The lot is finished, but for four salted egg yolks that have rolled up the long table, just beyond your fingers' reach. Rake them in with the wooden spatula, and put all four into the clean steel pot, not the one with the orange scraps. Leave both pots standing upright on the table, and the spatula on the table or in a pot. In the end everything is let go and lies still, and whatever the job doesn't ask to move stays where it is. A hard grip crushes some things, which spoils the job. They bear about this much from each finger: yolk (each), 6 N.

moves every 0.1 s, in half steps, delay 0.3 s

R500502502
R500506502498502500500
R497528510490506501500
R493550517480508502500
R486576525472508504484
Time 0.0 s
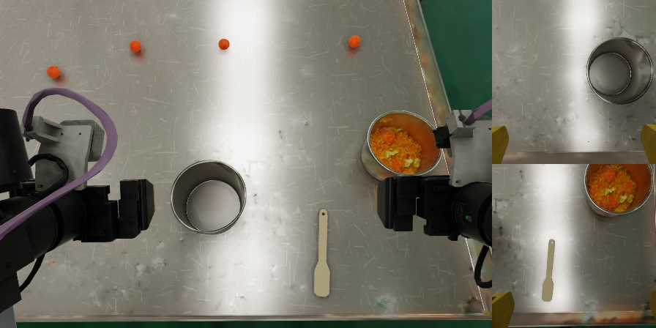C567 R557606283501590544600499501095 L448605283502589545600498500094

R480586529467508506484
R480588527469508506491
R478584524472508504483
R476584522472508504483
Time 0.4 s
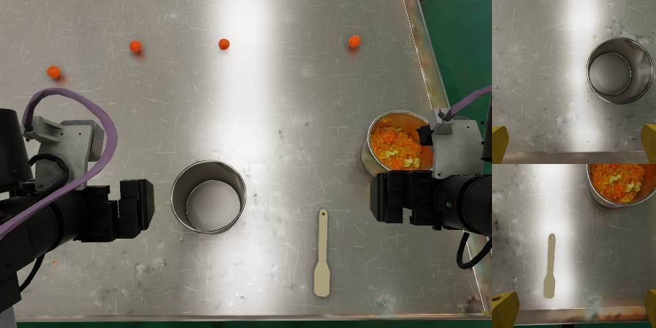C567 R555614285500594534600500499084 L448605283502589545600498500094

R474584522470508502491
R481564517478506502500
R481566513476506502483
R479568508476506502483
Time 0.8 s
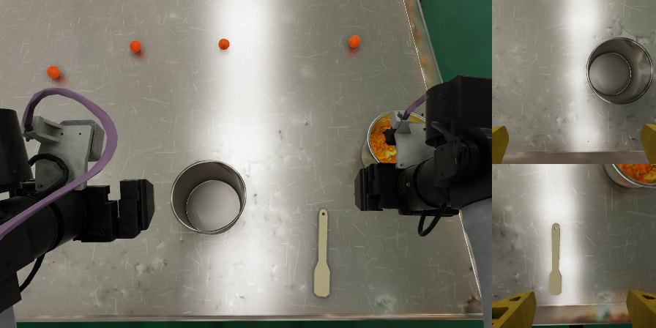C567 R551627289498598518600502497064 L448605283502589545600498500094

R473582510470506502491
R477570506474506502500
R475572506474506502500
R475572506474506502500
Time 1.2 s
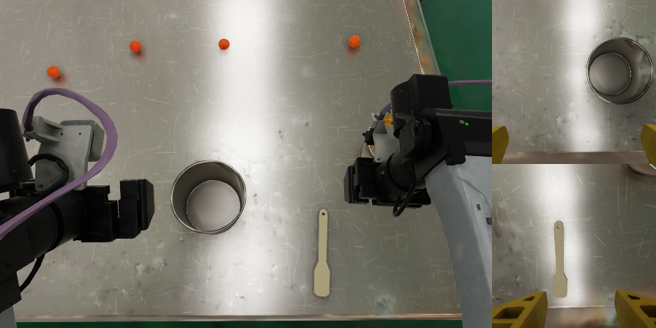C567 R548638292497600506600503494047 L448605283502589545600498500094

R469582508470506502500
R476564504476504502500
R478558502478504502500
R478546502482504503500
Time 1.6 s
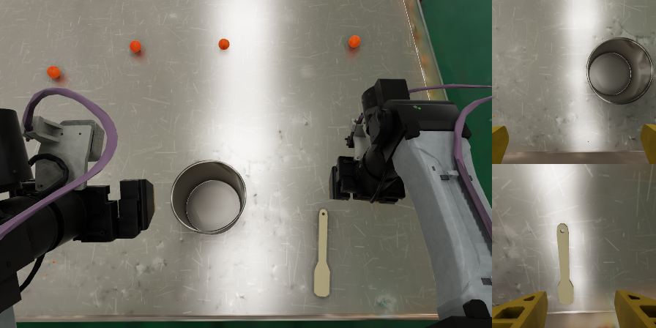C567 R545650295497600493600503492047 L448605283502589545600498500094

R476548502480504502500
R476546502480504502500
R478536500484504503500
R482526499488502503500
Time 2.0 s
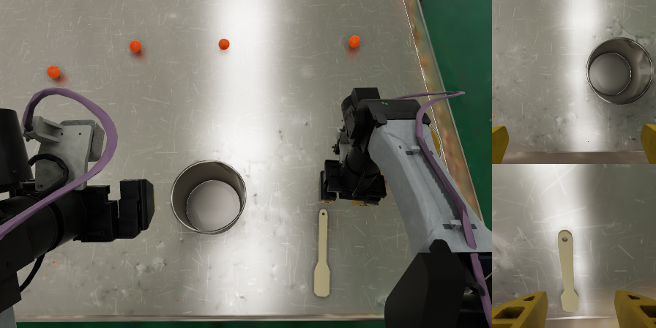C567 R543660296497598482600501491047 L448605283502589545600498500094

R484520497488502503500
R486518495488500503500
R487518493488500503500
R487516491488500503500
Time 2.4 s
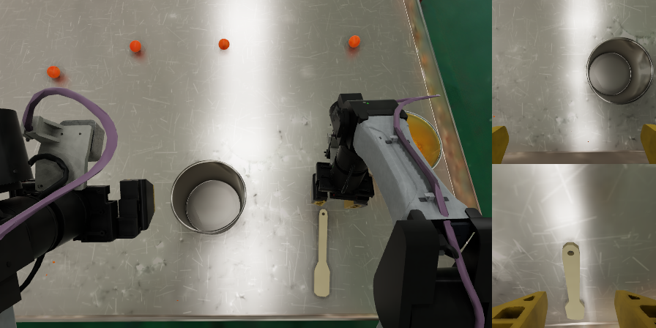C567 R541667296497597475599500490047 L448605283502589545600498500094

R485516491488500503500
R487514491488500503500
R487510491490500503500
R489504491492502503500
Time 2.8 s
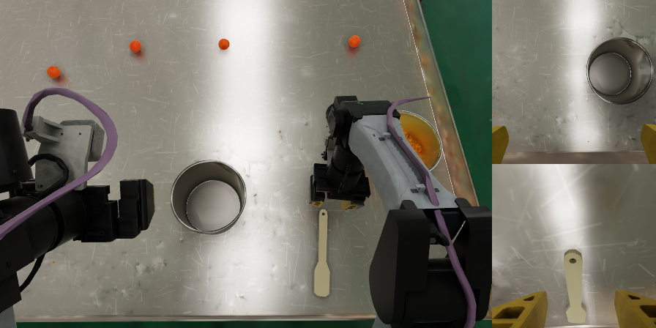C567 R540670296497596472599500490047 L448605283502589545600498500094

R490500493494502504500
R490498493494502504500
R491498491492500501500
R491498491492500501500
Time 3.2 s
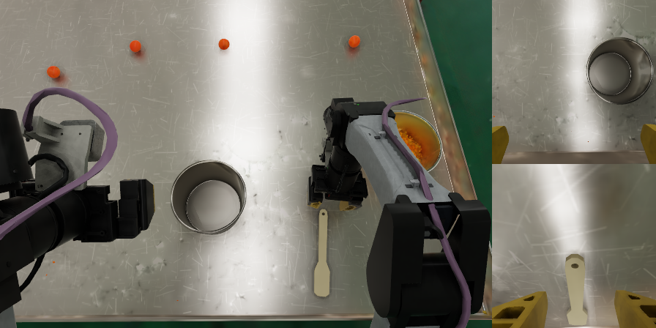C567 R540671296497595470600500490047 L448605283502589545600498500094

R493498489492500501500
R495500488492500501500
R499498490
R500498494
hold
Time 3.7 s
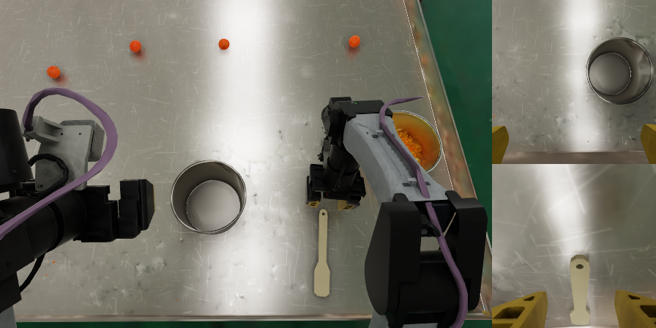C567 R539671296496595469599501490047 L448605283502589545600498500094

hold
hold
hold
hold
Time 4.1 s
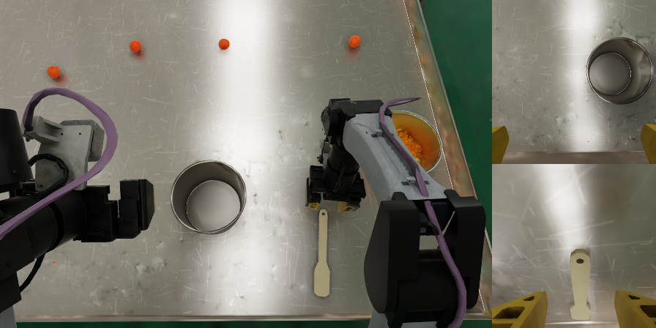C567 R538671295496594467599501490047 L448605283502589545600498500094

R500502502
R500504500
R498514498496502500500
R498524494494502500500
R497536490488502499500
R497544486486500501500
R497544486486500501500
R497538486488500501500
R499528490492500499500
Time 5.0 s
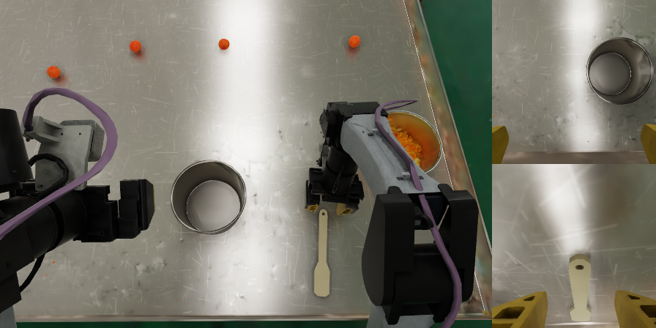C567 R538674294496593463599500489047 L448605283502589545600498500094

R499520492494500500500
R498512494
R498510496
R498506498
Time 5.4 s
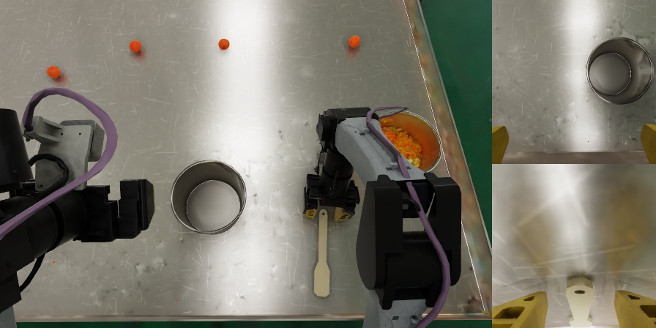C567 R538680292496590456599499489047 L448605283502589545600498500094

R498506498
R498506498
R498506498
R498506498
R500504498
R500504498500500500460
R500504498500500500460
R502504496500500500474
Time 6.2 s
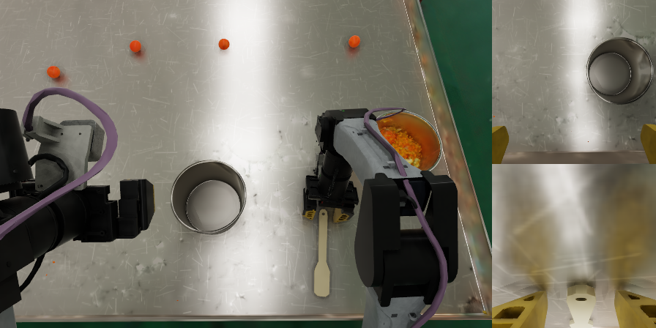C567 R538680291496589456599499489047 L448605283502589545600498500094

R504502496500500498482
R504490502504500498482
R503476508510500499482
R503458514516498499490
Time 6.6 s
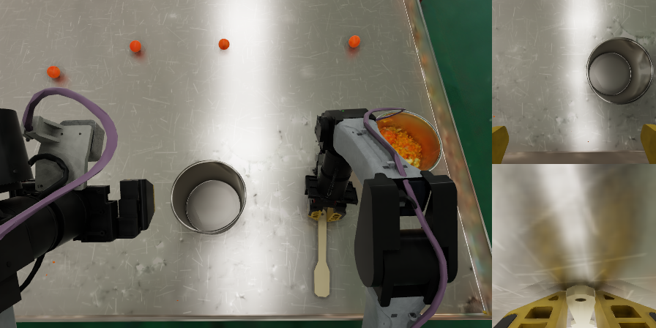C567 R537681291495589456599500489019 L448605283502589545600498500094

R502440520524498500490
R501412534534496499490
R503388540540494499490
R502378548543486493490
R502376556545480489490
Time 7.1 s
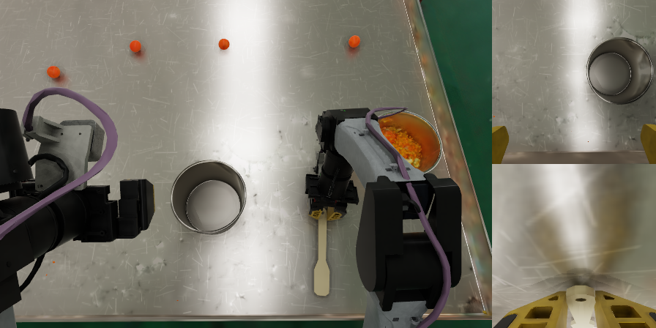C567 R537678293495591459599500489019 L448605283502589545600498500094

R497390570541470483490
R492406574538466481490
R490412579540464479490
R490418581540466477490
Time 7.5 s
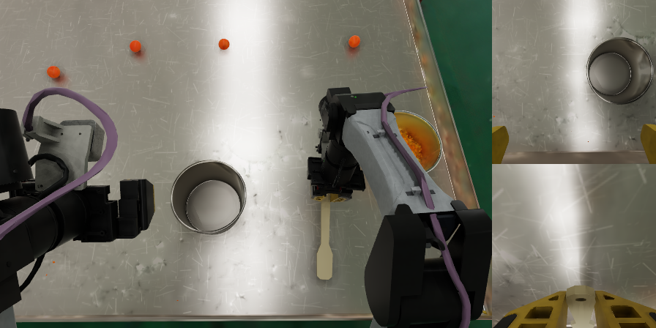C567 R537664300499598478600500493019 L448605283502589545600498500094

R492426582540466477490
R491430588540468477490
R496448574531474482490
R496454580533476483490
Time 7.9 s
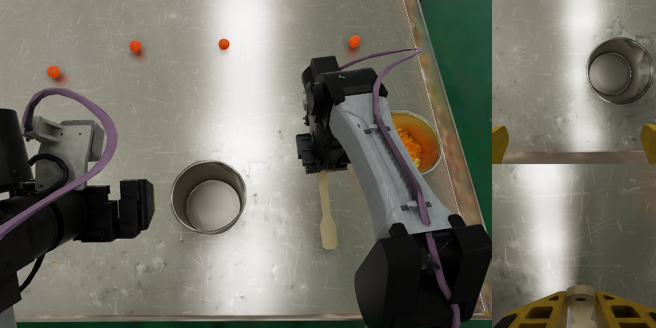C567 R533653312509600498599491509019 L448605283502589545600498500094

R495456586536474481490
R494456580533478483490
R489452589537476483490
R489450597541474483490
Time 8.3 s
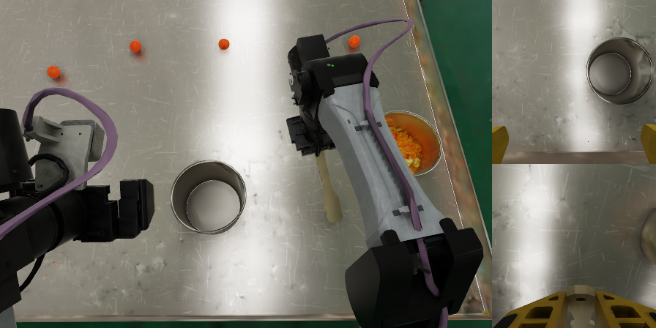C567 R531647322516598513596482519019 L448605283502589545600498500094

R491452590537478485490
R490452598541476485490
R490450606543476483490
R490450600541478485490
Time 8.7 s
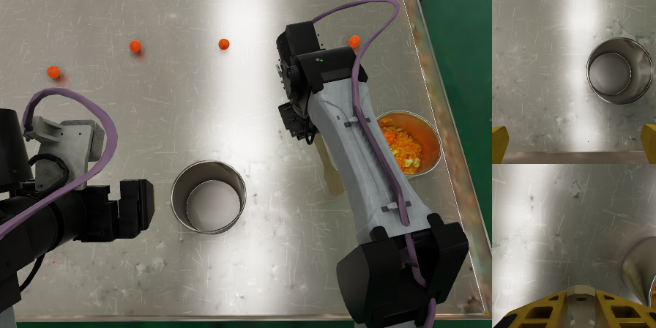C567 R529644332520594528592473527019 L448605283502589545600498500094

R490448608543476483490
R489446612545476483490
R492446604543478485490
R494446610545478483490
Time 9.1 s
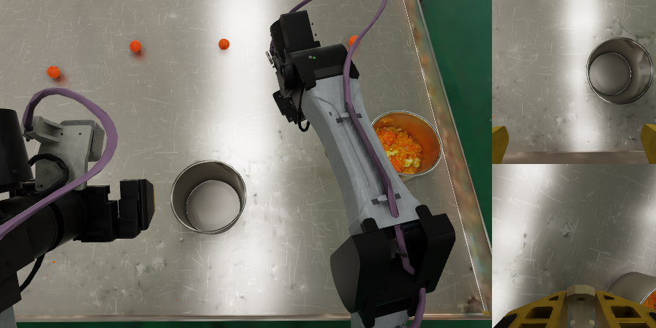C567 R527642344521588542587464533019 L448605283502589545600498500094

R495444614549476484490
R498442606547480486490
R502442610549478484490
R505444617552478482490
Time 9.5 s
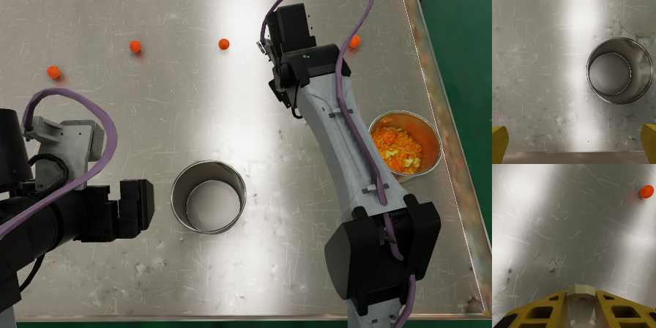C567 R525641356520581556581454537019 L448605283502589545600498500094

R510442605549480484490
R516440610553480484490
R519434614557478484490
R515436595551482488490
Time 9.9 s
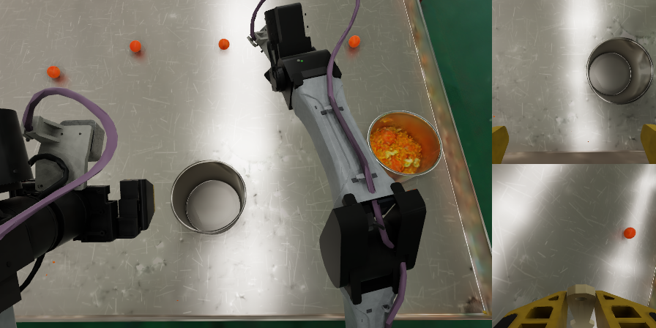C567 R523642368518570569572443539019 L448605283502589545600498500094

R515442593551480486490
R513438595555476484490
R514432601564472483490
R520430602568472481490
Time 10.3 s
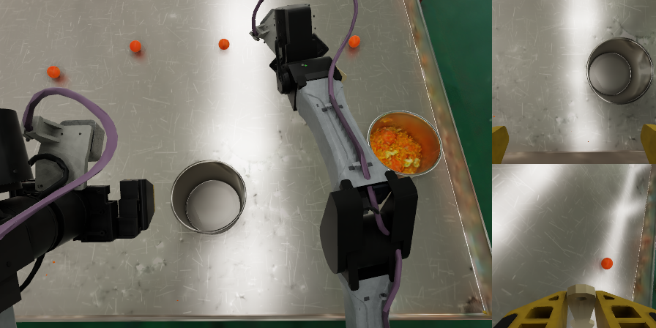C567 R525642380515557581564432536019 L448605283502589545600498500094

R525430594570470479490
R525424586574470480490
R526428576574470478490
R529434566574472478490
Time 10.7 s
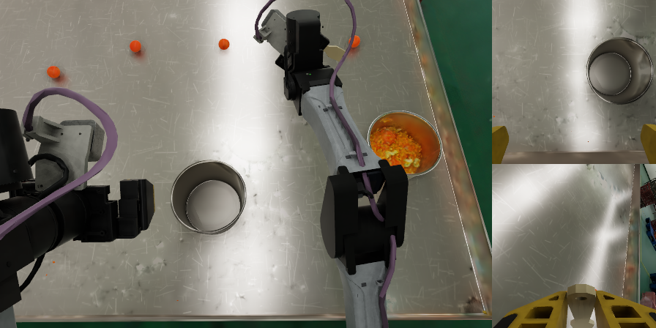C567 R527645392508542590555422531019 L448605283502589545600498500094

R521428546562478483490
R520432530551484488490
R518430521545488489490
R519426519543492491490
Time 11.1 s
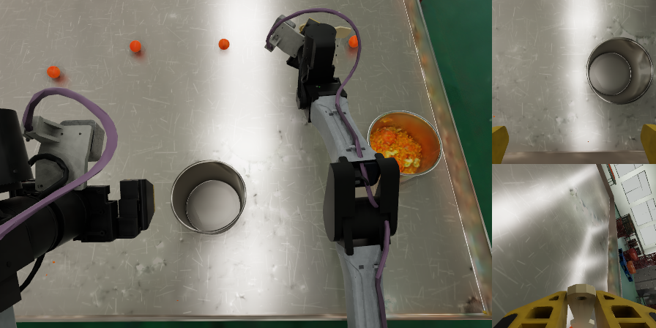C567 R531651403498522598544413520019 L448605283502589545600498500094

R521434516539494493490
R523444512533496494490
R523448510526498496490
R521448508524500496490
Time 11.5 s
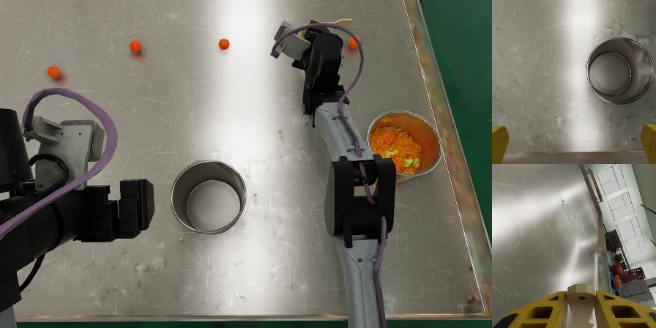C567 R533652406493512599540409514019 L448605283502589545600498500094

R519448508522500498490
R519448508522500498490
R521452508522500498490
R522450506522502498490
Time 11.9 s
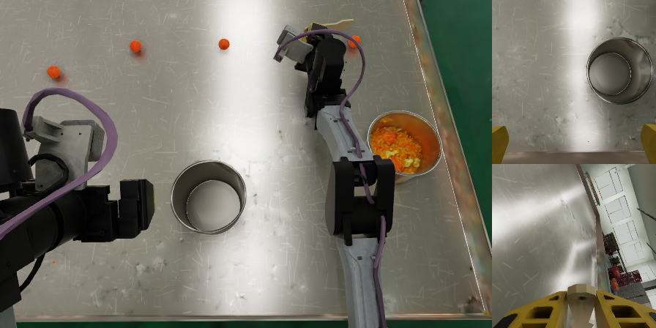C567 R534655406492510599539409512019 L448605283502589545600498500094

R520446506522502498490
R518440505522502498490
R516438505522502498490
R516440505522502498490
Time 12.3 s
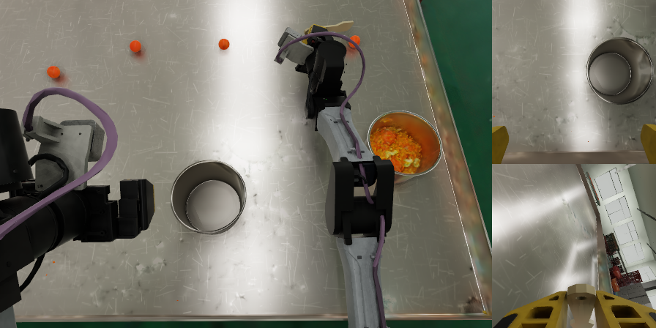C567 R535656407492510599539409512019 L448605283502589545600498500094

R516440505522502498490
R516444505520502498490
R512456503514500499490
R506476502508500499490
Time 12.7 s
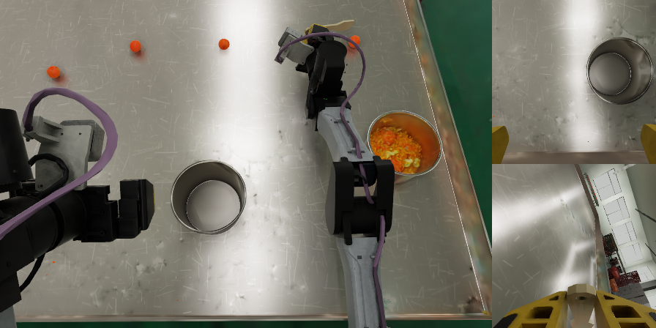C567 R535655407492508599539408510019 L448605283502589545600498500094

R500494500
R494500500
R494504500
R494506500
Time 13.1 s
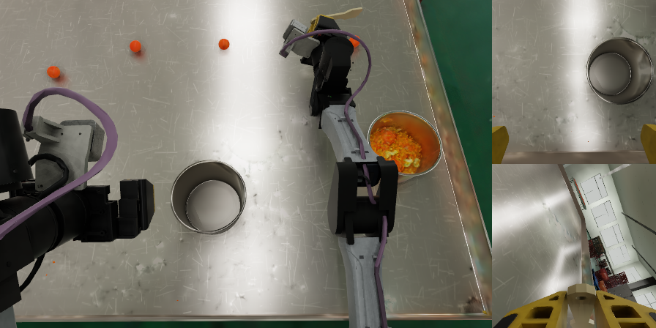C567 R538649408493500600538408503019 L448605283502589545600498500094

R496506500
R496506500
R498506500
R498506500
R498506500
R500506500
R500506500
R500506500
R500504500
R500504500
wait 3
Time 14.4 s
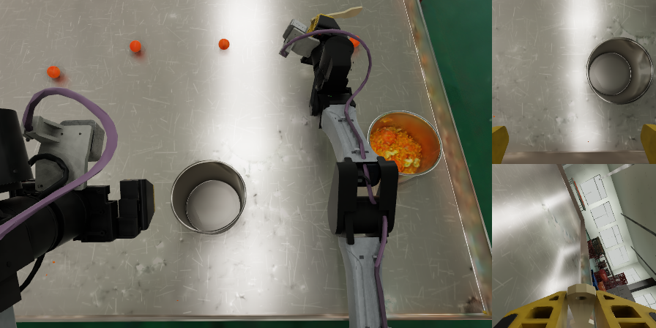C567 R538648408493500600538407503019 L448605283502589545600498500094

hold
R500502500
R500506500498500498490
R498520500494498494490
R496532500491496491490
R494552498487494487490
R494568498483492483490
R494580496479490480490
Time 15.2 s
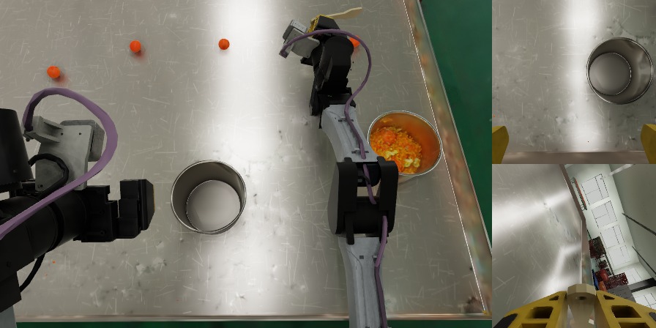C567 R538649408492501600537407504019 L448605283502589545600498500094

R494586494477490480490
R499574492481490483490
R501560492485492485490
R511530489495496490490
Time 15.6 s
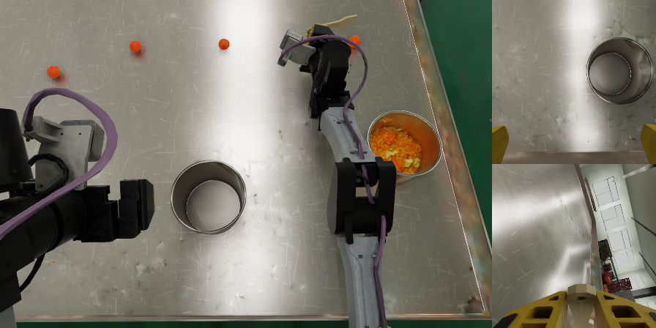C567 R536658407489510599530405512019 L448605283502589545600498500094

R521510488500502494490
R538496481502516498490
R554480478500530502490
R562478477496544506490
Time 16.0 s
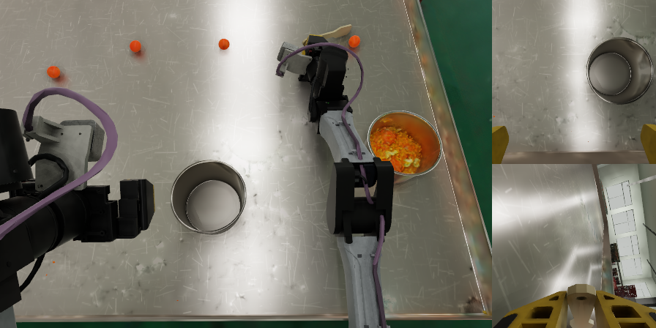C567 R535665406486516598523404519019 L448605283502589545600498500094

R566480479493556508490
R558482476495562508490
R552486474495566508490
R538488471495566508490
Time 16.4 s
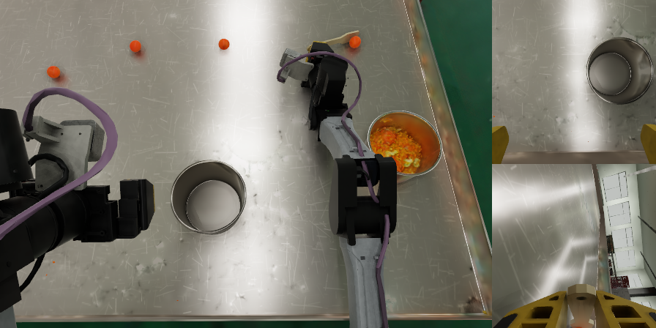C567 R539667403496515599522404516019 L448605283502589545600498500094

R537490467495566508490
R537490463495568508490
R541492461495568508490
R537486463497562508490
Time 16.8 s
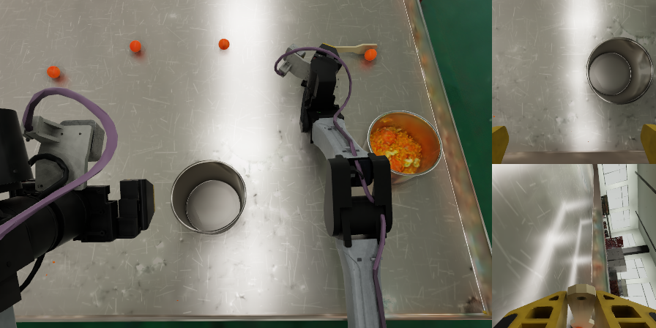C567 R545667400523516596525404510019 L448605283502589545600498500094

R527482466504554506490
R514472469508538505490
R502466472510524505490
R500442478512514505490
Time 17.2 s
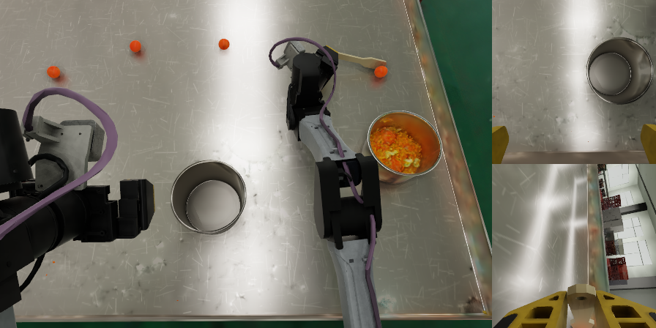C567 R548665396548518586528404504019 L448605283502589545600498500094

R499406484516508505490
R497362488520504504490
R493340489518500501490
R482350475506494496490
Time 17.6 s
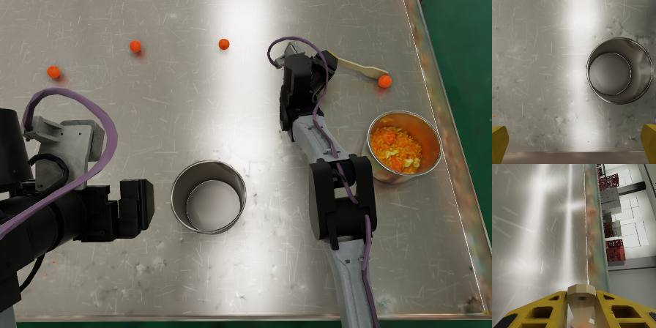C567 R548666393556518580529404502019 L448605283502589545600498500094

R471372462491486491490
R459408439475480484490
R451432428465474481490
R448448418463472479490
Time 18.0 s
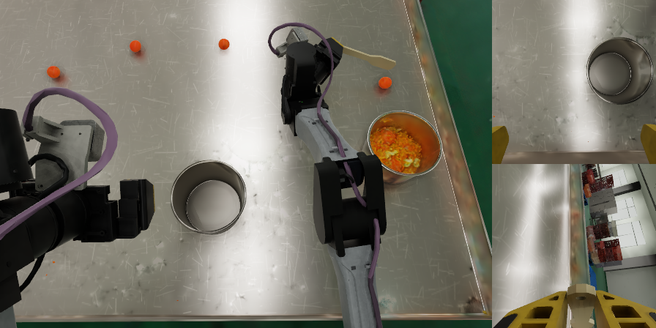C567 R548652390556516581528404500019 L448605283502589545600498500094

R450452416463472481490
R465454437475478486490
R469454435477480486490
R469460427475478484490
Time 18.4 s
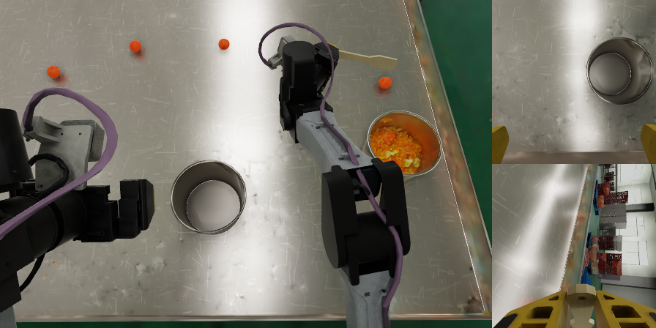C567 R542647379548528583519404521019 L448605283502589545600498500094

R473468430475480486490
R468460425475478486490
R468458421475478486490
R474464424477480486490
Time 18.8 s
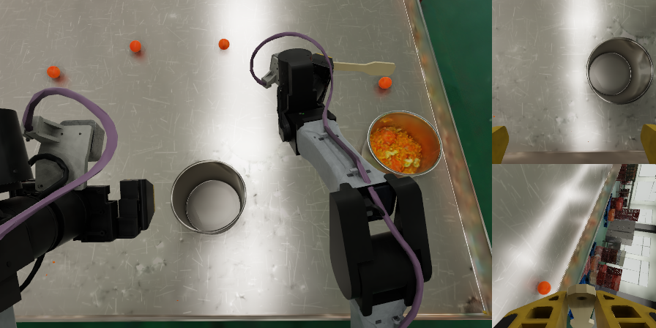C567 R537646369542538583509408538019 L448605283502589545600498500094

R472466418477478484490
R473470414475476484490
R477476414473478484490
R475472410473476486490
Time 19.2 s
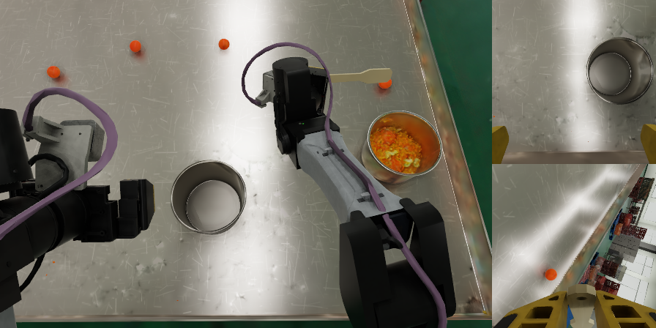C567 R533643359536546581499413550019 L448605283502589545600498500094

R477474406473476486490
R479480404473476484490
R480484400473476484490
R482488398473476484490
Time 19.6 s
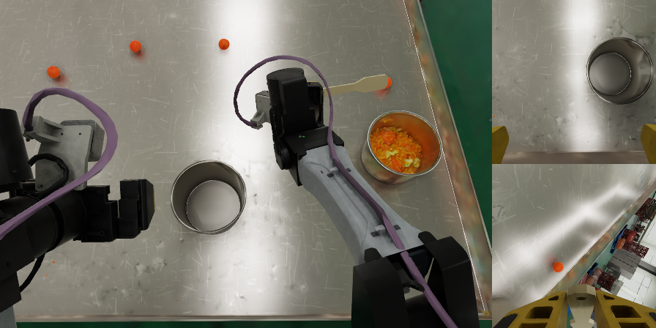C567 R529642348531555578488421560019 L448605283502589545600498500094

R484490398473476484490
R486492399473476484490
R486494395471474486490
R490500397471476486490
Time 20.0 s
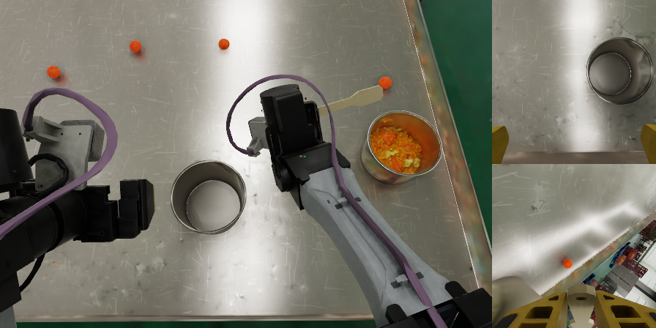C567 R525640335526563574476430568019 L448605283502589545600498500094

R490506393471476486490
R492514391471474484490
R494518397471476484490
R494524397471476484490
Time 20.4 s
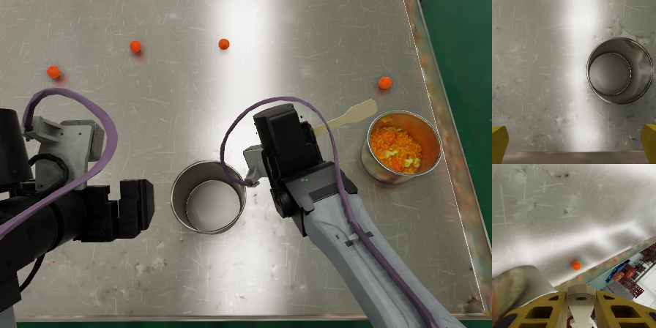C567 R522640322521570568464441572019 L448605283502589545600498500094

R494528399471476484490
R495530405473478486490
R497544413471478486490
R498556420471480484490
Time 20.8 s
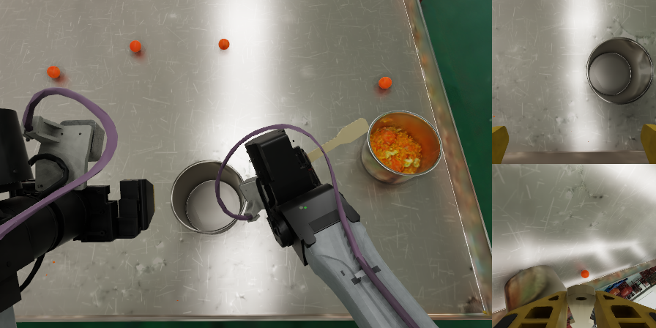C567 R519643309518577561452453574019 L448605283502589545600498500094

R498568420469480484490
R501548438477486486490
R502550444477486488490
R502560444477486486490
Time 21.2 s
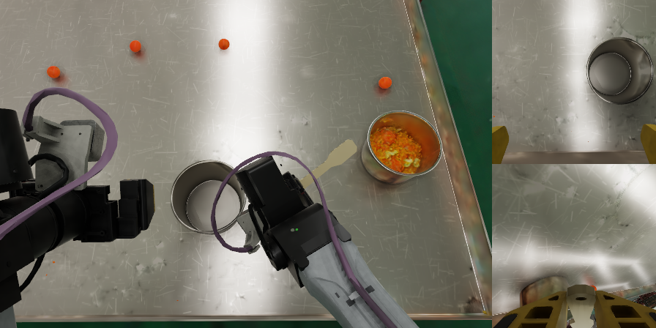C567 R517650298517583553442465573019 L448605283502589545600498500094

R501576436473484484490
R505582436471486482490
R508570446473488484490
R511558457477492486490
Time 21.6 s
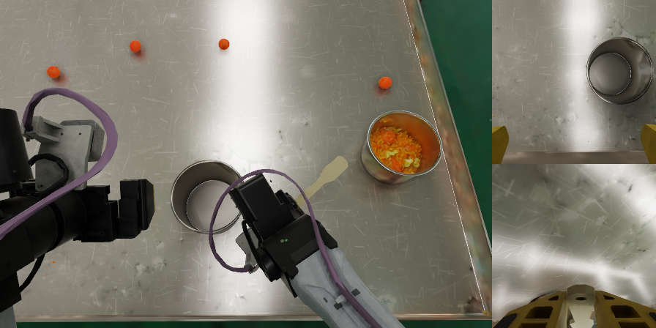C567 R516658291518587545435476572019 L448605283502589545600498500094

R513544463481494487490
R515538467483494487490
R516532469485496489490
R518530469485496489490
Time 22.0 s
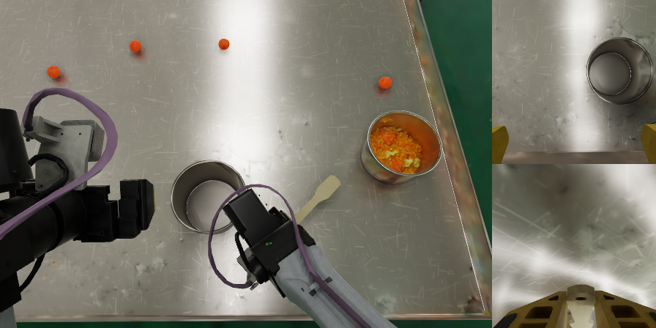C567 R515669285522591536431489571019 L448605283502589545600498500094

R516526469485496489490
R518524471485496489490
R516522471485496489490
R516520471487496489490
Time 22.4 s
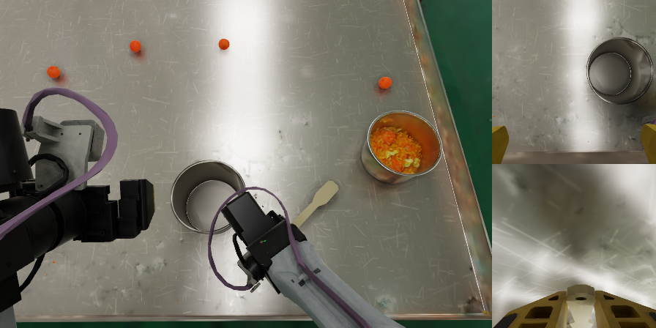C567 R516674283524592532430494571019 L448605283502589545600498500094

R516520471487496489490
R516516473487496491490
R516510473489496491490
R516506475491496491490
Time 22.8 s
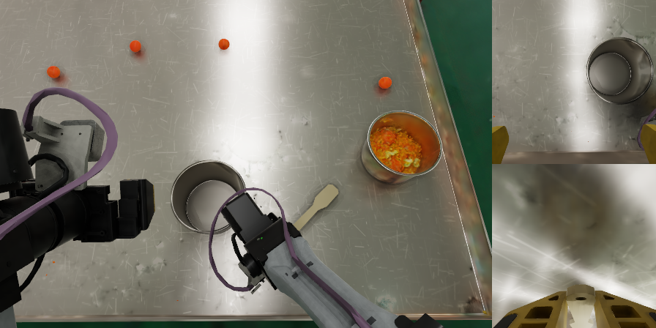C567 R516677282526592529430498571019 L448605283502589545600498500094

R516506475490496493490
R516506475490496493490
R516504475490496493490
R514504475490498493490
R512502479492498495490
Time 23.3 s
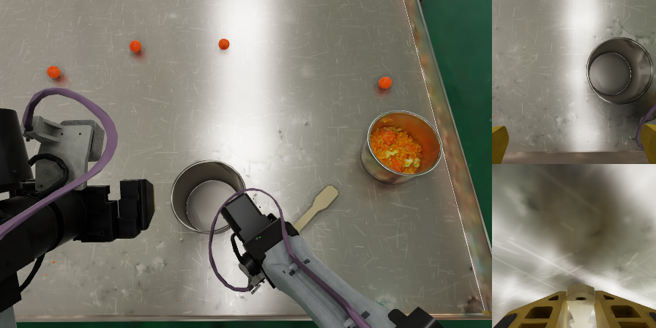C567 R516678282527592528430499571019 L448605283502589545600498500094

R509500483494500498490
R505500486
R503500490
R498500496
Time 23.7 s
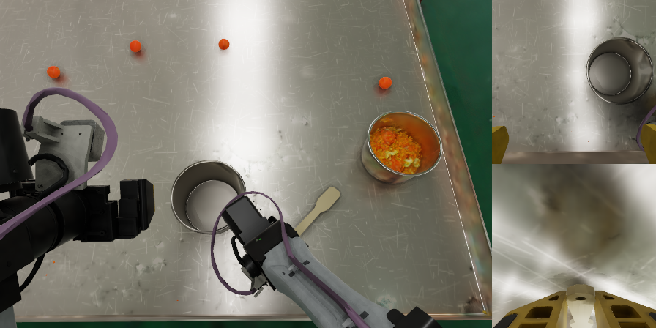C567 R518678281530592527429503570019 L448605283502589545600498500094

hold
R496500500
R496500500
R496500500
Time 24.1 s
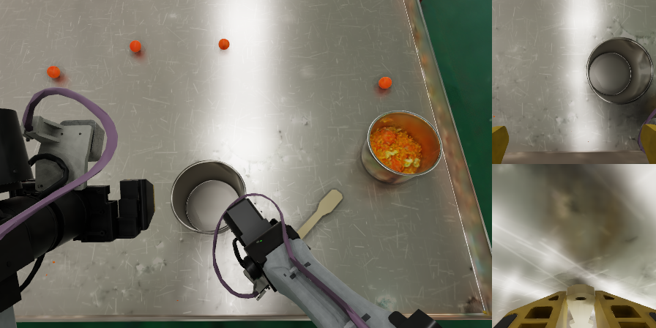C567 R519678279531592525429505570019 L448605283502589545600498500094

R496500502
R496500502
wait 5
R498500502500500500528
R498500502500500500528
R497490508504500500523
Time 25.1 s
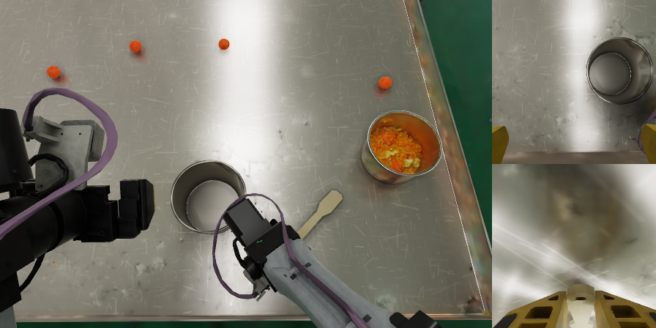C567 R519678279530592525429505570019 L448605283502589545600498500094

R501478514510500499500
R498464520516500501500
R496452524522500506500
R497434536527504512500
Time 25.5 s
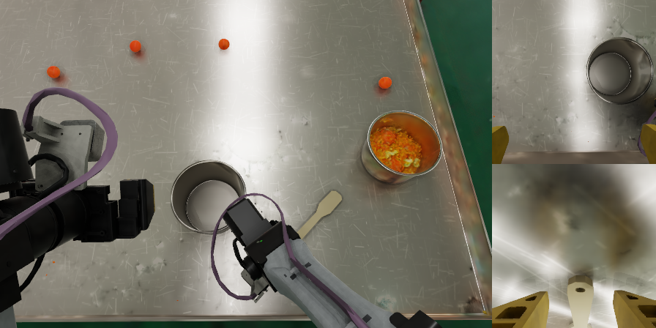C567 R517679278527594523429504570045 L448605283502589545600498500094

R499424544531510516500
R518440558529522516509
R533456569523532518509
R546464582523542518505
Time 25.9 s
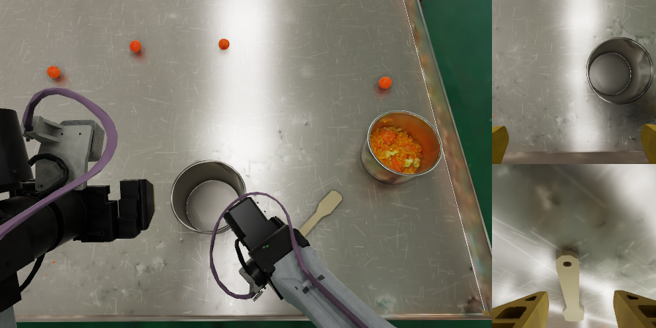C567 R516672280521593530429494570045 L448605283502589545600498500094

R545462588525546520500
R541462593526546522500 L504490496506500500500
R539466595526546522500 L506482494512500503500
R537470597526548522500 L528490502516504501500
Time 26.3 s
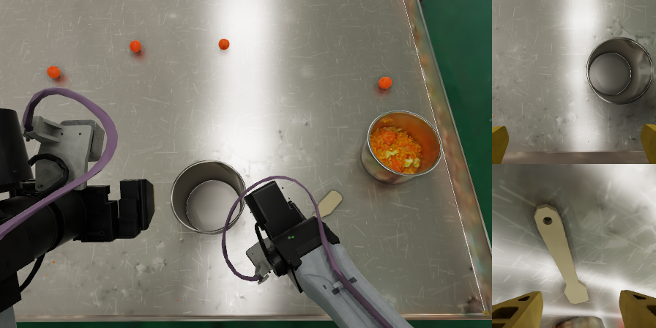C567 R522667286518593533442483580054 L448605283502589545600498500094

R537472597526548522500 L547500514520508500500
R531474591525544520500 L565518519520514498484
R528474584525540518500 L568528523520514498484
R524476578523538516500 L572530524520514498492
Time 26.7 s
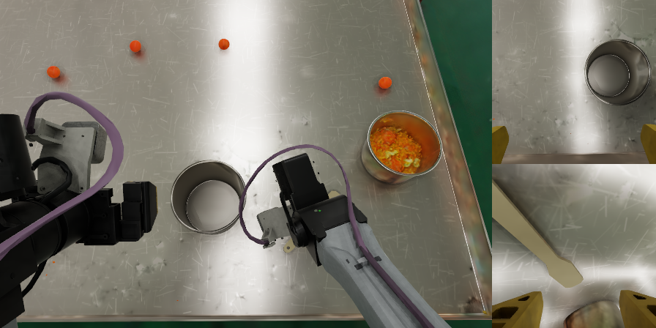C567 R528664297515592537466470589054 L451604282502588548600499498094

R519478562519528510500 L548512522518508497500
R521480562519528510500 L547510520520508498484
R523480564519528510500 L553516518520510496484
R526478574521532512500 L567528511518514495491
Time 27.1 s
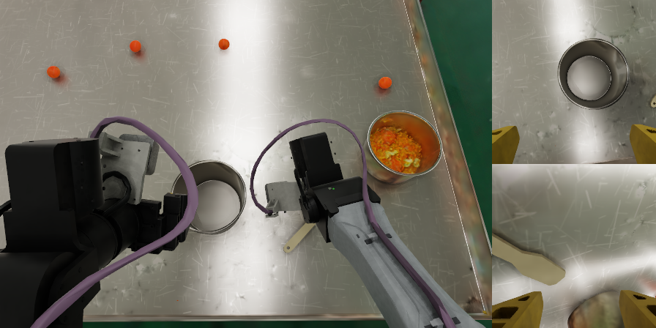C567 R532662306513591540486462591054 L464612283509586551599497486079

R523478568519528508500 L557516512516512495500
R523478568519528510500 L555516516516510495483
R523478568519530510500 L559518517518510495484
R529480572521534512500 L571530511516512495492
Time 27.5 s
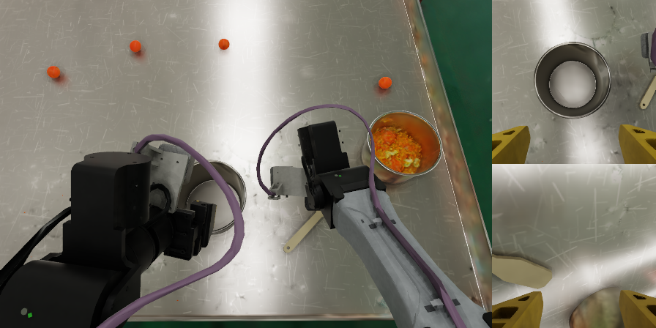C567 R534661311513590541500458591054 L473617283516583553597497477063

R527480564519530510500 L557518512516510495500
R527480566519530510500 L555516516517508493500
R527478570521530510500 L559520517517508493500
R528478576521534512500 L567530513514512495500
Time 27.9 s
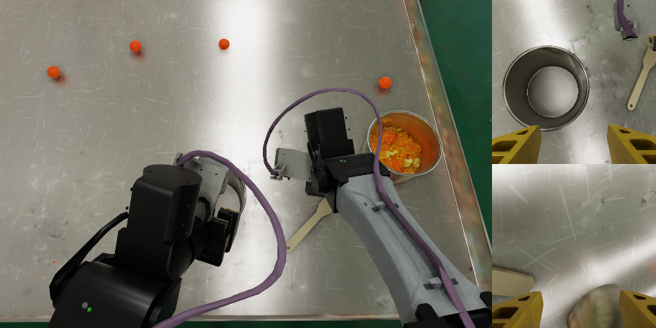C567 R536660317512589543514455588054 L484624283522582553594496467047

R527482564519528510500 L555520512512510495500
R527480564519530510500 L557520514515508493500
R529480566521530510500 L563522511517510491500
R530480575521534512500 L578532506517514491500
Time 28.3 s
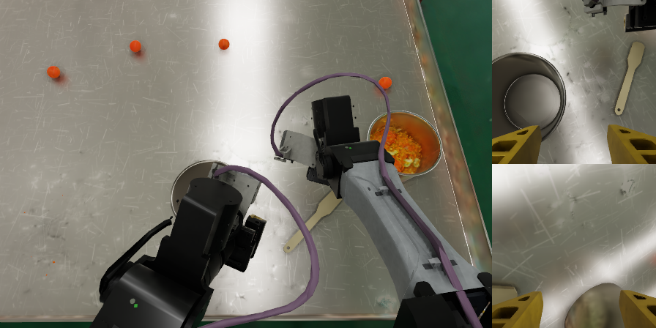C567 R538659323512588545527453584054 L493630283527580554591497459047

R529482566519528508500 L564522507515512493500
R529482566519530510500 L561522513517510491500
R529480566521532510500 L563524511521512490500
R532480575523534512500 L574534506521516490500
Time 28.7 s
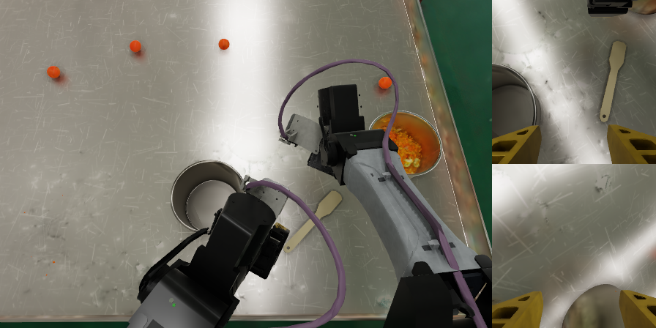C567 R540659329512587547541452578054 L503636281533577554587497451047

R531482565521530508500 L562526507517512491500
R533482569521532510500 L557526512519512489500
R537480573521534512500 L557532514521514488500
R538480579523536512500 L560546509519518489500
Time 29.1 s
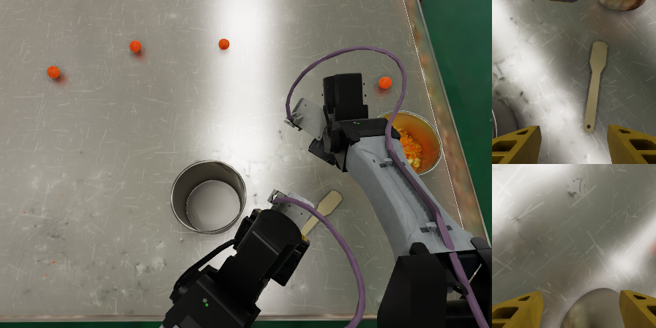C567 R543658335513586549553452570054 L513644280540574554582498443047

R544482580523540514500 L549556510519520491500
R544484580523542516500 L541556513519522491500
R541486573523538514500 L531544516519518489500
R544486576525540516500 L517544513515516493500
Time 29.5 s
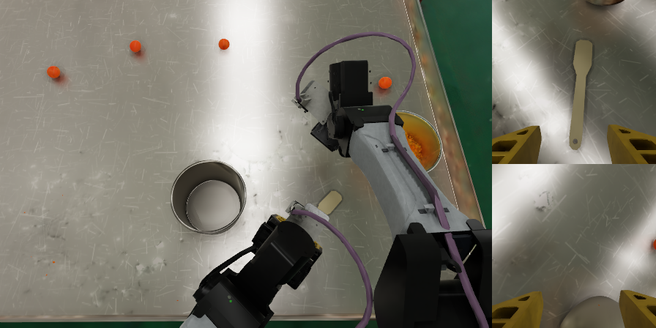C567 R545657342513584552565453559054 L520653279545572553578499437047

R548488580525544518500 L505546510510512495500
R543486571523538512500 L499530510508508495500
R548486574525540514500 L495520510504504496500
R552490574527544516500 L497506508504502496500
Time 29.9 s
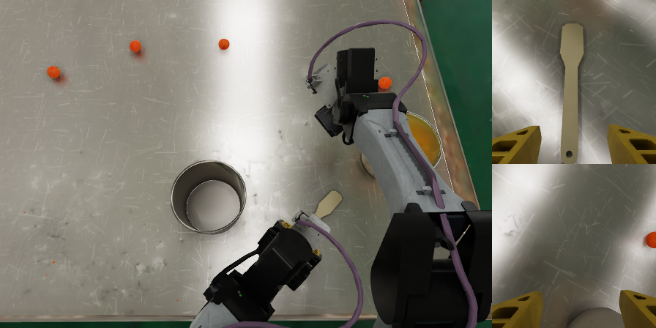C567 R549657350515582555578456545054 L522666279548571551572501431047

R562490585529550520500 L501500508
R568494585530554522500 L500502504
R570498580530556522500 L498502504
R571500572530556522500 L498500504
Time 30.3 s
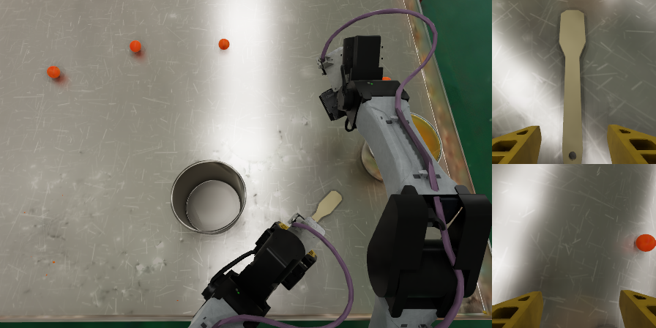C567 R553657359516580558588462528054 L521670279549571551571501430047

R573502566530556522500 L498500504
R577502562530556522500 L498500504
R584504557530556522500
R589504549530556522500
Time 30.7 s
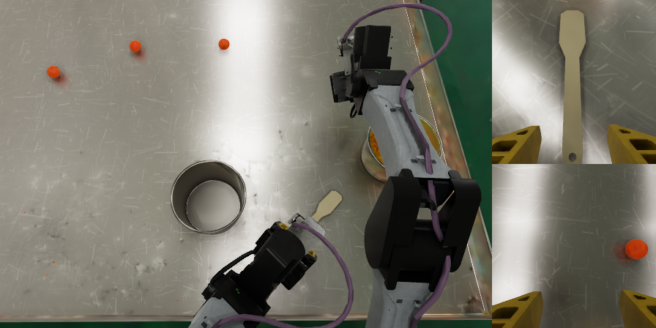C567 R559659368519577561596474503054 L521670279549571551571501430047

R571500536525544514500
R566500529523540510500
R560498527521536508500
R560498529522536506500
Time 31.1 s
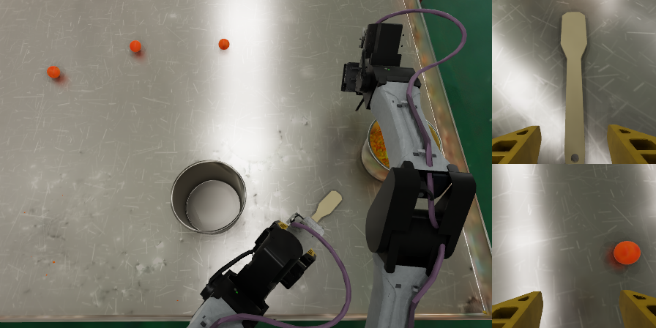C567 R568663373522575562597488479054 L521670280550570551571501429047

R560498527520532502500
R560498523518528499500
R557496520516524497500
R555494520516522495500
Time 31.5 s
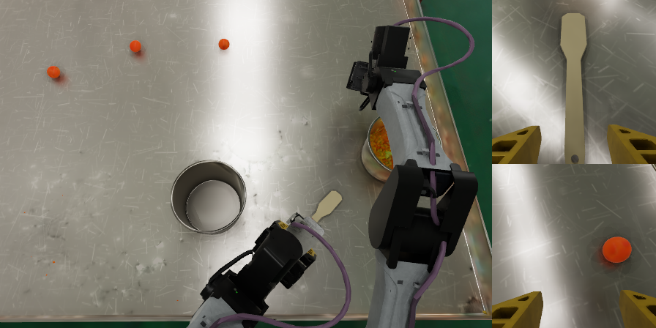C567 R572665374524575561594497467054 L521670280550570551571501429047

R553496520517520493500
R551498518515520493500
R547500518513518491500
R545504513511516491500
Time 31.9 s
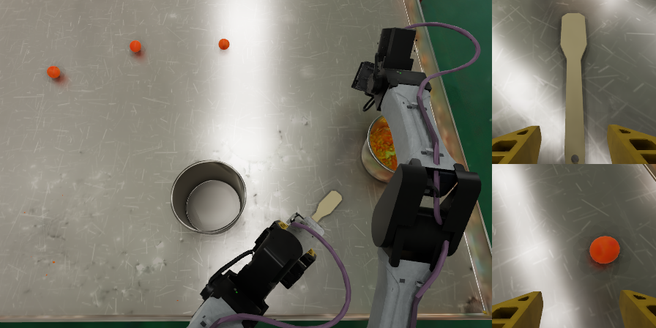C567 R575667374525575561592501460054 L521670280550570551571501429047

R541502515509514491500
R539502515509512489500
R539502515509512489500
R537500515509512489500
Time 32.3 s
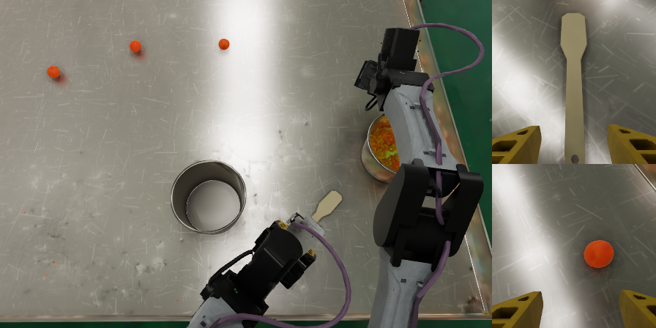C567 R577666374526575561591503458054 L521670280550570551571501429047

R533498513509512491500
R525490512509508493500
R515482511508504495500
R505482510506502496500
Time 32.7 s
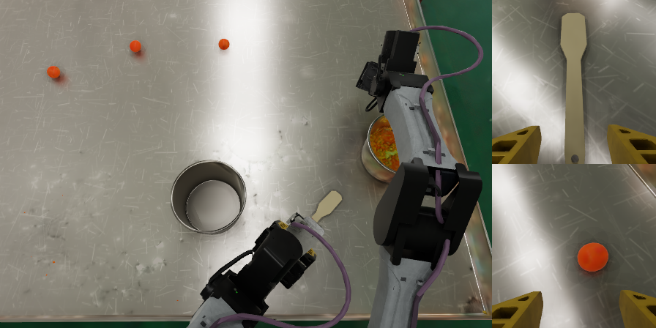C567 R579668374529574561589502455054 L521670280550570551571501429047

R500488506
R496496502
R494504498
R494506498
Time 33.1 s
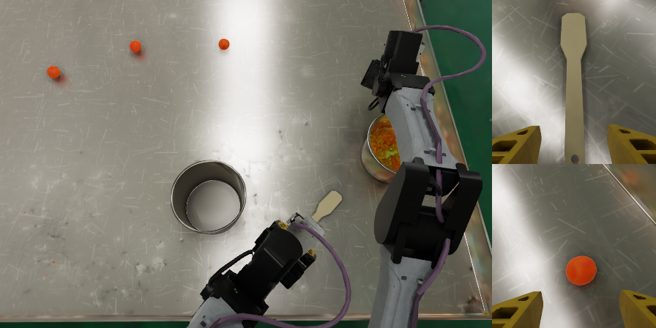C567 R582667376534571562588500452054 L521670280550570551571501429047

R494506498
R494506498
R494506496
R496506496
R498506496
R498506496
R498504498
R498504498
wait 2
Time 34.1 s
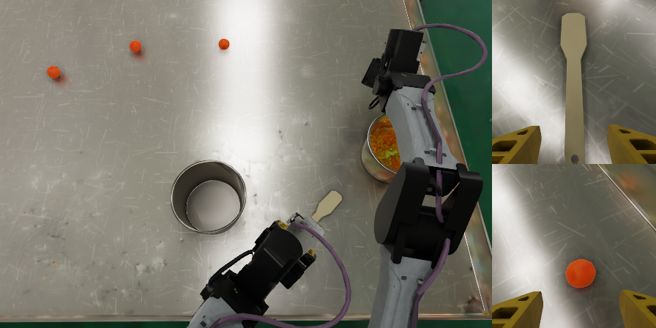C567 R582666376534570562588500452054 L521670280550570551571501429047

hold
L500502500
L500504500
L498514498496500504500
L496522498496500506500
L494532496491500507500
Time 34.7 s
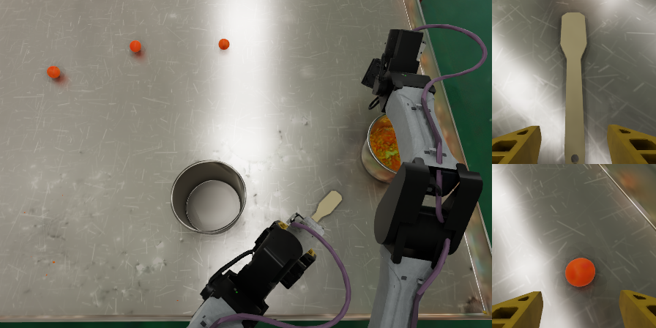C567 R582666376534571562588500452054 L521670280550570551571501429047

L492538493491500509500
L492536493491500507500
L492532493491500507500
L496520498496500506500
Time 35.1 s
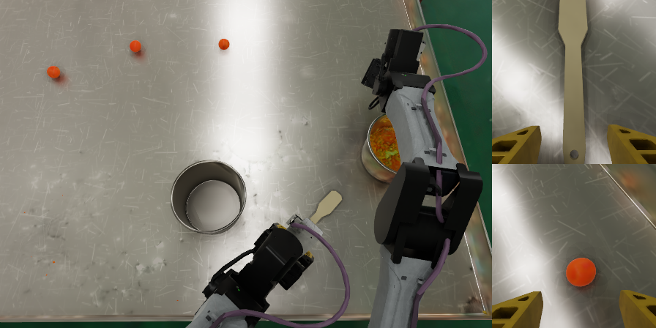C567 R582666376533571562588500452054 L520675279547574548571501429047

L498514498
L500506500
L500506500
L498506498
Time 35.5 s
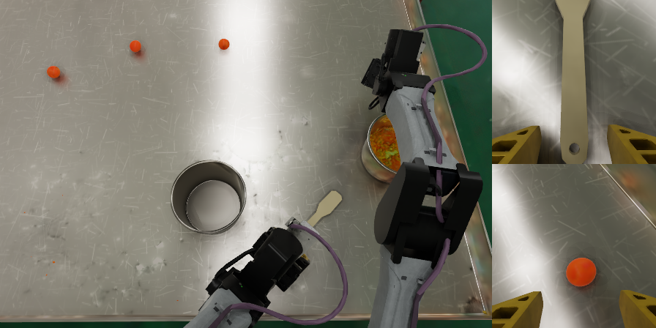C567 R582666376533571562588500452054 L519680278544578545571501429047

L498506498
L498506498
L498506498
L498506496
L498506496
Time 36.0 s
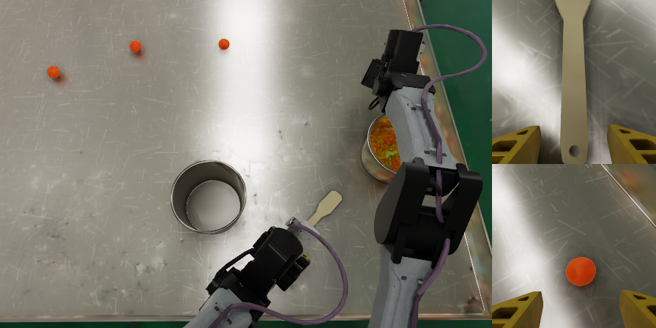C567 R582667375533571562588500452054 L519680278545577545571501429047

L498506496496500502460
L498506496496500502460
L496506496496500504475
L496506494496500502483
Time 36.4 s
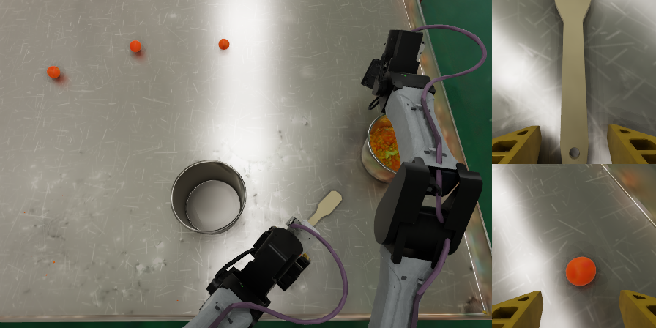C567 R582667375533571562588500452054 L519680278545577545571500429036

L500490498500500500483
L504476502504500496483
L508458507509500493490
L511440511513500489490
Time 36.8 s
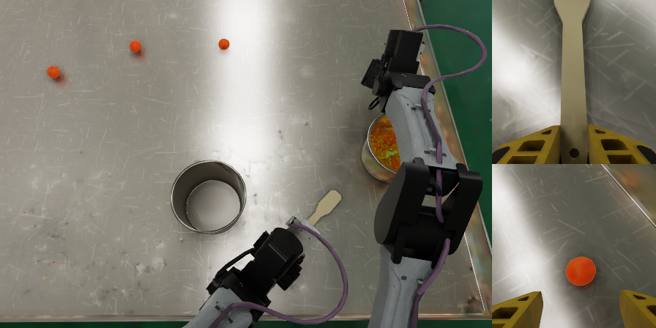C567 R582667375533571562588500452054 L519680278545577546571501430018

L516412525523502486490
L521388540533502485490
L519388566538506497490
L515396587539508509490
L510404605539506515490
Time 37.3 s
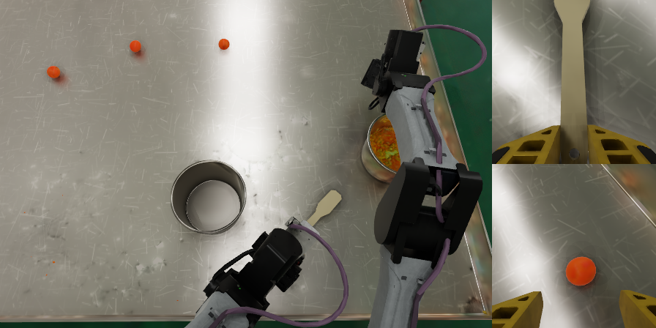C567 R582667375533571562588500452054 L518676278545576547571501429018

L504414605537504519490
L498426598535504519490
L500438576529504514490
L496438580529504512490
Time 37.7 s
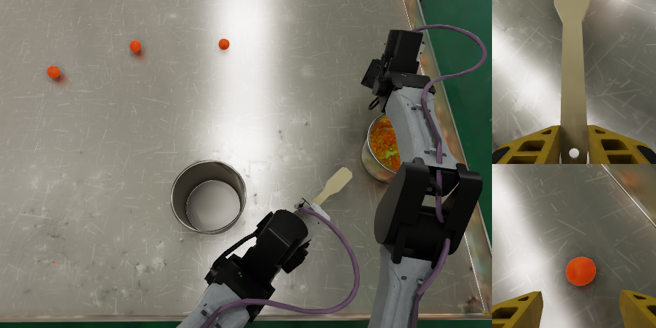C567 R582667375533571562588500452054 L520664289544571555568515428018

L493438590529504512490
L490432604531504514490
L493434590529504510490
L491436588529504510490
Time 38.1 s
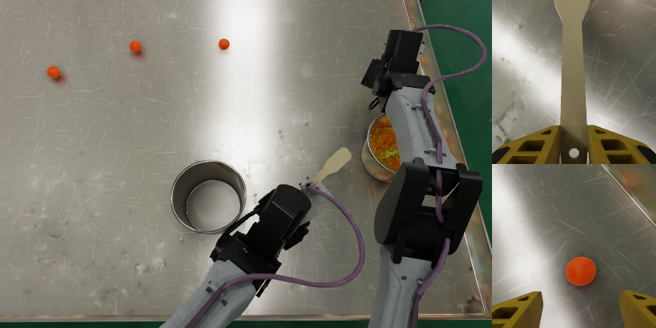C567 R582667375533571562588500452054 L519660299537570560563528428018

L487442589527506512490
L480442603529504512490
L483442587527504510490
L481442585527504510490
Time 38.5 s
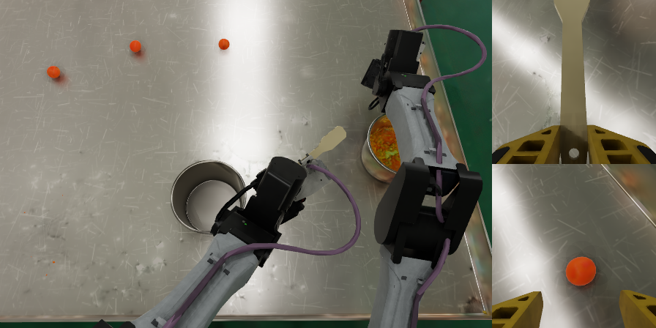C567 R582667375533571562588500452054 L516657311532569565559539429018

L481444589529506510490
L474444602531504512490
L479446587527504508490
L479442587529506510490
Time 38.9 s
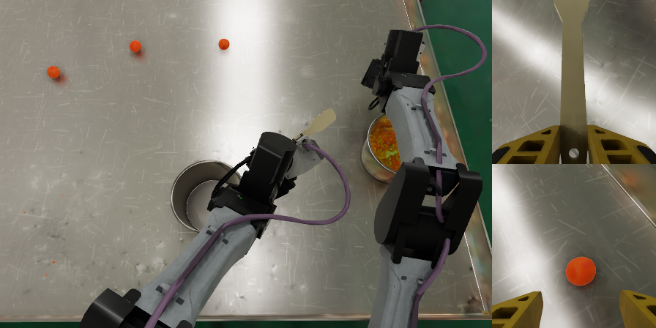C567 R582667375533571562588500452054 L512656322527567569554549431018

L477438591531506510490
L468438602533506513490
L473442586529506508490
L471442586531506510490
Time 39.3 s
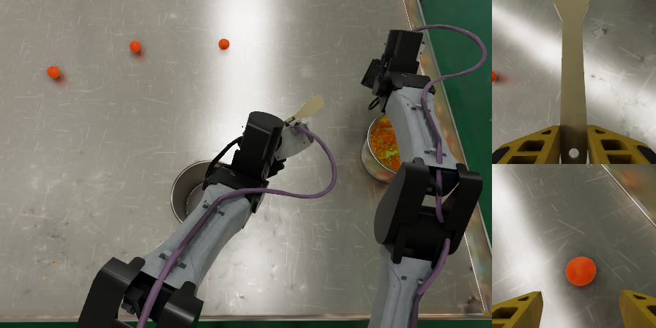C567 R582667375533571562588500452054 L506656333522566572548556433018

L473438590533508511490
L468436602535508513490
L473436586533508509490
L469436584533508511490
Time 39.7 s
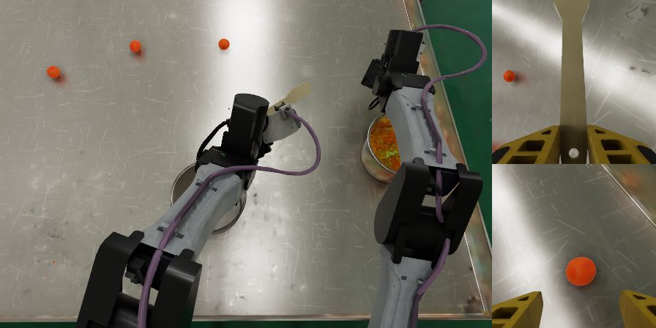C567 R582667375533571562588500452054 L500657343517565574542564435018

L467436586533508513490
L462434599535510515490
L467436584533508511490
L464438581533508513490
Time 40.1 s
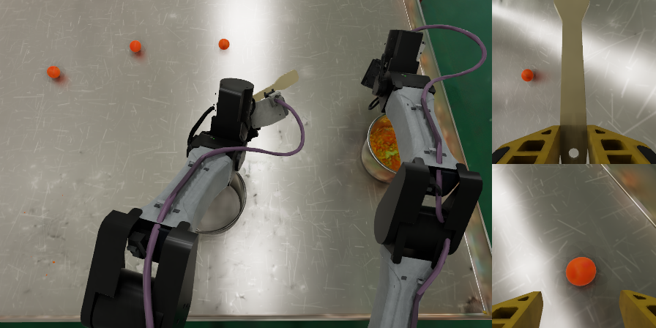C567 R582667376533571562588500452054 L493657353513562578534571438018

L462438581533508515490
L457434593537510517490
L464434579533508513490
L458436577535508515490
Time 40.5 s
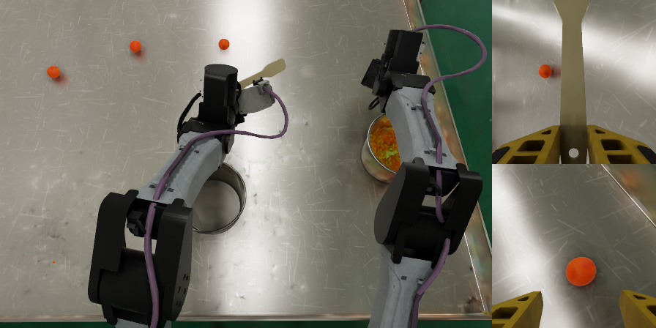C567 R582667375533571562588500452054 L486657363509558581526577442018

L456434579535510517490
L451432589539510519490
L458434573535508517490
L454436571535508519490
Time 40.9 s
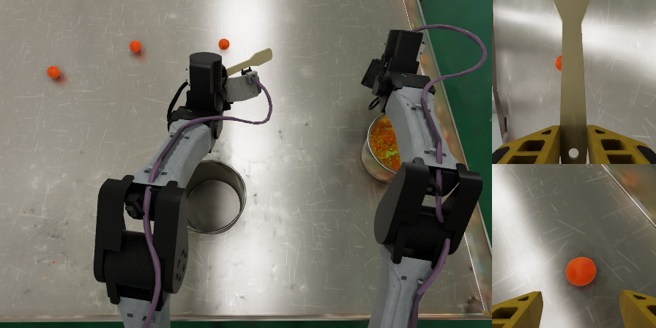C567 R582667375533571562588500452054 L478657373506554584517582446018

L452436573537510521490
L448434582538510523490
L455436567535508519490
L449440562535508519490
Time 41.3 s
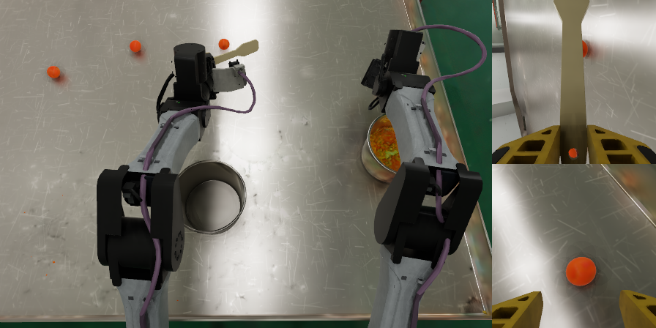C567 R582667375533571562588500452054 L470657382503548587507587452018

L451438562537508521490
L451436564539510521490
L456440555537508519490
L460442545533506515490
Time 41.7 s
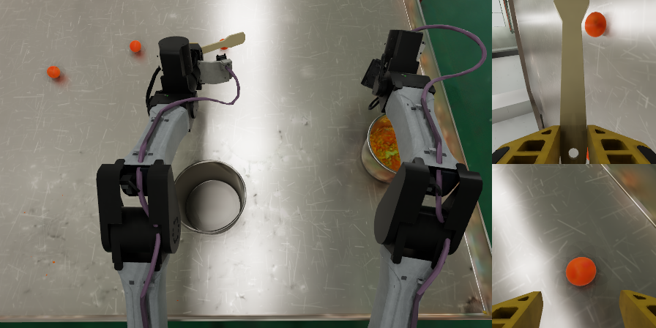C567 R582667375533571562588500452054 L461657390501542591497591458018

L469438538531506512490
L477434534531504508490
L480434531530504506490
L482436527528504506490
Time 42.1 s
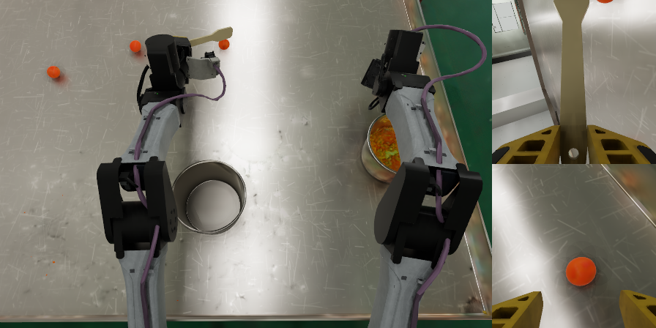C567 R582667375533571562588500452054 L453659397499536593488593464018

L482438525528504506490
L486438521526504504490
L487442519524502502490
L489446517522502500490
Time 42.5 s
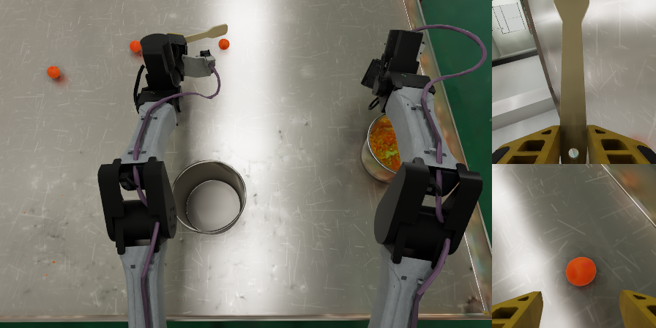C567 R582667375533571562588500452054 L450659399499533594484593467018

L489448517522502500490
L491446515522502500490
L493444513522502500490
L495440514522502500490
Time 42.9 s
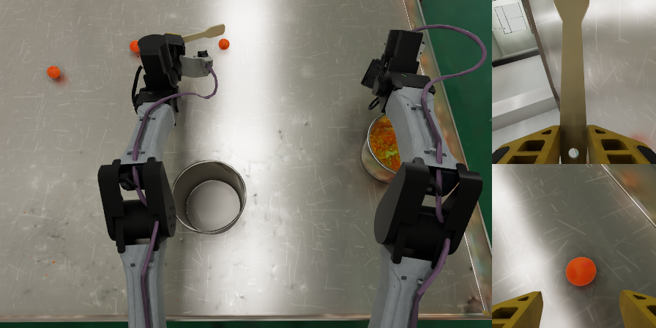C567 R582667375533571562588500452054 L449660400498532595483593468018

L495438514522502500490
L497438514522502500490
L497438514522502500490
L497442514520502500490
L497454510516500499490
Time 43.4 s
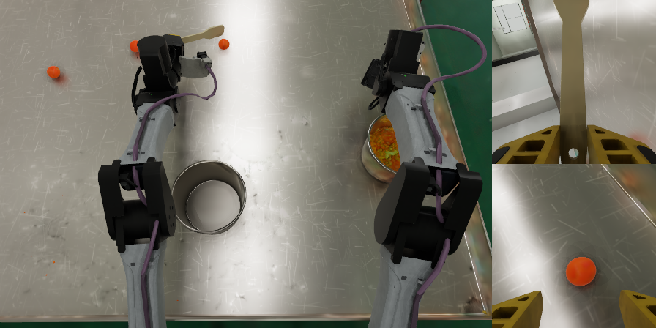C567 R582667375533571562588500452054 L448661400498532595483593468018

L498472506510500499490
L500492502
hold
hold
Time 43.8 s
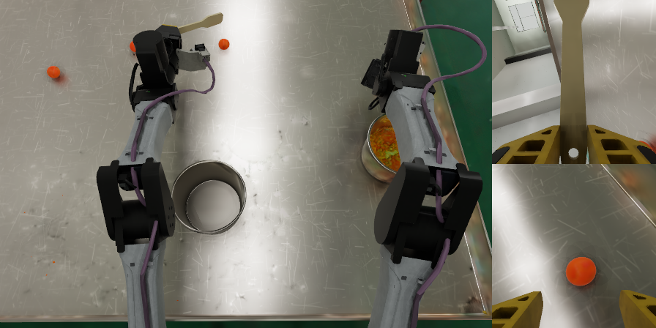C567 R582667375533571562588500452054 L448654402499524597482596476018

hold
R500496502 L500504500
R502494506502500500500 L500506500
R503506512 L498520498495496492490
R509518519 L498536496489494487490
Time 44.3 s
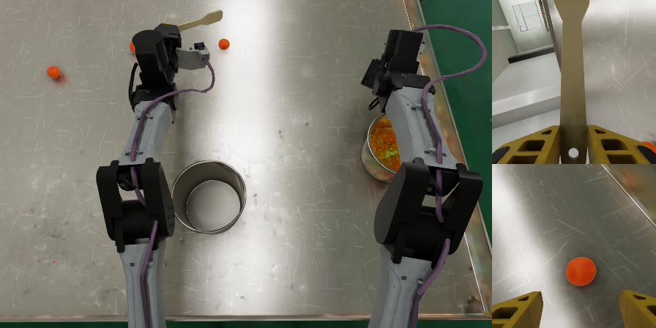C567 R582667375533571562588500452054 L448653402499523597483596478018

R512540527 L498558494483492483490
R516556531498498500500 L499578492477490480490
R520556530 L499588490473488480490
R522550528 L499592488472486478490
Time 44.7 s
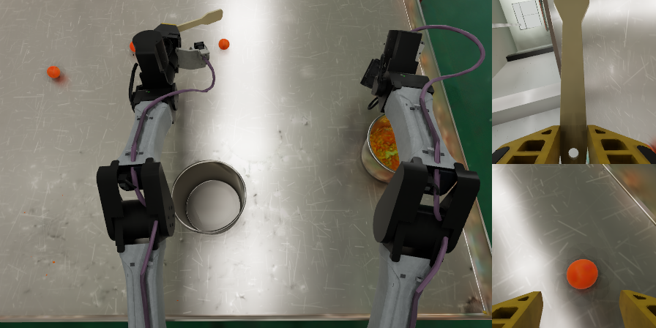C567 R582669377533571562588500452054 L448654402499523597486596477018

R519532515500500500500 L501580488475488482490
R517516513 L505568490479488484490
R510508505 L513536489489494491490
R508508503 L521512490496498494490
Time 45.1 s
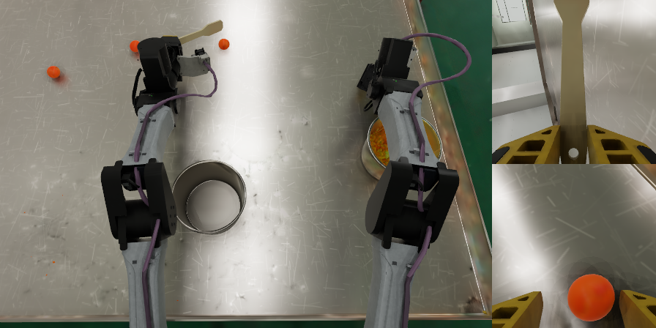C567 R584679382533571562588501452054 L447664401497532595497595468018

R508510497 L540496477500512498490
R506510496 L555482466500526502490
R508508499 L572480453498542506490
R508508497 L580480448495556508490
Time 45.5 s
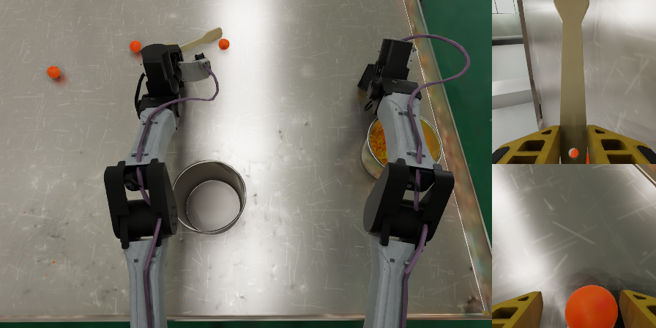C567 R585680383533570563588501452054 L446670400496536593504593465018

R508506497 L579482444497562508490
R506508496 L577484440497564508490
R506508496496500500475 L565482435499560508490
R504508498496500500475 L547478431501554508490
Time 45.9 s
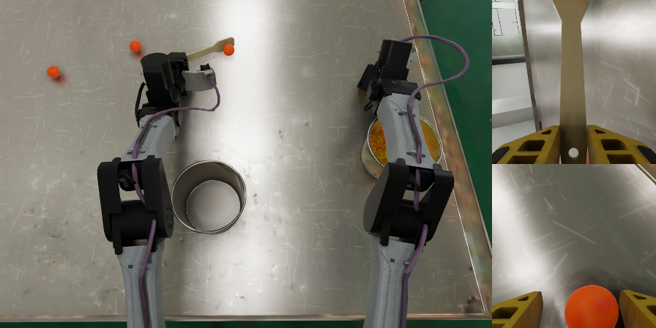C567 R585680383533570563588501452054 L454671395512536592500593464018

R502480502500500500486 L533474430503540508490
R498452506506500498500 L527470430504528506490
R494438500506500498500 L524448444506516506490
R490426493508500499500 L521424458510512507490
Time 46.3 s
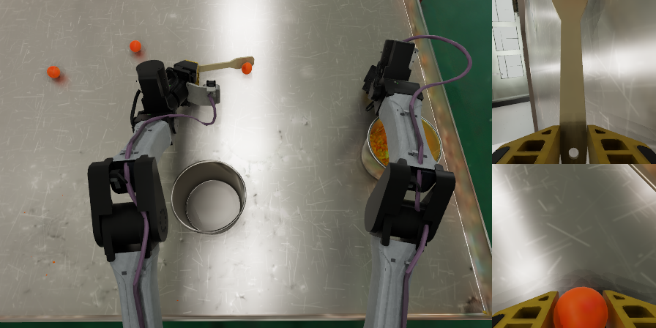C567 R586680383534570563588501452030 L461671386535537586490593465018

R473408484506496498500 L510390481515504507490
R455390481504492498500 L500362496522500506490
R434380493506486496500 L477390506518492505490
R413376505508480495500 L457432511508482503490
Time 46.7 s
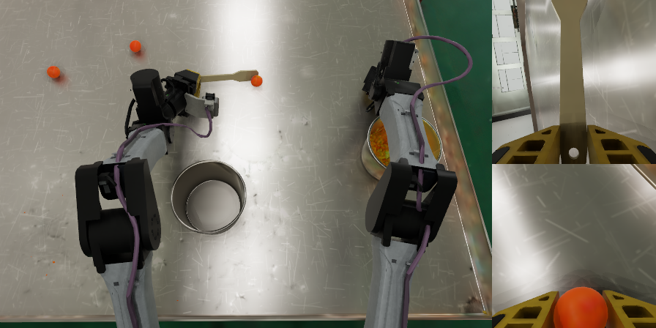C567 R586680381533571561588500452030 L463668379540537583487593465018

R399390508506478496500 L441472514500476502490
R392408500502474496500 L420484518496470500490
R397420488500474498500 L410486519496466500490
R403420483498476498500 L406496521494464498490
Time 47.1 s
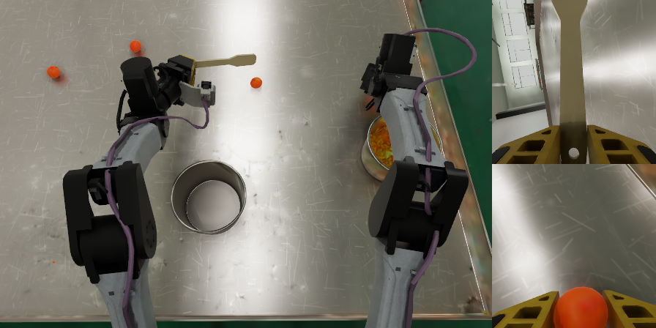C567 R579672379531572562590499457030 L461657380537531587486595472018

R427418486502482498500 L427512514490470497490
R427412484502482498500 L429526513486470497490
R422414472500480498500 L425530510486468497490
R411416463498476498500 L415526512488466497490
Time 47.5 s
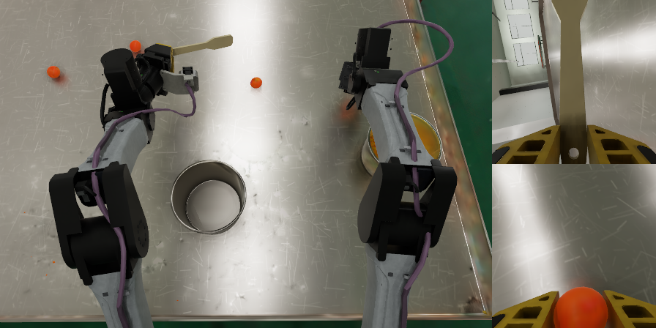C567 R565668377523575562595497468030 L448651384524528593491596473018

R422420470500480500500 L425524508488470497490
R420420466502480500500 L421522506490470497490
R423424460500480500500 L421520506490468495490
R420426448496478500500 L415520508490464495490
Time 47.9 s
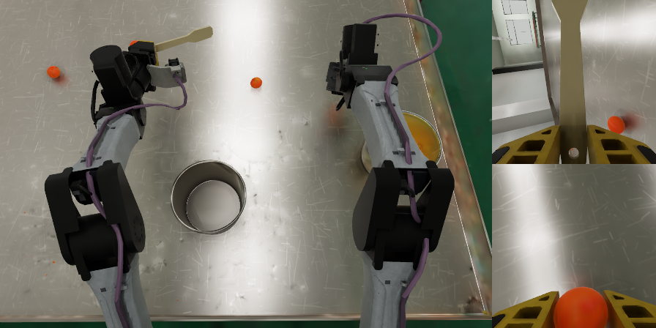C567 R555664373518577561597495477030 L437651387511530595496596471018

R429426460500480500500 L430522503490470495490
R427426456502480500500 L428522500490470495490
R426430448500478500500 L424524498490468495490
R422432440498478500500 L416520502490464495490
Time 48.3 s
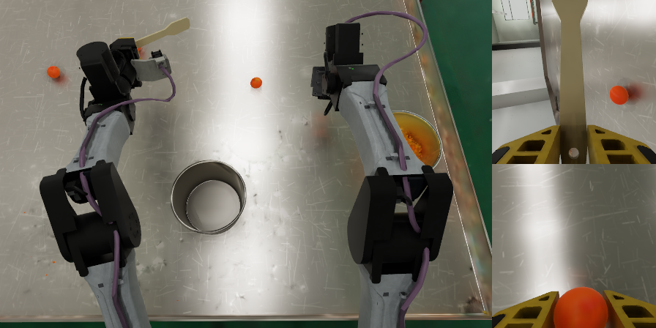C567 R544661368513580558599494487030 L425651390498530595502596470018

R433432453500480500500 L430522497490470497490
R432432451500480500500 L428524492490470497490
R430436444500480502500 L427526490492468497490
R425440434498478502500 L420526492492466497490
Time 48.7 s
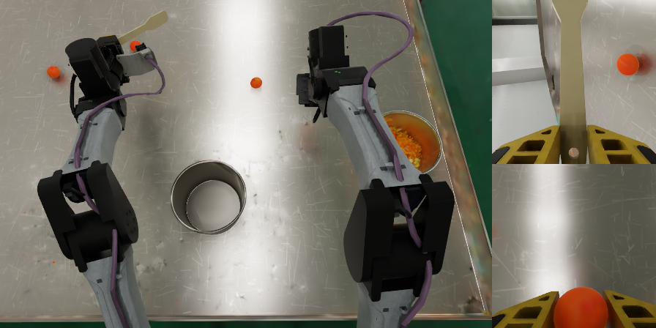C567 R535657361507583556600493497030 L414651391484530594507595471018

R434440445500480502500 L433526491492472497490
R432436447500480502500 L443526488492476497490
R432438443500480502500 L451526488492478497490
R427440430498478502500 L453522490494480500490
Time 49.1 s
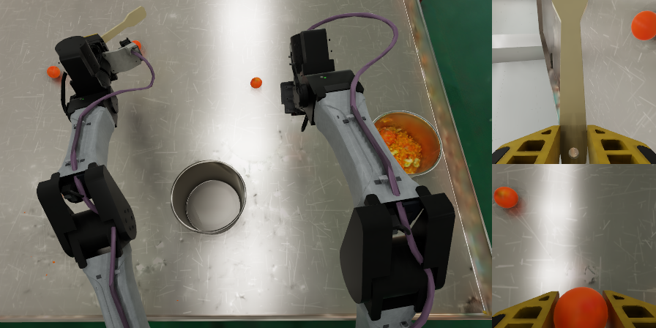C567 R525654353502585553600493507030 L403651392472529591512596473018

R436444439500480502500 L463520491494484500490
R436442439500480502500 L475524490494488500490
R436442439500480502500 L483526491492492497490
R431444429498478502500 L488526493494494498490
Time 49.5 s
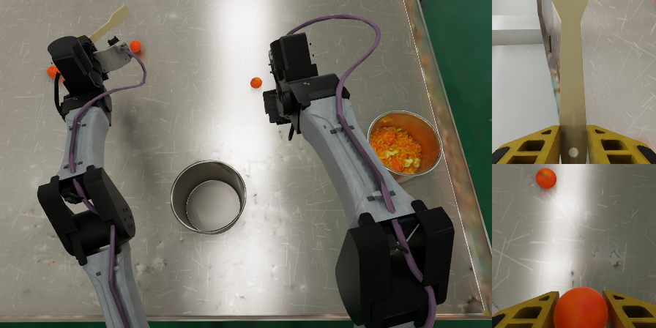C567 R515651346497586550598494517030 L396652391464529589514596474018

R441448437500480502500 L492524495494496500490
R441448435500480502500 L492520493494496500490
R441448433500480502500 L492516493494496500490
R434448425498478504500 L492512493494496500490
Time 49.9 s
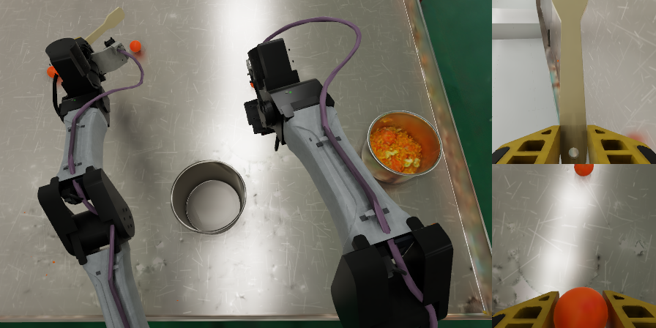C567 R506648339492588548596494526030 L394654391462530587515595474018

R443450435500480504500 L492512493494496500490
R443452433500480504500 L494512496494496500490
R445454430500480504500 L494512496496496500490
R438456421498478504500 L496510496
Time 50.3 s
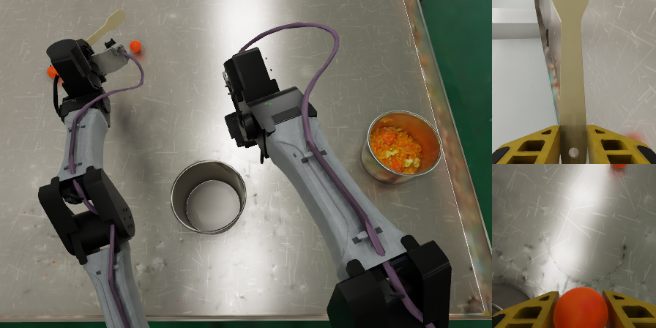C567 R497645331487589545593495536030 L394655391461530587516595474018

R445456432500480504500 L498508498
R443462431500480504500 L500508498
R449470434498480504500 L500508498
R449474434498480502500 L502506500
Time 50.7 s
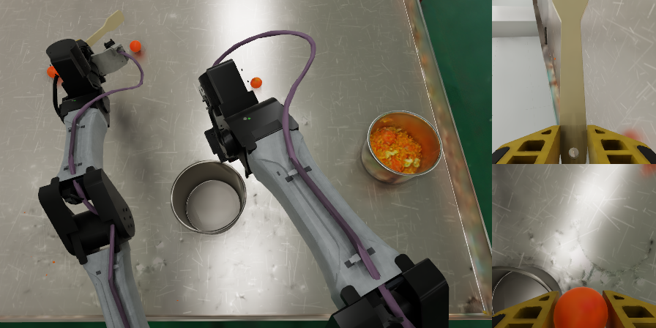C567 R488644323482589541589497545030 L393655390460531586516595473018

R451472436498480504500 L502506500
R469470454500488504500 L502506500
R479474460500490504500 L502506500
R483476465500492502500 L502506500
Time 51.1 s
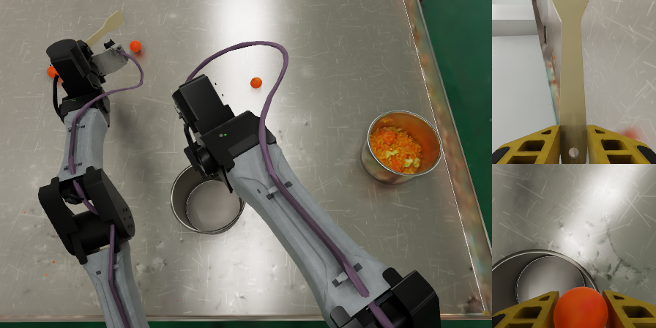C567 R479644315479590537584498554030 L393655390460531586516595473018

R481478464500492502500 L502506500
R479478464500490502500 L502504500
R481480466500492502500
R484482469500492502500
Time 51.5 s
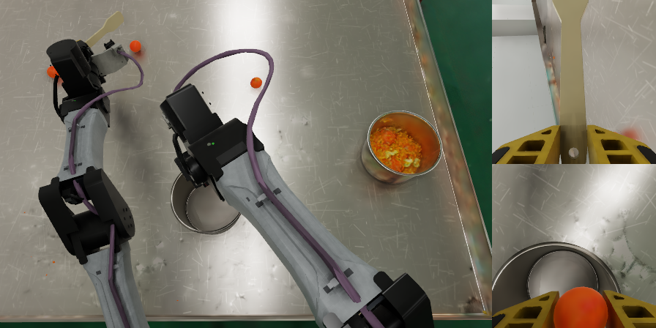C567 R476645312477591534582499557030 L393656390460531586516595473018

R486486469500492502500
R488484473500494502500
R488482475
R488478477502494502500
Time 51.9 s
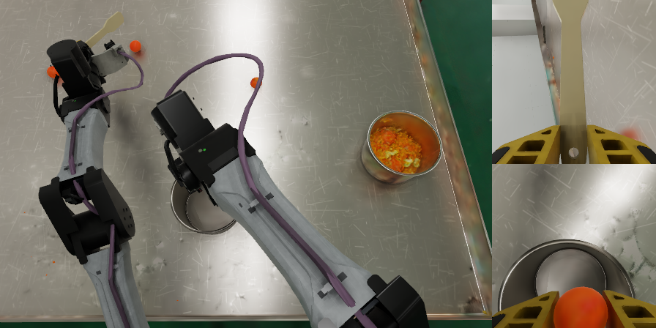C567 R473645309477592533580499560030 L393656390460532586516595473018

R490478479
R491476481
R493476483
R493476483
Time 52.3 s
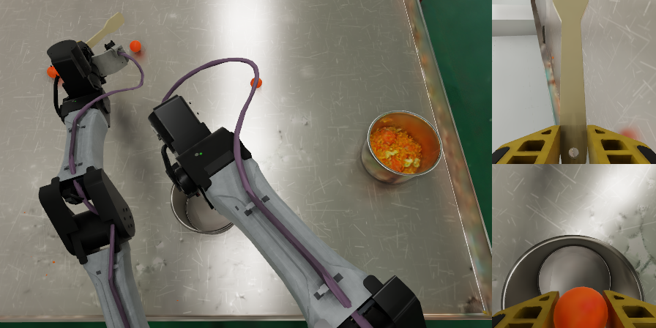C567 R473646308477592532579499561030 L393656390460532586516595472018

R493476483
R495478486
R499478490
R500482494
R502490498
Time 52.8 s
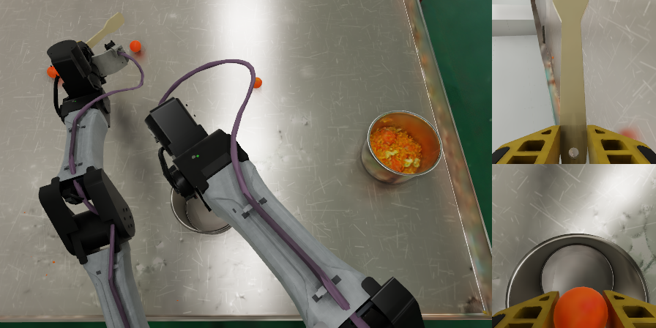C567 R472646307476592531579499562030 L393656390460532586516595472018

hold
R500506500
R500506500
R500506500
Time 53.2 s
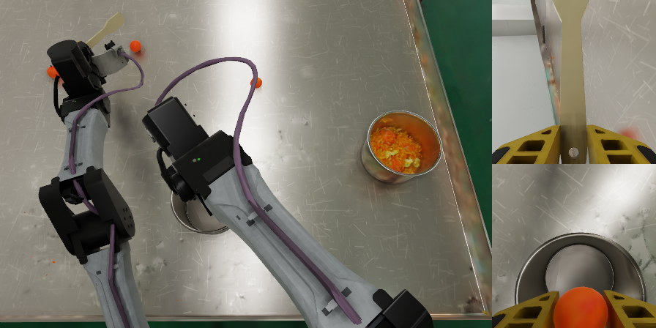C567 R472643306475591532578500562030 L393656390460532586516595472018

R500506500
R500506500
R500504502
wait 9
R496502504 L500500500
R496504506502500502500 L500502500
R491518513506500504500 L500514500498500500490
R487534519508500507500 L500524500496500500490
R489562517506500506500 L500542498494500500490
R489576515506502506500 L500558498492500499490
R489562515506502504500 L500552498492502499490
R491566513506502504500 L500552498492502499490
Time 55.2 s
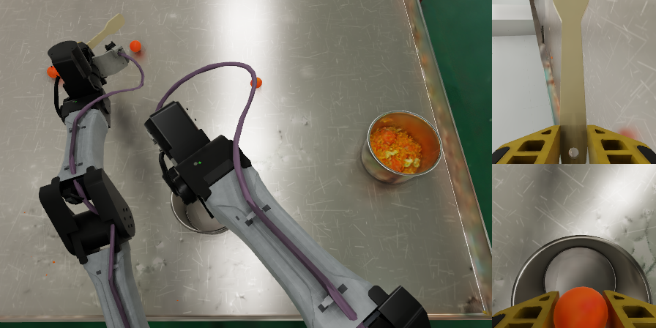C567 R471647306474591533578500562030 L393658390460533586516594472018

R493568515506502504500 L500550498494502502490
R495562512 L500538498
R497568508502502500500 L502528498
R500570506 L504520500
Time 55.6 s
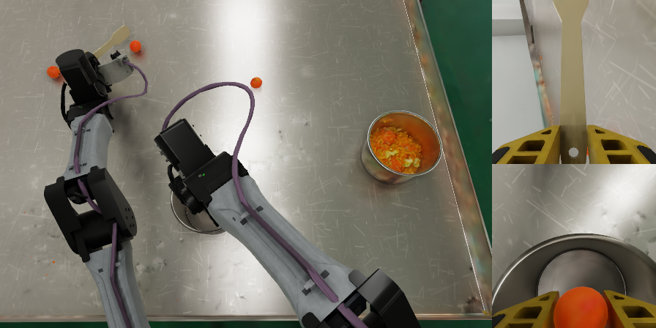C567 R471658306473590534578500562030 L393666389460537584518593468018

R502566502500502500500 L520496502504508504490
R504562500498502498500 L536484499506516506490
R502542502 L557480490504532506490
R502526502500502500500 L577474486498546506490
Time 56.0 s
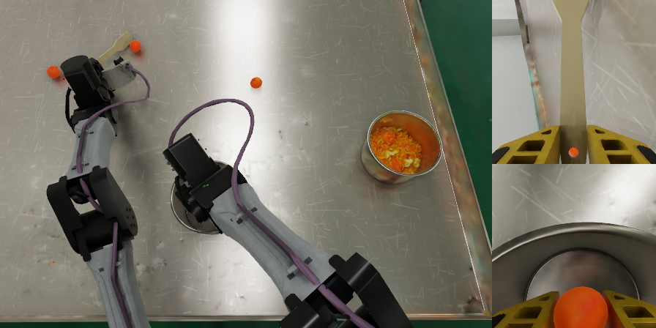C567 R471669306473591533578500562030 L393670389460537584518593467018

R502514502 L588474483494558506490
R502510504 L588476481495564508490
R504512502 L582478474497566508490
R504512500 L581478468497566510490
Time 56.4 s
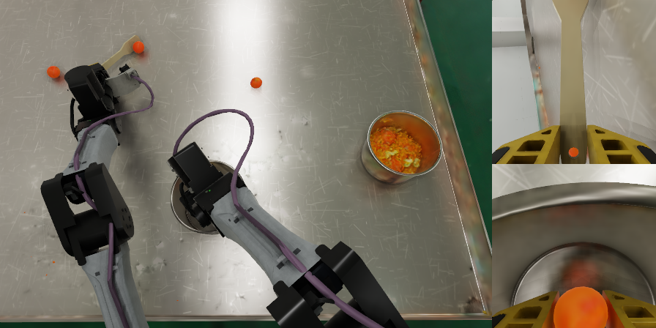C567 R472674305474591532578500562030 L399671386469535588515594468018

R504512500498502498513 L565474459499554510490
R504512498498502498513 L552468452501542510490
R502490500500502500507 L548470444501528508490
R502464502502502502500 L549470442503518508490
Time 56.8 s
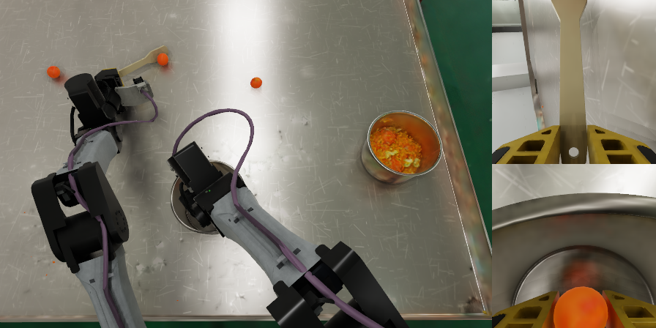C567 R471674305474591533578500562032 L411671383494536593506593465018

R506440496500502500500 L546462447503512508490
R511416489496500498500 L544452455503510508490
R509372491 L528420474509508509490
R506336494 L521390492515508511490
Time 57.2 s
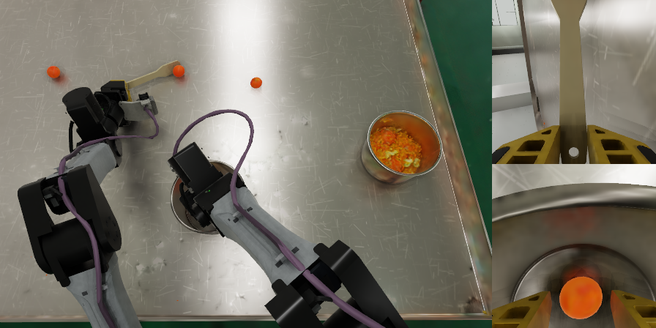C567 R472675305475591532578500562042 L417671373504536593502593464018

R503340510506502504500 L496390506515500509490
R506362523506504504500 L475402510513494509490
R511414515 L475428508510494507490
R524444530504506502512 L457442509506488504490
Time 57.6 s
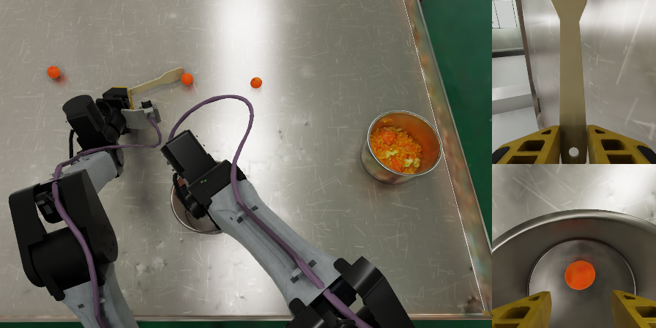C567 R472661305475592531578500562042 L420667368504536593500593464018

R527456546508508505512 L435442509506482502490
R525446570515510509507 L413440509506476502490
R515448565517508509500 L419446506506478500490
R515462571517508509500 L414462501502476500490
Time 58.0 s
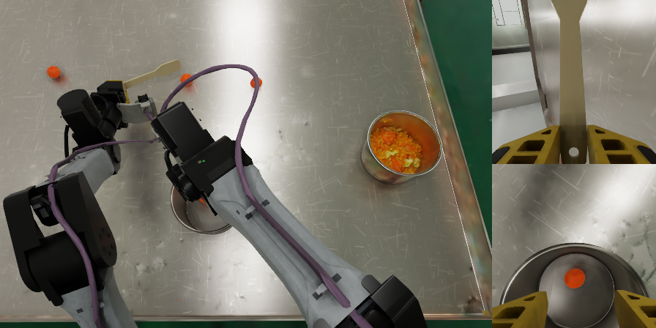C567 R472648309473590535579500561050 L418662369501534594499594466018

R516476577517508509500 L412478499498474498490
R523480594519512512500 L404484501498472498490
R520478580519510510500 L418492500498476496490
R518478582519510510500 L414502495496474496490
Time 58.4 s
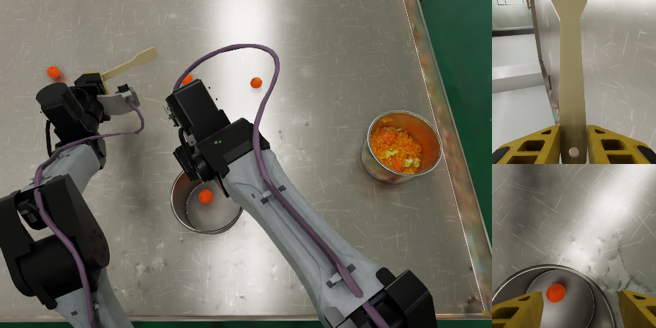C567 R476644319472587541583500556053 L406656370490531594502595469018

R516480583521510510500 L412504493496474496490
R519486596523510512500 L402498494496470496490
R522488582519510510500 L416494494498476496490
R524492582521510510500 L412492491498474496490
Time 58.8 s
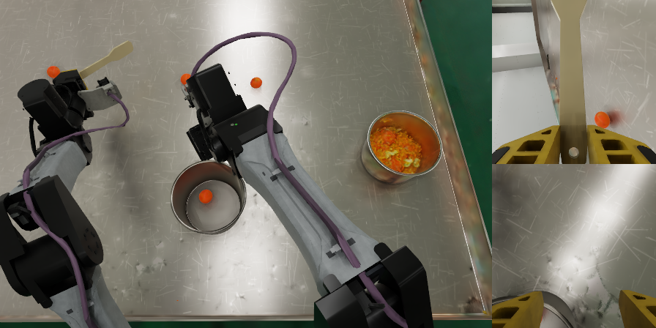C567 R480646330473584548586499551053 L394655370478531593506595469018

R519492586523510510500 L411494489498472496490
R521496594525512510500 L403496489498470496490
R518492580521510510500 L419498488498474498490
R522494580521510510500 L415500483498474498490
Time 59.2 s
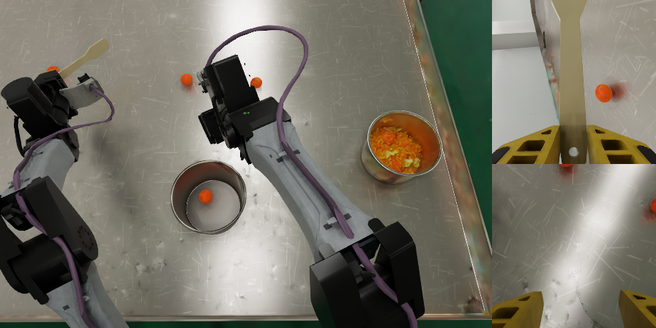C567 R484649340474580554589499545053 L381655369467532589511595470018

R526492584523512510500 L411498481498472498490
R529494596525512510500 L401496480498468498490
R524492580521510510500 L417496480498474498490
R528494578521512510500 L424498476498476498490
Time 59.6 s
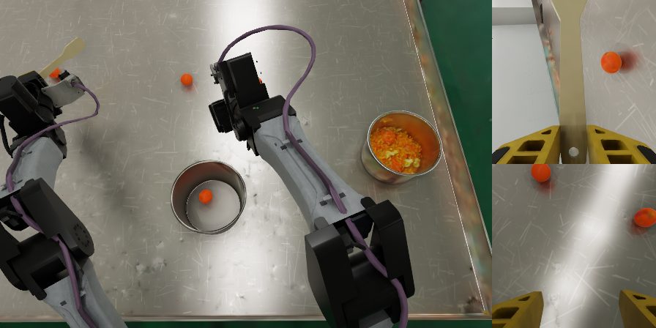C567 R488655350475576559591499540053 L369655368456532584516595472018

R528494580523512510500 L428502476500478498490
R527492588525514510500 L427500478500478498490
R526490576521512510500 L439500481500482498490
R527492564519512510500 L453500482500486498490
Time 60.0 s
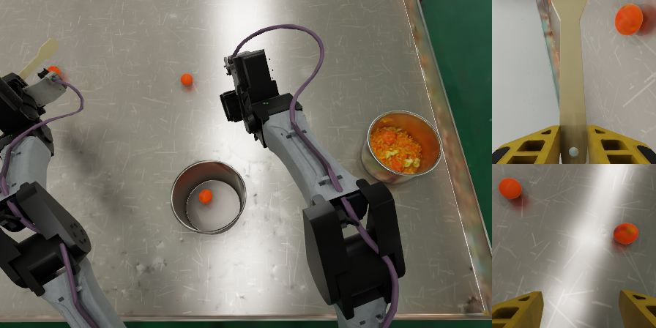C567 R493660360476572565594499535053 L358655366446532578519595475018

R524488556517510507500 L467498485500490500490
R520486554517510507500 L477498492500494500490
R518486550515510507500 L478496494
R519486544513510507500 L478494494
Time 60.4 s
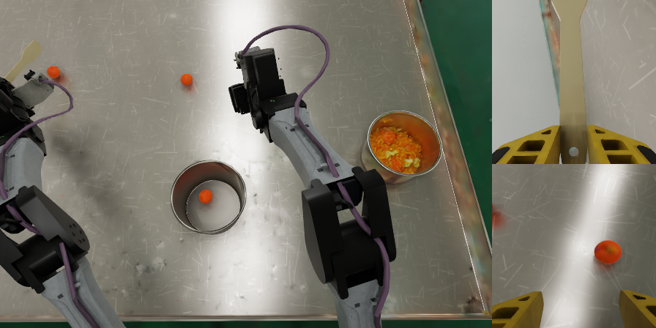C567 R497665368478568570595499531053 L350657364439532573521595477018

R517482537512508507500 L479492492502496500490
R516482531510508505500 L481490492
R514484527510506505500 L483488493
R512488523508506505500 L486488495
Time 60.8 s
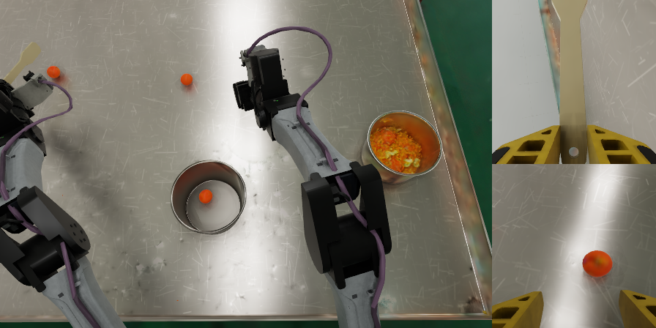C567 R499667373479566572596499529053 L349658364439532572522595477018

R512492521506506502500 L486488495
R513490519506506502500 L486488495
R511486519506506502500 L488490495
R509480519508506505500 L490494495
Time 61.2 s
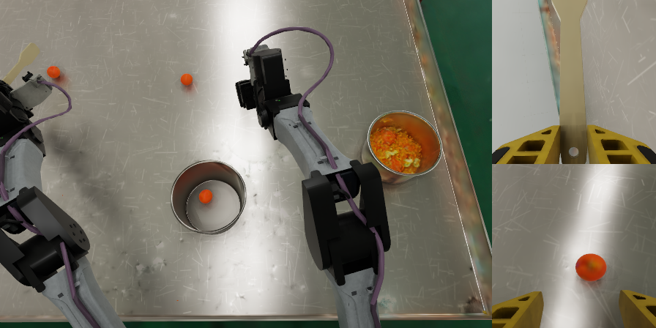C567 R501669374479565573596499528053 L348658364438532572522595477018

R509478519508506505500 L496500498
R508478521508506505500
R509478519508506503500 L502504502
R507480517508504503500 L504502502
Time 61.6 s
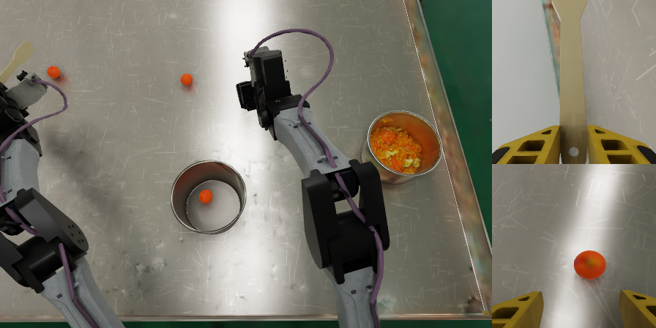C567 R501670374480566573596499528053 L346656363437531572522595478018

R505486510506502502500
R502492506
R500496504
hold
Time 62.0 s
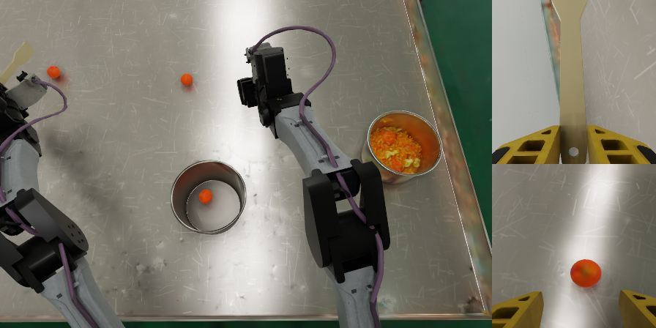C567 R502668376480564574597500526053 L346657363437531571522595478018

hold
R498504498
R500504498
R500504498
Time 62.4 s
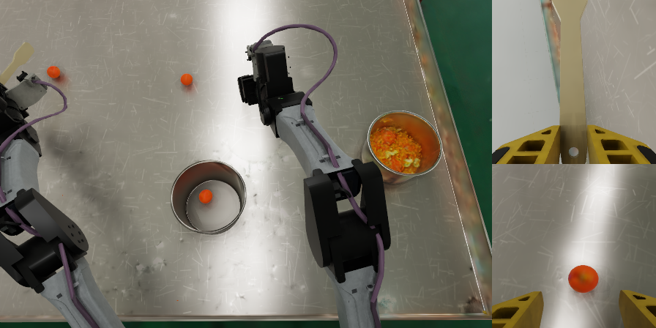C567 R502667377480562575597501526053 L346657363437531571522595478018

R500504498
R500504498
R500504498
R500504498
R500504498
R500504498
hold
R500504498
R500504498
hold
L498496500
L498496500
L500494500
L500496502
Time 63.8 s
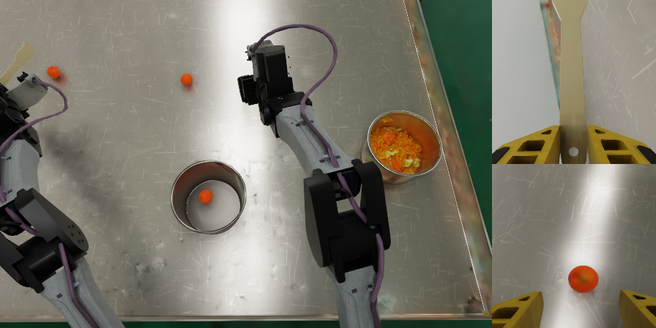C567 R502667377480562575597501526053 L346657363437532571522595477018

L500498502
L500510500498500500490
L500522500496498498490
L502544500492498497490
L502564498490498495490
L502584498488498493490
L502596496487500491490
L506580498488500493490
L508552501494500498490
L522518506498508500490
L535500511502516502490
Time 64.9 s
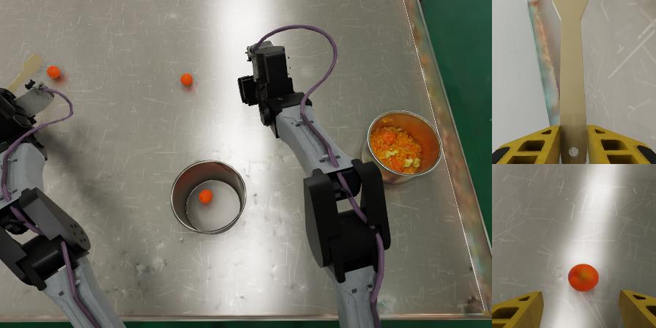C567 R502667376480563575597501526053 L346666362438536569525593474018

L551496514500532502490
L565490519494548500490
L567490519492560501490
L561494513492566501490
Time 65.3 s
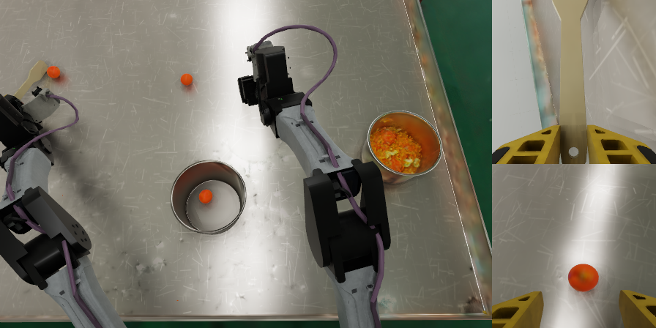C567 R502667376480563575597501526053 L347671361438536570525593474018

L558496506492568501490
L548498496492566501490
L545500487490564499490
L549502488490566499490
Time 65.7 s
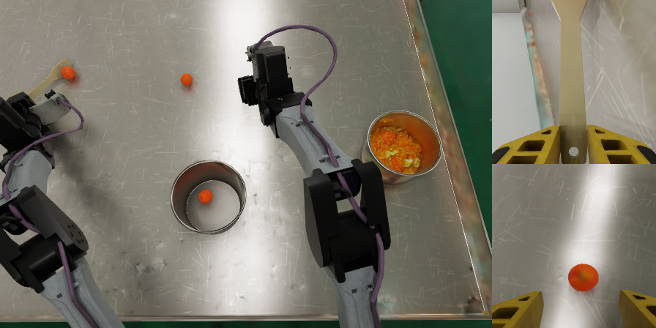C567 R502667376480563575597501526053 L356671365458536583518593468018

L549498488492564501490
L547498488496562502490
L540500481500548504490
L530506472502536504490
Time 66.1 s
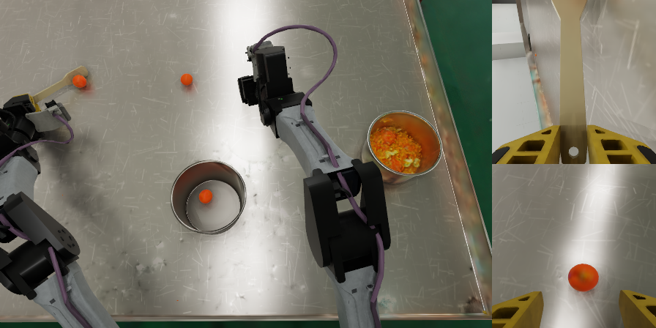C567 R502667376480563575597501526053 L360670364481537591508593464018

L531512462498522500490
L533494458498514500490
L524438470504510506490
L517408481507508511490
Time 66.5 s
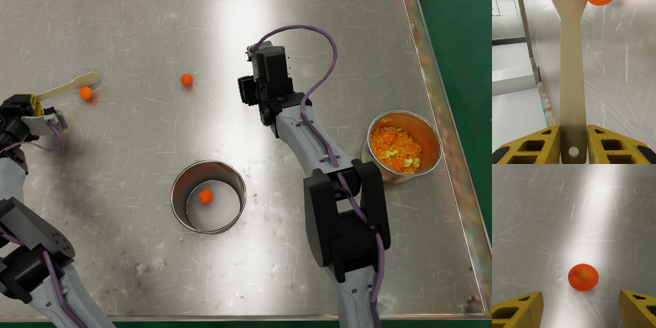C567 R502667376480563575597501526053 L364669362499536593499593464018

L511386493509504509490
L510378497510500505490
L526398500503494490490
L544428501494486473490
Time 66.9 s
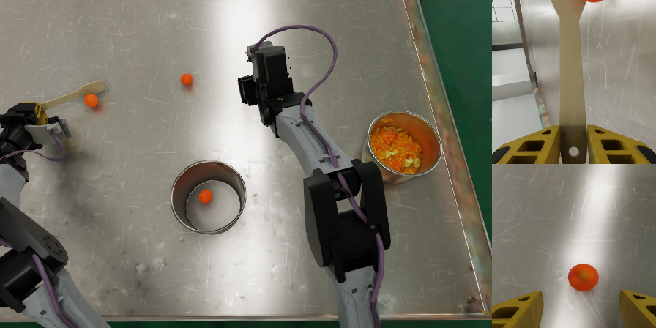C567 R502667376480563575597501526053 L368666357502537593499593463018

L564466501483482459490
L586490507476482452490
L598502506474482448490
L596502499472480448490
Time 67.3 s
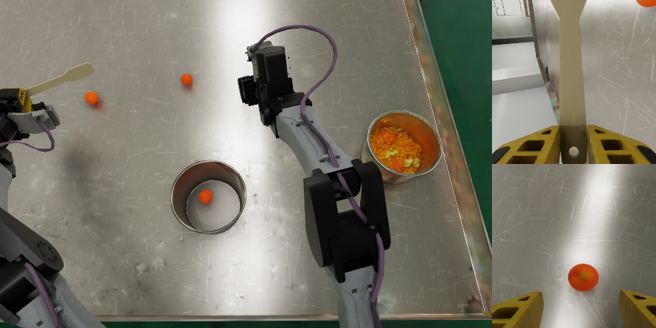C567 R502667376480563575597501526053 L369652357498534594503594466018

L563496493479482462490
L559494488481482462490
L567496487479480460490
L557496486483484467490
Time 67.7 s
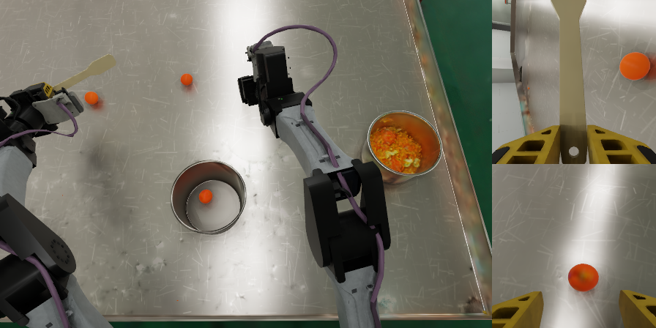C567 R502667376480563575597501526053 L385654359501545589526586456018

L565492487483484465490
L581492490481484462490
L567490487482486469490
L573490488483484467490
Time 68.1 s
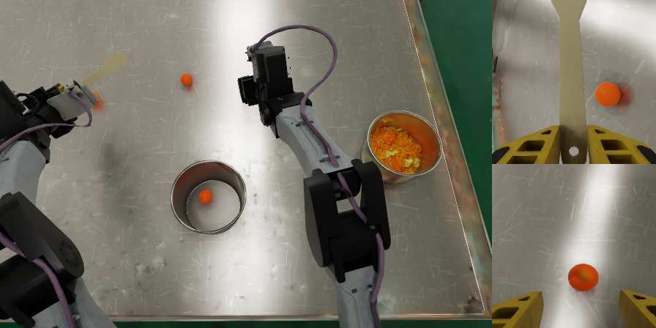C567 R502667376480563575597501526053 L393656359501553585544576452018

L577492484481482464490
L564492483482484469490
L571492485483484467490
L577492484481484462490
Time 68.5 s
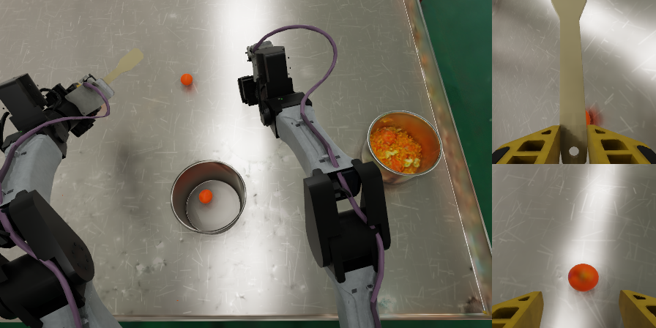C567 R502667376480563575597501526053 L405657358504559581558564450018

L568492481483484467490
L576490482481484466490
L582490480481482464490
L570488481482484469490
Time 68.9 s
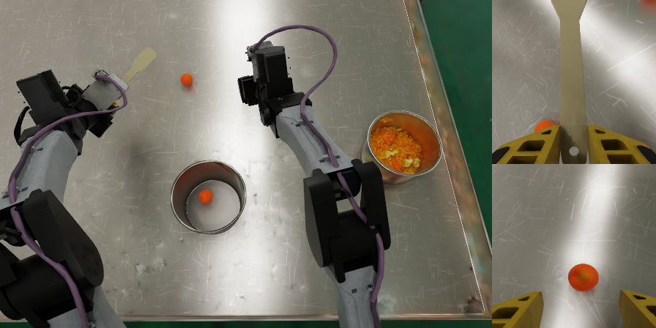C567 R502667376480563575597501526053 L415659358508564576571550450018

L578492480481484466490
L580494480479482464490
L568496479480484468490
L574500478479484466490
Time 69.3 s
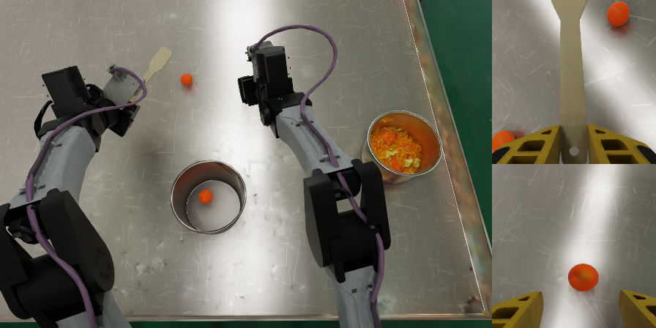C567 R502667376480563575597501526053 L427660357513568572581534453018

L580502476479482464490
L568500477480484470490
L574500478478484468490
L578500478479484466490
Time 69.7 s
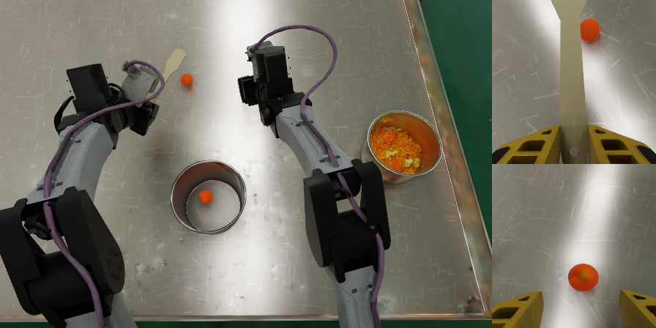C567 R502667376480563575597501526053 L438662356519572567589516457018

L566500479480486470490
L576502478478486468490
L584502478477484466490
L576500478478486468490
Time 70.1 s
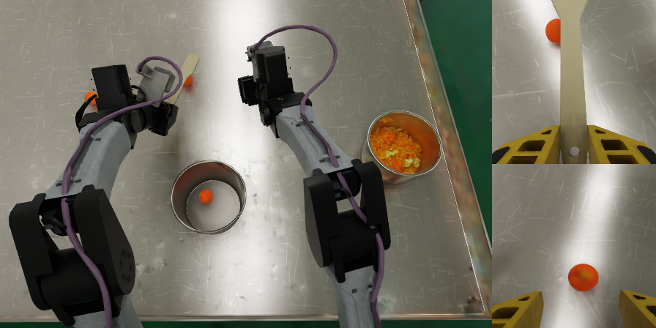C567 R502667376480563575597501526053 L449665354525575561593499464018

L578508476478490470490
L570516475478492474490
L556516476480494478490
L542528477481498485490
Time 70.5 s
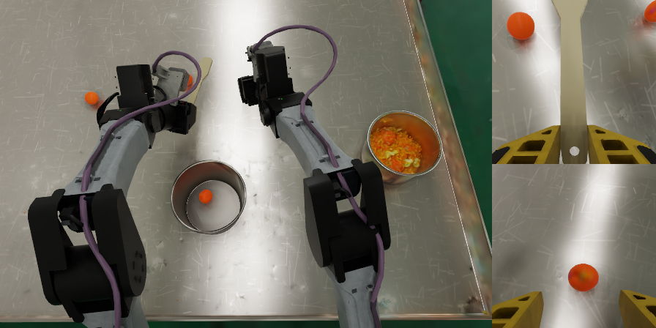C567 R502667376480563575597501526053 L460666353530576558595484472018

L530538476483502489490
L520546475483504493490
L518552475482504495490
L518550477482504495490
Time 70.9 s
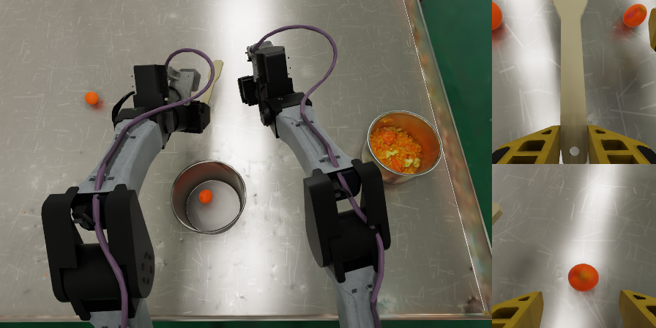C567 R502667376480563575597501526053 L468666352534576555594475477018

L518548477484506495490
L516544477484506495490
L514544477484506497490
L514544477484506497490
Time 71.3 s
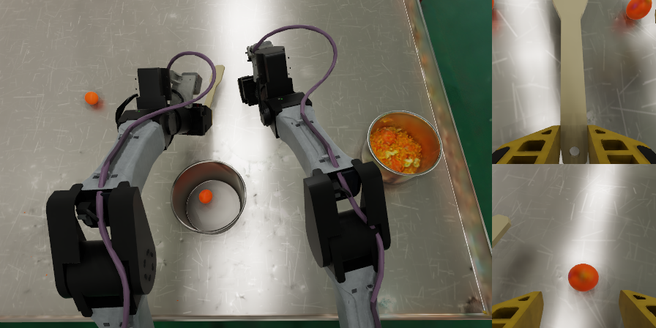C567 R502667376480563575597501526053 L468669352535578553594473479018

L512544479486506497490
L512538479486506497490
L513532481488506497490
L513528481488506497490
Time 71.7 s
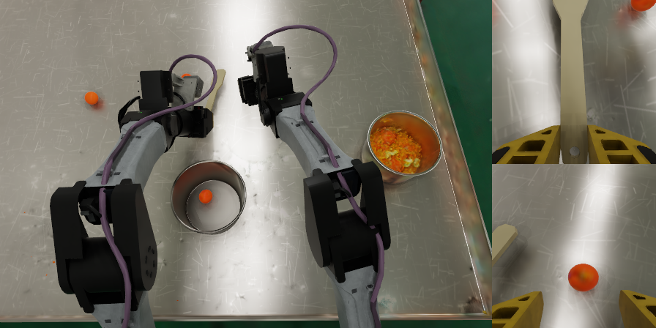C567 R502667376480563575597501526053 L469672351535579551594472479018

L512526481488506497490
L513526481490506497490
L513526481490506497490
L511522483490504497490
L507518487492504497490
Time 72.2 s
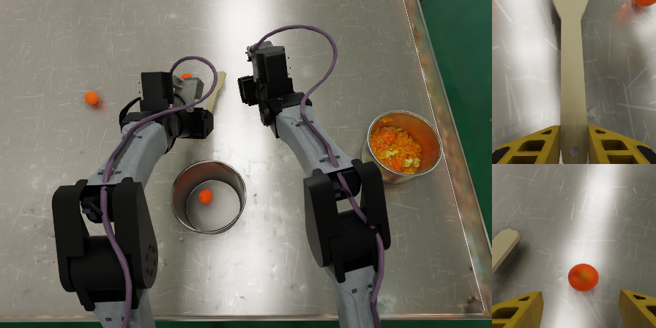C567 R502667376480563575597501526053 L469673351535579550594471479018

L505510490
L500506494
L498506494
L498506496
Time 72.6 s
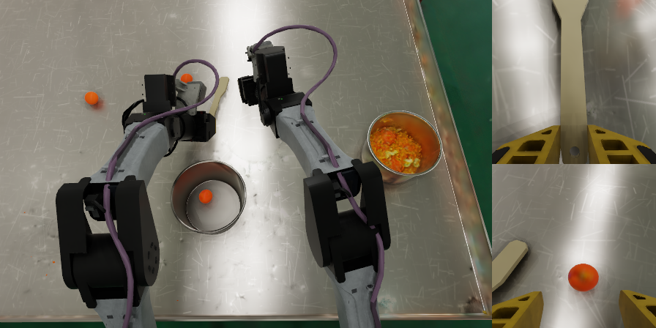C567 R502667376480563575597501526053 L470675349537580547593469479018

L498506496
L498506496
L498506496
L498506496
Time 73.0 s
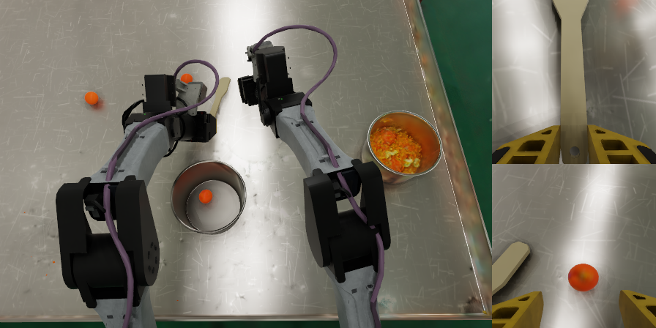C567 R502667376480563575597501526053 L470675349538580547593469478018

L498506496
L498504496
L498504496
L498504496
L498504496
L498504496
L500504498
L500504498
L500504498
L498504498498500500529
L498504498498500500529
L500490504502500500523
L499466516512500501500
L496440522518498501500
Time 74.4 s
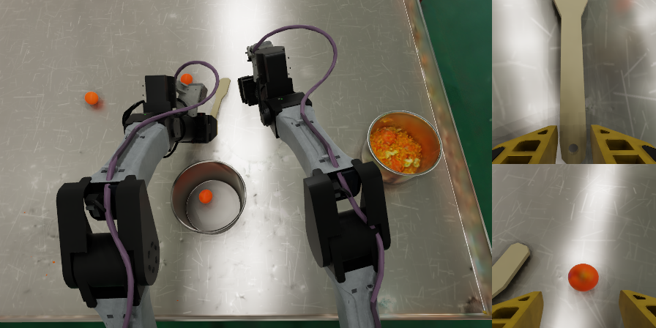C567 R502667376480563575597501526053 L470677348538581544592468479034

L496416528524498504500
L484410547529496508500
L473404564537492513500
L459396589545488519509
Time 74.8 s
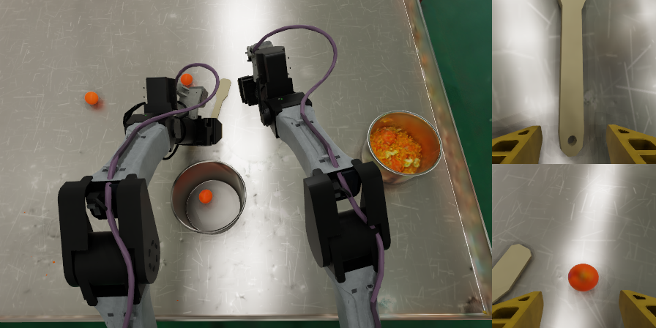C567 R502667376480563575597501526053 L471678347538582543592468479046

L451390613552486524509
L460394603551490520500
L458408601549490520500
L452434599542488521500
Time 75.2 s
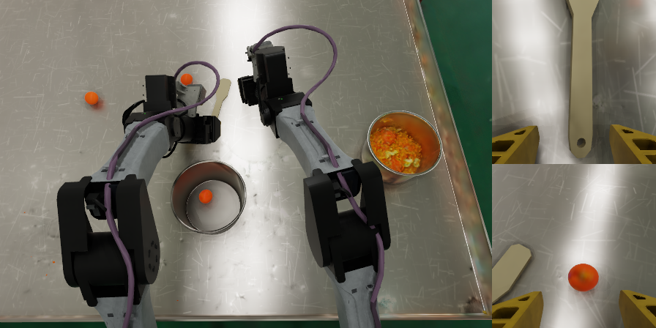C567 R502667376480563575597501526053 L468676350533582547594473481052

L444444608544486521500
L442444608544486521500
L445442594541488519500
L449436586539488517500
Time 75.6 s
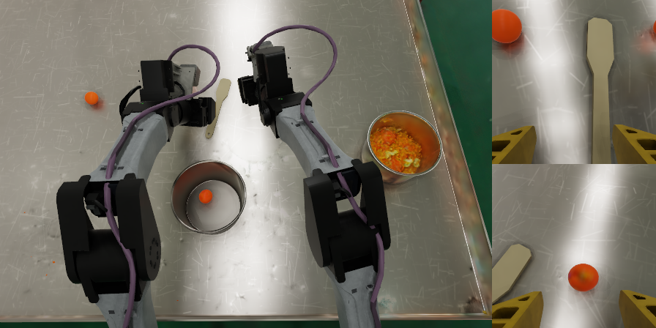C567 R502667376480563575597501526053 L464670360524578558597484482054

L454432579539490515500
L460434573537492513500
L463436565535492513500
L465438562533492511500
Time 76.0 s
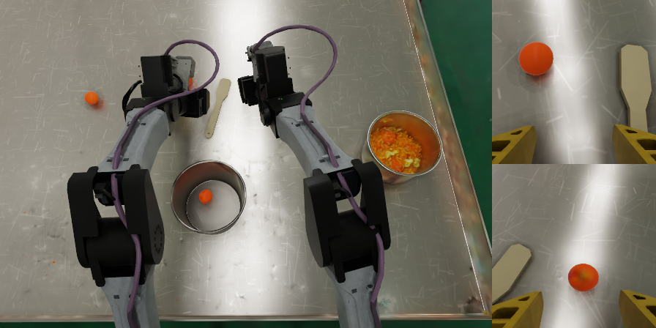C567 R502667376480563575597501526053 L459672369516574565599492485054

L467436560531492510500
L470432554531494508500
L472436550528496506500
L475442544526496506500
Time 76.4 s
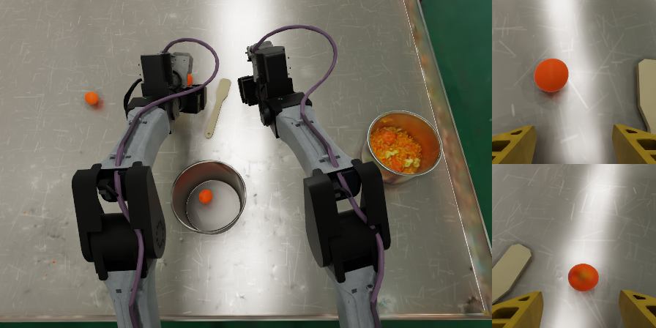C567 R502667376480563575597501526053 L457673373512572568599496487054

L477446544526496506500
L479446539524496506500
L479442539524496506500
L479436540526496504500
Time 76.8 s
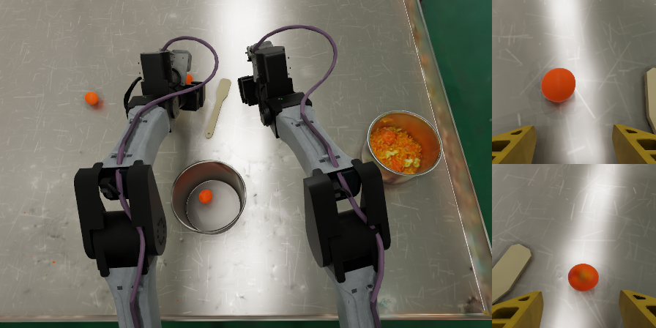C567 R502667376480563575597501526053 L456673375511571569599497488054

L481434541526498504500
L481436539526498504500
L483442535524498504500
L488456525518498503500
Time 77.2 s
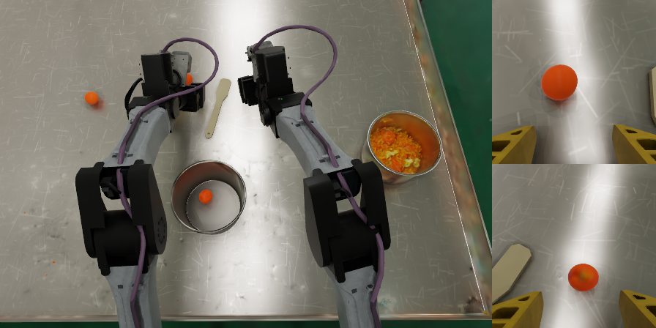C567 R502667376480563575597501526053 L455674375510571569599498488054

L493468515512498503500
L499478510508500501500
L502484504
L502488502
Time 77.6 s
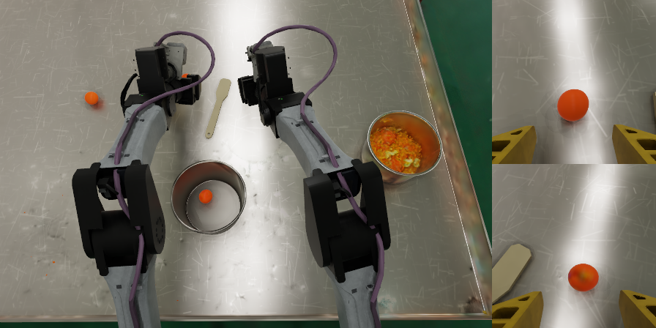C567 R502667376480563575597501526053 L453669379508566575599500489054

L502492500
L502492498
L502492498
L502492498
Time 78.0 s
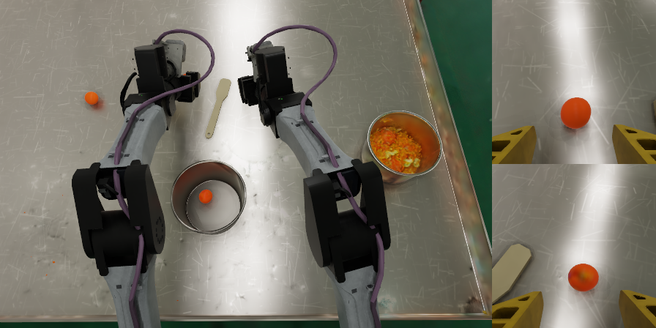C567 R502667376480563575597501526053 L453668380508564576599501489054

L502492498
L502492498
L502492498
L502494498
L502494498
L502494498
L502494498
L502496498
hold
L500506498
L500508498
L500508498
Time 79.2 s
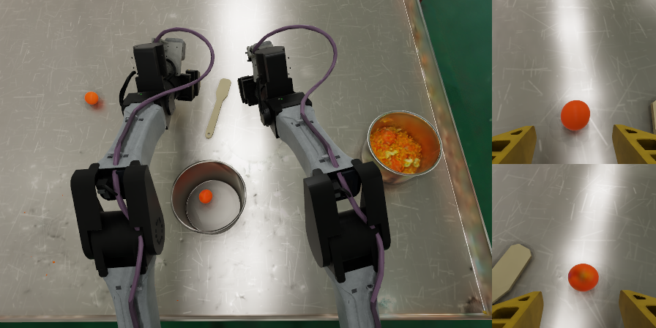C567 R502667376480563575597501526053 L453666380508563577599501489054

L500504502
L500502504500500500500
L499514512
L500526520
L502546532
L503578538
L504608532492498501500
L506620523488500501500
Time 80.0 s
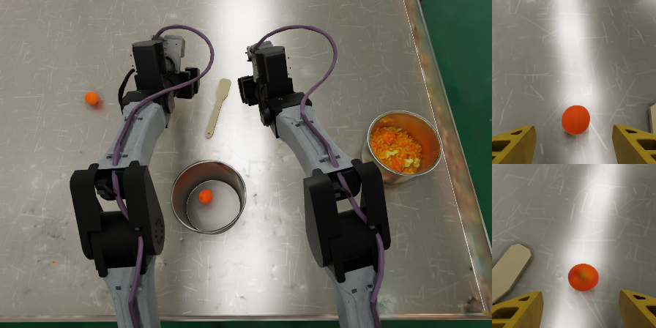C567 R502667376480563575597501526053 L453664381508561579599501489054

L507598513490500501500
L505574508492498501500
L506554504494498502500
L504546504
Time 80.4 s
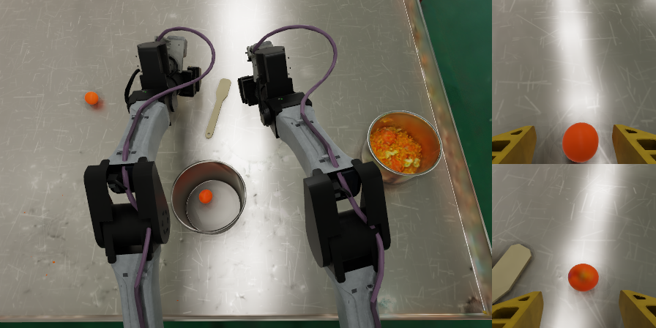C567 R502667376480563575597501526053 L452672386508561579599501489054

L502550500494498502500
L502554500492498501500
L502554500492498501500
L502554498492498501500
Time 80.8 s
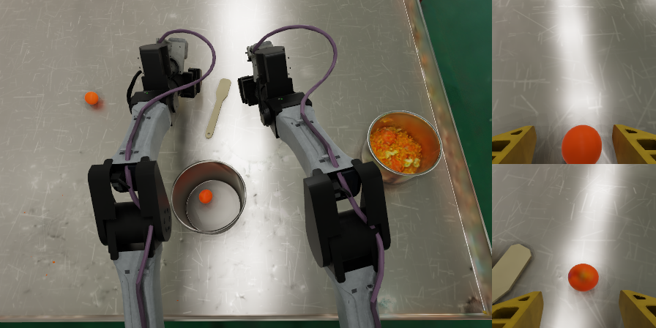C567 R502667376480563575597501526053 L452673387508561579599501489054

L502552494492498499475
L502540494494498500475
L502516498498500500486
L504500500
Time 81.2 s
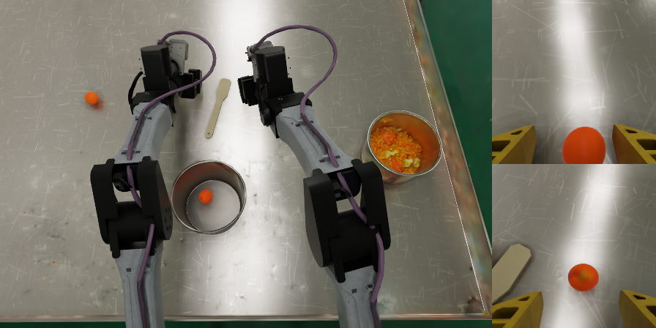C567 R502667376480563575597501526053 L452676388507562578599501489048

L504472502504500500500
L502446502508500501500
L503432490508502501500
L504418478506502500500
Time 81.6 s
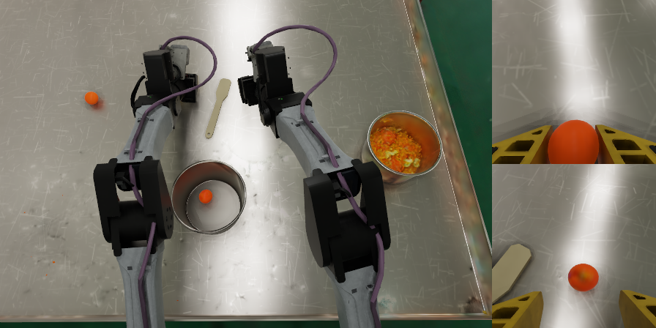C567 R502667376480563575597501526053 L452680387507563577599501490029

L510402451500510504500
L517388435495518508500
L526386424493526510500
L532388424493532510500
L538404421489534509500
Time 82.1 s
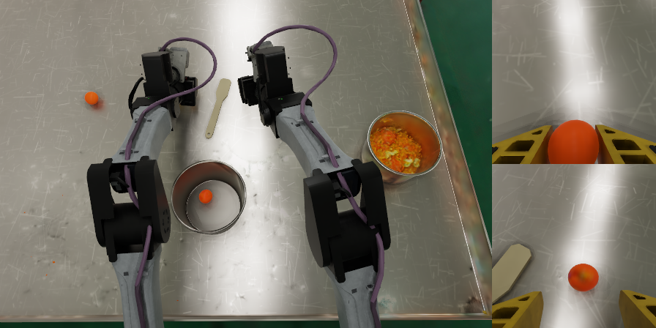C567 R502667376480563575597501526053 L452677382507567574599502489029

L531434440491528507500
L533446432489528507500
L538448423487530507500
L541438409485532507500
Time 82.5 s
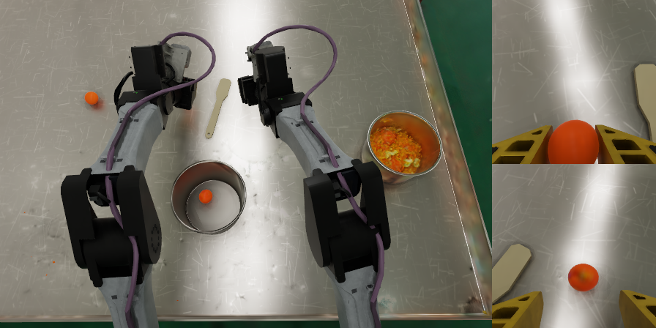C567 R502667376480563575597501526053 L455665371512571569597506477029

L538428429492528505500
L536420429496528506500
L536426421494530506500
L539434405490532505500
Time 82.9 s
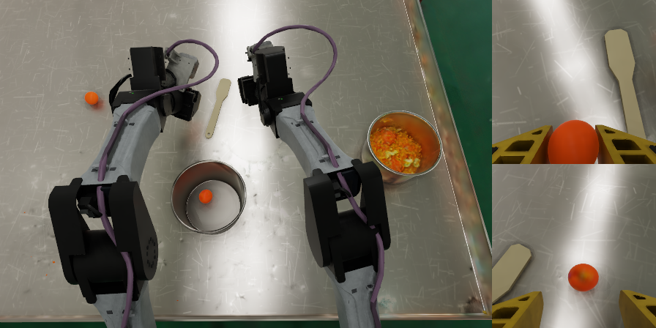C567 R502667376480563575597501526053 L459662361516578560594507466029

L534440420492528503500
L536440419492528503500
L537442415492528503500
L538442401488530505500
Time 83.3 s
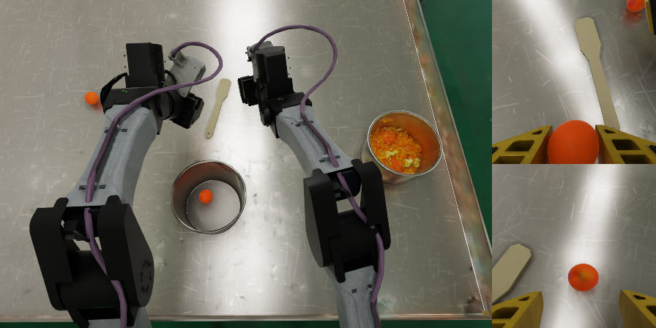C567 R502667376480563575597501526053 L463655352520582554589508455029

L535444414492526503500
L533444412492528501500
L533452406490530503500
L536454394488532503500
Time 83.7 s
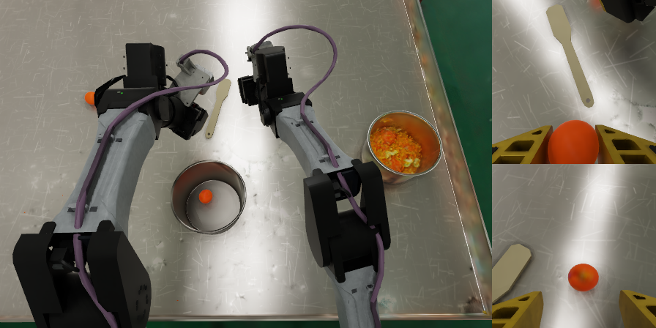C567 R502667376480563575597501526053 L466650341522585547583509445029

L533458410490526501500
L533460406490528501500
L534466402490530503500
L534470392488532503500
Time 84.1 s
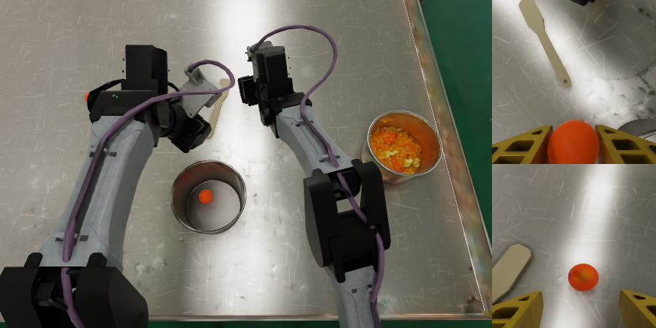C567 R502667376480563575597501526053 L470645331524588540575509435029

L529472410490526501500
L526474418492524501500
L522482425492522499500
L522488423490520499500
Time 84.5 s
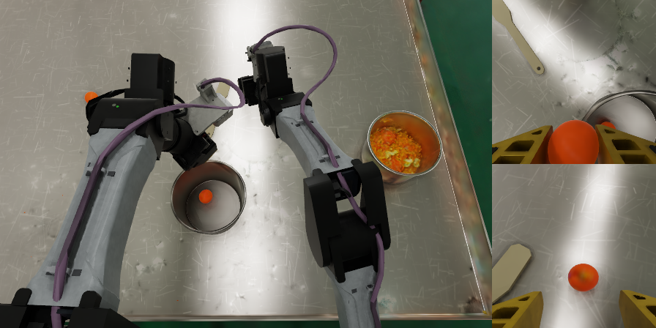C567 R502667376480563575597501526053 L474642320526591532566507426029

L521486431492518499500
L519484439494516498500
L516488449494512498500
L513494457494510498500
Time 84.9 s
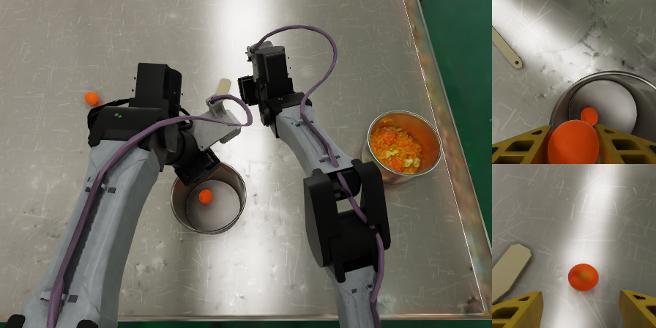C567 R502667376480563575597501526053 L476641312526593526559505420029

L513498463494508498500
L513500463494508498500
L511500465494506496500
L511498467494506496500
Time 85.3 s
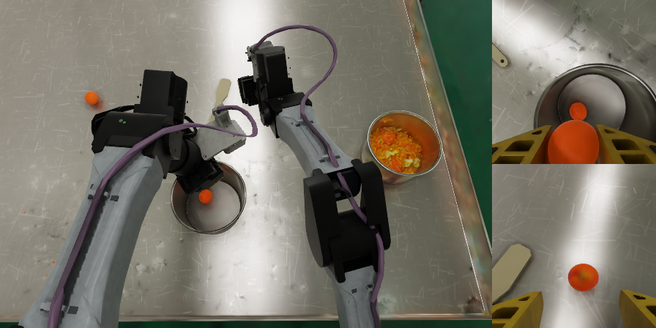C567 R502667376480563575597501526053 L478642308526594522556504417029

L508494471496506496500
L508490473496506496500
L510490475496504496500
L510488475496504496500
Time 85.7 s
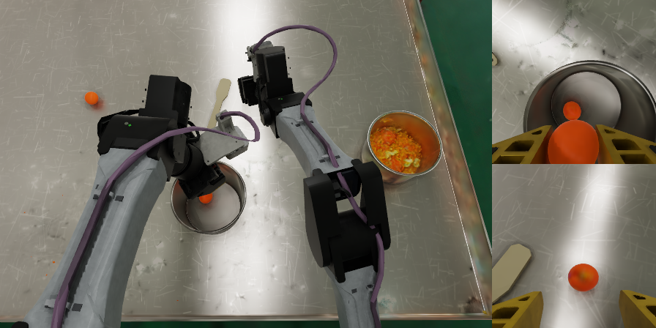C567 R502667376480563575597501526053 L478644306526595519554502416029

L508488475498504496500
L508488477
L506488478
L507486485
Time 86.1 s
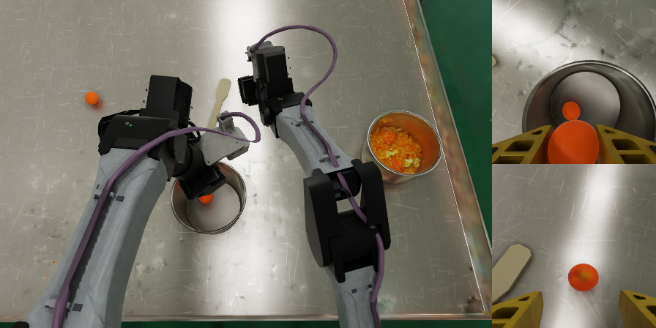C567 R502667376480563575597501526053 L479644306526595519554502416029

L505492490
L504498496
hold
hold
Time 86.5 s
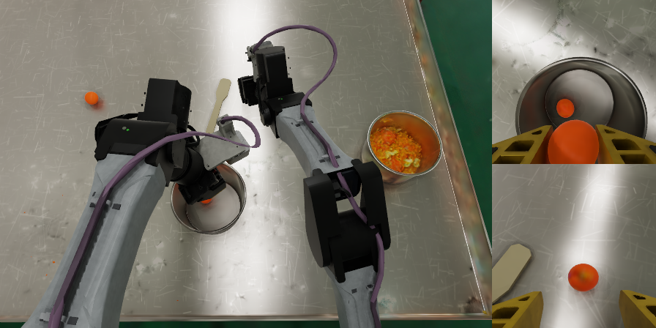C567 R502667376480563575597501526053 L479642303528594518553501415029

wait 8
L500504504
L499506508502500500500
L501522516506500498500
L502540524508500499500
R500496504 L502564524508500499500
R500494506 L502578526510500499500
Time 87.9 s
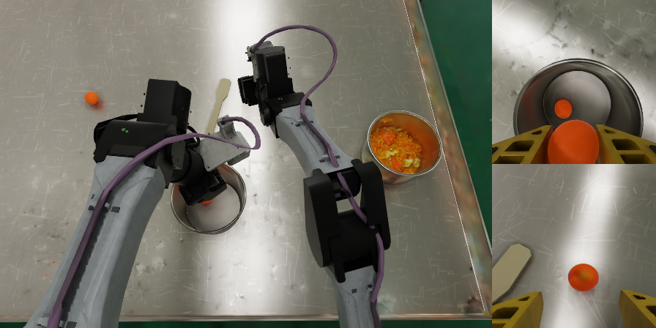C567 R502667376480563575597501526053 L480642303528594518552501415029

R498492506 L502566524508500499500
R497504514502500500500 L500568522506500498500
R497520518 L500568522508500499500
R497526516 L501562518506500498500
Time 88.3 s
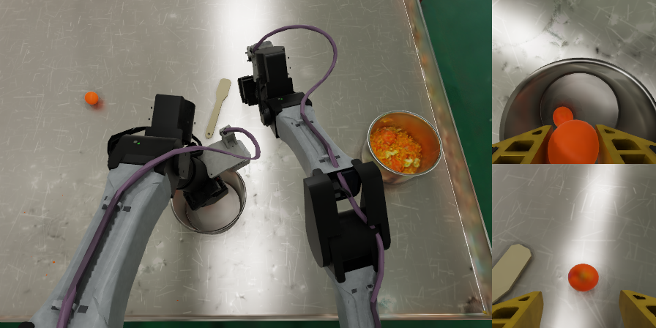C567 R502667377480563575597501526053 L480652303529594519552501415029

R498546522 L499566510502500500500
R498556530498502500500 L499564512
R497554536 L500560504500500500500
R497554534 L500554500
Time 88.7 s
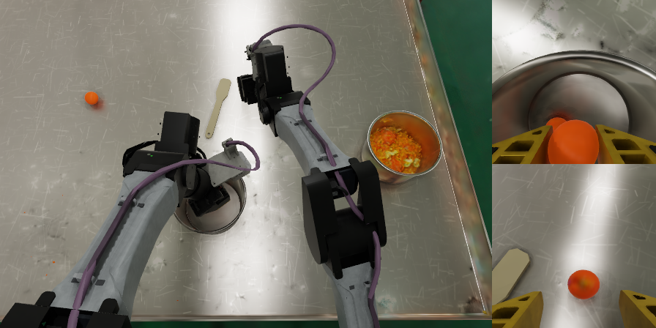C567 R501669378480562575597501526053 L480663303529594519552501415029

R500542520 L500534504500500500500
R503528514 L500520504500500500500
R504518506 L500512506
R504510506 L500510504
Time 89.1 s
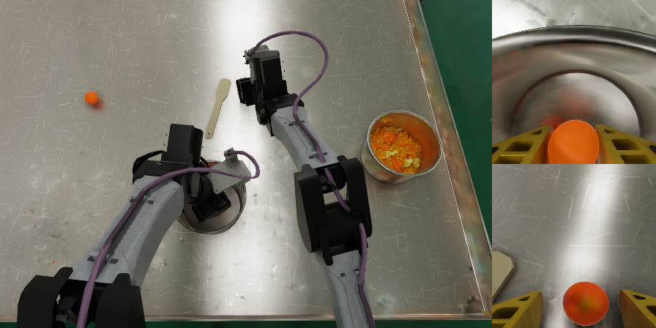C567 R500678383480562575597501526053 L480672302528594517552500415029

R506508504 L500508504
R506508504 L500508502
R506508504 L500508502498500500513
R506508504 L500506502500500500513
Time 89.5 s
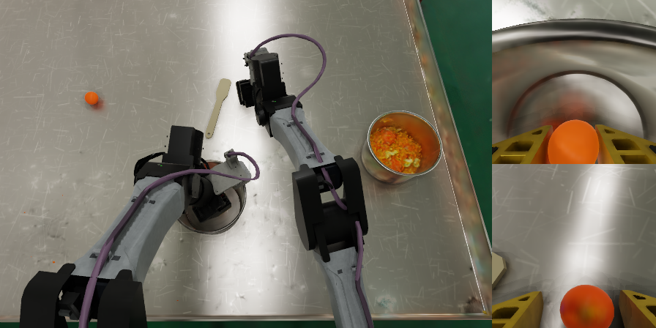C567 R500680384480563575597501526053 L480673303528594518552500415029

R506508504498502500475 L500482504502500500507
R504508504498502500475 L500460504504500498500
R504506502498502500487 L498432494500500500500
R504506498 L497404486498500500500
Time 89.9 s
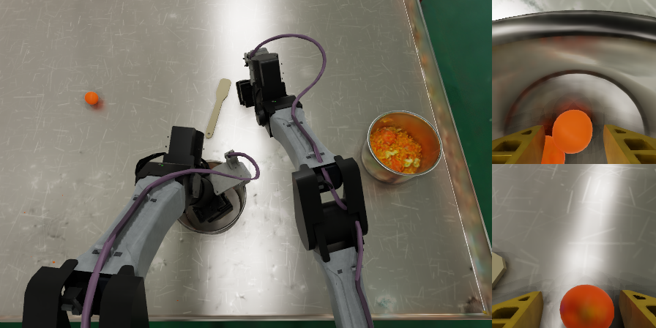C567 R500680384480563575597501526048 L480674303528594517552499415041

R504504496 L499410488
R504478498502500500500 L497392488
R504452502506500502500 L495378486498498500500
R505440492 L486378505500492498500
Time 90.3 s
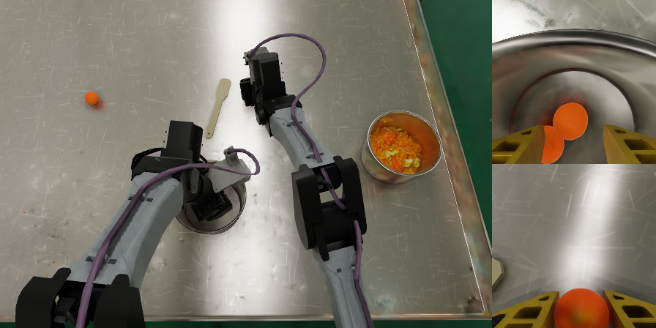C567 R500680385480562576597501526030 L480668302528595516552498415042

R507428483 L476386522506484496500
R508426481 L477422514502486496500
R502418472500500500500 L458446523504478496513
R497410462498500500500 L445458534506472494513
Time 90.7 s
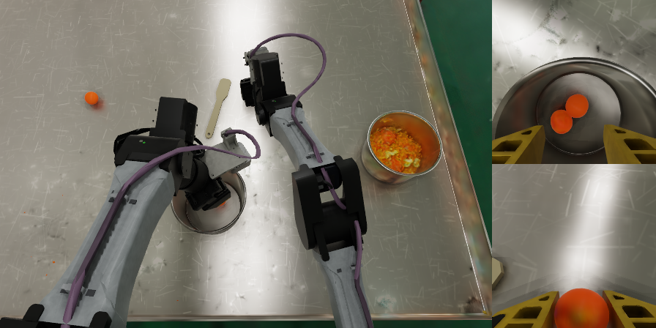C567 R500680384480563575597501525030 L480652305529594518552500415042

R496406448494498498500 L436458551512466495507
R493414459 L451468542510472495500
R486416451494498498500 L450476548510472495500
R477424434486496495500 L444482554512470495500
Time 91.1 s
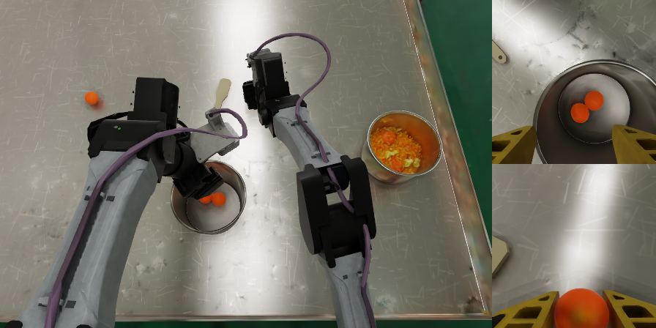C567 R502677379481567572597501525030 L474644309528593524560503420054

R469430411479496492500 L429480569515466493500
R468432425484494495500 L439480558514472495500
R468428423484494495500 L439482558516472495500
R472430420484494495500 L439486560516470495500
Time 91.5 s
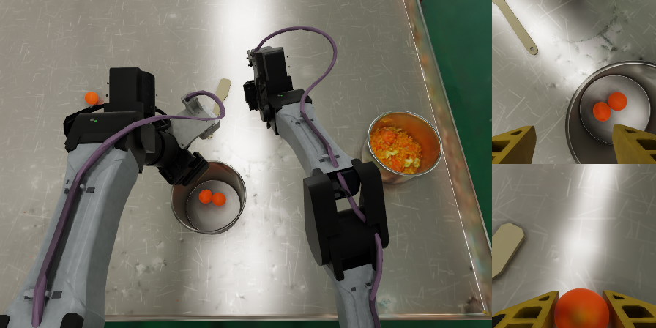C567 R503670372482572568597500525030 L467643316526591531570504428054

R473430408481496492500 L427488569516466495500
R476436420484496495500 L435486561516470495500
R474430420486496495500 L433490559516470495500
R477430414486494495500 L431490559516468495500
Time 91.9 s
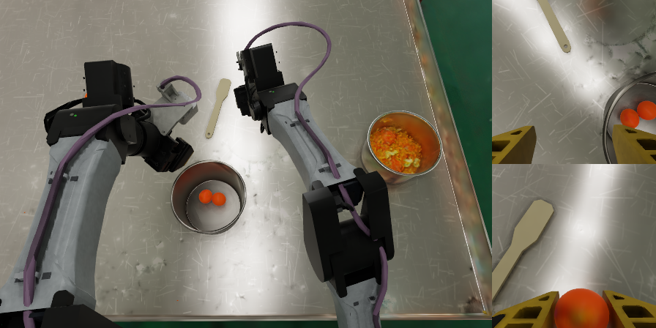C567 R499664362483578560596500528030 L458643323523589539578506438054

R477426406482494495500 L421494568518466495500
R480432420486496495500 L429492559516470497500
R478432418488496495500 L427494557516470497500
R478428416488496495500 L425494560518468497500
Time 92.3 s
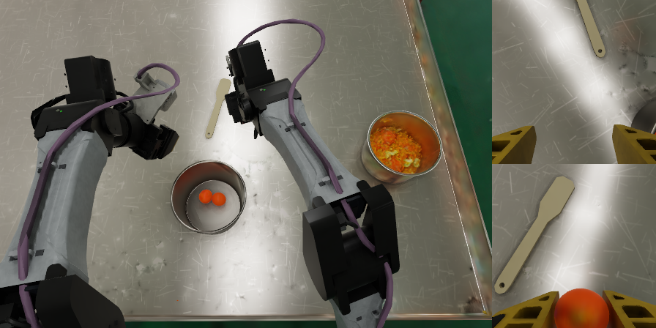C567 R495658352484584552595499530030 L449645330520587545586507449054

R477420408488496497500 L413496568520464498500
R480420422492496497500 L421496556518468499500
R480422418492496497500 L419498556518466499500
R483428412490496497500 L417496558518466499500
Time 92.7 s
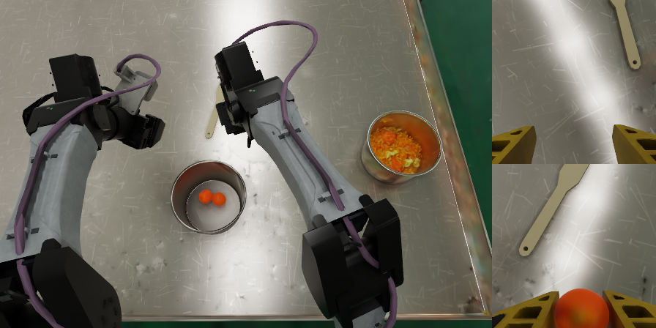C567 R492654342486589544594499533030 L440648337516584551592506461054

R480430400486494495500 L407498565520462500500
R483434414490494497500 L416496554518466501500
R483440412488494497500 L414498550518464501500
R483446408486496497500 L412496551520464502500
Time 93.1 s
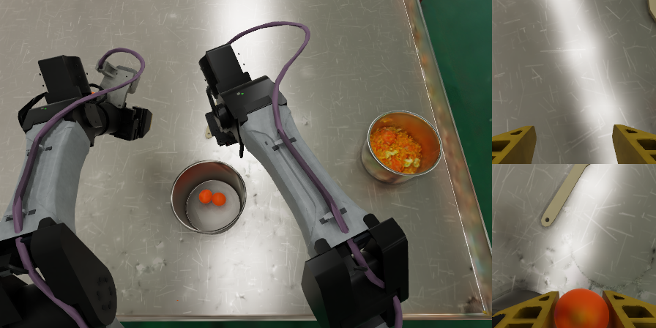C567 R489649331487592537594500535030 L431652344511581557596505474054

R480448396484496495500 L403496561522462502500
R481448412488496497500 L414494550518466501500
R479456412488494497500 L410496547520464502500
R481466414486494497500 L408496547520462500500
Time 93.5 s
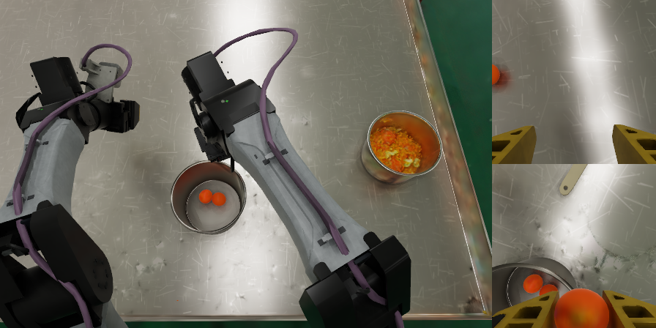C567 R485646320489595528593500537030 L422656350504579562599505487054

R479476408484494495500 L402498555522460500500
R482474422488494497500 L415494542520468502500
R487478435490494499500 L421496534518470501500
R492480447492496499500 L427492531516472503500
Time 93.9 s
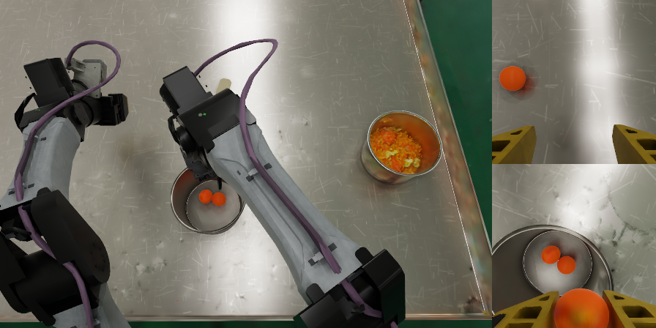C567 R481644309492598520592500540030 L412660356497575566600503501054

R494482451492496499500 L429490535518474503500
R494484453494496500500 L432492529516474503500
R492486453494494500500 L438492521514476503500
R495486460494496500500 L446486518512480505500
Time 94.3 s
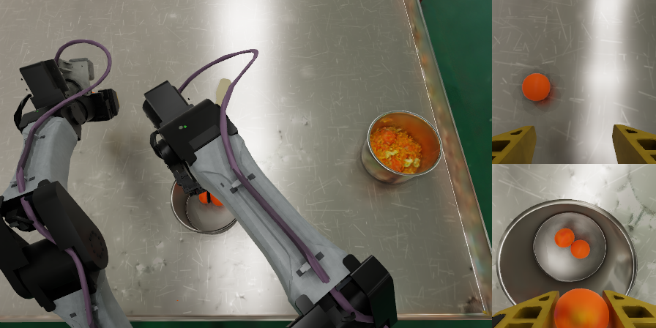C567 R478645303494599516591499542030 L405663361491572569599501512054

R501484464494496500500 L453484514512484505500
R502484470 L455486513510486505500
R502484472 L455490511510486505500
R502482474 L455494511508486505500
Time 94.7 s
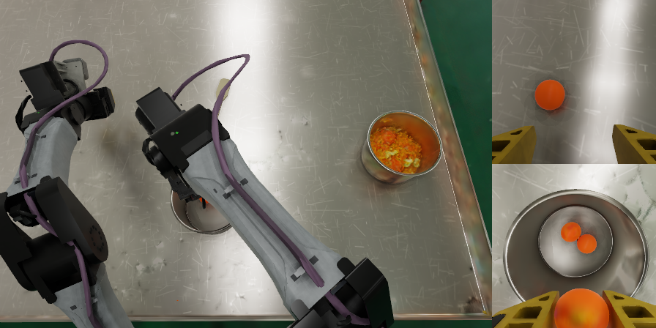C567 R477646301494599514590499544030 L401666363487571569598500518054

R502484474 L455498509508486505500
R502482476 L459492509508488505500
R501484482 L461486509508488505500
R503488490 L463480509508488505500
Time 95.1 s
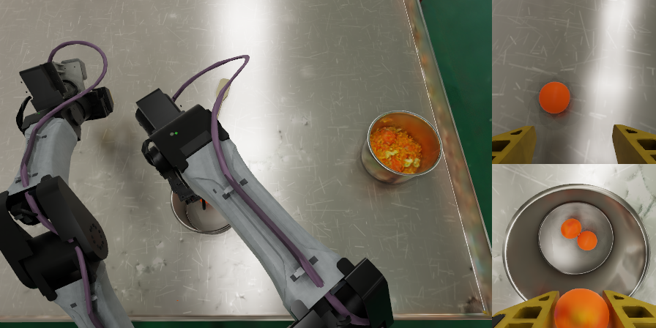C567 R477646300495599513590499544030 L399668363486570570598500520054

R502496496 L465478509508488505500
L465480505508490505500
R502504500 L468484504506490504500
L472488502506492504500
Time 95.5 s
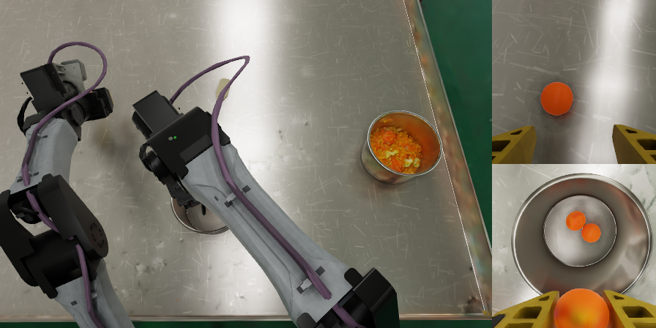C567 R477643297494599512589500545030 L398668364486570570598499521054

L480490502504494504500
L492494503
L500496504
L504500504
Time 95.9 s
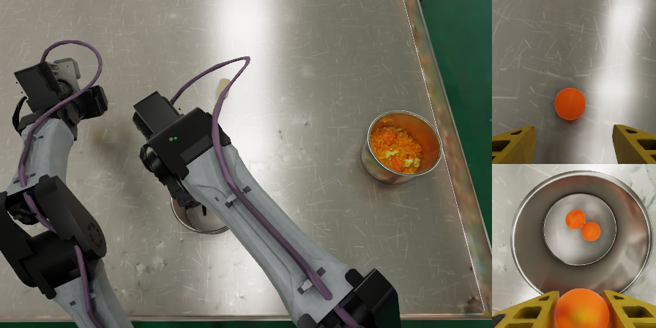C567 R477643297494599512589500545030 L395667364482569570597500524054

L504500502
L506502502
L506500500
L504500500
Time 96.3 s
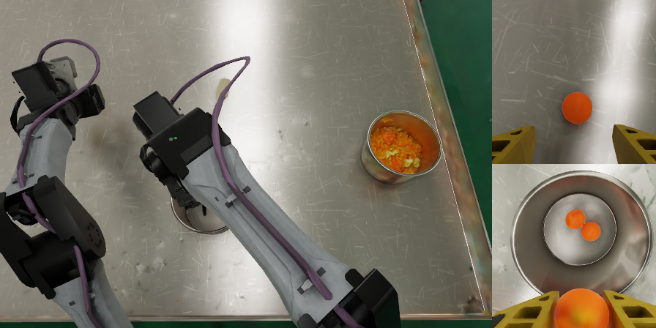C567 R477643297494599512589500545030 L393666364480568571597501526054

L504500500
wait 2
R498500504504500502500 L502496504502500500500
R495498508506500504500 L500494506
R489512515508500507500 L497506514
R482522521511500509500 L494520520
R482546521511500509500 L494540524
R485562519510500507500 L494554522
R485560517508500507500 L494550520
R485560517508500507500 L496544522
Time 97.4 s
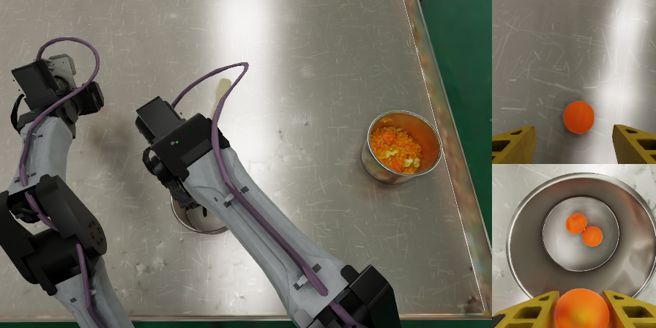C567 R477648298493599513589500545030 L392667367480567572597502526054

R487568513508500505500 L496534524
R491556511506500504500 L498520520
R493554508502500502500 L503518512
R493552508 L505518508
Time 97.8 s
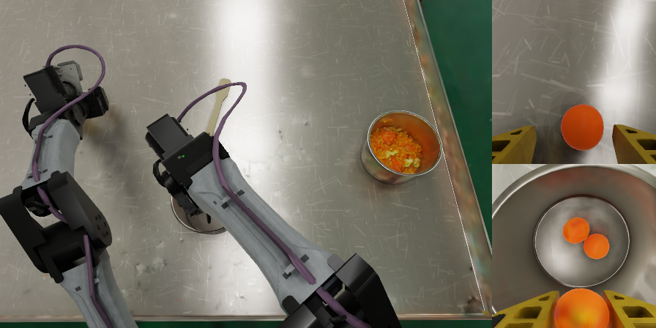C567 R476659298493599513589501545030 L391676370480568571597501526054

R498554502500500500500 L506514506
R502552496496500496500 L506512502
R500536500 L506508502
R498528502 L504506502
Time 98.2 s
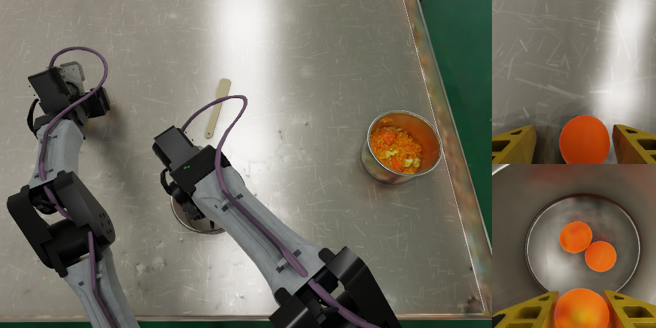C567 R477666297492599514589501545030 L390679372480567571597501526054

R500524500 L506506500
R500524500 L506506500
R500522500 L504506500498500498475
R500524500 L504508500498500498475
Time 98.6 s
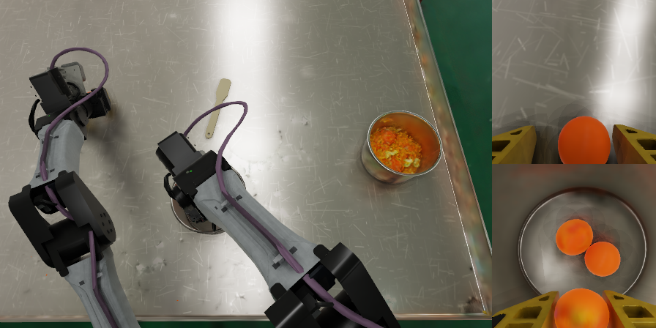C567 R477669297492599514589501545030 L390679372480567571597501526054

R500516500496500498513 L504506500498500498487
R498504500498500500513 L502504498
R502468496500500500507 L502476500502502502500
R505440492 L500450502506502502500
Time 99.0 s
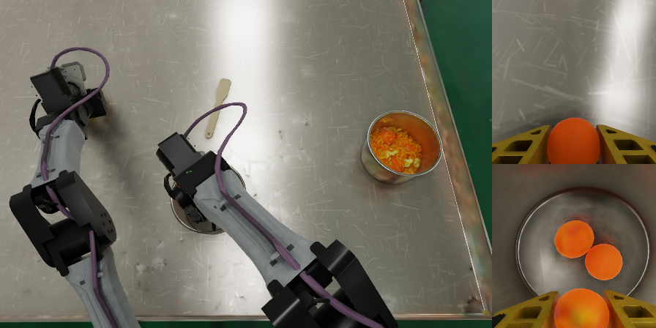C567 R477671297493599513589500545032 L390679372480567572597501526031

R509410491500500498500 L502440496506502502500
R507384490500500500500 L505430488506502502500
R507380490 L507424485
R513376491 L516410477504504502500
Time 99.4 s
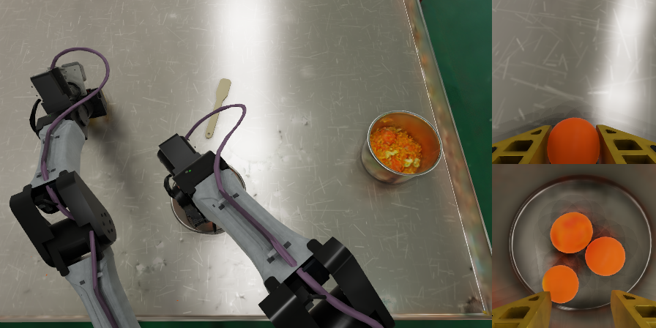C567 R478671296495599510589500545042 L390679372480567571597501526030

R519380489504502502500 L524402472502504504500
R521382494506502504500 L531396468502506504500
R537390495510504505518 L547394463500508504500
R554396496512506505518 L559400458498510504500
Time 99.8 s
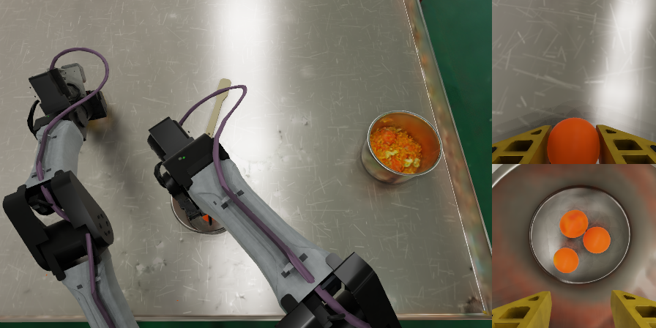C567 R478657296495599511589500545042 L392677369481569570597500526030

R568402499512508505510 L568410451494512504500
R580410498512510505518 L572418449492512503500
R585420494512508503518 L570424447492512503500
R589430487512506503509 L571428443492512503500
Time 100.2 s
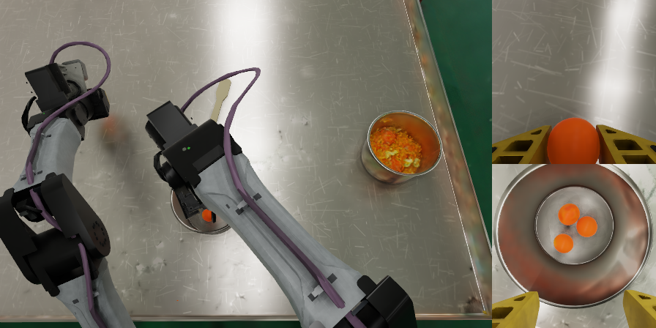C567 R481645296493599513591500542059 L400668364484571568597500523030

R571446487510504501500 L552438452494510504500
R571448485510504501518 L552440450494510504500
R573448486510504501518 L554442448494510504500
R585446485510506499510 L565442437492510503500
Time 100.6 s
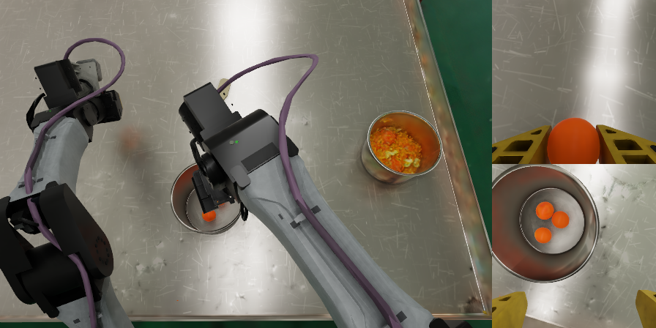C567 R493635296492598518593501536076 L412662357488575565598500517030

R573448486510504499500 L556442450494510504500
R571446483512504501500 L556440448496510504500
R574450480510504501500 L556442444496510504500
R586448477510506499500 L563448431492510503500
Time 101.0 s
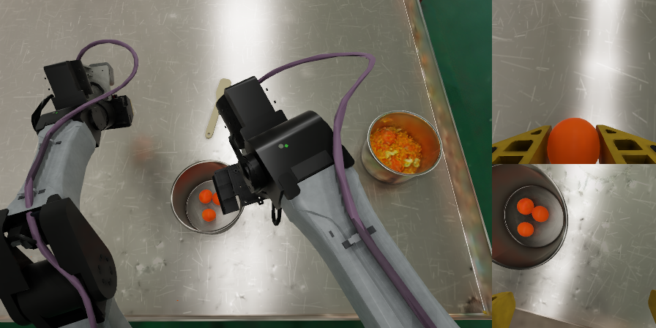C567 R504630295492597522595501531094 L421658351491578562599501513030

R568454479510504501500 L552450444494508502500
R566454475512502501500 L552448444496508502500
R570456473512502501500 L553452438494508502500
R580452472512504501500 L562454427492510501500
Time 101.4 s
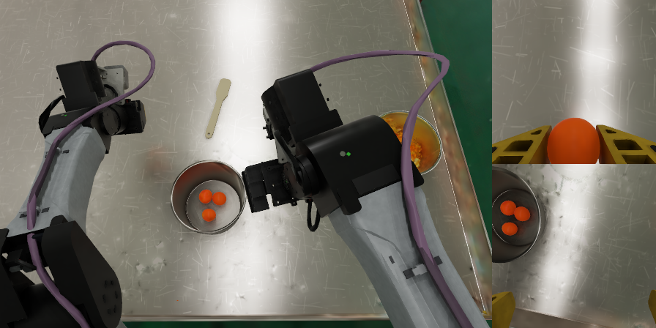C567 R515623294493596527597500525094 L431653344494580559600501508030

R562456477510502501500 L553456440494508502500
R558456474512502501500 L553456440494508500500
R560454473512502501500 L551458434494506500500
R574446472516506501500 L560462422492506499500
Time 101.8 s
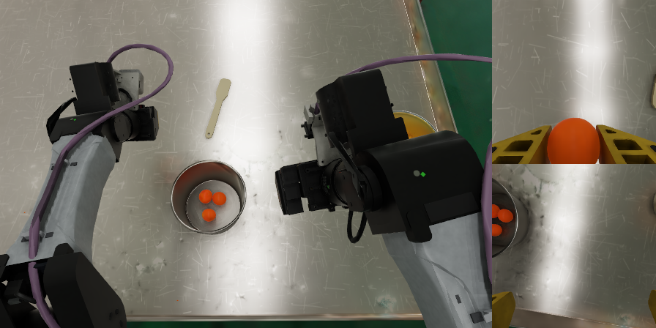C567 R527618291494595532598499519094 L440649338497582557600502502030

R558452472516502501500 L549464434494506500500
R552452472516502501500 L551462436496506500500
R552452474516502501500 L549468434494506500500
R566448473518506501500 L558472422492506499500
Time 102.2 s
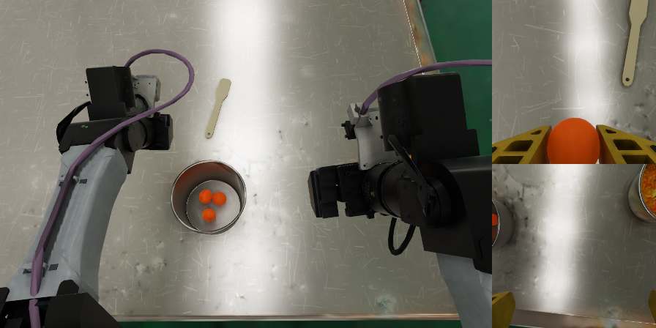C567 R538613289496593536599499513094 L450645331500584554600502497030

R550452478516502499500 L547472435494504500500
R539460483514502499500 L547476433496506500500
R533470488510502501500 L547482433496506500500
R535476491508504501500 L550488430494506500500
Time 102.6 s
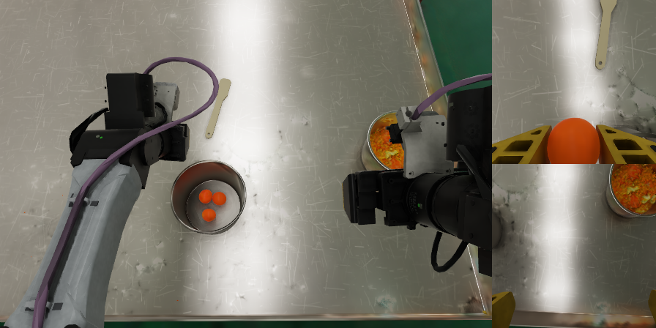C567 R549610286499591540600499505094 L459642324503585552600501492030

R531478492508504501500 L541484441496504500500
R512476495508500499500 L530486448496504500500
R502476498508496499500 L522492454
R498476498508496499500 L517496455496502500500
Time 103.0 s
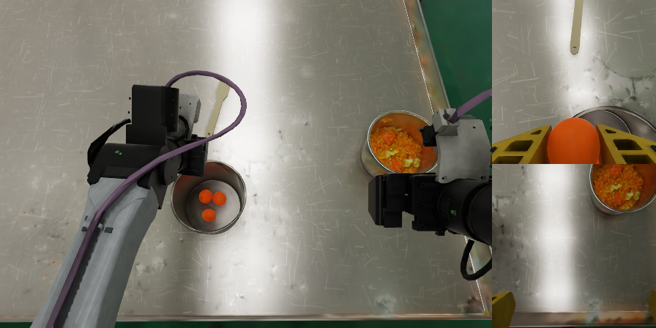C567 R555608284501591542600499500094 L469640316507586550599500486030

R498478498508496499500 L517496457498504500500
R498478498508496501500 L511492463
R498478498508496501500 L504494470498502502500
R498480498508496501500 L502498476
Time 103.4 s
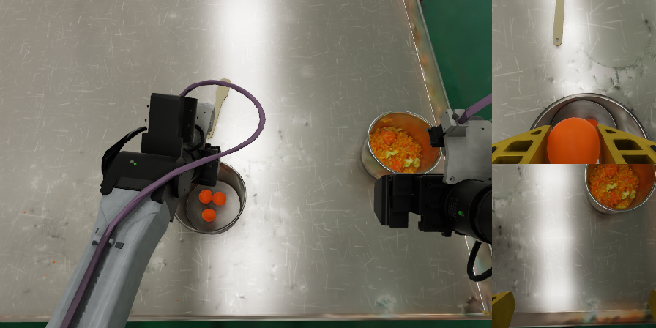C567 R556608284501591542600499499094 L474641312509587548599499483030

R498486498506498498500 L498504478496500502500
R498492496 L498510478494500502500
R500494498 L496508480
L496508480
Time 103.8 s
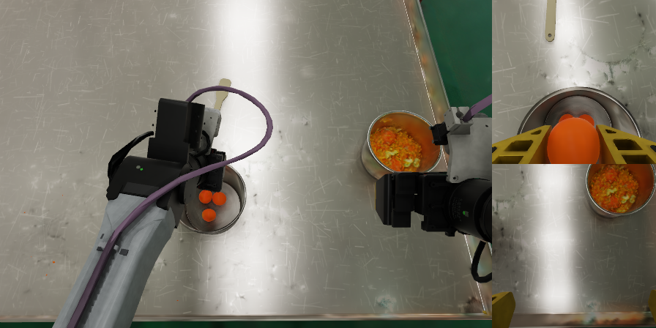C567 R556606284500590544600500501094 L476641310509588547598499482030

L496508480
L496508480
L496506480
L495504484
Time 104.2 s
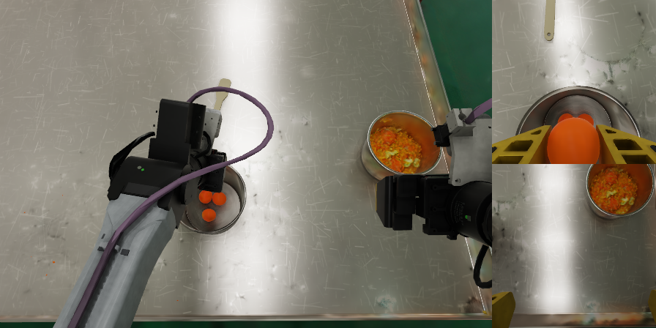C567 R556605284500589545600499501094 L476641310509588547598499482030

L497496490
L498492494
L498490498
L498490500
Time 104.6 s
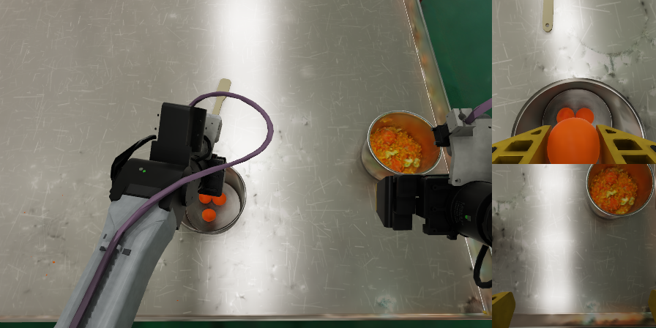C567 R556605284500589545600499501094 L476644308509589544598499482030

L500494500
hold
hold
hold
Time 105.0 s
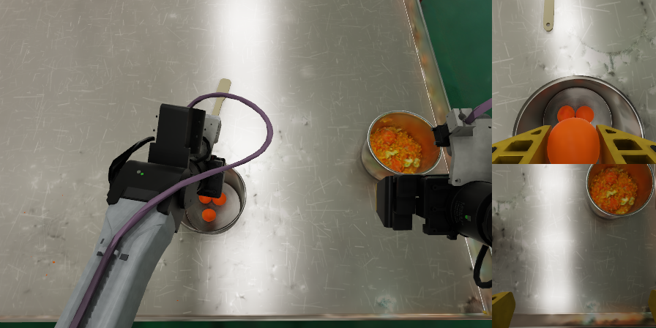C567 R556605284500589545600499501094 L476643308509589545598499482030

L500500504
L502502506504500500500
L503516514506500498500
L506532521510502499500
L508554523512502499500
L510570525512502497500
L510556525512502499500
L510558525510502499500
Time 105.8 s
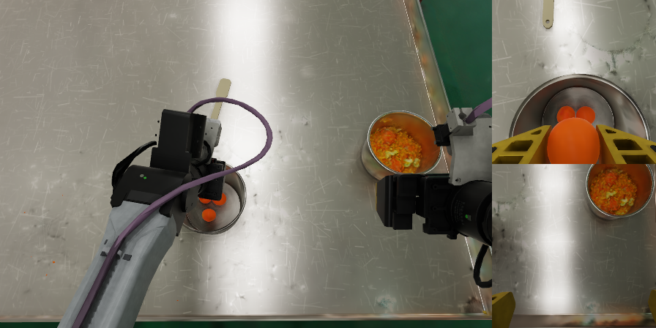C567 R556605284500589545600499501094 L475646307509589545598500482030

L510568523506502498500
L507562517
L505564510
L503556508500502500500
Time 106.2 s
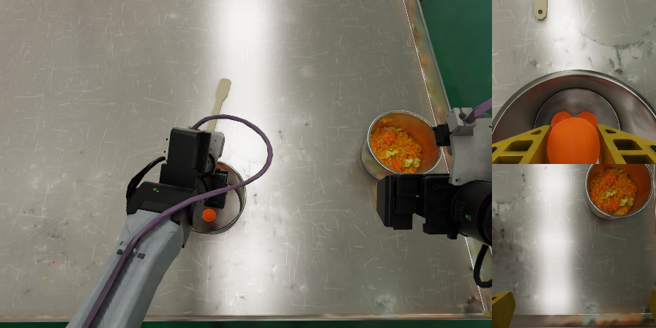C567 R556605284501589545600499501094 L476656307509588547598500481030

L503548508
L504544504498502500500
L504530504
L503520508
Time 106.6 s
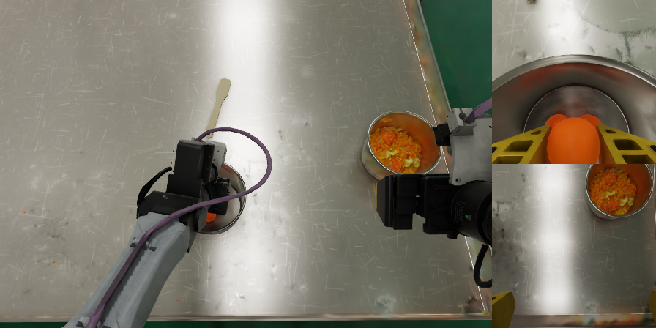C567 R556605284501589545600499501094 L476665306509588546598500481030

L503516508
L503516508
L504516504
L504516504
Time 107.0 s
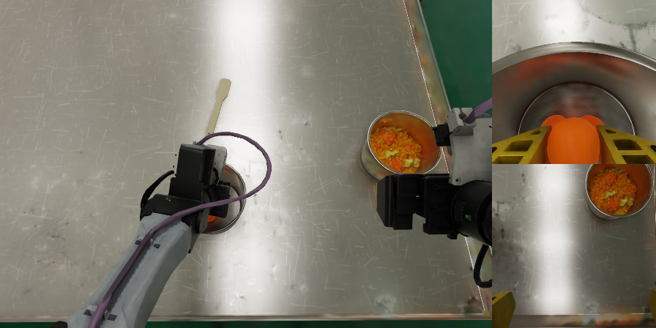C567 R556605284501589545600499501094 L476668306509589546598500481030

L504504506500500500512
L504488506502500500512
L502466500500500500507
L499446492498500500500
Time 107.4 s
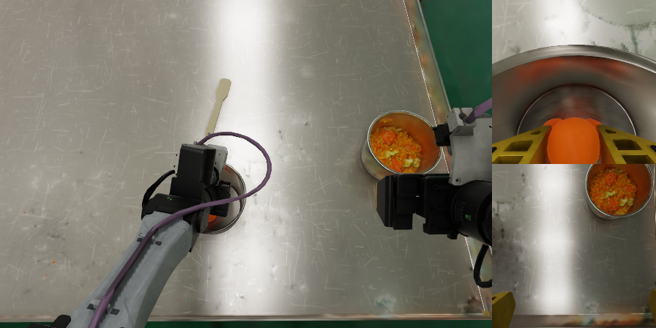C567 R556605284501589545600499501094 L476669307509589545598500481033

L497410488496500500500
L497378488
L491356485
L484354477
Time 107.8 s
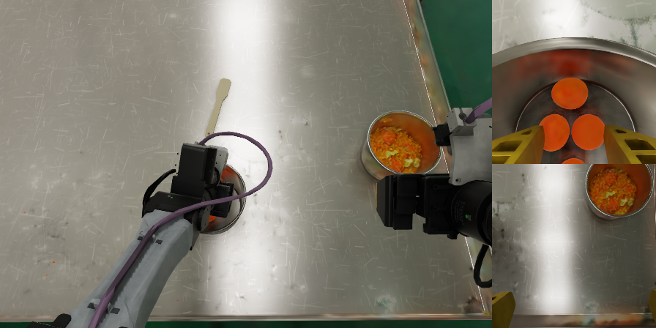C567 R556605284501589545600499501094 L476668305509590543598500481042

L463366461494496500518
L444376450490494499518
L423384438490490499526
L417386431490490499518
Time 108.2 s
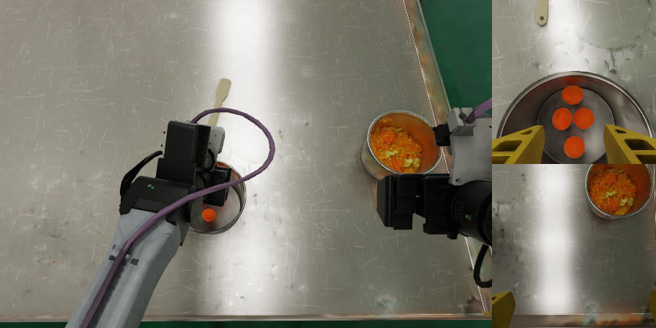C567 R556605284501589545600499501094 L476647307509588547598500481046

L427400438494490500527
L436412449496492498518
L459448465496494498509
L474472476494498498500
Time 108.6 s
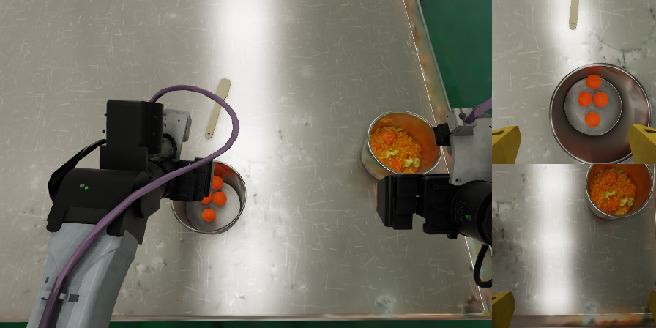C567 R556605284501589545600499501094 L464629302506588547599500488081

L491486481
L497484488
L496484494
L496484496
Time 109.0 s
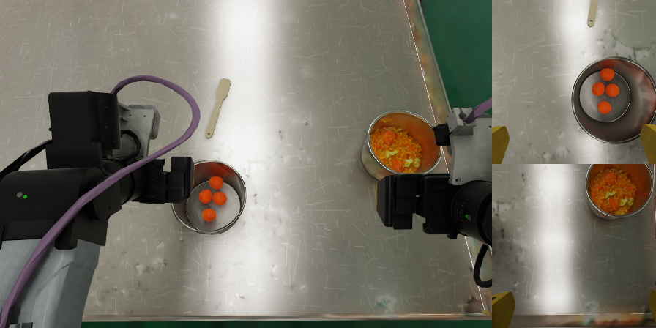C567 R556605284501589545600499501094 L457622298503589545600500493094

L496486496
L496484496
L498488496
L500492496
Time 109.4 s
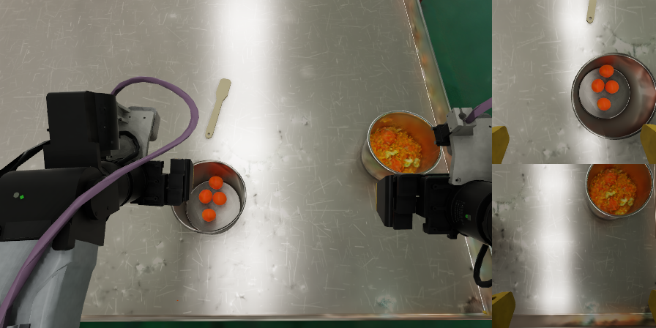C567 R556605284501589545600499501094 L457622298504590544600499492094

L500498496
hold
hold
hold
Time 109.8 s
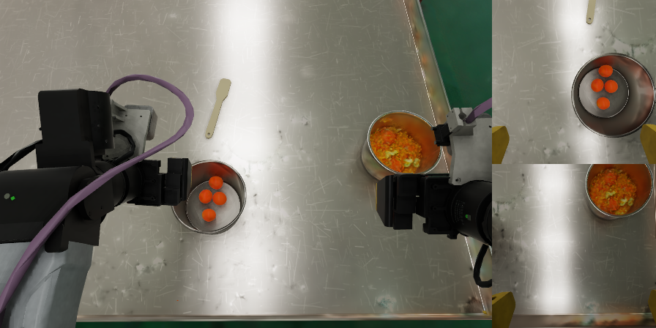C567 R556605284501589545600499501094 L457620297505589544600499492094

hold
hold
hold
hold
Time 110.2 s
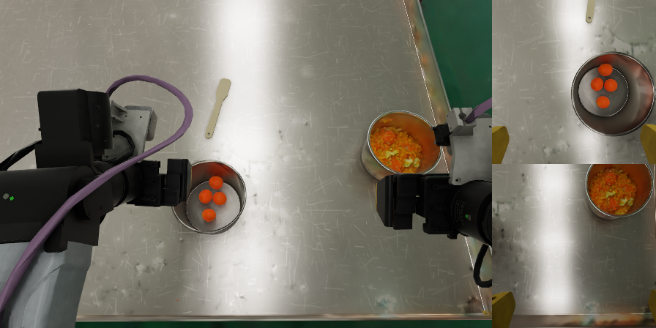C567 R556605284501589545600499501094 L457620297505590544600499492094

hold
hold
hold
hold
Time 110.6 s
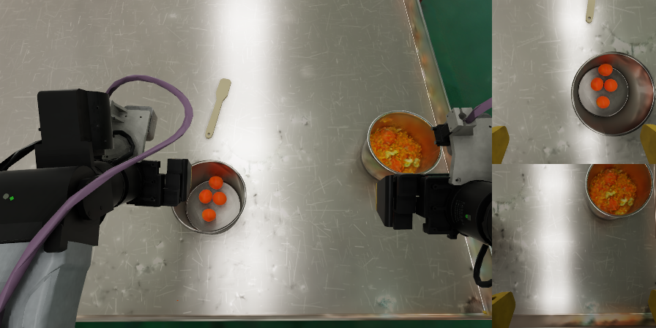C567 R556605284501589545600499501094 L457620297505590544600499492094

hold
hold
hold
hold
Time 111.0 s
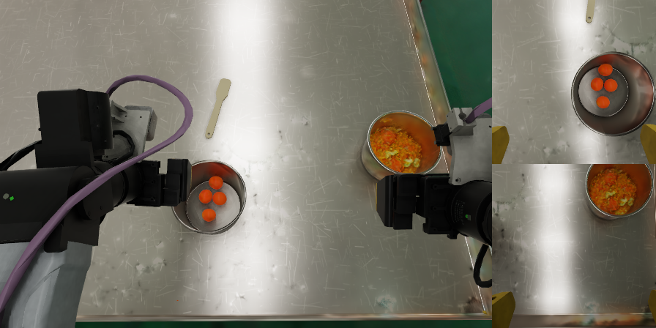C567 R556605284501589545600499501094 L457620297505590544600499492094

done
